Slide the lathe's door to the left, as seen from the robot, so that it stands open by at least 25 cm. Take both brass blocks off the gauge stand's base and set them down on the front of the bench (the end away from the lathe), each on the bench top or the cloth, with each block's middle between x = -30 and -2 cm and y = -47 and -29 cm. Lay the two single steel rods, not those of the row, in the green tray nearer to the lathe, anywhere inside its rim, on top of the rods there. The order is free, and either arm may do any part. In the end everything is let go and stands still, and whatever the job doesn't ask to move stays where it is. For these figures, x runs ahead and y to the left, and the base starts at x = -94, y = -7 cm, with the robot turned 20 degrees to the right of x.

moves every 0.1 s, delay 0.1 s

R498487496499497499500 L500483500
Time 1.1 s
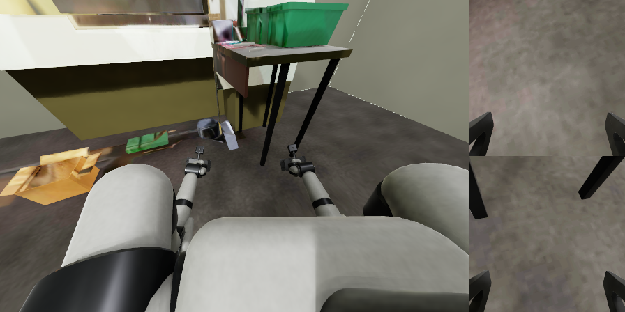C546 R586653385514566574598478500089e574601267 L446655386488566574598520498089e455601269

R496472493498495499500 L501468499501501499500
R494460490497492498500 L501451499
R494457488496491498500 L500448497501501498500
R493454487496490498500 L499446496
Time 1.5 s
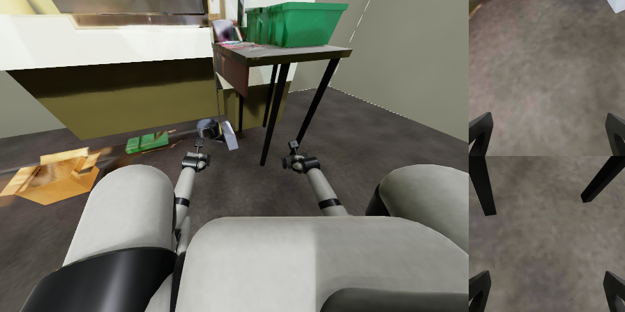C546 R584643381510568572597477508089e579601264 L447640386490565576598519497089e452601268

R494455486496490498500 L500446497501501498500
R494454486496490497500 L502444498501502498500
R495452487496490497500 L500440500502502498500
R496449489497490497500 L500440500502502498500e496491515
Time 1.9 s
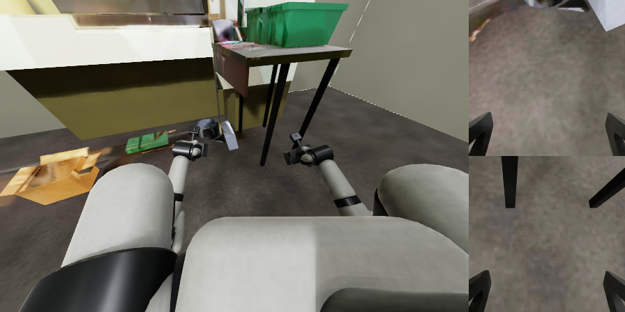C546 R579626375501573568594477524089e589596263 L447618385492564576598517496089e449599269

R497449489497491497500 L501441500
R495450488496491497500 L501440500502501498500
R495449488496491497500 L503438502503501497500
R495448489497490497500 L504439501502502497500
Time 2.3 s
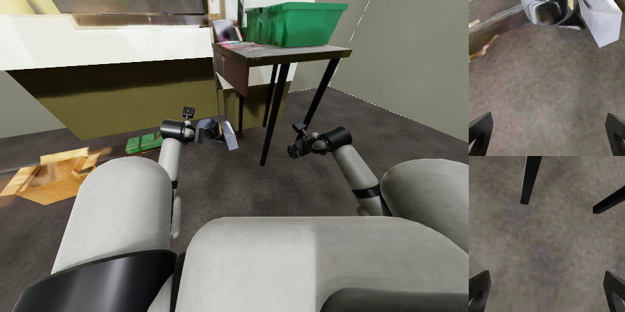C546 R576608370494578563590477537089e599587266 L447595384494563577599516495089e447594276

R495448489497490497500 L505440501502502497500
R495449488497491497500 L504437500503502498500
R495448487497491497500 L498438500
R496448487497491497500 L494441500503502500500
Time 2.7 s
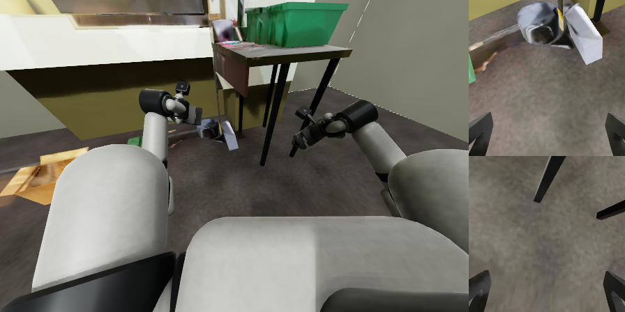C546 R573590365487581557583478551089e607573270 L450572384499560580599512492089e443585285

R499465492498495497500 L496459499500499499500
R498461493499494497500 L498458500501501499500
R498475494499496499500e510454493 L502473498497499499500
R495465491498494499500e513442495 L500462499501501499500
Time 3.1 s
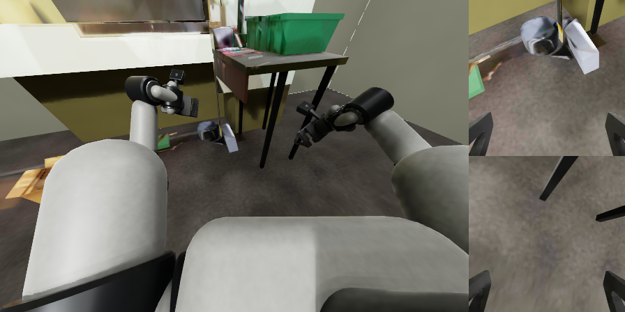C546 R571586362483583552577478560089e613565272 L448564384500558581599512492089e440581287

R501472496499497498500 L499470498498498499500
R500463495499495497500 L500460499501501498500
R499473496499496498500 L501469498498499499500
R496465492498494498500 L499459499501501499500
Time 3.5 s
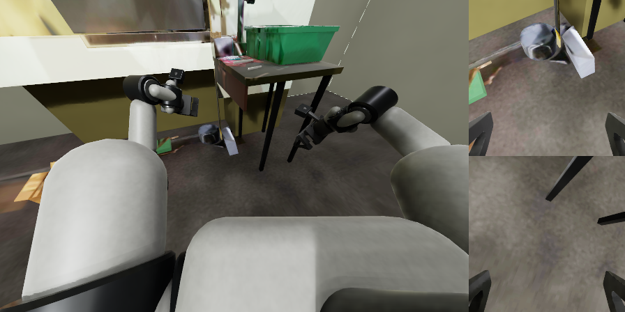C546 R567586353482585549573478565089e615557264 L446562377501558582599511491089e437580280

R495473494499495499500e507447495 L499469498498498499500
R495464491498494498500e509435495 L499459499501501499500
R500473495499496498500 L499469499500499500500
R503479501 L499482498498498500500
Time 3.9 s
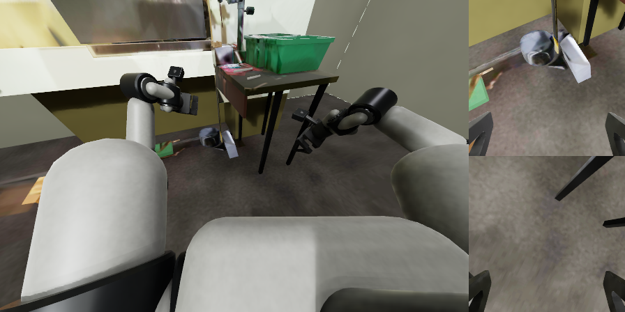C546 R564589353479587545567480571089e616551265 L445562380503557582599510490089e435580284

R498472495499496499500 L499470499500500499500
R497479492497497499500e503449498 L502475498498499498500
R496462494498494498500e504435498 L502459500501501498500
R499470496499496498500 L502469499499499499500
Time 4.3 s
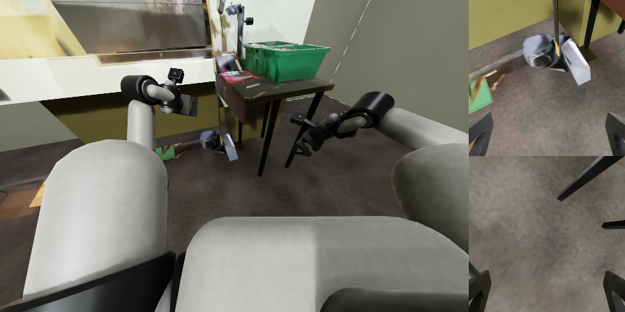C545 R568590353477588541564482575089e623544267 L452561383503557582599509490089e442579286

R499459497500495498500 L501459500501501499500
R498472496499496499500 L500469499499499499500
R495466491498494499500e501447497 L501460500501501499500
R496473494499495499500e500452498 L500469499499498499500
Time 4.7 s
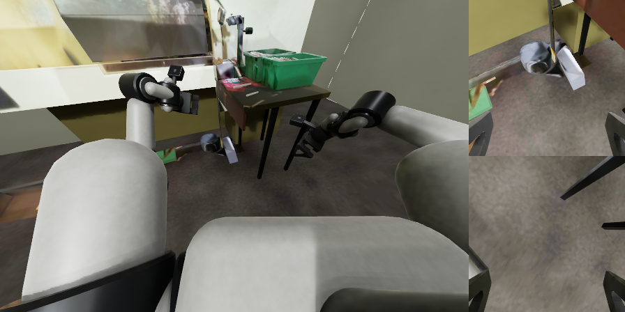C546 R568591352477590538559482579089e623538267 L453559384505556583599508488089e442578287

R496460494499494498500 L501459500502501499500
R498469497500496498500 L501469499499499499500
R495463492498494498500 L502460500501501498500
R496473494498495499500 L503469499499499499500
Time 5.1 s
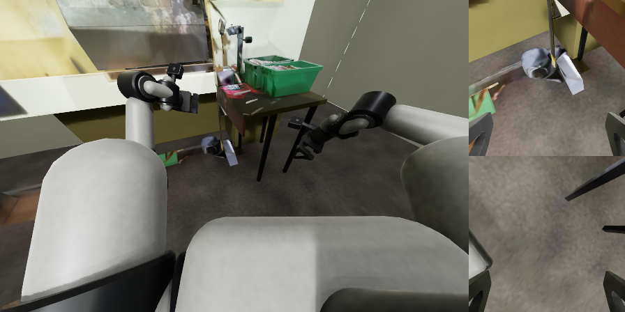C546 R563592348476591534554484582089e619534264 L450558384507555583599508487089e437579288

R494464492498493499500e498449498 L503459501502501499500
R496473495499495499500e498454499 L503469499499498499500
R498460495499494498500 L505460500501502498500
R501468501501497498500 L504469500500501498500
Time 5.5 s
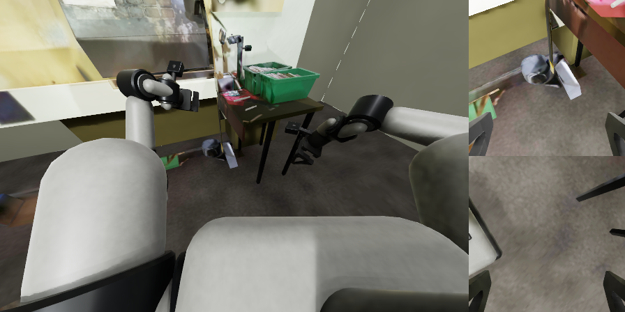C546 R562598346474592528546487588089e622535267 L453561384507553584599507487089e441584289

R499482499 L502482499497498499500
R496474494499495499500 L502471501500499499500
R495477493498495500500e498461500 L505476500498499499500
R494461494499493499500e497451499 L506459501502501499500
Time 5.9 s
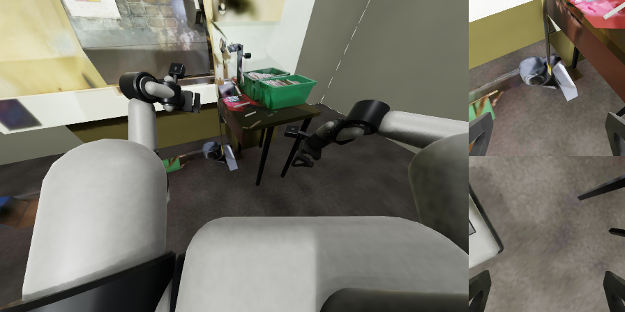C546 R561601345473593524542489590089e621535267 L454563385508554584599506487089e442585290

R499470499500497498500 L506469500499499499500
R497459498500494498500 L507459502502501498500
R496473496499496499500 L506469500499499498500
R494466491498494499500e497456499 L507460502501501499500
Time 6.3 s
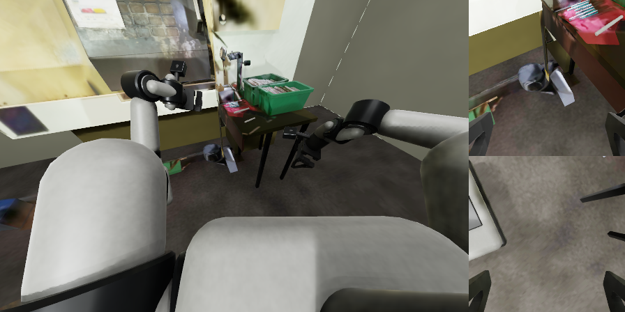C547 R562598340474594520535490593089e623529265 L458558381508552585599505487089e446582286

R495473495499495499500e497458500 L506470500498499499500
R496459497500494499500 L507460502501501499500
R500467503501496499500 L506470500498499498500
R495462493498494499500 L508460502501501498500
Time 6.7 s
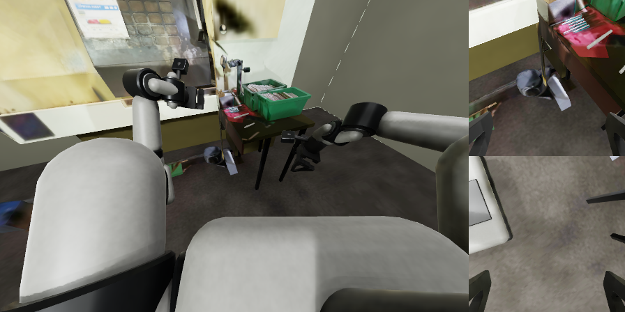C546 R559598338473595516529492595089e621525265 L458555382510551586599504486089e446581288

R496475493498495499500 L507471501500500499500
R497484496e497468503 L504483500497498499500
R495473494499495499500e496460502 L507470501500500499500
R497473497499497499500 L505475500498499499500
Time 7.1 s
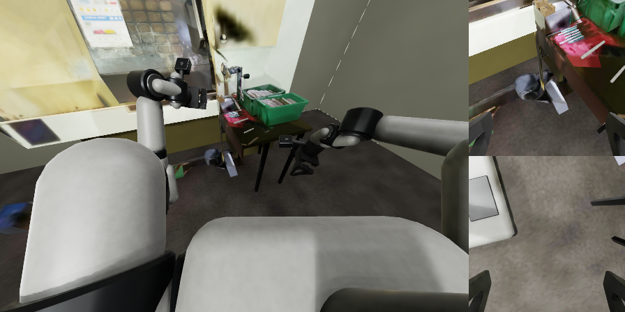C546 R557602334473596510524496597089e619525266 L460556384511550586599503485089e447581290

R495454503502494498500 L508459502502501499500
R494472497500495500500 L506469500499499499500
R494466492498493499500 L507466500499499498500
R493457490497492499500e495451499 L509461502501501498500
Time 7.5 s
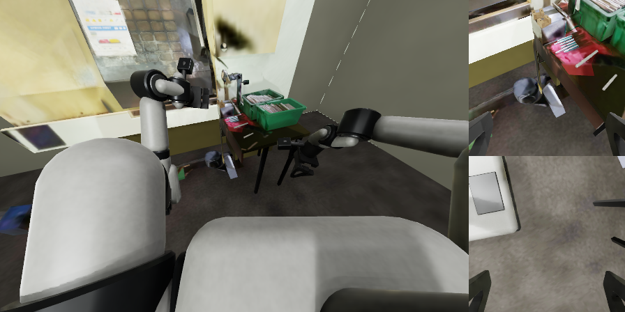C546 R558602333475596508517497598089e621523267 L464555384512549586599502485089e451582290

R494466492498494499500e495455501 L506470501499499499500
R497471501501496499500 L503484500
R499479503 L501493499
R497484498500498500500
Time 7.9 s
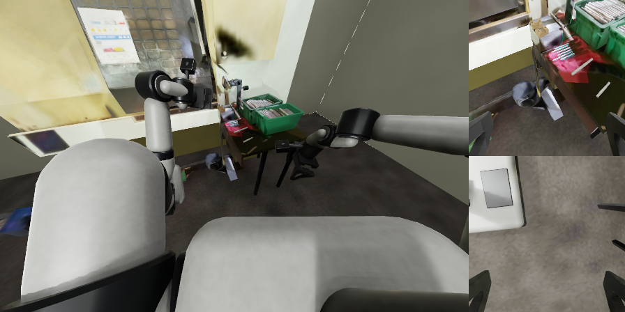C546 R553601330475597504511499599089e616520266 L464555385513549586599502484089e450583291

R498488497499498500500
R498489497499497500500e496485498
R498489498e495484498
R499487502
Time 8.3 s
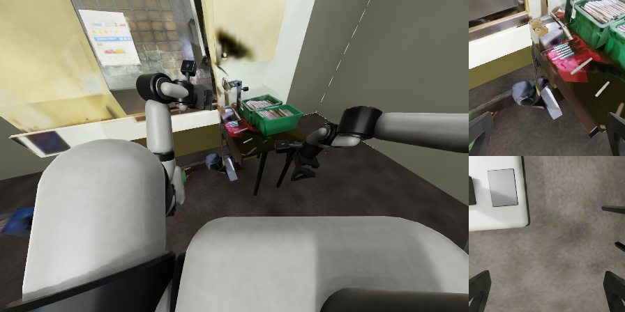C546 R553601327475597501508502600089e616519265 L465558384513549586599501484089e451585290

R498487504501498500500
R498492500
R499495501
R499496502
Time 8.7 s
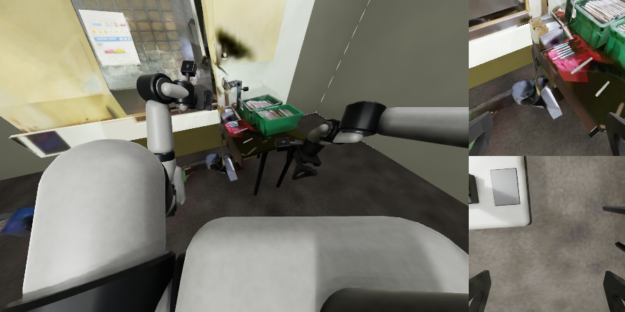C546 R553598327475597500507502600089e615517264 L465558384513549586599501484089e451585290

R499496502
R499496502
R500496502
R500497502
R500498501
R500498501
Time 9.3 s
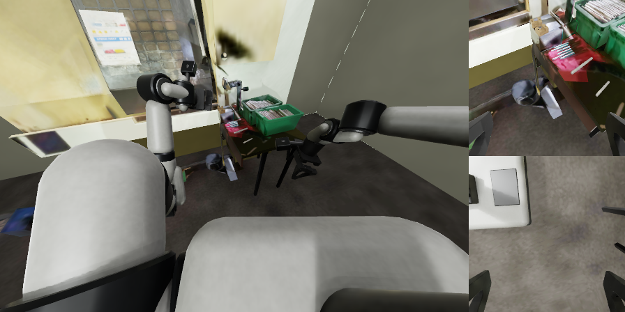C546 R553598328475597500507502600089e615517265 L465558384513549586599501484089e451585291

R500498501
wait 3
B505500501
B510500502
B514501503
B518501504
B519501504
B519501504
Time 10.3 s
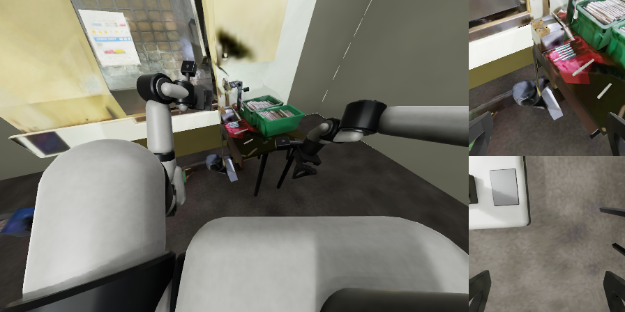C547 R554599328475597500506501600089e617518265 L465559384512549586599501485089e452586290

B519502504
B519502504
B519502504
B519502504
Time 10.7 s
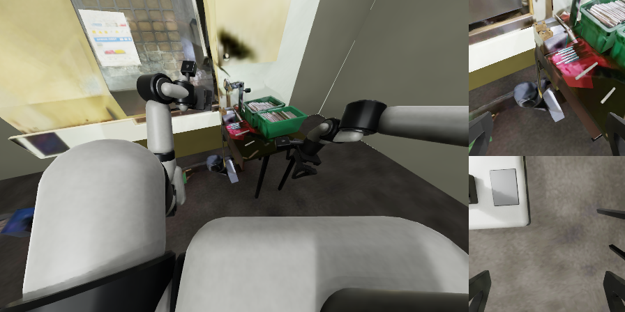C546 R551598327475597500506501600089e614517264 L463558384513549586599501485089e449585290

B519502505
B519502505
B519502504
B519502504
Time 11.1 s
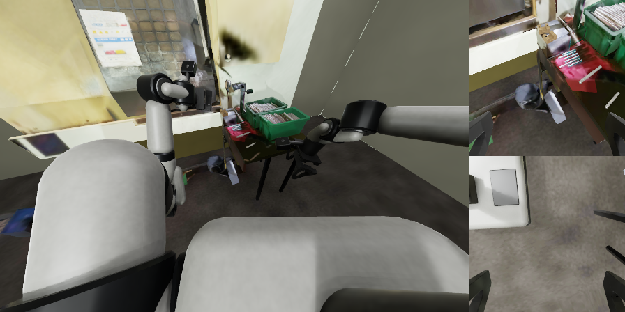C546 R552598327475597500507501600089e614517264 L465558385513549586599501484089e450585291

B519502504
B519502504
B519502504
B519502504
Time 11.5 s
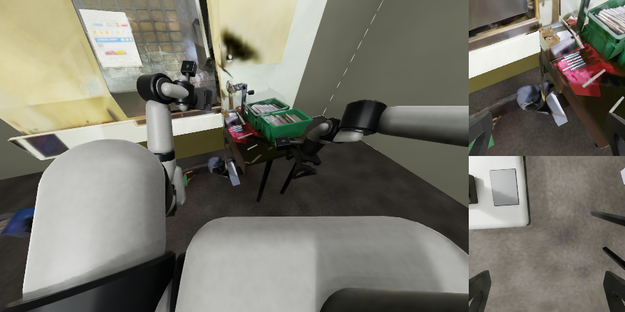C546 R550597326475597500506501600089e613516263 L463557382513549586599501485089e449584288

B520502504
B520502504
B520502504
B519502504
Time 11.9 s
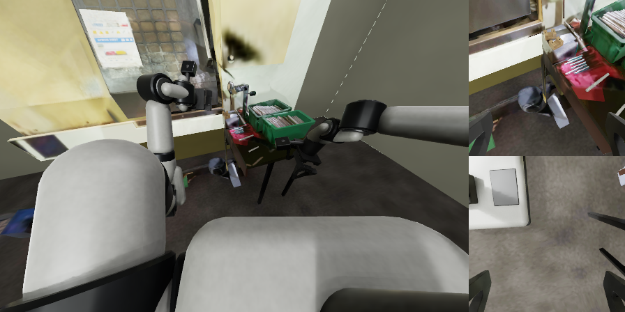C546 R548597328475597500506501600089e611517265 L460558384512549586599501485089e447585289

B519502505
B519502504
B519502504
B519502504
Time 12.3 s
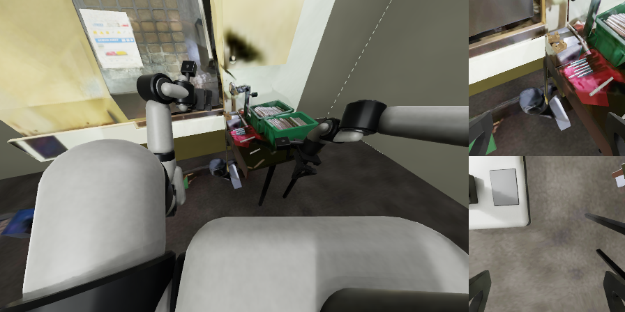C546 R554599328475597500506501600089e617518264 L467559384513549586599501485089e453586290

B519502504
B519502504
B519502504
B519502505
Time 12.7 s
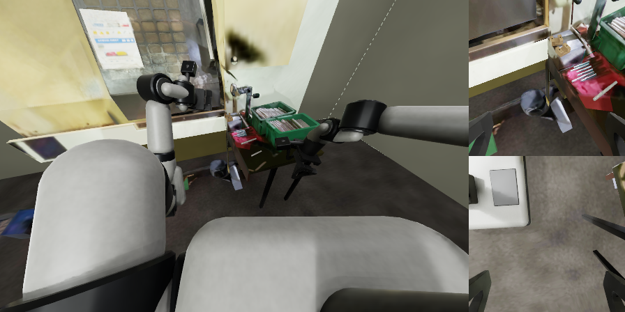C546 R552601328475597500506501600089e615520265 L464561384513549586599501485089e450588290

B519502505
B519502504
B519502504
B520502504
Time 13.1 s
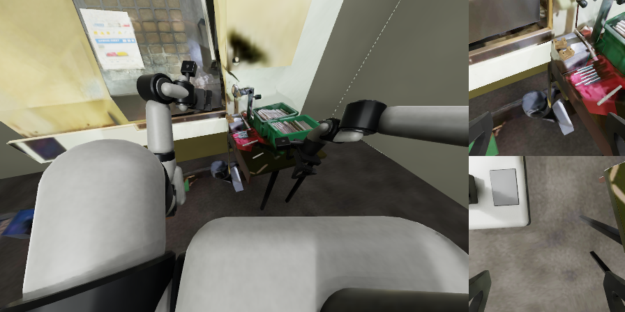C546 R552599327475597500506501600089e615518264 L465559384513549586599501485089e451586290

B520502504
B520502504
B519502504
B519502504
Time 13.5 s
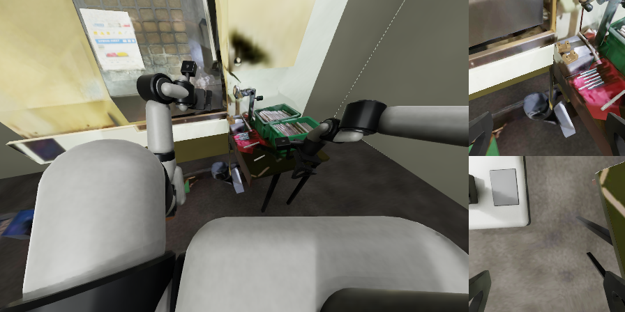C546 R555598329475597500507501600089e617517265 L467558386513549586599501484089e453585292

B519502504
B519501504
B519501504
B519502504
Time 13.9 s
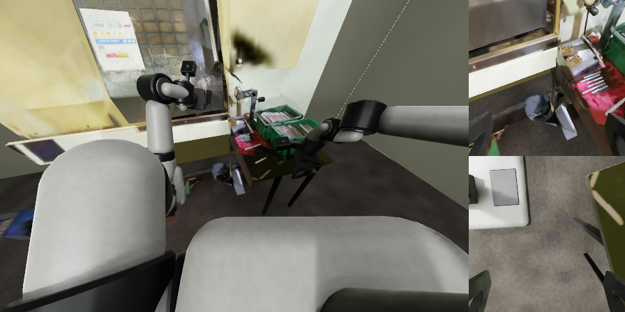C546 R556595326475597500506501600089e619514263 L468555382513549586599501485089e454582288

B519502504
B519502504
B519502504
B519502504
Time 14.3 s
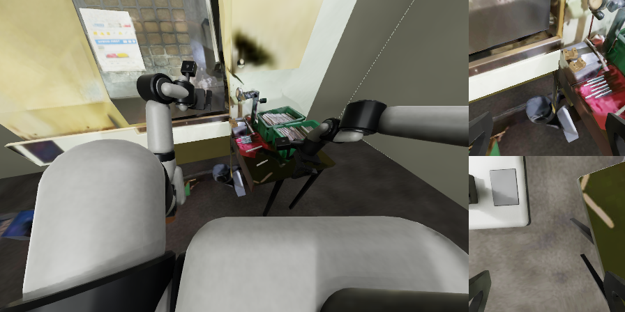C546 R553595330475597500506501600089e616515267 L465556386512549586599501485089e451583291

B519502505
B520502505
B520502504
B520502504
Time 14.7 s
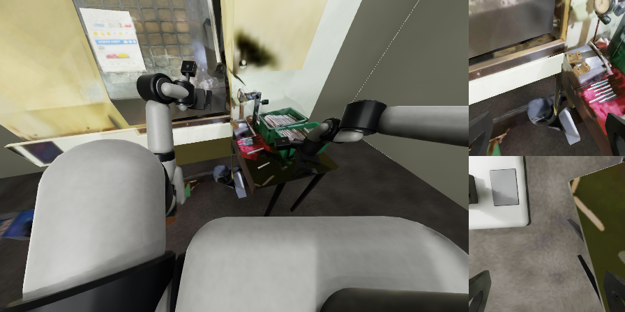C546 R552597330475597500506501600089e615516267 L464557386512549586599501485089e450584292

B519502504
B519502504
B519502504
B519502504
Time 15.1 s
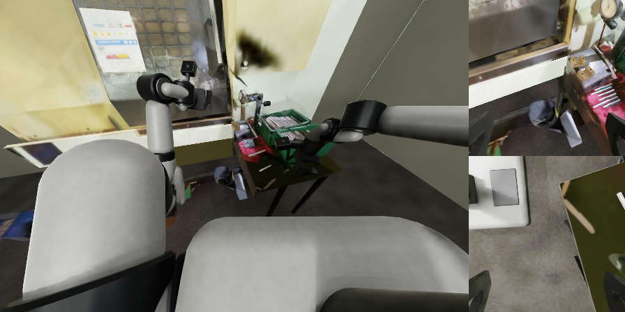C547 R551600326475597500506501600089e614520264 L463561383513549586599501485089e449588289

B519502504
B519502504
B519502504
B519502505
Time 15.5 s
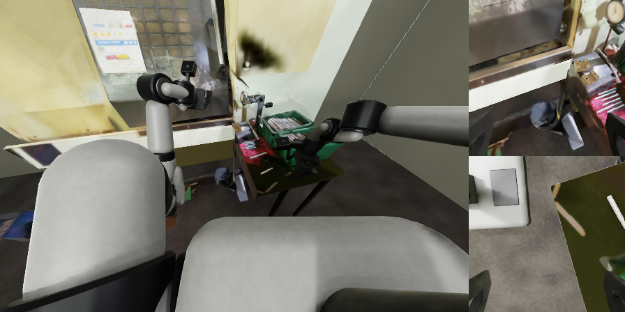C546 R553599333475597500507501600089e616518270 L466560390513549586599501484089e451586296

B520502505
B520502504
B520502504
B519501504
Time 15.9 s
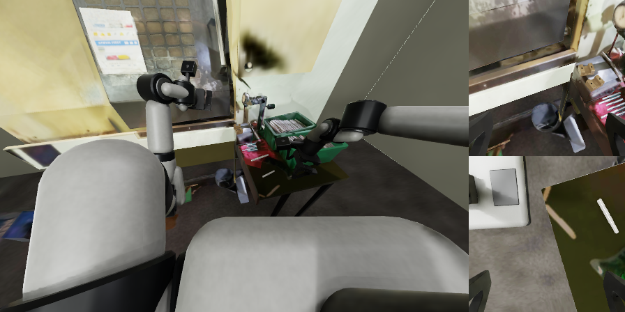C547 R552596324475597500507501600089e614515261 L464556381513549586599501485089e450583287

B519501504
B519501504
B519502504
B519502504
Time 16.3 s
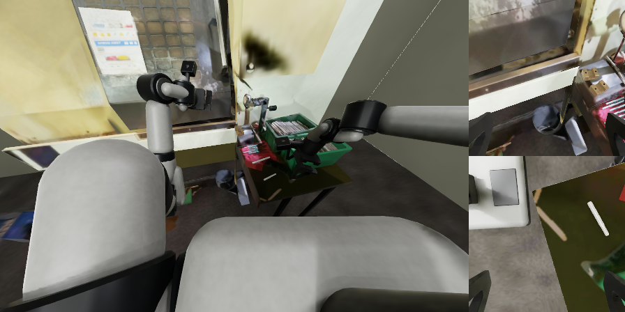C546 R553598329475597500506501600089e616517266 L465558385512549586599501485089e451585291

B519502504
B519502504
B520502505
B520502505
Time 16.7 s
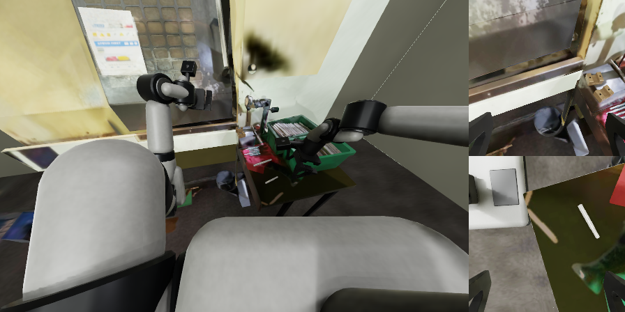C546 R553599329475597500506501600089e616518266 L465560385512549586599501485089e452587291

B520502504
B519502504
B519502504
B519502504
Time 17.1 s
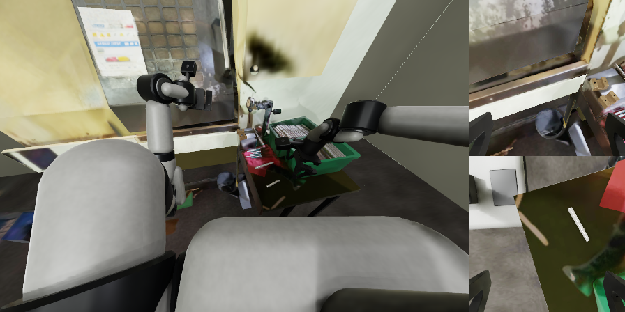C547 R556597329475597500504501600089e620517268 L467558383511549586599501487089e455585289

B519502504
B519502504
B519502504
B519502504
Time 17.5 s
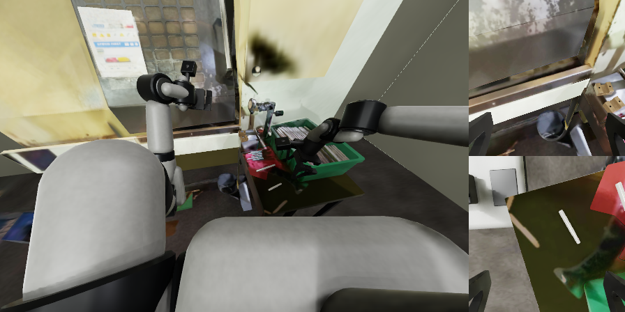C547 R555599326475597500506501600089e618518263 L467560382513549586599501485089e453587288

B520502504
B520502505
B520502505
B520501504
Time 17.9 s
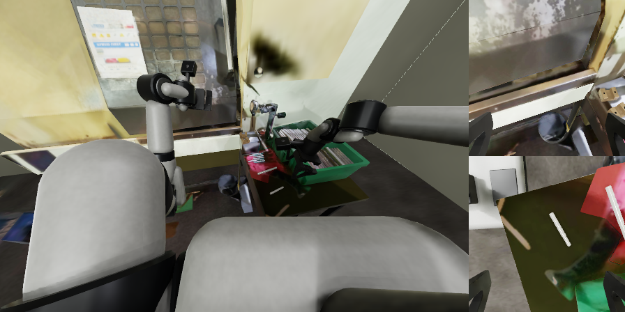C546 R553597323475597500506501600089e616516260 L465557379513549586599501485089e452584285

B519501504
B519501504
B519502504
B519502504
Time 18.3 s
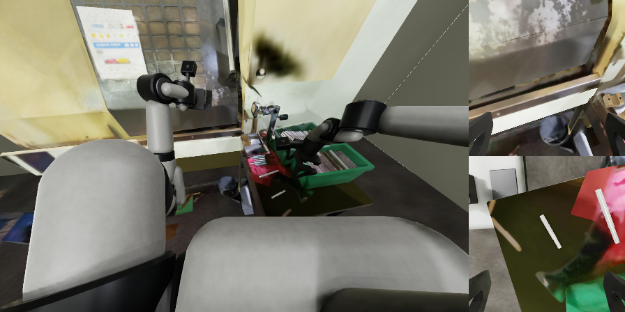C546 R553600332475597500506501600089e616520270 L464561388512549586599501485089e451588294

B519502504
B519502504
B519502504
B519502504
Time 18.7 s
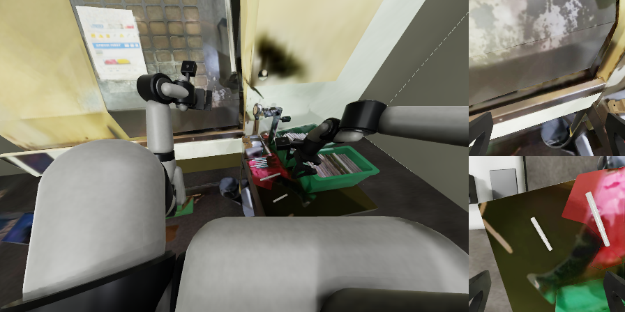C546 R552597324475597500505501600089e616516262 L464557380512549586599501486089e451584285

B520502504
B520502505
B520502505
B519502504
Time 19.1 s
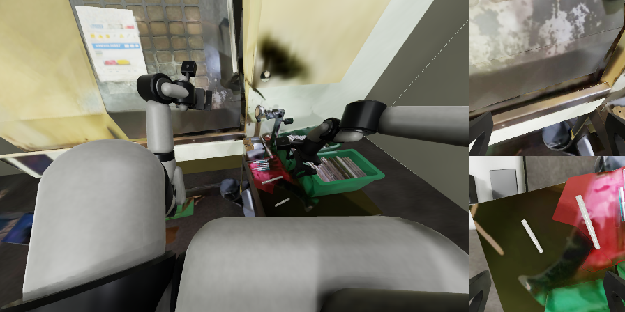C546 R552597329475597500506501600089e615517266 L464558385512549586599501485089e451585291

B519502504
B519502504
B519501504
B520501504
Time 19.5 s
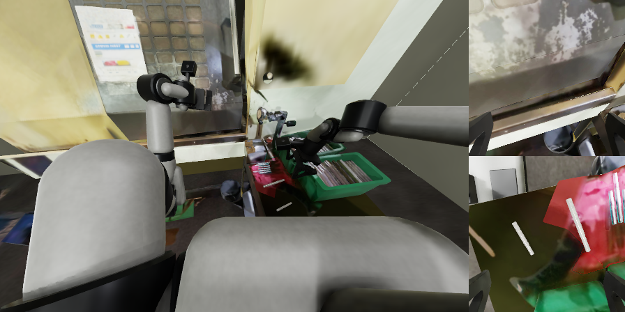C547 R551599326475597500506501600089e614519263 L463560382512549586599501485089e450587288

B520501504
B520502504
B519502504
B519502504
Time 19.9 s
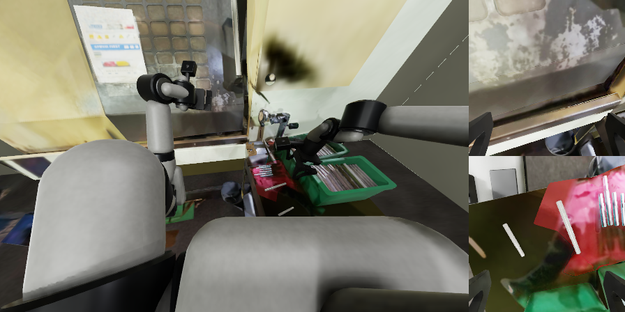C546 R551600330475597500505501600089e615519268 L462560385511549586599501486089e450587290

B519502504
B519502504
B520502505
B520502505
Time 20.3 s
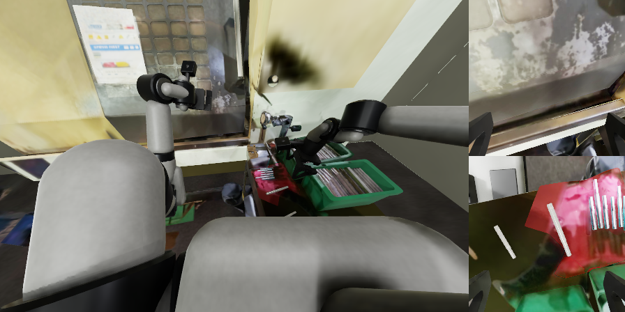C546 R555595327475597500507501600089e617514263 L468555384513549586599501484089e453582290

B515501503
B509501502
hold
hold
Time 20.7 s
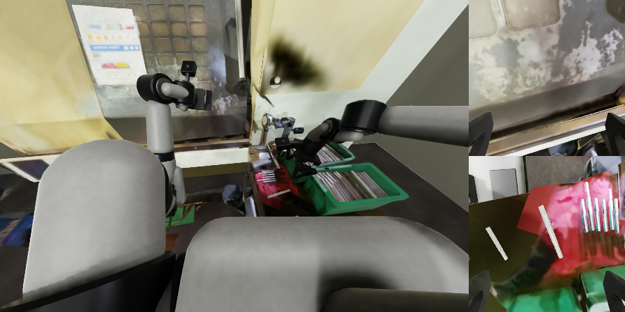C547 R551604326475597500506501600089e614523264 L463564382512549586599501485089e450591288

hold
hold
R501511500500495499460
R502522501501491499460
R502533499499489500460
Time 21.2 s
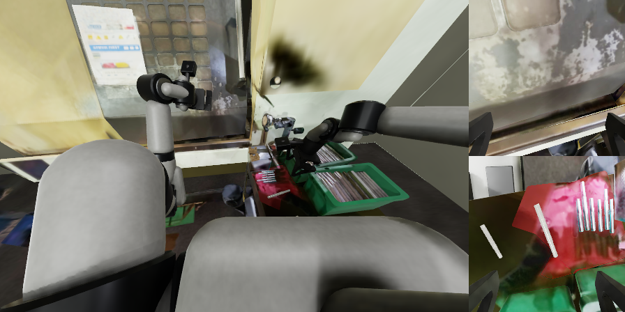C547 R551605328476597502501499600066e614524264 L463564382512549586599501485089e450591288

R501536497498488500479
R501535499499487499495
R500535498499487500500
R501535497498488500500
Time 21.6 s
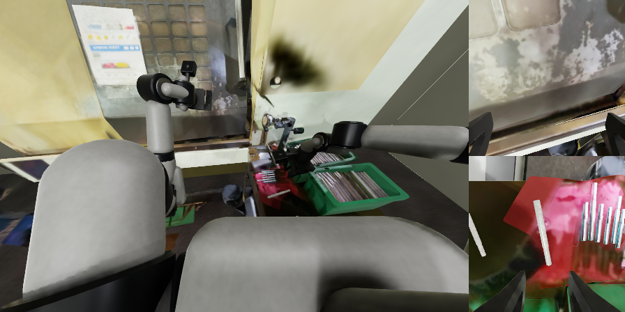C547 R552618329477597498484498599034e614530268 L463564382512549586599501485089e450591288

R502535497498488499500e496515512
R500522497498493500500
R499518498499496500500
R499518500500496500500
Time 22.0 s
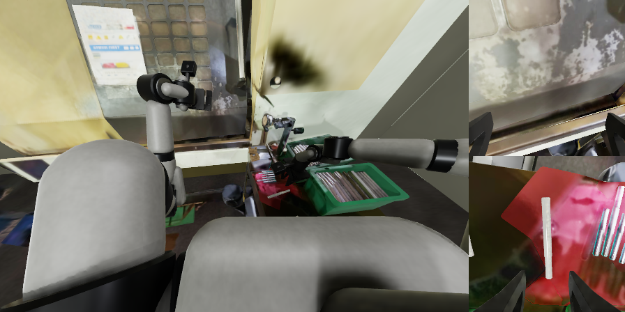C547 R553630328479597493472501596034e613536271 L463564382512549586599501485089e450591288

R499520500500496500500
R499514498
R498511498
R499511499
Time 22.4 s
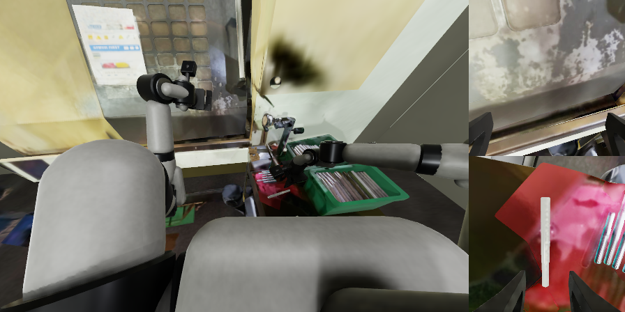C547 R553635328479598492468501595034e612539273 L463564382512549586599501485089e450591288

R500512499
R499510498
R499509499
R499509499
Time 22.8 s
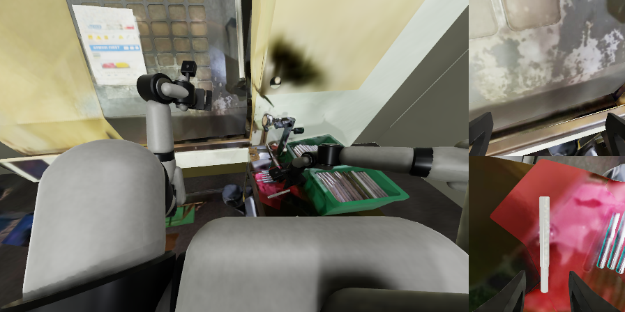C547 R553639328479598493468501595034e612541274 L463564382512549586599501485089e450591288

R499509498
R499507498
R499504498
R500502499
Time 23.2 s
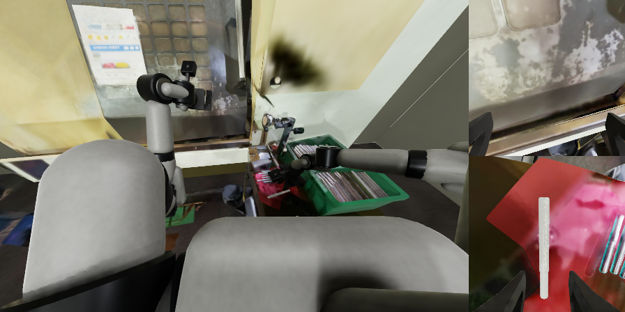C547 R553641328479598492468501595034e612543275 L463564382512549586599501485089e450591288

hold
hold
hold
hold
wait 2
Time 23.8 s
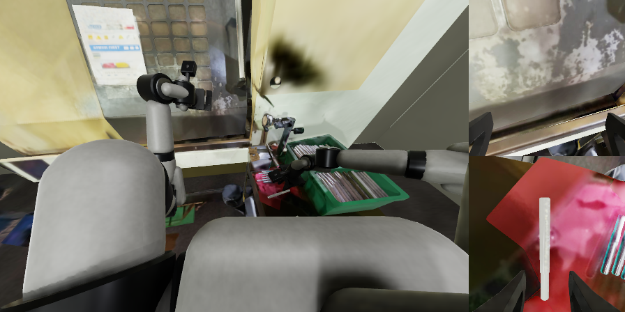C547 R553641328479597492468500595034e612543275 L463564382512549586599501485089e450591288

hold
R500509499
R501519497
R500524495
R499521496
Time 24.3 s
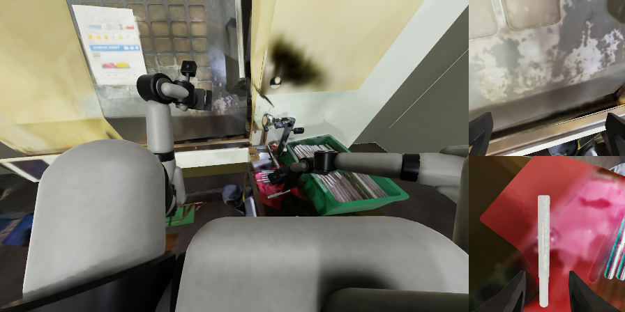C547 R553646328479598493468500595034e611545275 L463564382512549586599501485089e450591288

R498515499
R499508500
R499506501
R500506502
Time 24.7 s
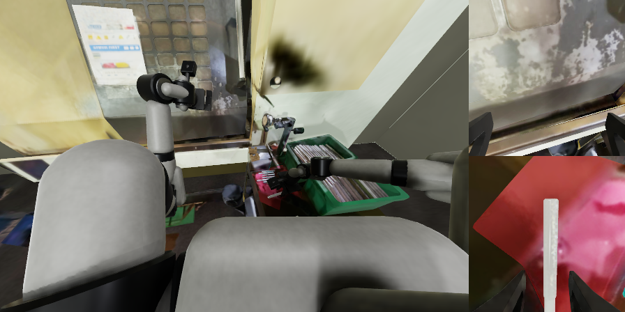C547 R553652327479597492468501595034e610549276 L463564382512549586599501485089e450591288

R499506501
R499506501
R499505502
R500506502
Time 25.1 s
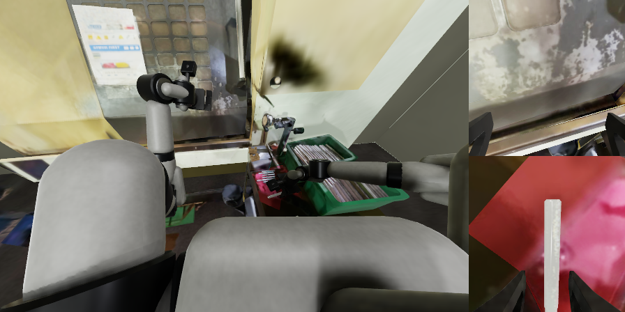C547 R553656326479597492468501595034e610551277 L463564382512549586599501485089e450591288

R500503502
R500500503501500500492
R500500502501501500492
R500500501500501500485
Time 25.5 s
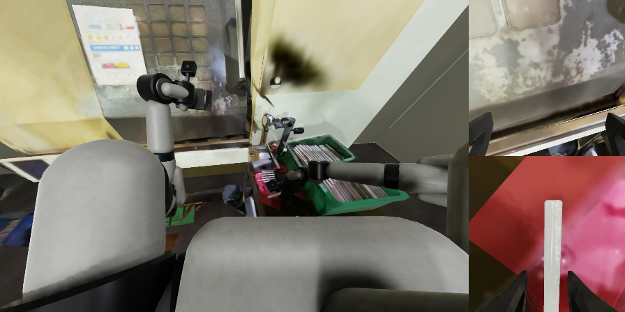C547 R553657327479597492468500595029e610552277 L463564382512549586599501485089e450591288

R501500501500501500485
R501500500500501500487
R501500500500501500491
R501500501500501500492
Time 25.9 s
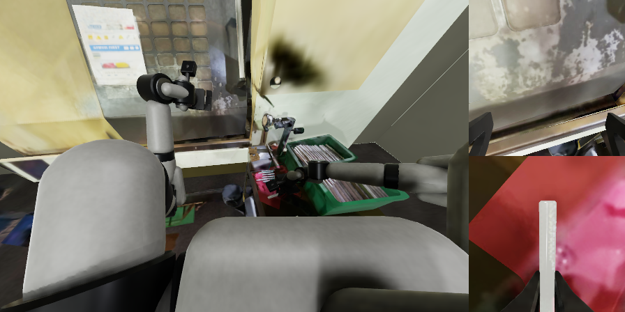C547 R553657327479597493468500595011e610552277 L463564382512549586599501485089e450591288

R501500501500501500495
R501500500500501500495
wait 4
R503483500
R505466500
R508448502500507500490
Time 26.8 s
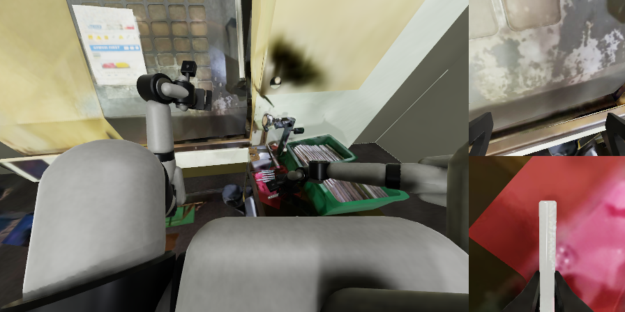C547 R553655326478597492468500595010e610550276 L463564382512549586599501485089e450591288

R511439506500513499490
R512439505500517499490
R513440506501519499490
R515449508501520499490
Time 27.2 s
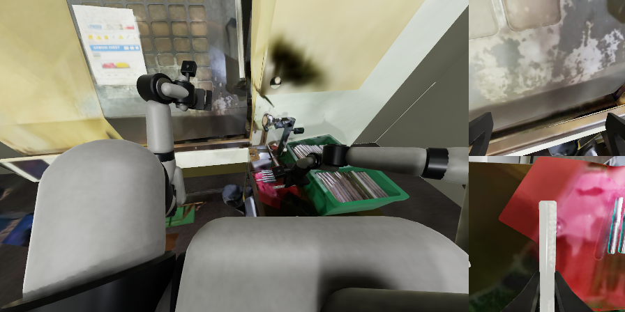C547 R556634326477597495486501599010e614537270 L463564382512549586599501485089e450591288

R518456511501520499490
R522466515501520499490
R522472516501519499490
R525481518501519499490
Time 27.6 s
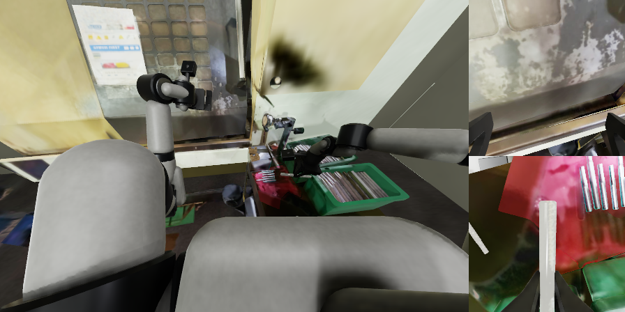C547 R563619330477597501513502599010e615529265 L463564382512549586599501485089e450591288

R527485520501520499490
R532491521501520499490
R531494521501519500490
R530496521500519500490
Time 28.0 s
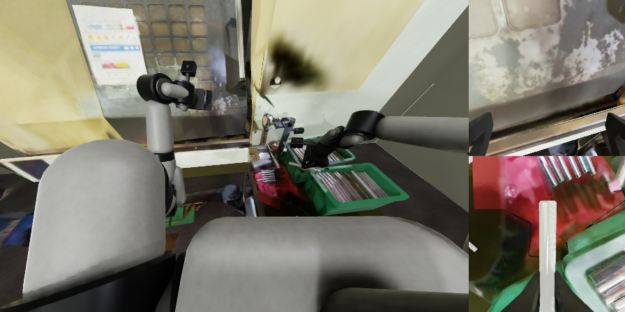C547 R573615338479597508539500592010e615527265 L463564382512549586599501485089e450591288

R530498519499519500490
R526497521500519500490
R525496522500519500490
R524497523500519500490
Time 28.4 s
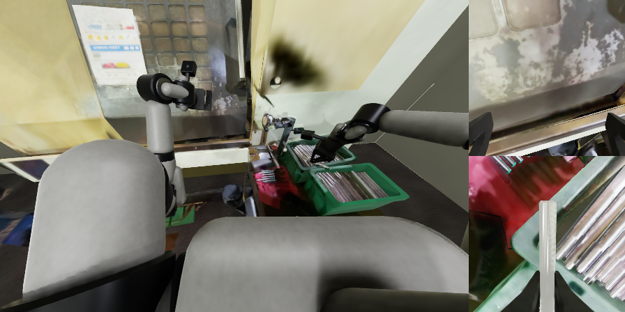C547 R585615346483598513562501578010e615529267 L463564382512549586599501485089e450591288

R522497523501519500490
R519498524500519500490
R517499525500519501490
R512499527500519501490
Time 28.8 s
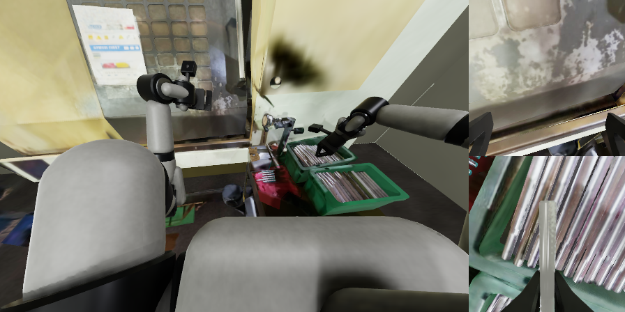C547 R595615356488598518581500558010e613534273 L463564382512549586599501485089e450591288

R509500526500519501490
R504504525500516501490
R502506521500513501490
R500507516500511501490
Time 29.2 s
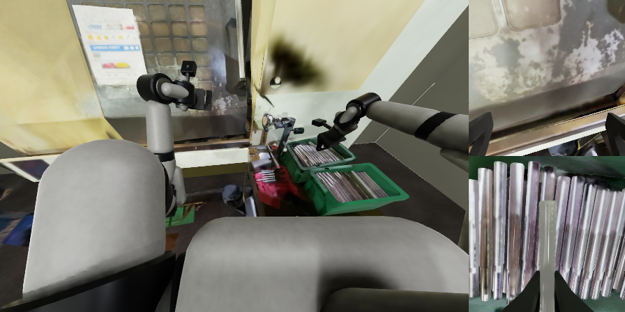C547 R600617366493598521593499536010e610541281 L463564382512549586599501485089e450591288

R499507510500506501490
R497507505
R498506503
R499505502
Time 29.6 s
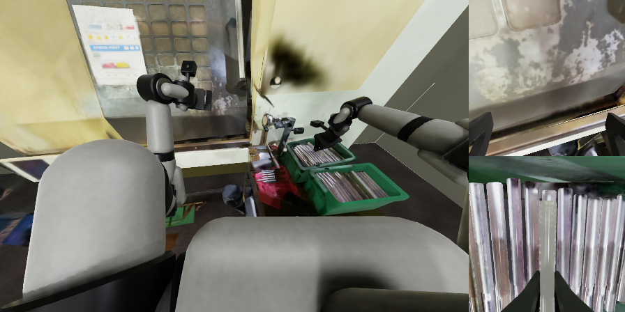C547 R601621369495598520596499529010e607545285 L463564382512549586599501485089e450591288

R498504504
R497504504
R497504504
R497502503500501502490
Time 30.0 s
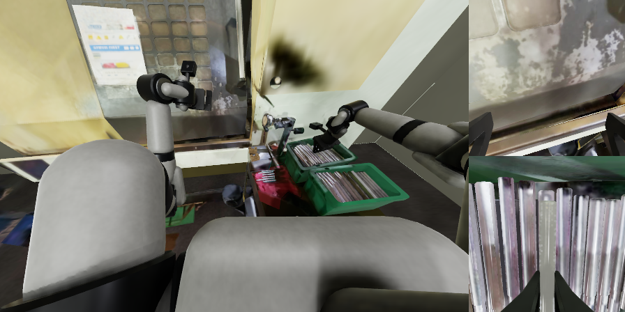C547 R601624369495598520596499529010e606547286 L463564382512549586599501485089e450591288

R497498502
R497497502
R497497501
R498497501
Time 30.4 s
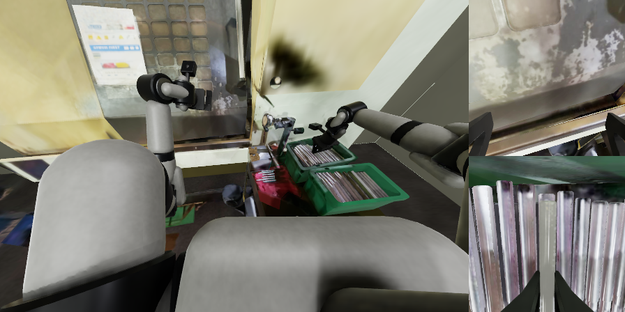C547 R601625370494598520596499528010e606548286 L463564382512549586599501485089e450591288

R498497501
R498497501
R498497501
R499497501
R500498501
R499498500
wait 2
R501499499500500500516
R501499500500500500516
R500499500500500500515
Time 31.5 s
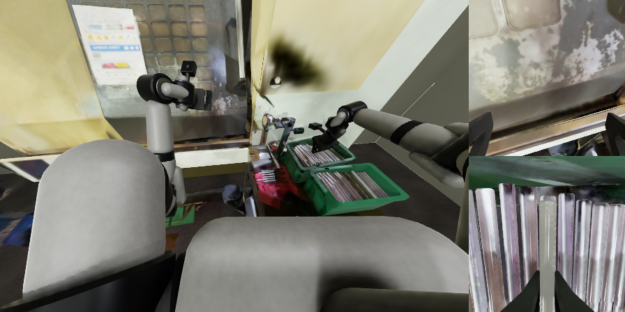C547 R601625370494598521596500528017e606548286 L463564382512549586599501485089e450591288

hold
hold
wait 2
R500487490500499500500
R501473480500498500500
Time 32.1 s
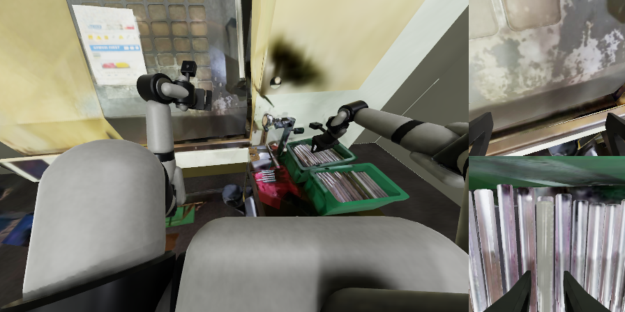C547 R600624370493598521596501528025e607546285 L463564382512549586599501485089e450591288

R502474472500492498509
R501480471501487497509
R492491471501482498505
R490496473501481499500
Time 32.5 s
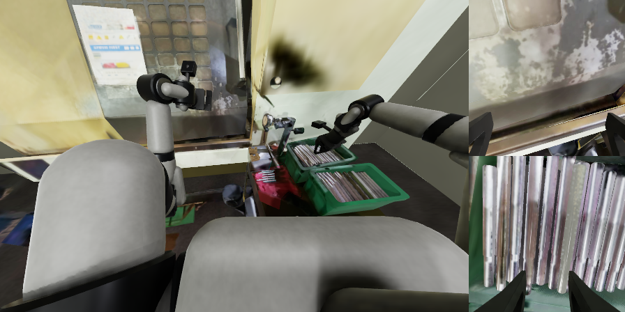C547 R597616359490598519591501542033e612539277 L463564382512549586599501485089e450591288

R490497474500481499500
R490496476501481499500
R488496477502480499500
R488498476501480499500
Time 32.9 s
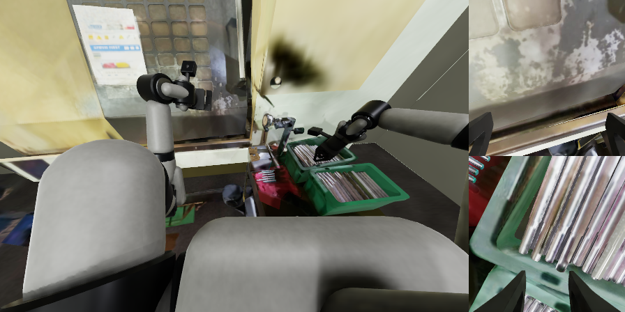C547 R591616349485598516576501565033e615532269 L463564382512549586599501485089e450591288

R488498475501481499500
R488497476501481500500
R487498475501480500500
R488499475500480499500
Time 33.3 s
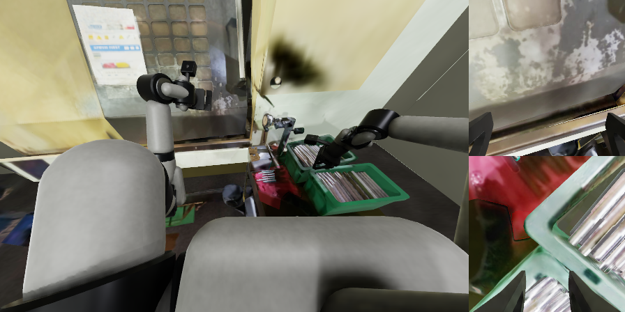C547 R585616338481597512555501583033e617527261 L463564382512549586599501485089e450591288

R486499474500480499500
R486497476501480500500
R486498475501481500500
R487499475500481500500
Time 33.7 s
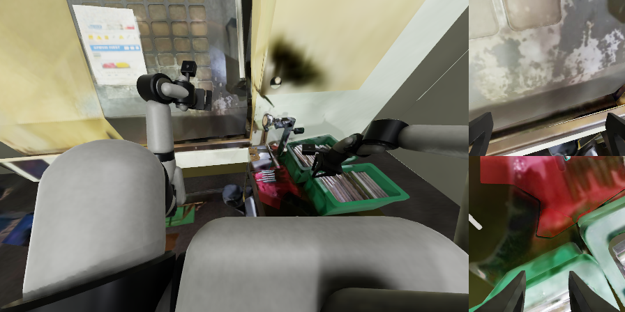C547 R579617328479597506530501595033e617523255 L463564382512549586599501485089e450591288

R486499474500480500500
R486499474501480500500
R484502473500480500500
R484504473500480500500
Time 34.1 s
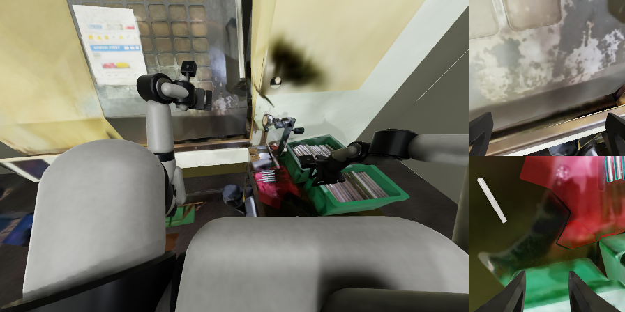C547 R573617318477597501503500600033e616519250 L463564382512549586599501485089e450591288

R483507472500480500500
R482510469500481500500
R481515471499484500500
R481519474499486500500
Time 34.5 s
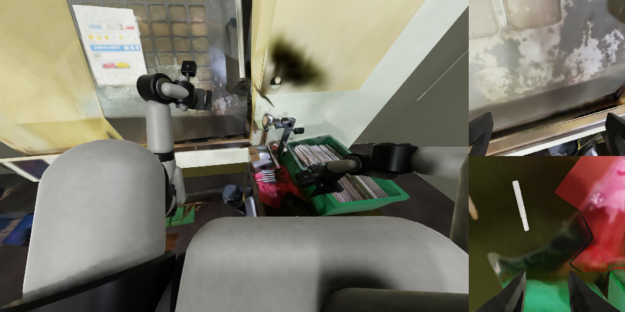C547 R567620308479598495477500597033e616519248 L463564382512549586599501485089e450591288

R482523478500489500500
R479524479500490502500
R486514489500495502500e497505509
R491514494501497501500e496504511
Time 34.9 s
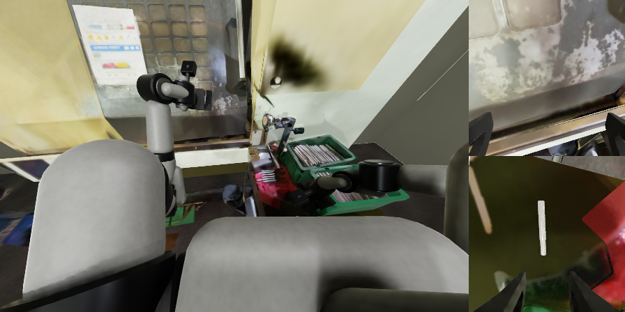C547 R560629298479597490463502593033e617524251 L463564382512549586599501485089e450591288

R497513505504497499500
R494514506504496500500
R496513495
R499511498
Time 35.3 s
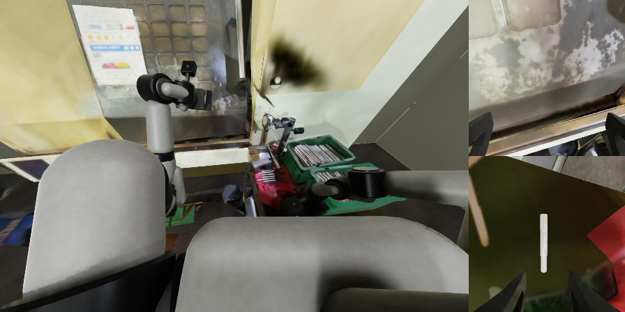C547 R558634297479597490460501591033e616526255 L463564382512549586599501485089e450591288

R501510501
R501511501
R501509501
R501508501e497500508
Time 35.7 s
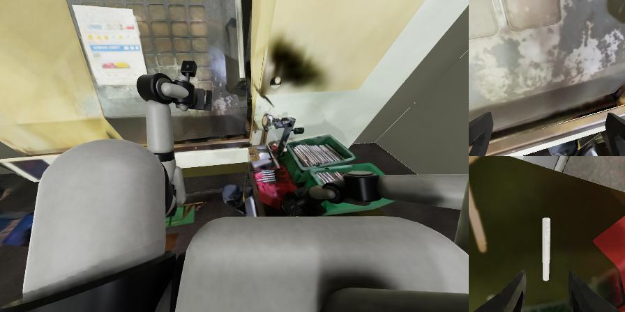C547 R557638296479597490459501591033e616529257 L463564382512549586599501485089e450591288

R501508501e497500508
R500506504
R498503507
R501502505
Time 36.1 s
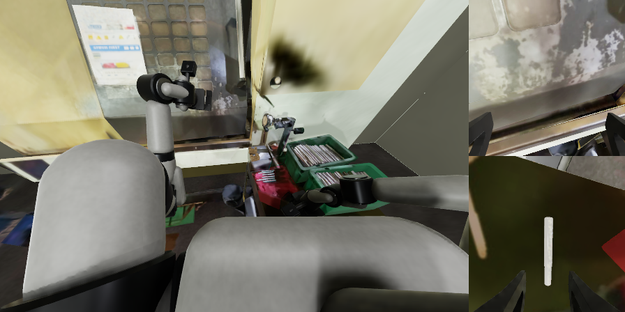C547 R557642295480597489459502591033e616530259 L463564382512549586599501485089e450591288

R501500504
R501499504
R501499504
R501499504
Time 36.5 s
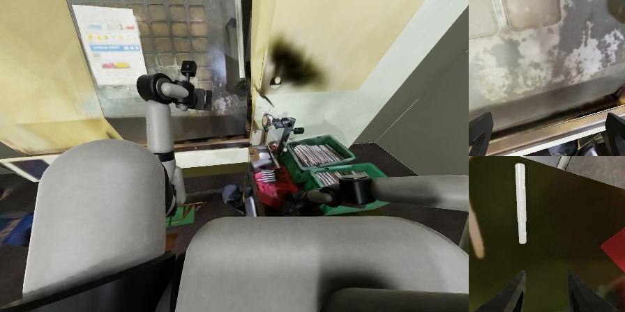C547 R557642296480597489459501591033e615530260 L463564382512549586599501485089e450591288

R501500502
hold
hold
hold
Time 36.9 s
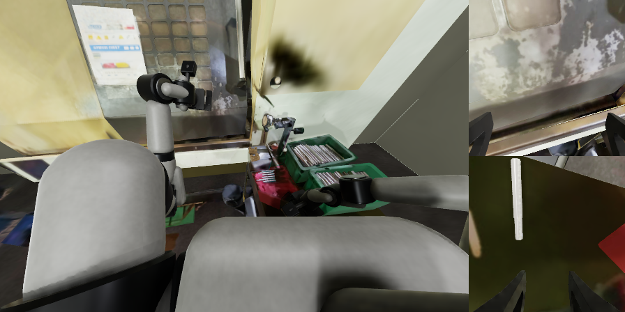C547 R558642296479597490460501592033e615531260 L463564382512549586599501485089e450591288

hold
R493504492
R486509483
R480513473
R477512471
R485506483
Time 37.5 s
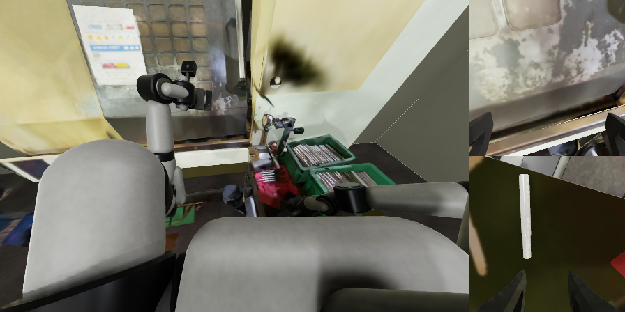C547 R554646291480598491460500592033e615534261 L463564382512549586599501485089e450591288

R488507486
R489510487
R488511483
R491507487
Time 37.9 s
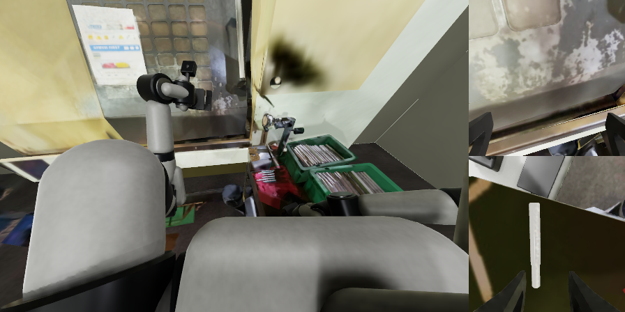C547 R549650286480598492460499592033e615538264 L463564382512549586599501485089e450591288

R496507494e496503508
R499508497e496503509
R500508497
R498506499
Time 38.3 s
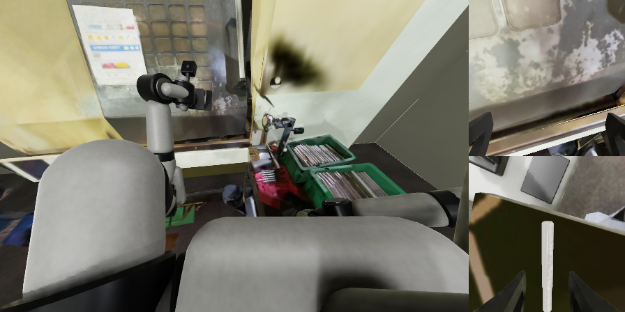C547 R548654283479597491459500591033e614541266 L463564382512549586599501485089e450591288

R499507498
R500507498499500500500
R500507499
R499504499
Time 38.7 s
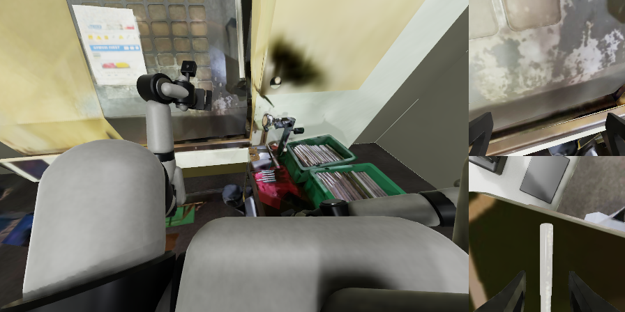C547 R548657283480597491459500591033e613543267 L463564382512549586599501485089e450591288

R498501499499500500492
R498499499500500500492
R499499499500500500485
R500499499499500500485
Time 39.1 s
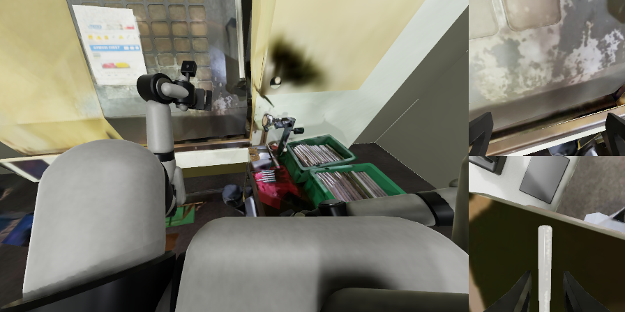C547 R548657283480597491459500591023e613544268 L463564382512549586599501485089e450591288

R499499498499500500487
R500499498499500500492
R500499499500500500493
R500499499500500500495
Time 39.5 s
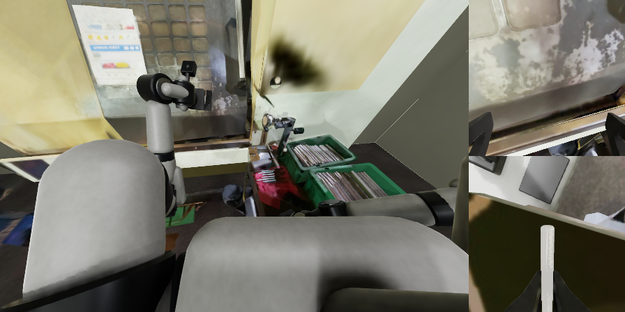C547 R548657283480597491459500591008e613544268 L463564382512549586599501485089e450591288

R500499499500500500495
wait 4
R502482504
R504465509500502500492
R507450516500509500492
R510447520500515500492
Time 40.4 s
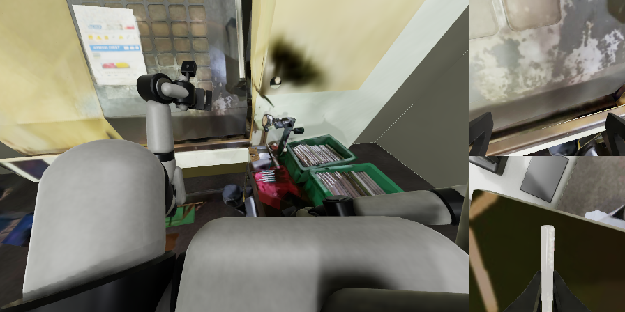C547 R548650285479597491462501592008e614538264 L463564382512549586599501485089e450591288

R512447523500519500492
R514449524501520499492
R515454524501520499492
R516457525501520500492
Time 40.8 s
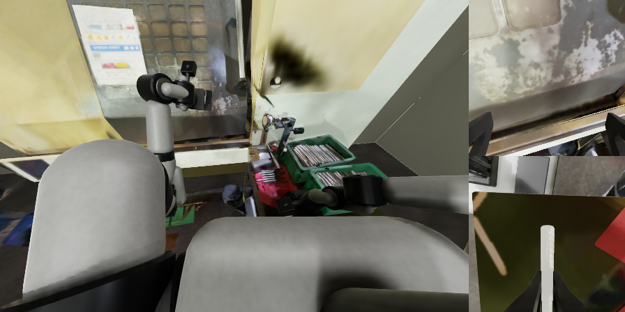C547 R552630293477597496487501599008e615524254 L463564382512549586599501485089e450591288

R519466527500520500492e494477486
R519472527500519499492e494481492
R521479533502517498492
R520482535503515499492
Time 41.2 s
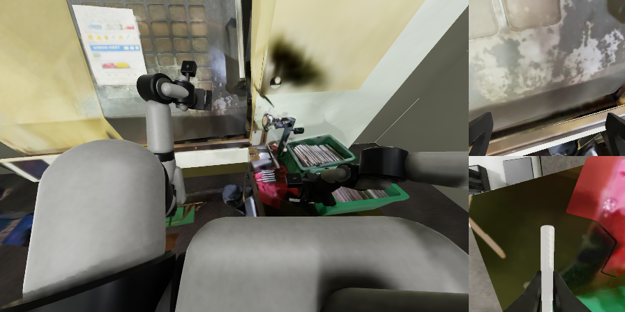C547 R559618303477597501514502599008e614517249 L463564382512549586599501485089e450591288

R522491531501515500492
R522495530500515500492
R522497531501514500492
R521499529501513500492
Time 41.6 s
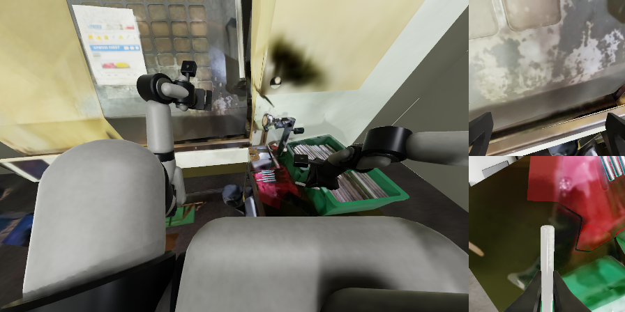C547 R567614315478597507535501594008e614516251 L463564382512549586599501485089e450591288

R522500529500514500492
R522500530500514499492
R521499530501513499492
R520500529501513500492
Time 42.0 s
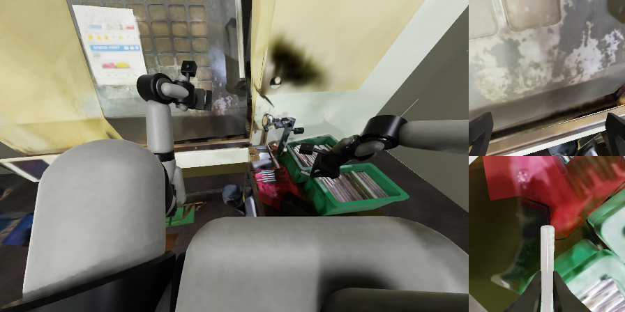C547 R576614327481598511552501585008e614518257 L463564382512549586599501485089e450591288

R521500530501514500492
R521499530500514500492
R520499529500513500492
R521499530501513500492
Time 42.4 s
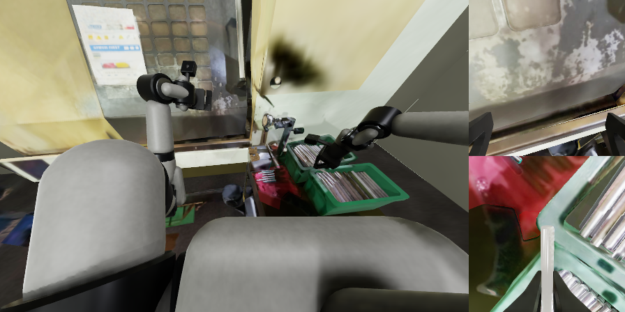C547 R585614338483598514568501574008e613521263 L463564382512549586599501485089e450591288

R521500530501513500492
R520500529500514500492
R519500529500514500492
R519499530500513500492
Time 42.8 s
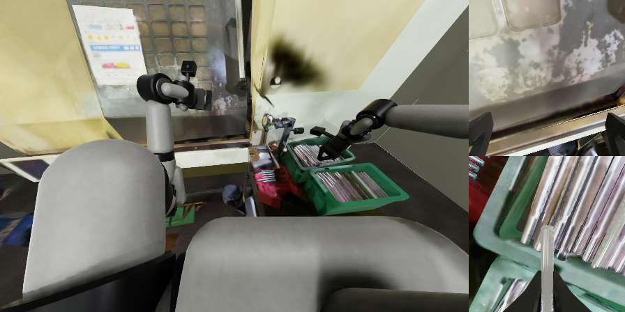C547 R594615349487598517581500559008e612525270 L463564382512549586599501485089e450591288

R520499530501513500492
R519500530501513500492
R519502529500513500492
R518504528500513501492
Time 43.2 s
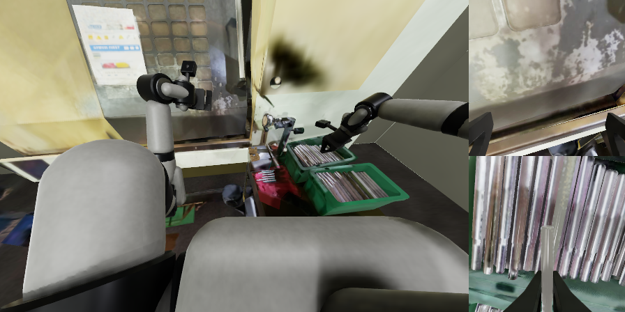C547 R603615361491598520590500543008e609530277 L463564382512549586599501485089e450591288

R510503518500508501492
R506509514500505500492
R506513513500504500492
R507513514500504500492
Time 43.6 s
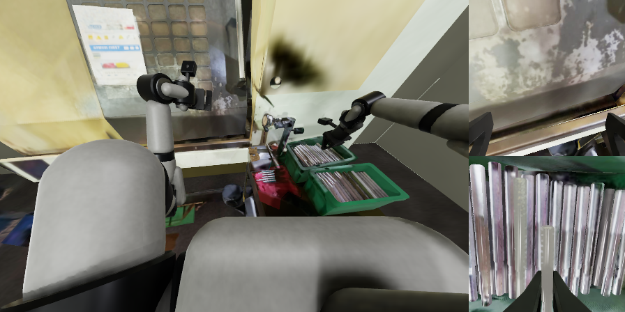C547 R608617368493598521595500532008e606535284 L463564382512549586599501485089e450591288

R502508509
R498506507
R498507505
R500507505
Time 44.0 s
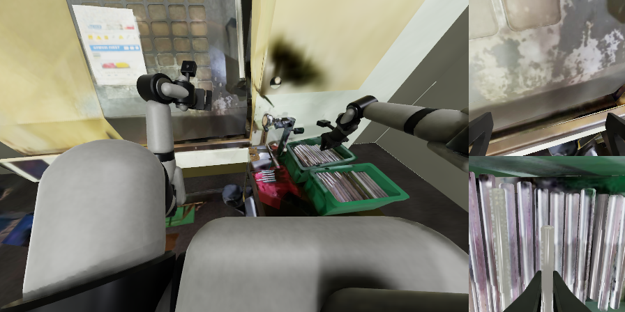C547 R609621371494598520596499529008e604538288 L463564382512549586599501485089e450591288

R500508504
R499506505
R499505506
R499505506
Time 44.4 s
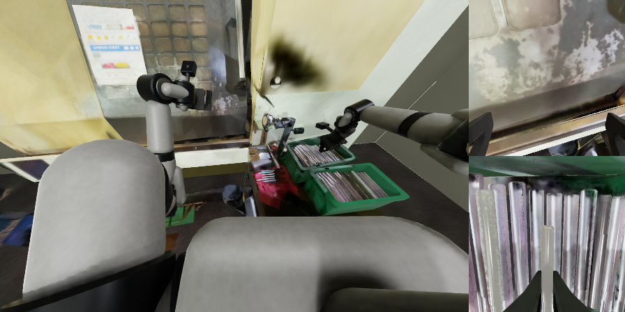C547 R610625371495598520596499529008e603540289 L463564382512549586599501485089e450591288

R498504505
R498502504
R499499504
R500497503
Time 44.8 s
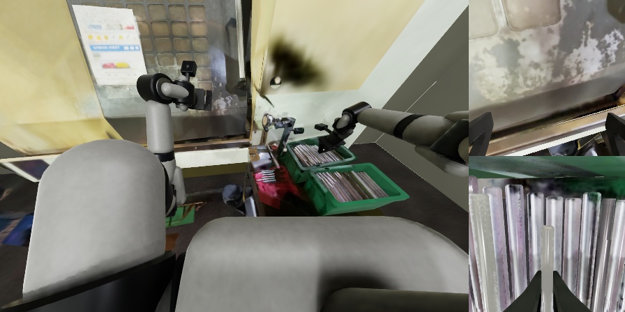C547 R610627372495598519596500529008e602542289 L463564382512549586599501485089e450591288

R499497503
R499497503
R499497504
R499498503
R500498501
hold
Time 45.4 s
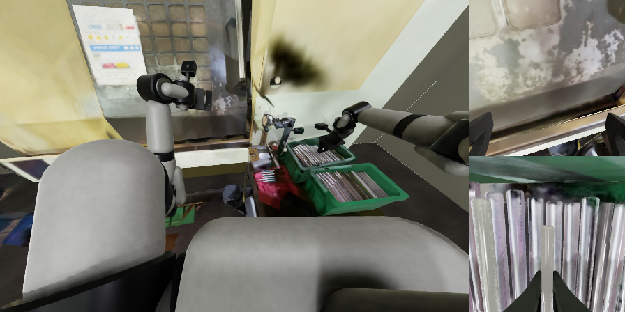C547 R610627373494598520596500529008e602542290 L463564382512549586599501485089e450591288

hold
R500499500500501500518 L512491504501500498469
R499499500500501500518 L523482508502499497469
R500499500500500500516 L521483506502500497482
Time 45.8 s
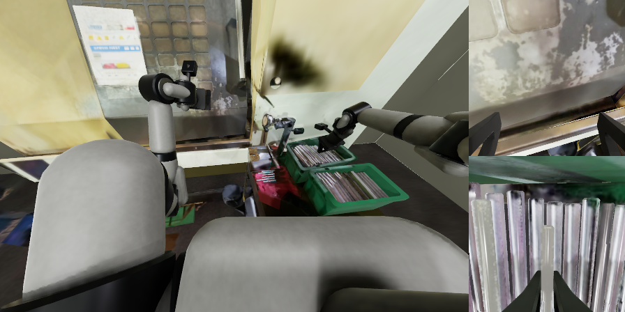C547 R609627373493598521596500529016e602541289 L465563383512549587599500486067e452591289

R501481496 L523478506502499497500
R503467491 L527474509503498497500
R506459478 L540468511504499495500
R512458468 L537467512504498495500
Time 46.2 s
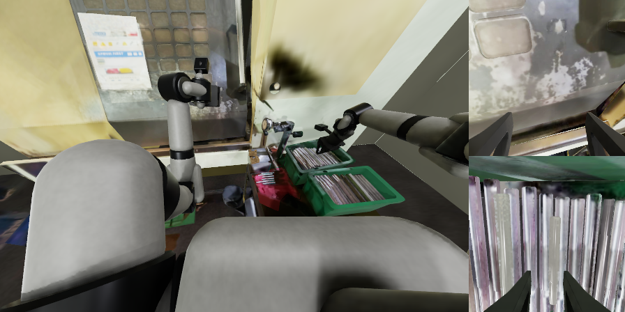C546 R611617368492597521596502529025e607533284 L479553385513545588599497487057e466584291

R515472464 L535471510503499495500
R515481468499502498500 L532473509503499496500
R510490476 L524479507502499497500
R504496488 L524480507503500497500
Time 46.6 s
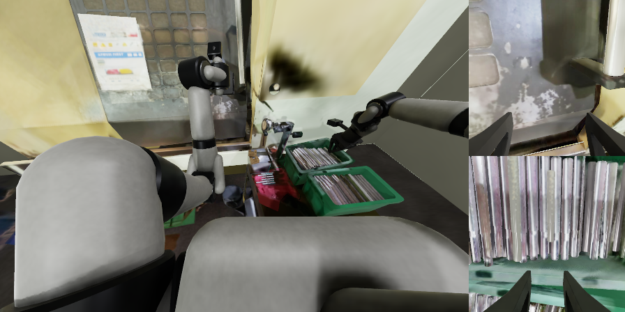C546 R615606356493597521596501528025e613523273 L491544388513541590599492489057e481580296

R503499497 L522481507503499497500
L522482507503499497500
R500502499 L516485505
R500502499 L512488504
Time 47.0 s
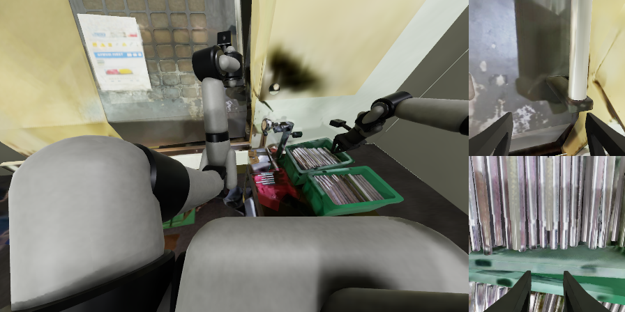C546 R616605355493597521596500528025e614522271 L499538391514537592599488490057e489576298

R500502498 L511489504501499499500
R500502499 L511489503e517492499
R499501499 L509490502e516493498
L510492502501501498500
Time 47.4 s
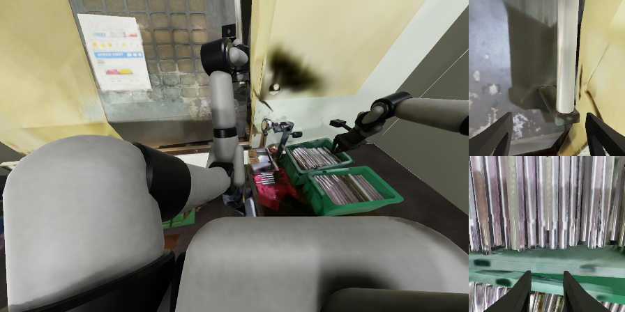C546 R617605355494598521596500528025e614522271 L503534392512536593599488491057e494573299

L508495502
L508496502
L507494502501500500500
L505495502
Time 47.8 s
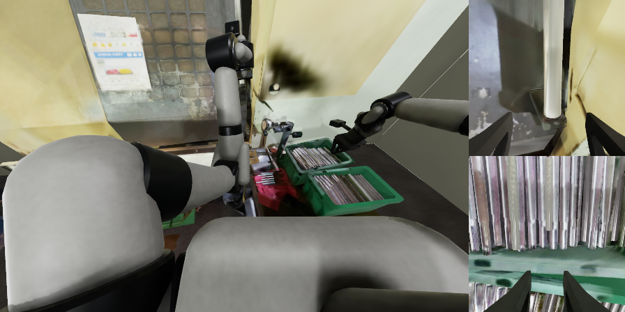C546 R616605355494598521596500528025e614522271 L506533393514536592599486490057e497571299

L501496501e509498497
L499498500e508498497
L504498499
hold
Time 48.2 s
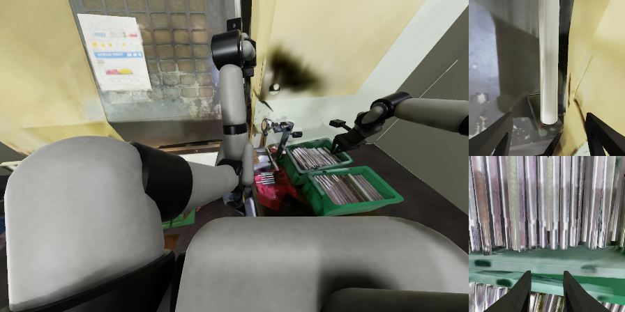C546 R616605355494598521596500528025e614522271 L506532394513534593599487491057e499571298

hold
hold
hold
L500504512
L501509524
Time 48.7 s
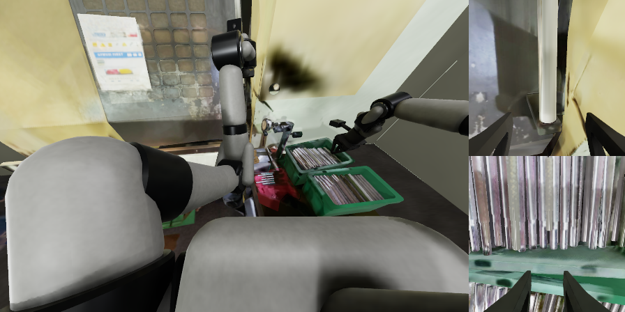C546 R616605355494598521596500528025e614522271 L507532394514534593599487490057e499571298

L503513530
L503508525
L504502520
L502499512
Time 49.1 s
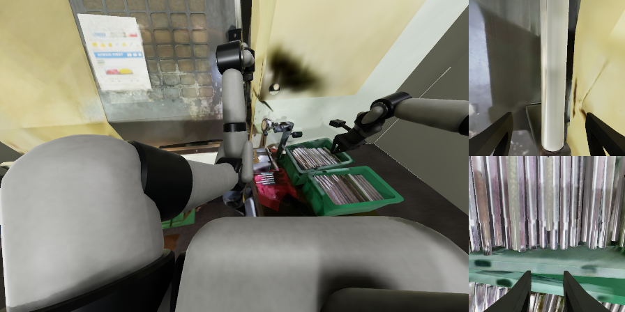C546 R616605355494598521596500528025e614522271 L507538403513536592599487491057e499569299

L503499510
L502499511
L502501511
L502499509
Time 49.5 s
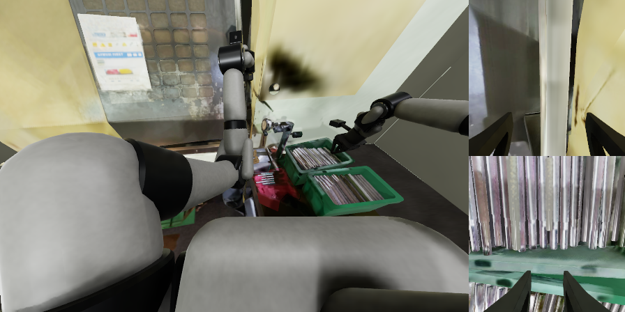C546 R616605355494598521596500528025e614522271 L508539408513536593599487491057e499568300

L503498508
L502498508
L502499509
L501499508
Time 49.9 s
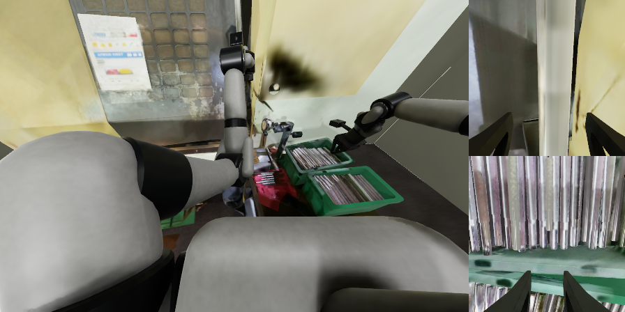C546 R616605355494598521596500528025e614522271 L508540410513535593599487491057e499567301

L502497504501500500495
L501496502501500499495
L501496501501500499492
L500497501501500500492
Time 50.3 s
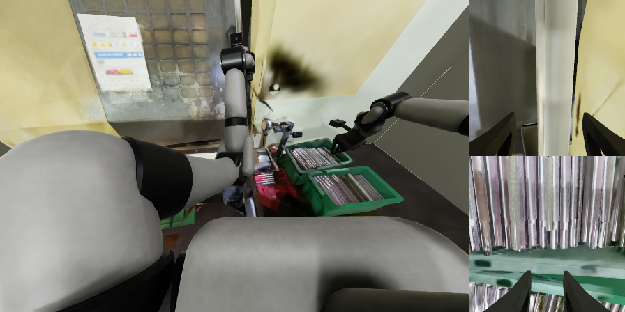C546 R616605355494598521596500528025e614522271 L509540411514535593599486491051e499566301

L500497501501500500492
L500498501501500500492
L500499501500500500492
L500499500500500500492
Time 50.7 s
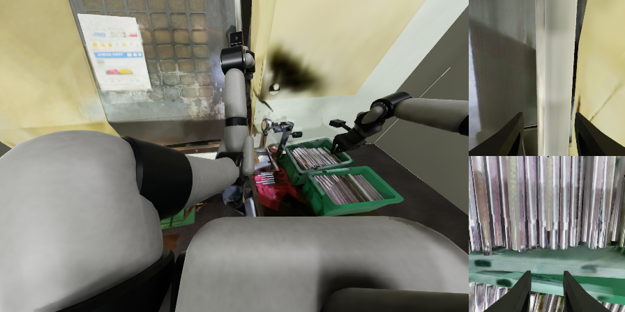C546 R616605355494598521596500528025e614522271 L509539412513534593599486491038e499566301

L500500500500500500492
L501499500500500500492
L501498500500500500492
L500499500500500500492
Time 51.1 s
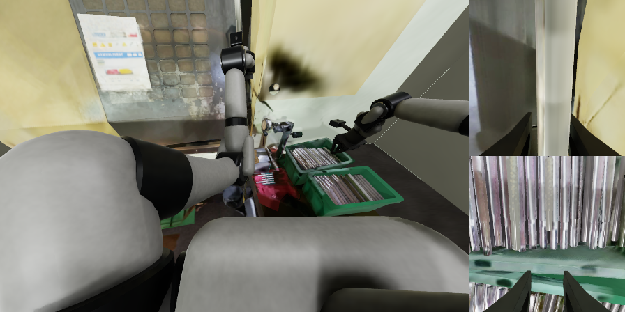C546 R616605355494598521596500528025e614522271 L509539412514534593599486491025e499566301

L499500500500500500492
L499500500500500500492
L499499500500500500495
L499499500500500500506
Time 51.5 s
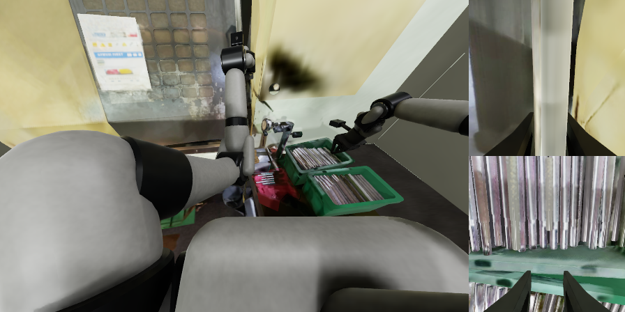C546 R616605355494598521596500528025e614522271 L509539412514534593599486491023e500566301

hold
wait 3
L499500500
L498500500
L496500500
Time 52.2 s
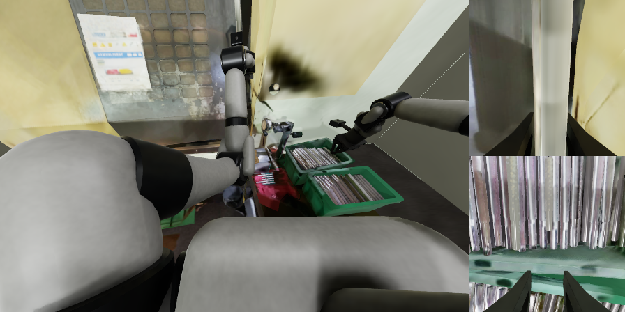C546 R616605355494598521596500528025e614522271 L509539412514534593599486490023e500566301

L494500500
L492500500
L490500499
L487500499
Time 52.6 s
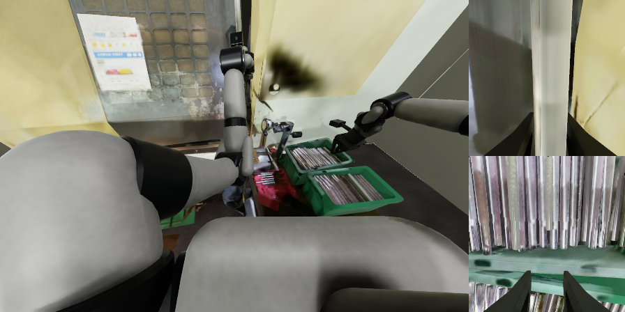C546 R616605355494598521596500528025e614522271 L509539412516534593598486489023e499566301

L484500499
L482500498
L480500498
L478500498
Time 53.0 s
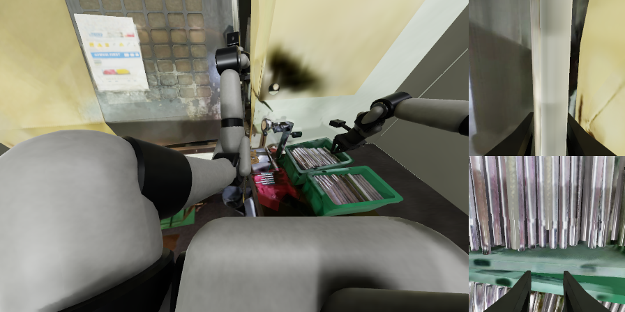C546 R616605355494598521596500528025e614522271 L506539411516534593598485488023e497567301

L476500498
L474500498
L473500497
L471500497
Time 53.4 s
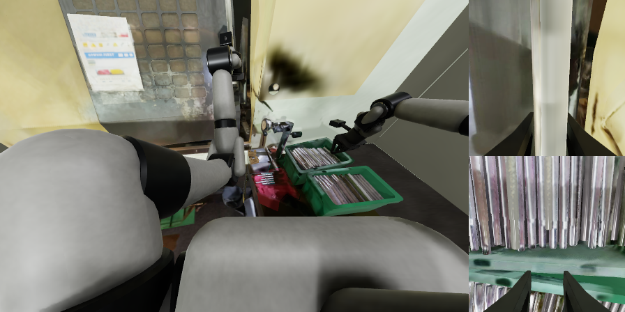C546 R616605355494598521596500528025e614522271 L500539411517534593598485488023e493568302

L469500497500497501500
L466500497500497501500
L464500496499497501500
L462500496499497501500
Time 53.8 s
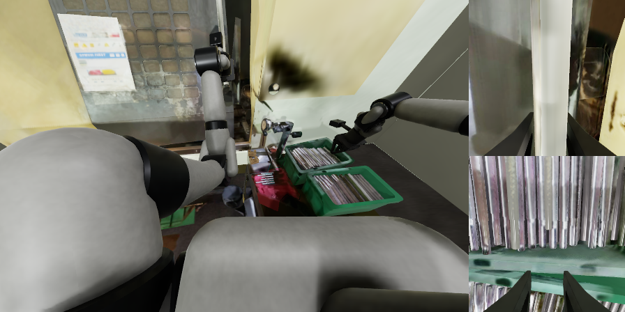C546 R616605355494598521596500528025e614522271 L491539410517533593598485488023e488570302

L460500496499497502500
L460500496500497502500e473502500
L460500496500497502500
L460501496499497502500
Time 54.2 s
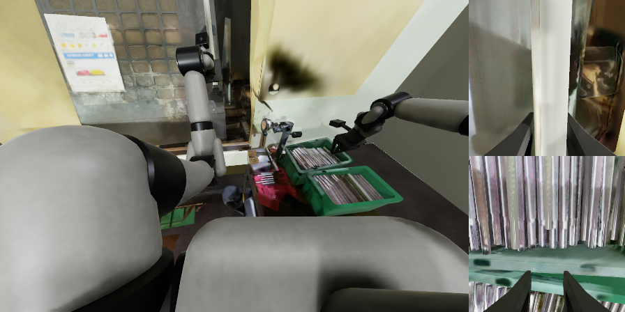C546 R616605355494598521596500528025e614522271 L479539408517534593598485487023e479570302

L461501496499497501500
L461500496499497501500
L461500496500497501500
L462500496500497502500
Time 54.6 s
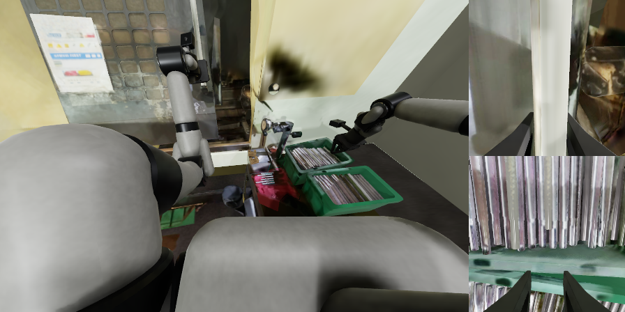C546 R616605355494598521596500528025e614522271 L467539407517534592598485487023e471571301

L462500496500497502500
L462500496499497501500
L462500496499497501500
L462499496500497501500
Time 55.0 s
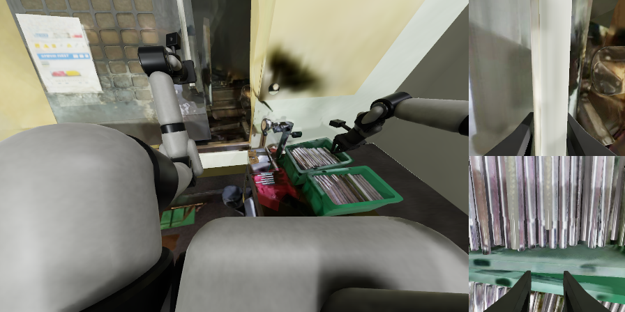C546 R616605355494598521596500528025e614522271 L456539406517534593598485488023e464570300

L462500496500497501500
L473499497
L476500497
L479500498
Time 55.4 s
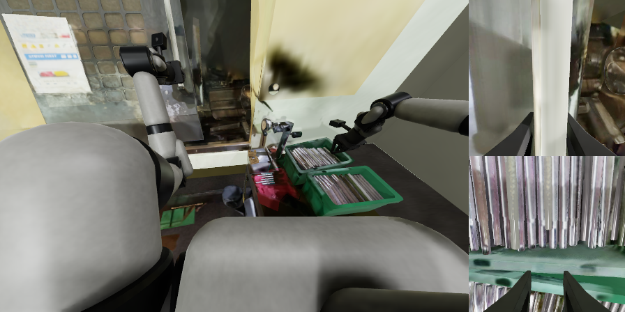C546 R616605355494598521596500528025e614522271 L445539404515534593598486489023e457570299

L481500498e484495496
L485500498e487496496
L486500499
L487499499
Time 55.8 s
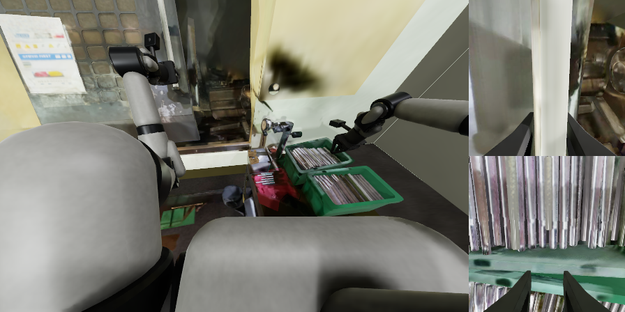C546 R616605355494598521596500528025e614522271 L440539404516534593598485489023e453569298

L486499499
L485500498
L487500499
L487500499
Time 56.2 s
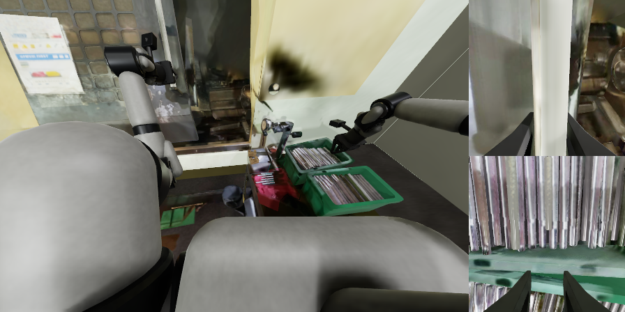C546 R616605355494598521596500528025e614522271 L438539403516534593598485488023e451568297

L487500499
L487500499
L489500499500498501532
L491500499500498501532
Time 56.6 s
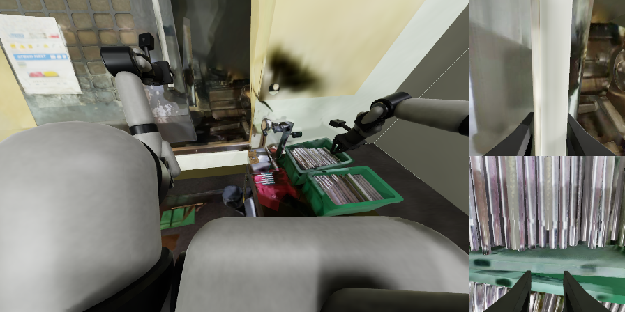C546 R616605355494598521596500528025e614522271 L435539403516534593598486489028e450568297

L495499500500499501522
hold
hold
hold
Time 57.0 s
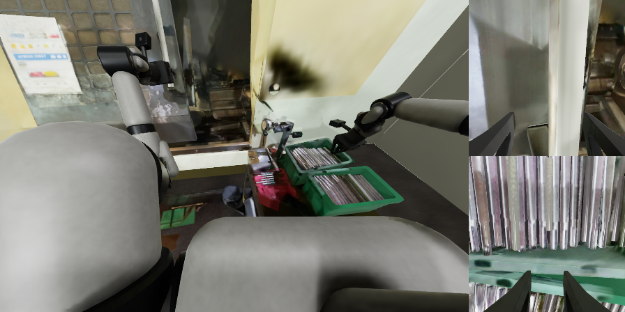C546 R616605355494598521596500528025e614522271 L433539403514534593599486490054e449568296

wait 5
L500495488
L501490475
L501486466
L501487466
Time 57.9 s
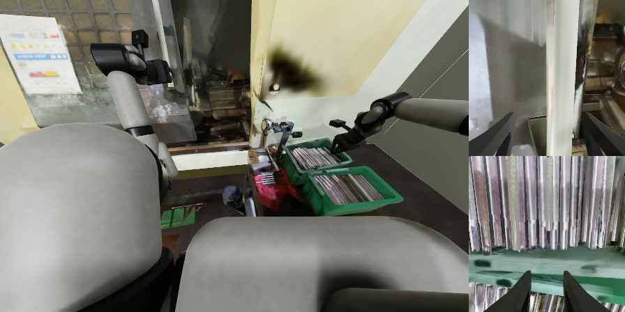C546 R616605355494598521596500528025e614522271 L433537397513534593599487491054e448570295

L507495467499503500495
L512500467499505500495
L519511473498509501494
L519520480497509503500
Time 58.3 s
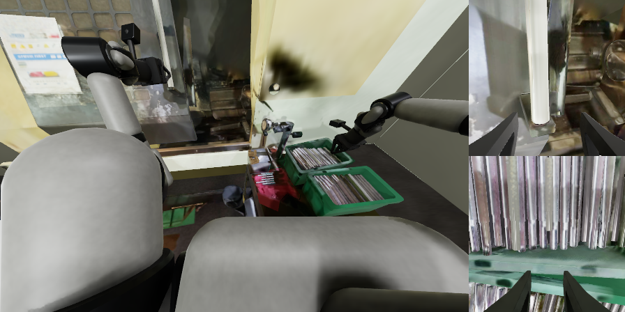C546 R616605355494598521596500528025e614522271 L436534385517534593598487486048e445573291

L523527487497511503500
L526528490497512503500
L528528492498513503500
L528527491498513503500
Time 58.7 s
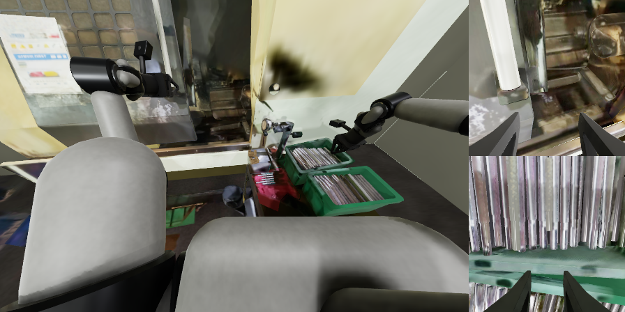C546 R616605355494598521596500528025e614522271 L444544380527538589596491474046e441579283

L527528491498512503500e484507477
L527527491498512503500e482504477
L523528492498511504500
L524528491497512504500
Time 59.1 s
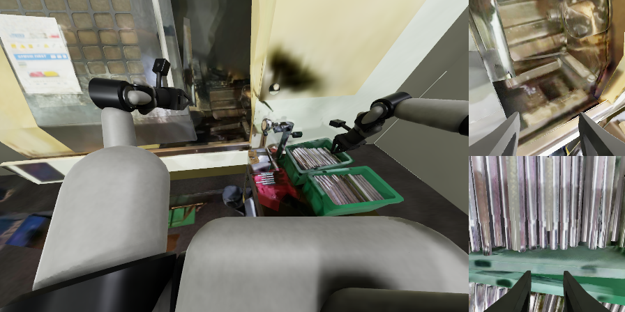C546 R616605355494598521596500528025e614522271 L454554377539540583591494460046e436582275

L528528490497513503500
L527526490498512503500
L528527490498512503500
L527527490498513503500e486494485
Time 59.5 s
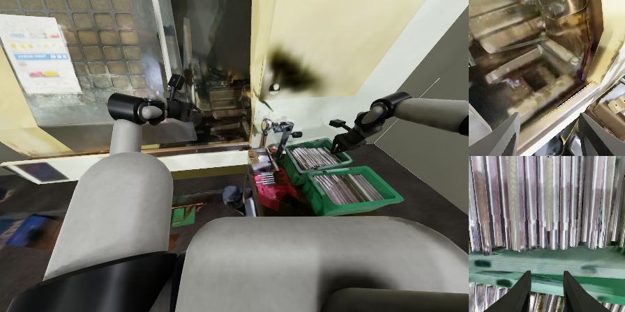C546 R616605355494598521596500528025e614522271 L463565375550544575584497446046e432583269

L526527491498512503500e485491487
L524527491497512503500
L523529491497511503500
L523527491497511503500
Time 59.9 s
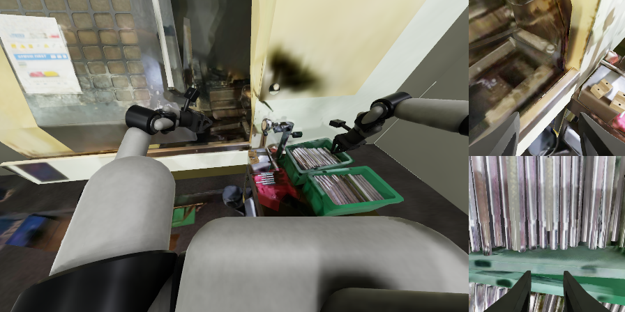C546 R616605355494598521596500528025e614522271 L474575372559548565574499433046e428581265

L523528491497511503500
L523527491498512503500
L523526491498512504500
L523526491498511504500
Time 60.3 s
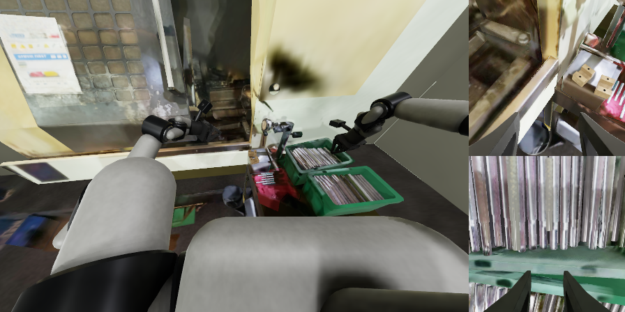C546 R616605355494598521596500528025e614522271 L483586369567552554563500422046e426580264

L522525492498511503500
L522523492498512503500e496488507
L522524492498512503500e497488508
L522523493498511504500
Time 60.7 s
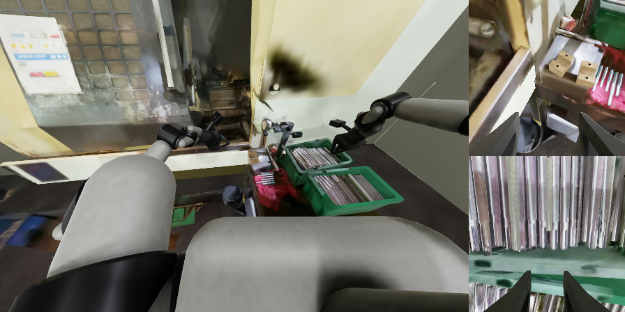C546 R616605355494598521596500528025e614522271 L493598366572556542550500413046e425578265

L522522494499511503500
L524521493499511502500
L526520494499510502500
L527520495498510502500
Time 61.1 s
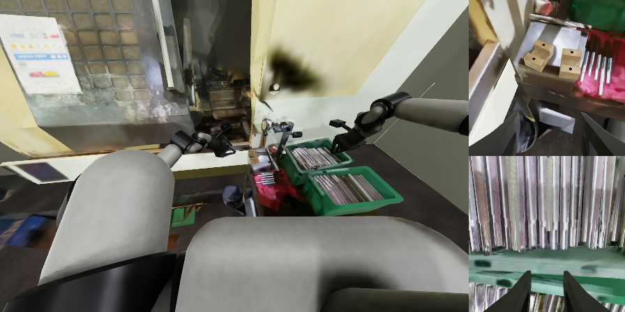C546 R616605355494598521596500528025e614522271 L501609363574560530537501407046e426576268

L518509498499506500500
L515506501500504500500
L516509502500504500500
L520511499499504500500
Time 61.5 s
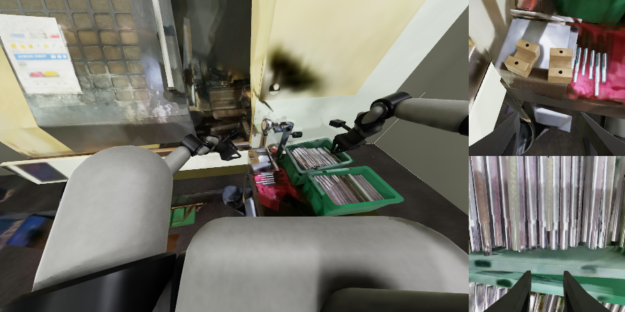C546 R616605355494598521596500528025e614522271 L508615363575562524530501405046e430578272

L514505499
L512501501
L511501503
L512503501
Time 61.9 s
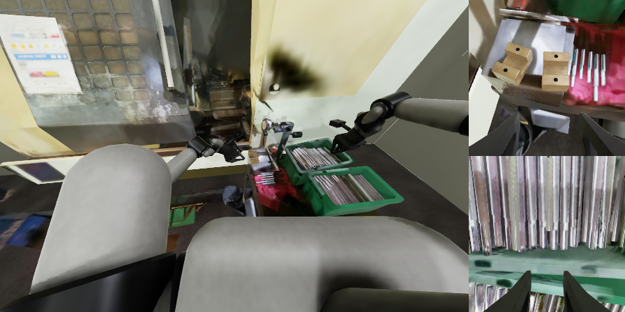C546 R616605355494598521596500528025e614522271 L512618363575563522528500404046e433579274

L510502502
L508501503
L508501503
L509501502
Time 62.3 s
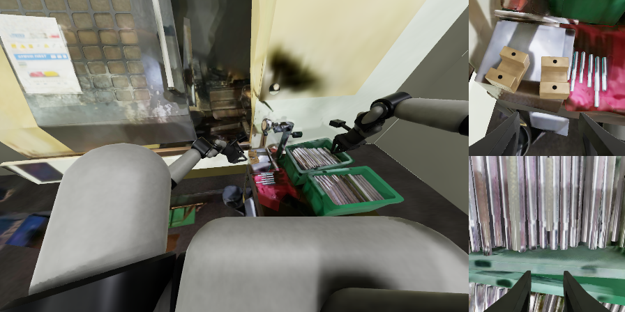C546 R616605355494598521596500528025e614522271 L515620363575563521528499404046e435580275

L508501501
L505499501
L503497501
L502497501
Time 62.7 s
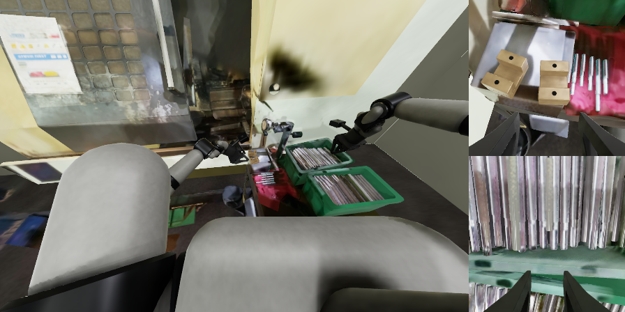C546 R616605355494598521596500528025e614522271 L517621364575562521528499404046e437581276

L502497501
L502497500
L501498500
L501498500
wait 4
L509505499500501500500
L517511499500502500500
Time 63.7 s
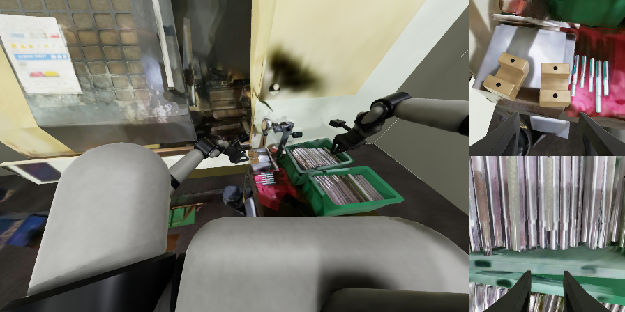C546 R616605355494598521596500528025e614522271 L517621364575562521527500404046e438581276

L520514501
L516510503
L512506505
L509503503
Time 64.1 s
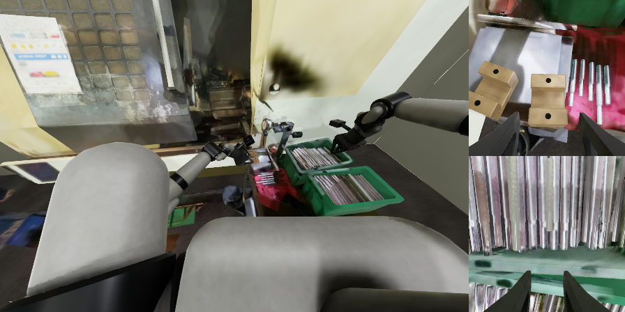C546 R616605355494598521596500528025e614522271 L524626364576562520526499403046e442583278

L507503503
L505503503
L506503503
L506503502
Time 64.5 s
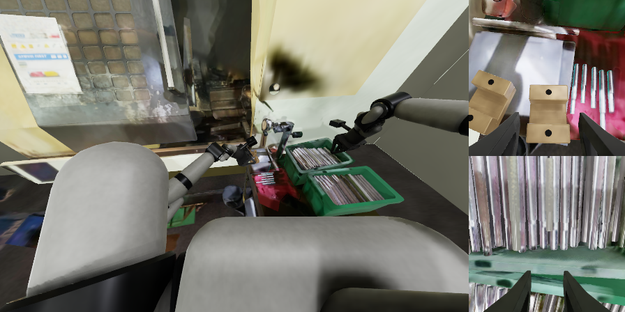C546 R616605355494598521596500528025e614522271 L527628365576562520526499403046e445584279

L506503503
L506503503
L504502502
L502500501501501500494
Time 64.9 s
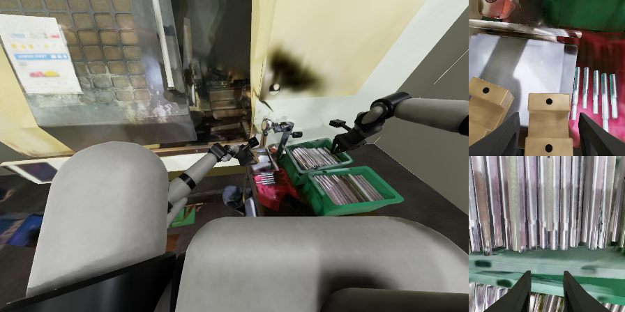C546 R616605355494598521596500528025e614522271 L529630366576562520526499403046e447585280

L500500501500500500494
L499500501500500500488
L500499500500500500488
L499500500500500500488
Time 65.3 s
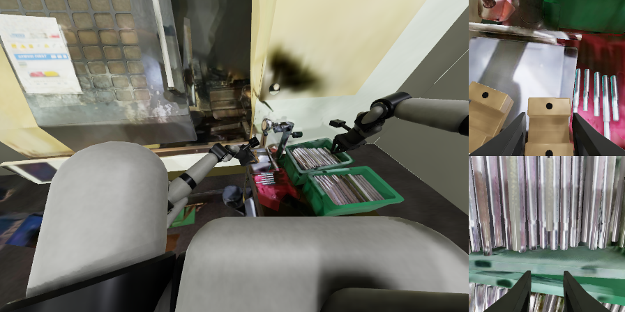C546 R616605355494598521596500528025e614522271 L530630366576562520525500403034e447585280

L499500500500500500488
L499500500500500500494
L499500500500500500494
L499499500500500500494
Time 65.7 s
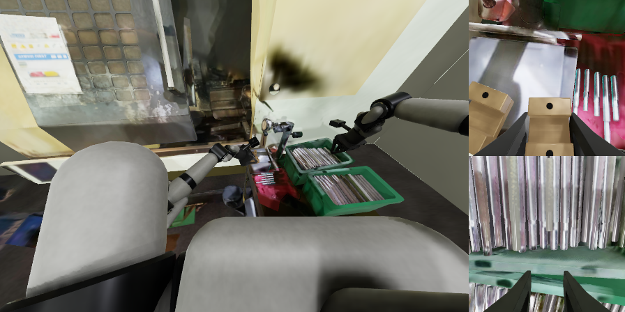C546 R616605355494598521596500528025e614522271 L530630366576562520525500403032e447585280

L499499500500500500504
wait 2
L500489493
L499480486
L502483476
L506492469
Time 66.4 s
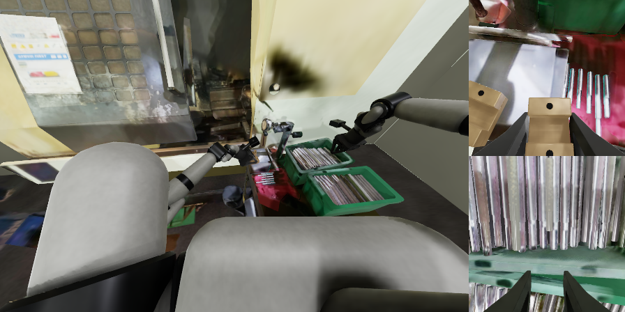C546 R616605355494598521596500528025e614522271 L529626363576562521525501403032e444585278

L510503464
L511508464
L515507470
L519507472
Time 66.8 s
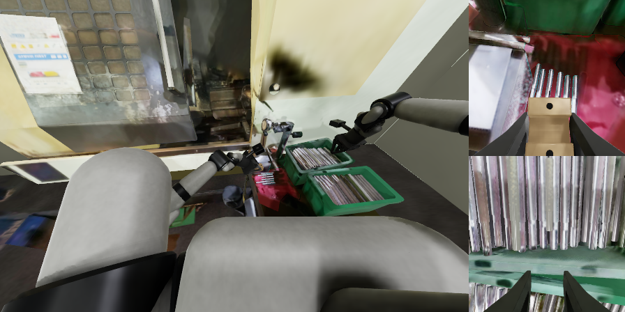C546 R616605355494598521596500528025e614522271 L533627350576562520525500403032e441587272

L522508475
L523508477
L525509478
L525509479
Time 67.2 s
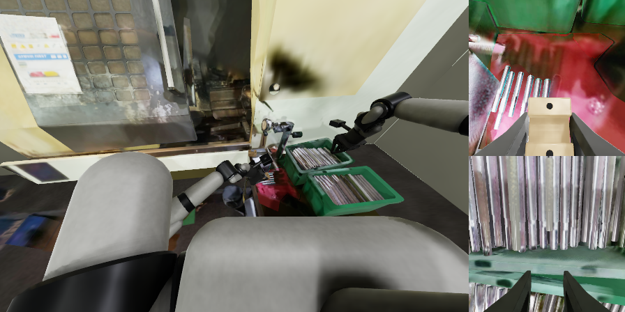C546 R616605355494598521596500528025e614522271 L541633340575563520525500403032e443590268

L523513481
L520517482
L512510490
L509509492
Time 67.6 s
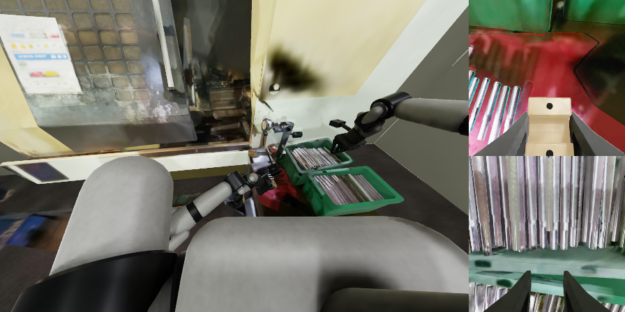C546 R616605355494598521596500528025e614522271 L548640331575563519525499403032e447594265

L508510495
L508512494
L507508493
L507504496
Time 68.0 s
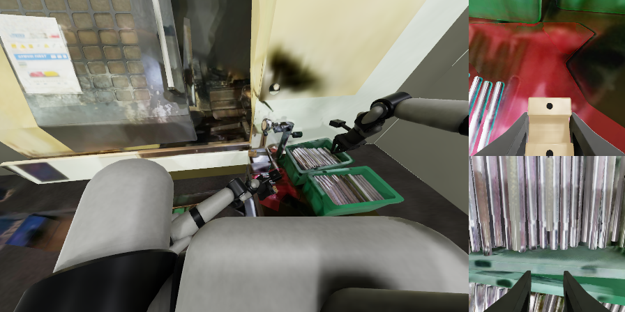C546 R616605355494598521596500528025e614522271 L550646329575563519525500403032e449596263

L506502500
L505502500
L505503498
L505502498
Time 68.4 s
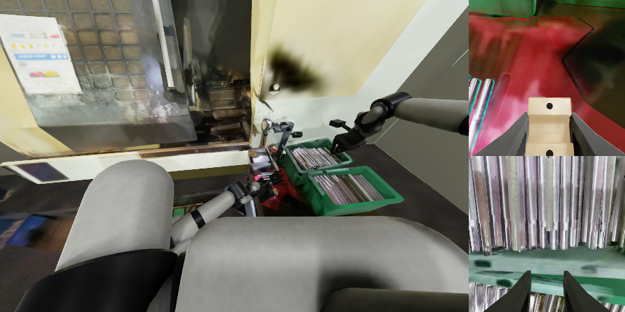C546 R616605355494598521596500528025e614522271 L550649328575563520525500403032e450597262

L506502498
L505502499
L505500499
L505497499
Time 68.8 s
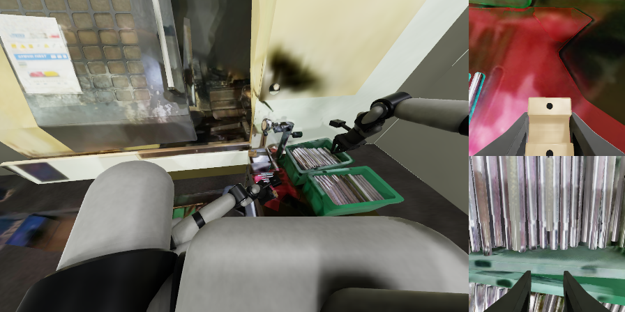C546 R616605355494598521596500528025e614522271 L551652327575563520525500403032e451597262

L504496500
L504495501
L504495501
L504495501
L504495501
L502496500
L501497500
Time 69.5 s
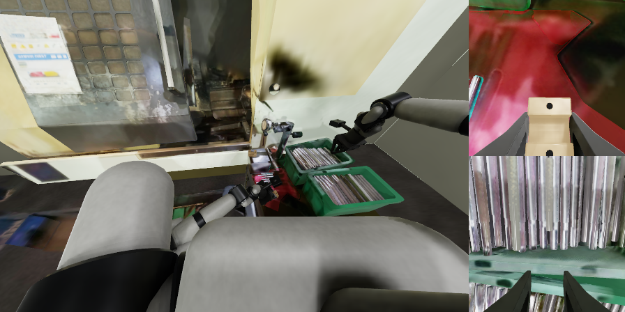C546 R616605355494598521596500528025e614522271 L552652327575563520526500403032e451597261

L501497500
L501497500
L501497500
L501498500
L500498500
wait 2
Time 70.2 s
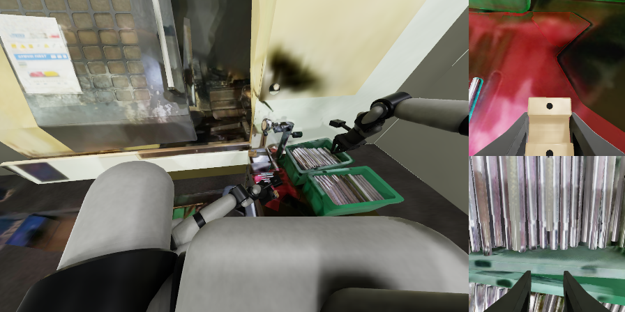C546 R616605355494598521596500528025e614522271 L552652327576562520526500403032e451598261

hold
hold
L500499500500500500516
L500500500499500500516
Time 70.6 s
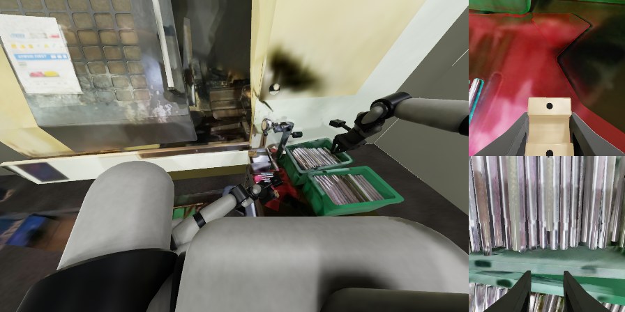C546 R616605355494598521596500528025e614522271 L552651327576562520526500403033e451598261

L499500500499500500512
hold
L499502499
hold
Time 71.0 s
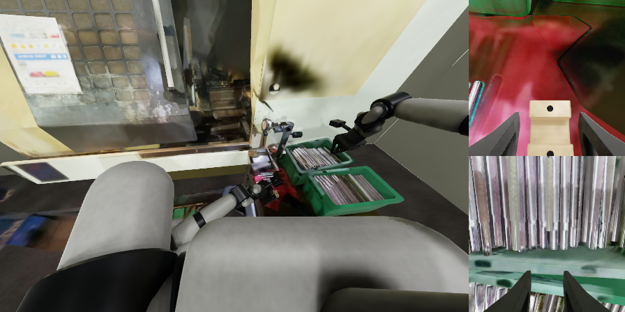C546 R616605355494598521596500528025e614522271 L552651327576562520525500403046e451597261

hold
L494483499
L488467497
L480460505501502501510
L472465514500503502510
L470477523500503503506
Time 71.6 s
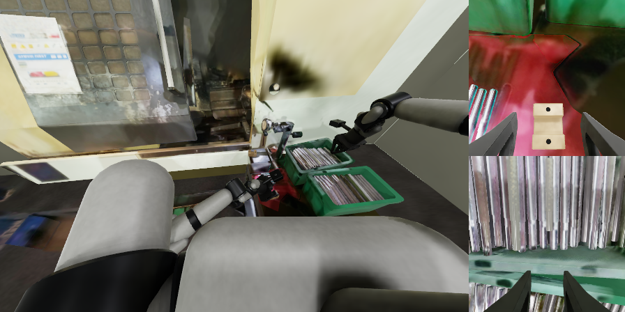C546 R616605355494598521596500528025e614522271 L548639327577561519524499403052e446594262

L473485526500503503500
L477489524500503502500
L475491526500503502500
L475491526500504502500
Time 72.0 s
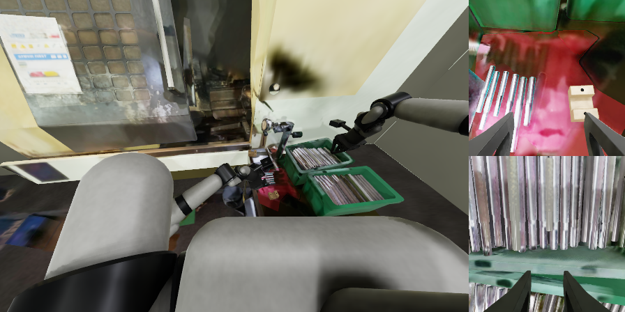C546 R616605355494598521596500528025e614522271 L539632337576563516520500402055e440588268

L477490526499504502500
L477489527500504502500
L477489527500503502500
L476489527500503502500
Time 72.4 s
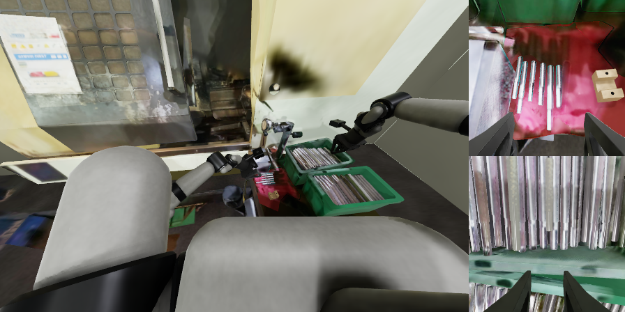C546 R616605355494598521596500528025e614522271 L530628347576565511515500401055e438583273

L476489526500504502500
L477488527500504502500
L478487527500503501500
L479486527500503501500
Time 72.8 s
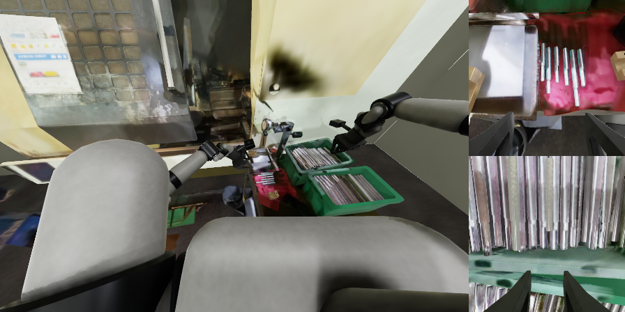C546 R616605355494598521596500528025e614522271 L521625358574567508510500401055e437578279

L480486526500504501500
L481486528500504501500
L481486528501504501500
L489490518
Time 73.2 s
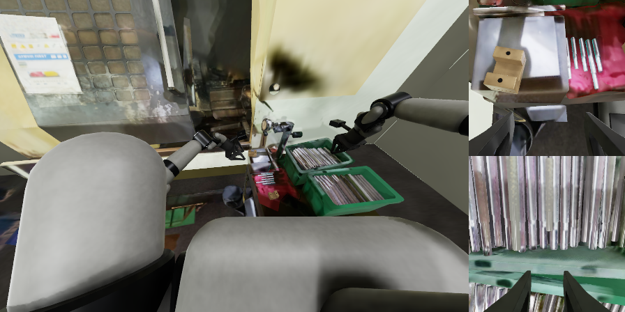C546 R616605355494598521596500528025e614522271 L513621368574568503505499400055e439574284

L494493517501502501500
L496496519500503501500
L495496520
L497493514
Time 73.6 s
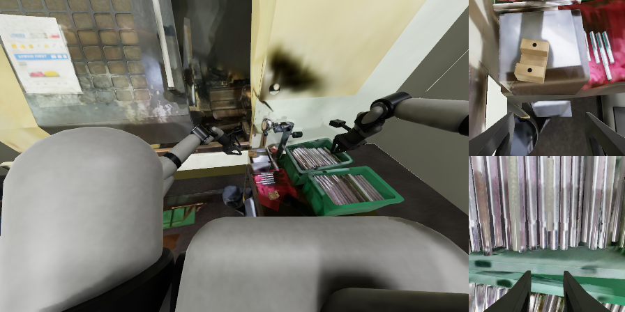C546 R616605355494598521596500528025e614522271 L509620375573568501503499400055e442571289

L505497507
L508503504
L509504503
L508502503
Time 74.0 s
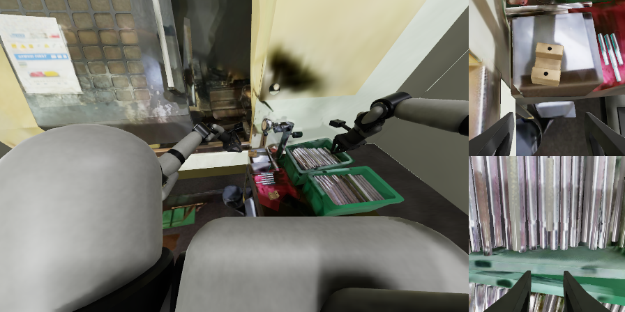C546 R616605355494598521596500528025e614522271 L511620378573568501503499400055e445570292

L507501504
L506502503
L506502503
L505502503
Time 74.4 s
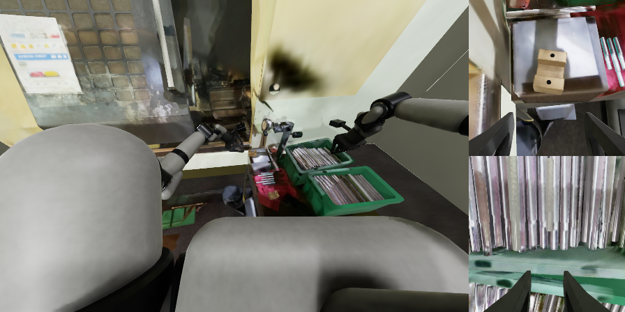C546 R616605355494598521596500528025e614522271 L513621379573568501502499400055e448571293

L503501502
hold
hold
hold
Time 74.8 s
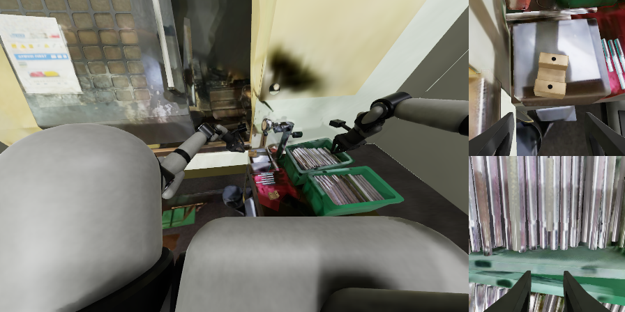C546 R616605355494598521596500528025e614522271 L514621380573568501502499400055e449571293

hold
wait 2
L509505499500501500500
L517510499
L523512497500502500500
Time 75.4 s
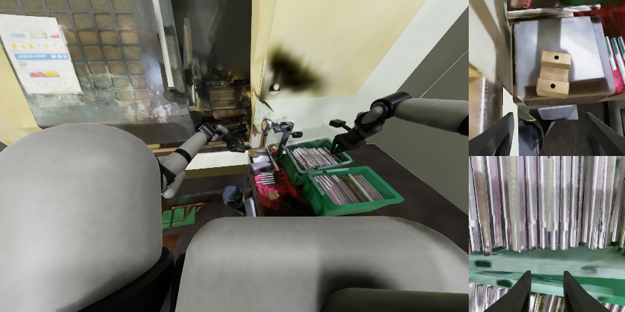C546 R616605355494598521596500528025e614522271 L516623380573569501502500400055e450571294

L520509498
L515508499
L508505499
L507505498
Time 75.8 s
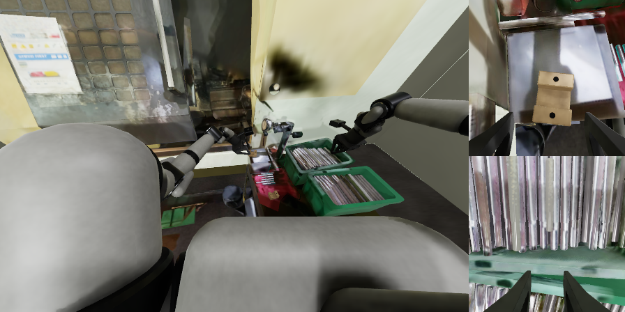C546 R616605355494598521596500528025e614522271 L522626380572569501500501400055e455572295

L506506499
L508506498
L508505498
L507505498
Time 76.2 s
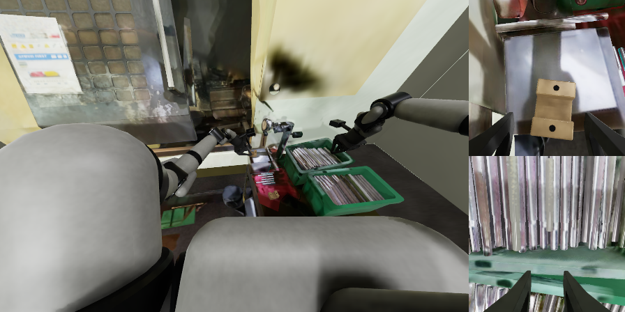C546 R616605355494598521596500528025e614522271 L525628380572569501500501400055e457573296

L506506498
L505505498
L503503498499500500494
L501501499499500500494
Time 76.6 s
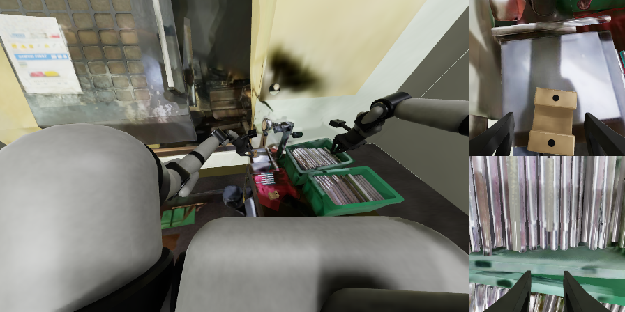C546 R616605355494598521596500528025e614522271 L527629380572569501500501400054e459573296

L500501499499500500488
L500500499500500500488
L500499499500500499488
L499500499500500500488
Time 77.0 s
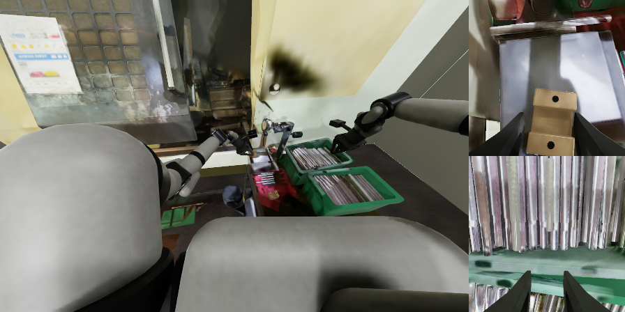C546 R616605355494598521596500528025e614522271 L527630379572569500500500400037e459573296

L499500499500500500488
L499499500500500500488
L499499500500500500494
L499499500500500500494
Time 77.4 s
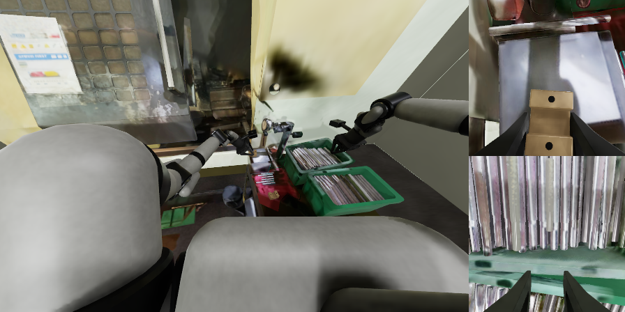C546 R616605355494598521596500528025e614522271 L527630379573569500500500400032e459573296

L499499500500500500494
L499499500500500500504
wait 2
L494490494
L488481488
L491484478
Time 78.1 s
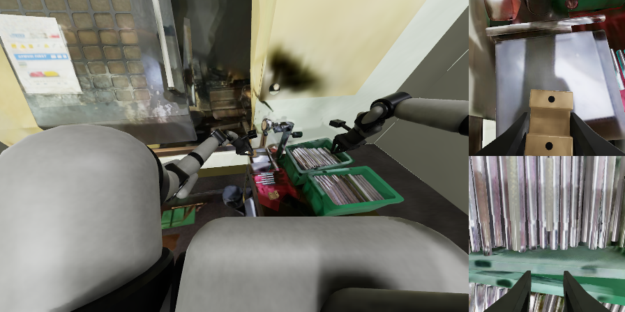C546 R616605355494598521596500528025e614522271 L526628377572569500499500400032e456574294

L497492471500498500500
L503499465
L505503462
L503501466
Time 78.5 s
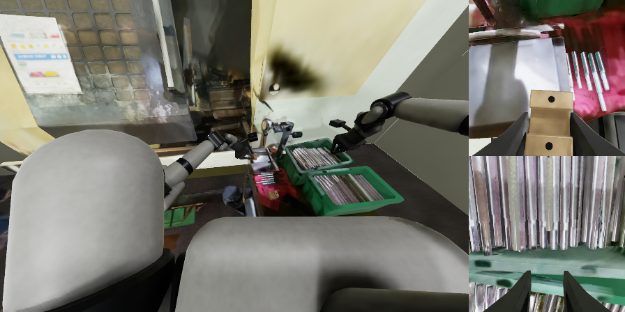C546 R616605355494598521596500528025e614522271 L526625365572569501500501400032e445576287

L504499467500498500500
L507499468
L509501466
L511503467499498499500
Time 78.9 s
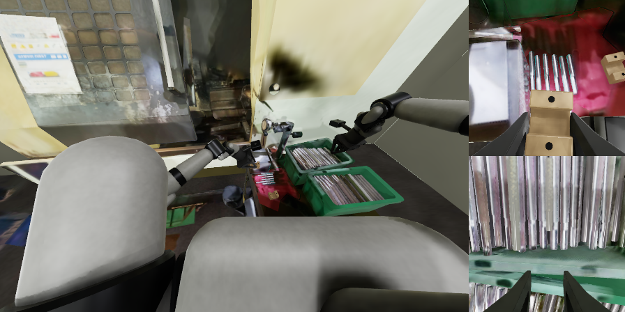C546 R616605355494598521596500528025e614522271 L528626352572569502502501400032e439578280

L513504467
L515504469
L517504469
L517504471500498500500
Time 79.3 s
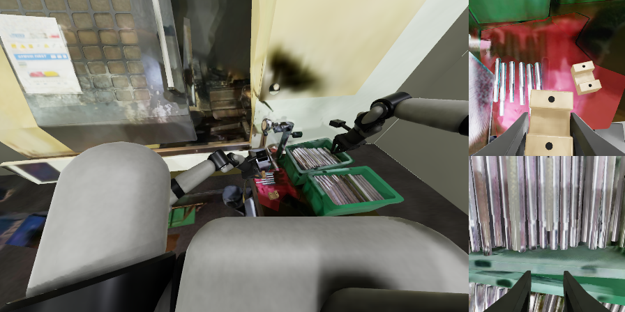C546 R616605355494598521596500528025e614522271 L534628338573568502503500400032e437581274

L516505472
L516505471
L516505471
L517504471501498500500
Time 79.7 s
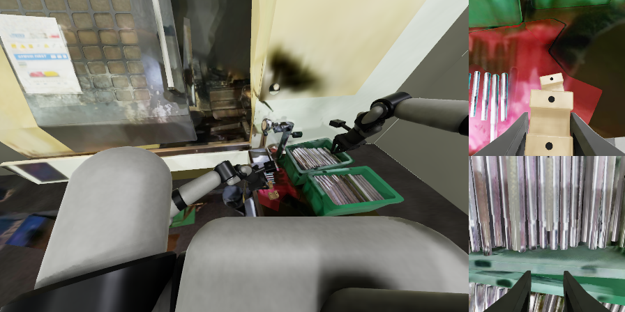C546 R616605355494598521596500528025e614522271 L540631326573569503504499400032e437584270

L517504471
L518504471
L518503472
L519503473501499499500
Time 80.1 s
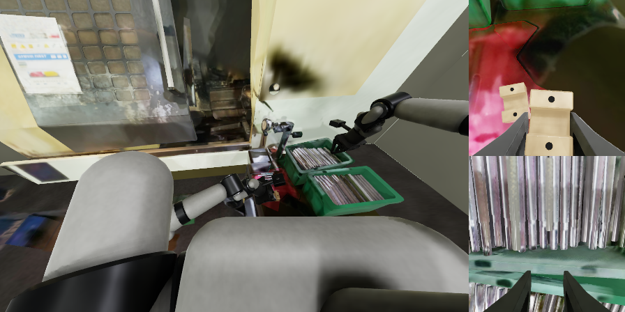C546 R616605355494598521596500528025e614522271 L546635314572569504506499400032e438587265

L520503473
L519508474500498499500
L518512476
L512507487e507504497
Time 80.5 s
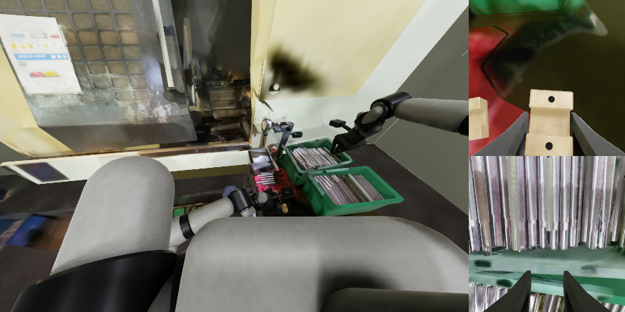C546 R616605355494598521596500528025e614522271 L552638302572569505507500400032e441591261

L507511492e505502499
L507512495
L509513494
L508507494
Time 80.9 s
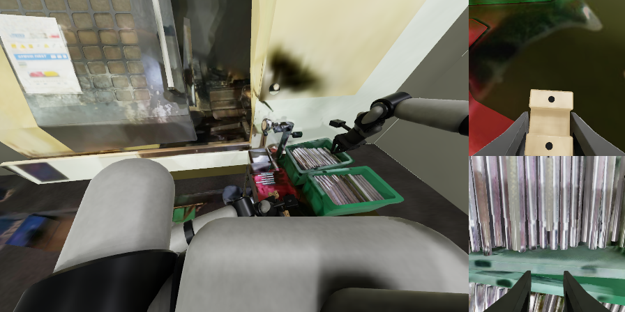C546 R616605355494598521596500528025e614522271 L554645298572569505508499400032e443593259

L507504497
L507503500
L506505500
L505505499
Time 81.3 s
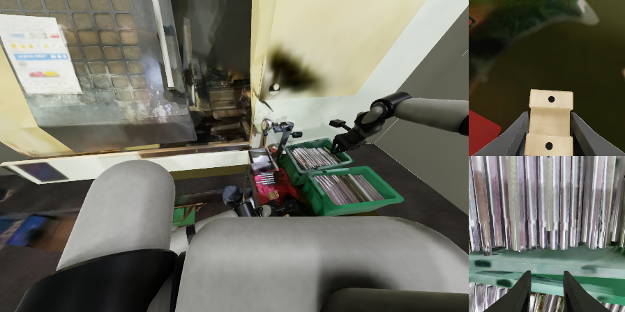C546 R616605355494598521596500528025e614522271 L555649296572569505508499400032e444594258

L505503500
L506502500
L506501500
L506501500
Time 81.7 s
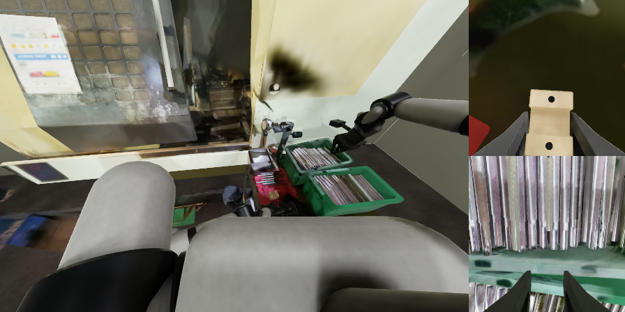C546 R616605355494598521596500528025e614522271 L555652295572570505508499400032e445595257

L505499501
L505496502
L504496502
L504496502
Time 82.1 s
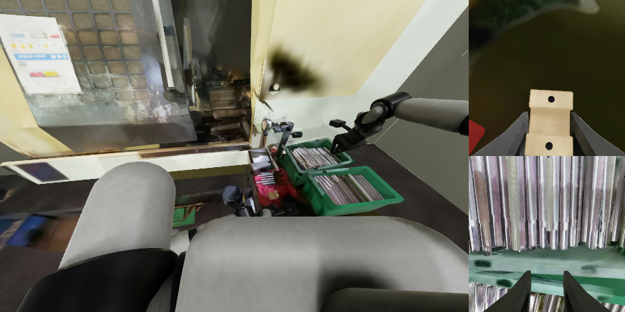C546 R616605355494598521596500528025e614522271 L556653294572569505508499400032e445595256

L504496502
L504496502
L503497502
L502497501
L501498501
hold
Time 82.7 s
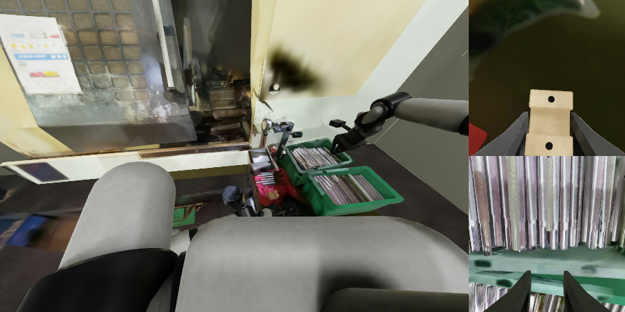C546 R616605355494598521596500528025e614522271 L557653295572569505508499400032e446595257

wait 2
L500499500500500500518
L500499500500500500518
L499500500500500500513
hold
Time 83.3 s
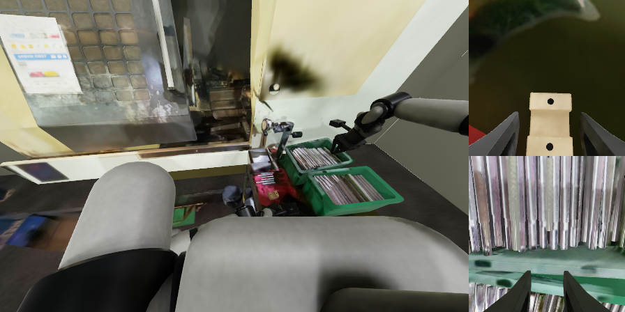C546 R616605355494598521596500528025e614522271 L557652295573569505508500400048e446595257

hold
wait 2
L494488501
L490477502
L486464503
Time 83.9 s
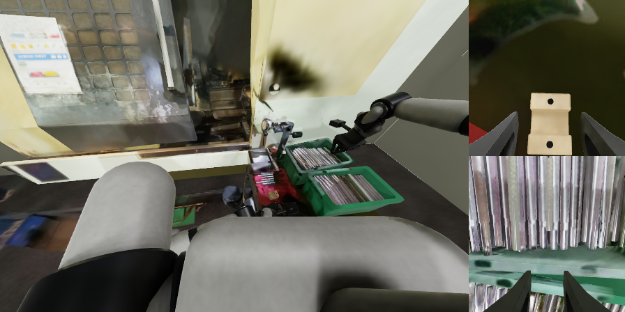C546 R616605355494598521596500528025e614522271 L556649295573568506508500400049e445595257

L483461503
L484464501
L485471500
L490486499
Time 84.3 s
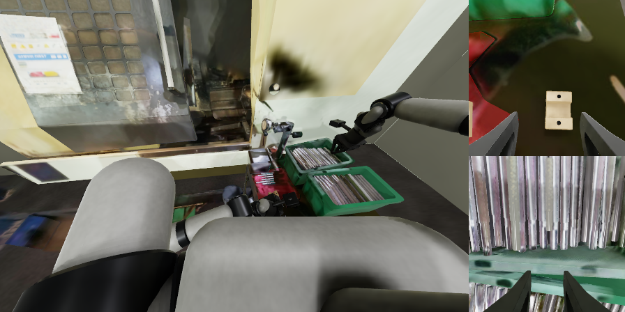C546 R616605355494598521596500528025e614522271 L551634297573567507509501400049e439590259

L495496498e496493506
L498501498e499496504
L497502499
L498502498
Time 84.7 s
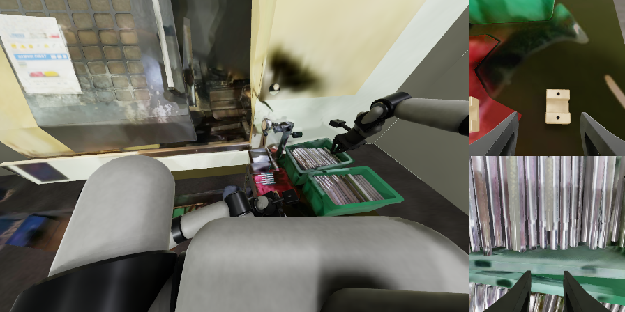C546 R616605355494598521596500528025e614522271 L550631297574567506508501400049e437588260

L498502498
L499501498
hold
hold
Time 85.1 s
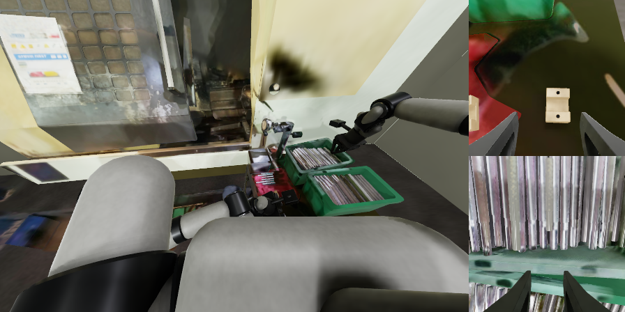C546 R616605355494598521596500528025e614522271 L550632297573568506508501400049e437588260

hold
hold
hold
hold
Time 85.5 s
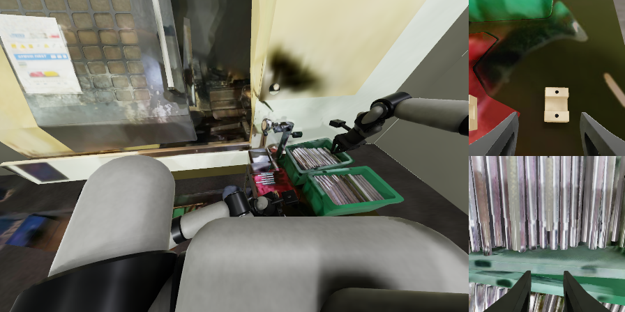C546 R616605355494598521596500528025e614522271 L550632297573568506508500400049e437588260

hold
hold
hold
hold
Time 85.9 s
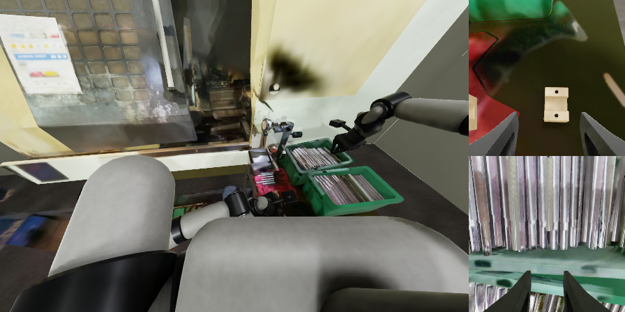C546 R616605355494598521596500528025e614522271 L550632297573568506508500400049e437588260

done
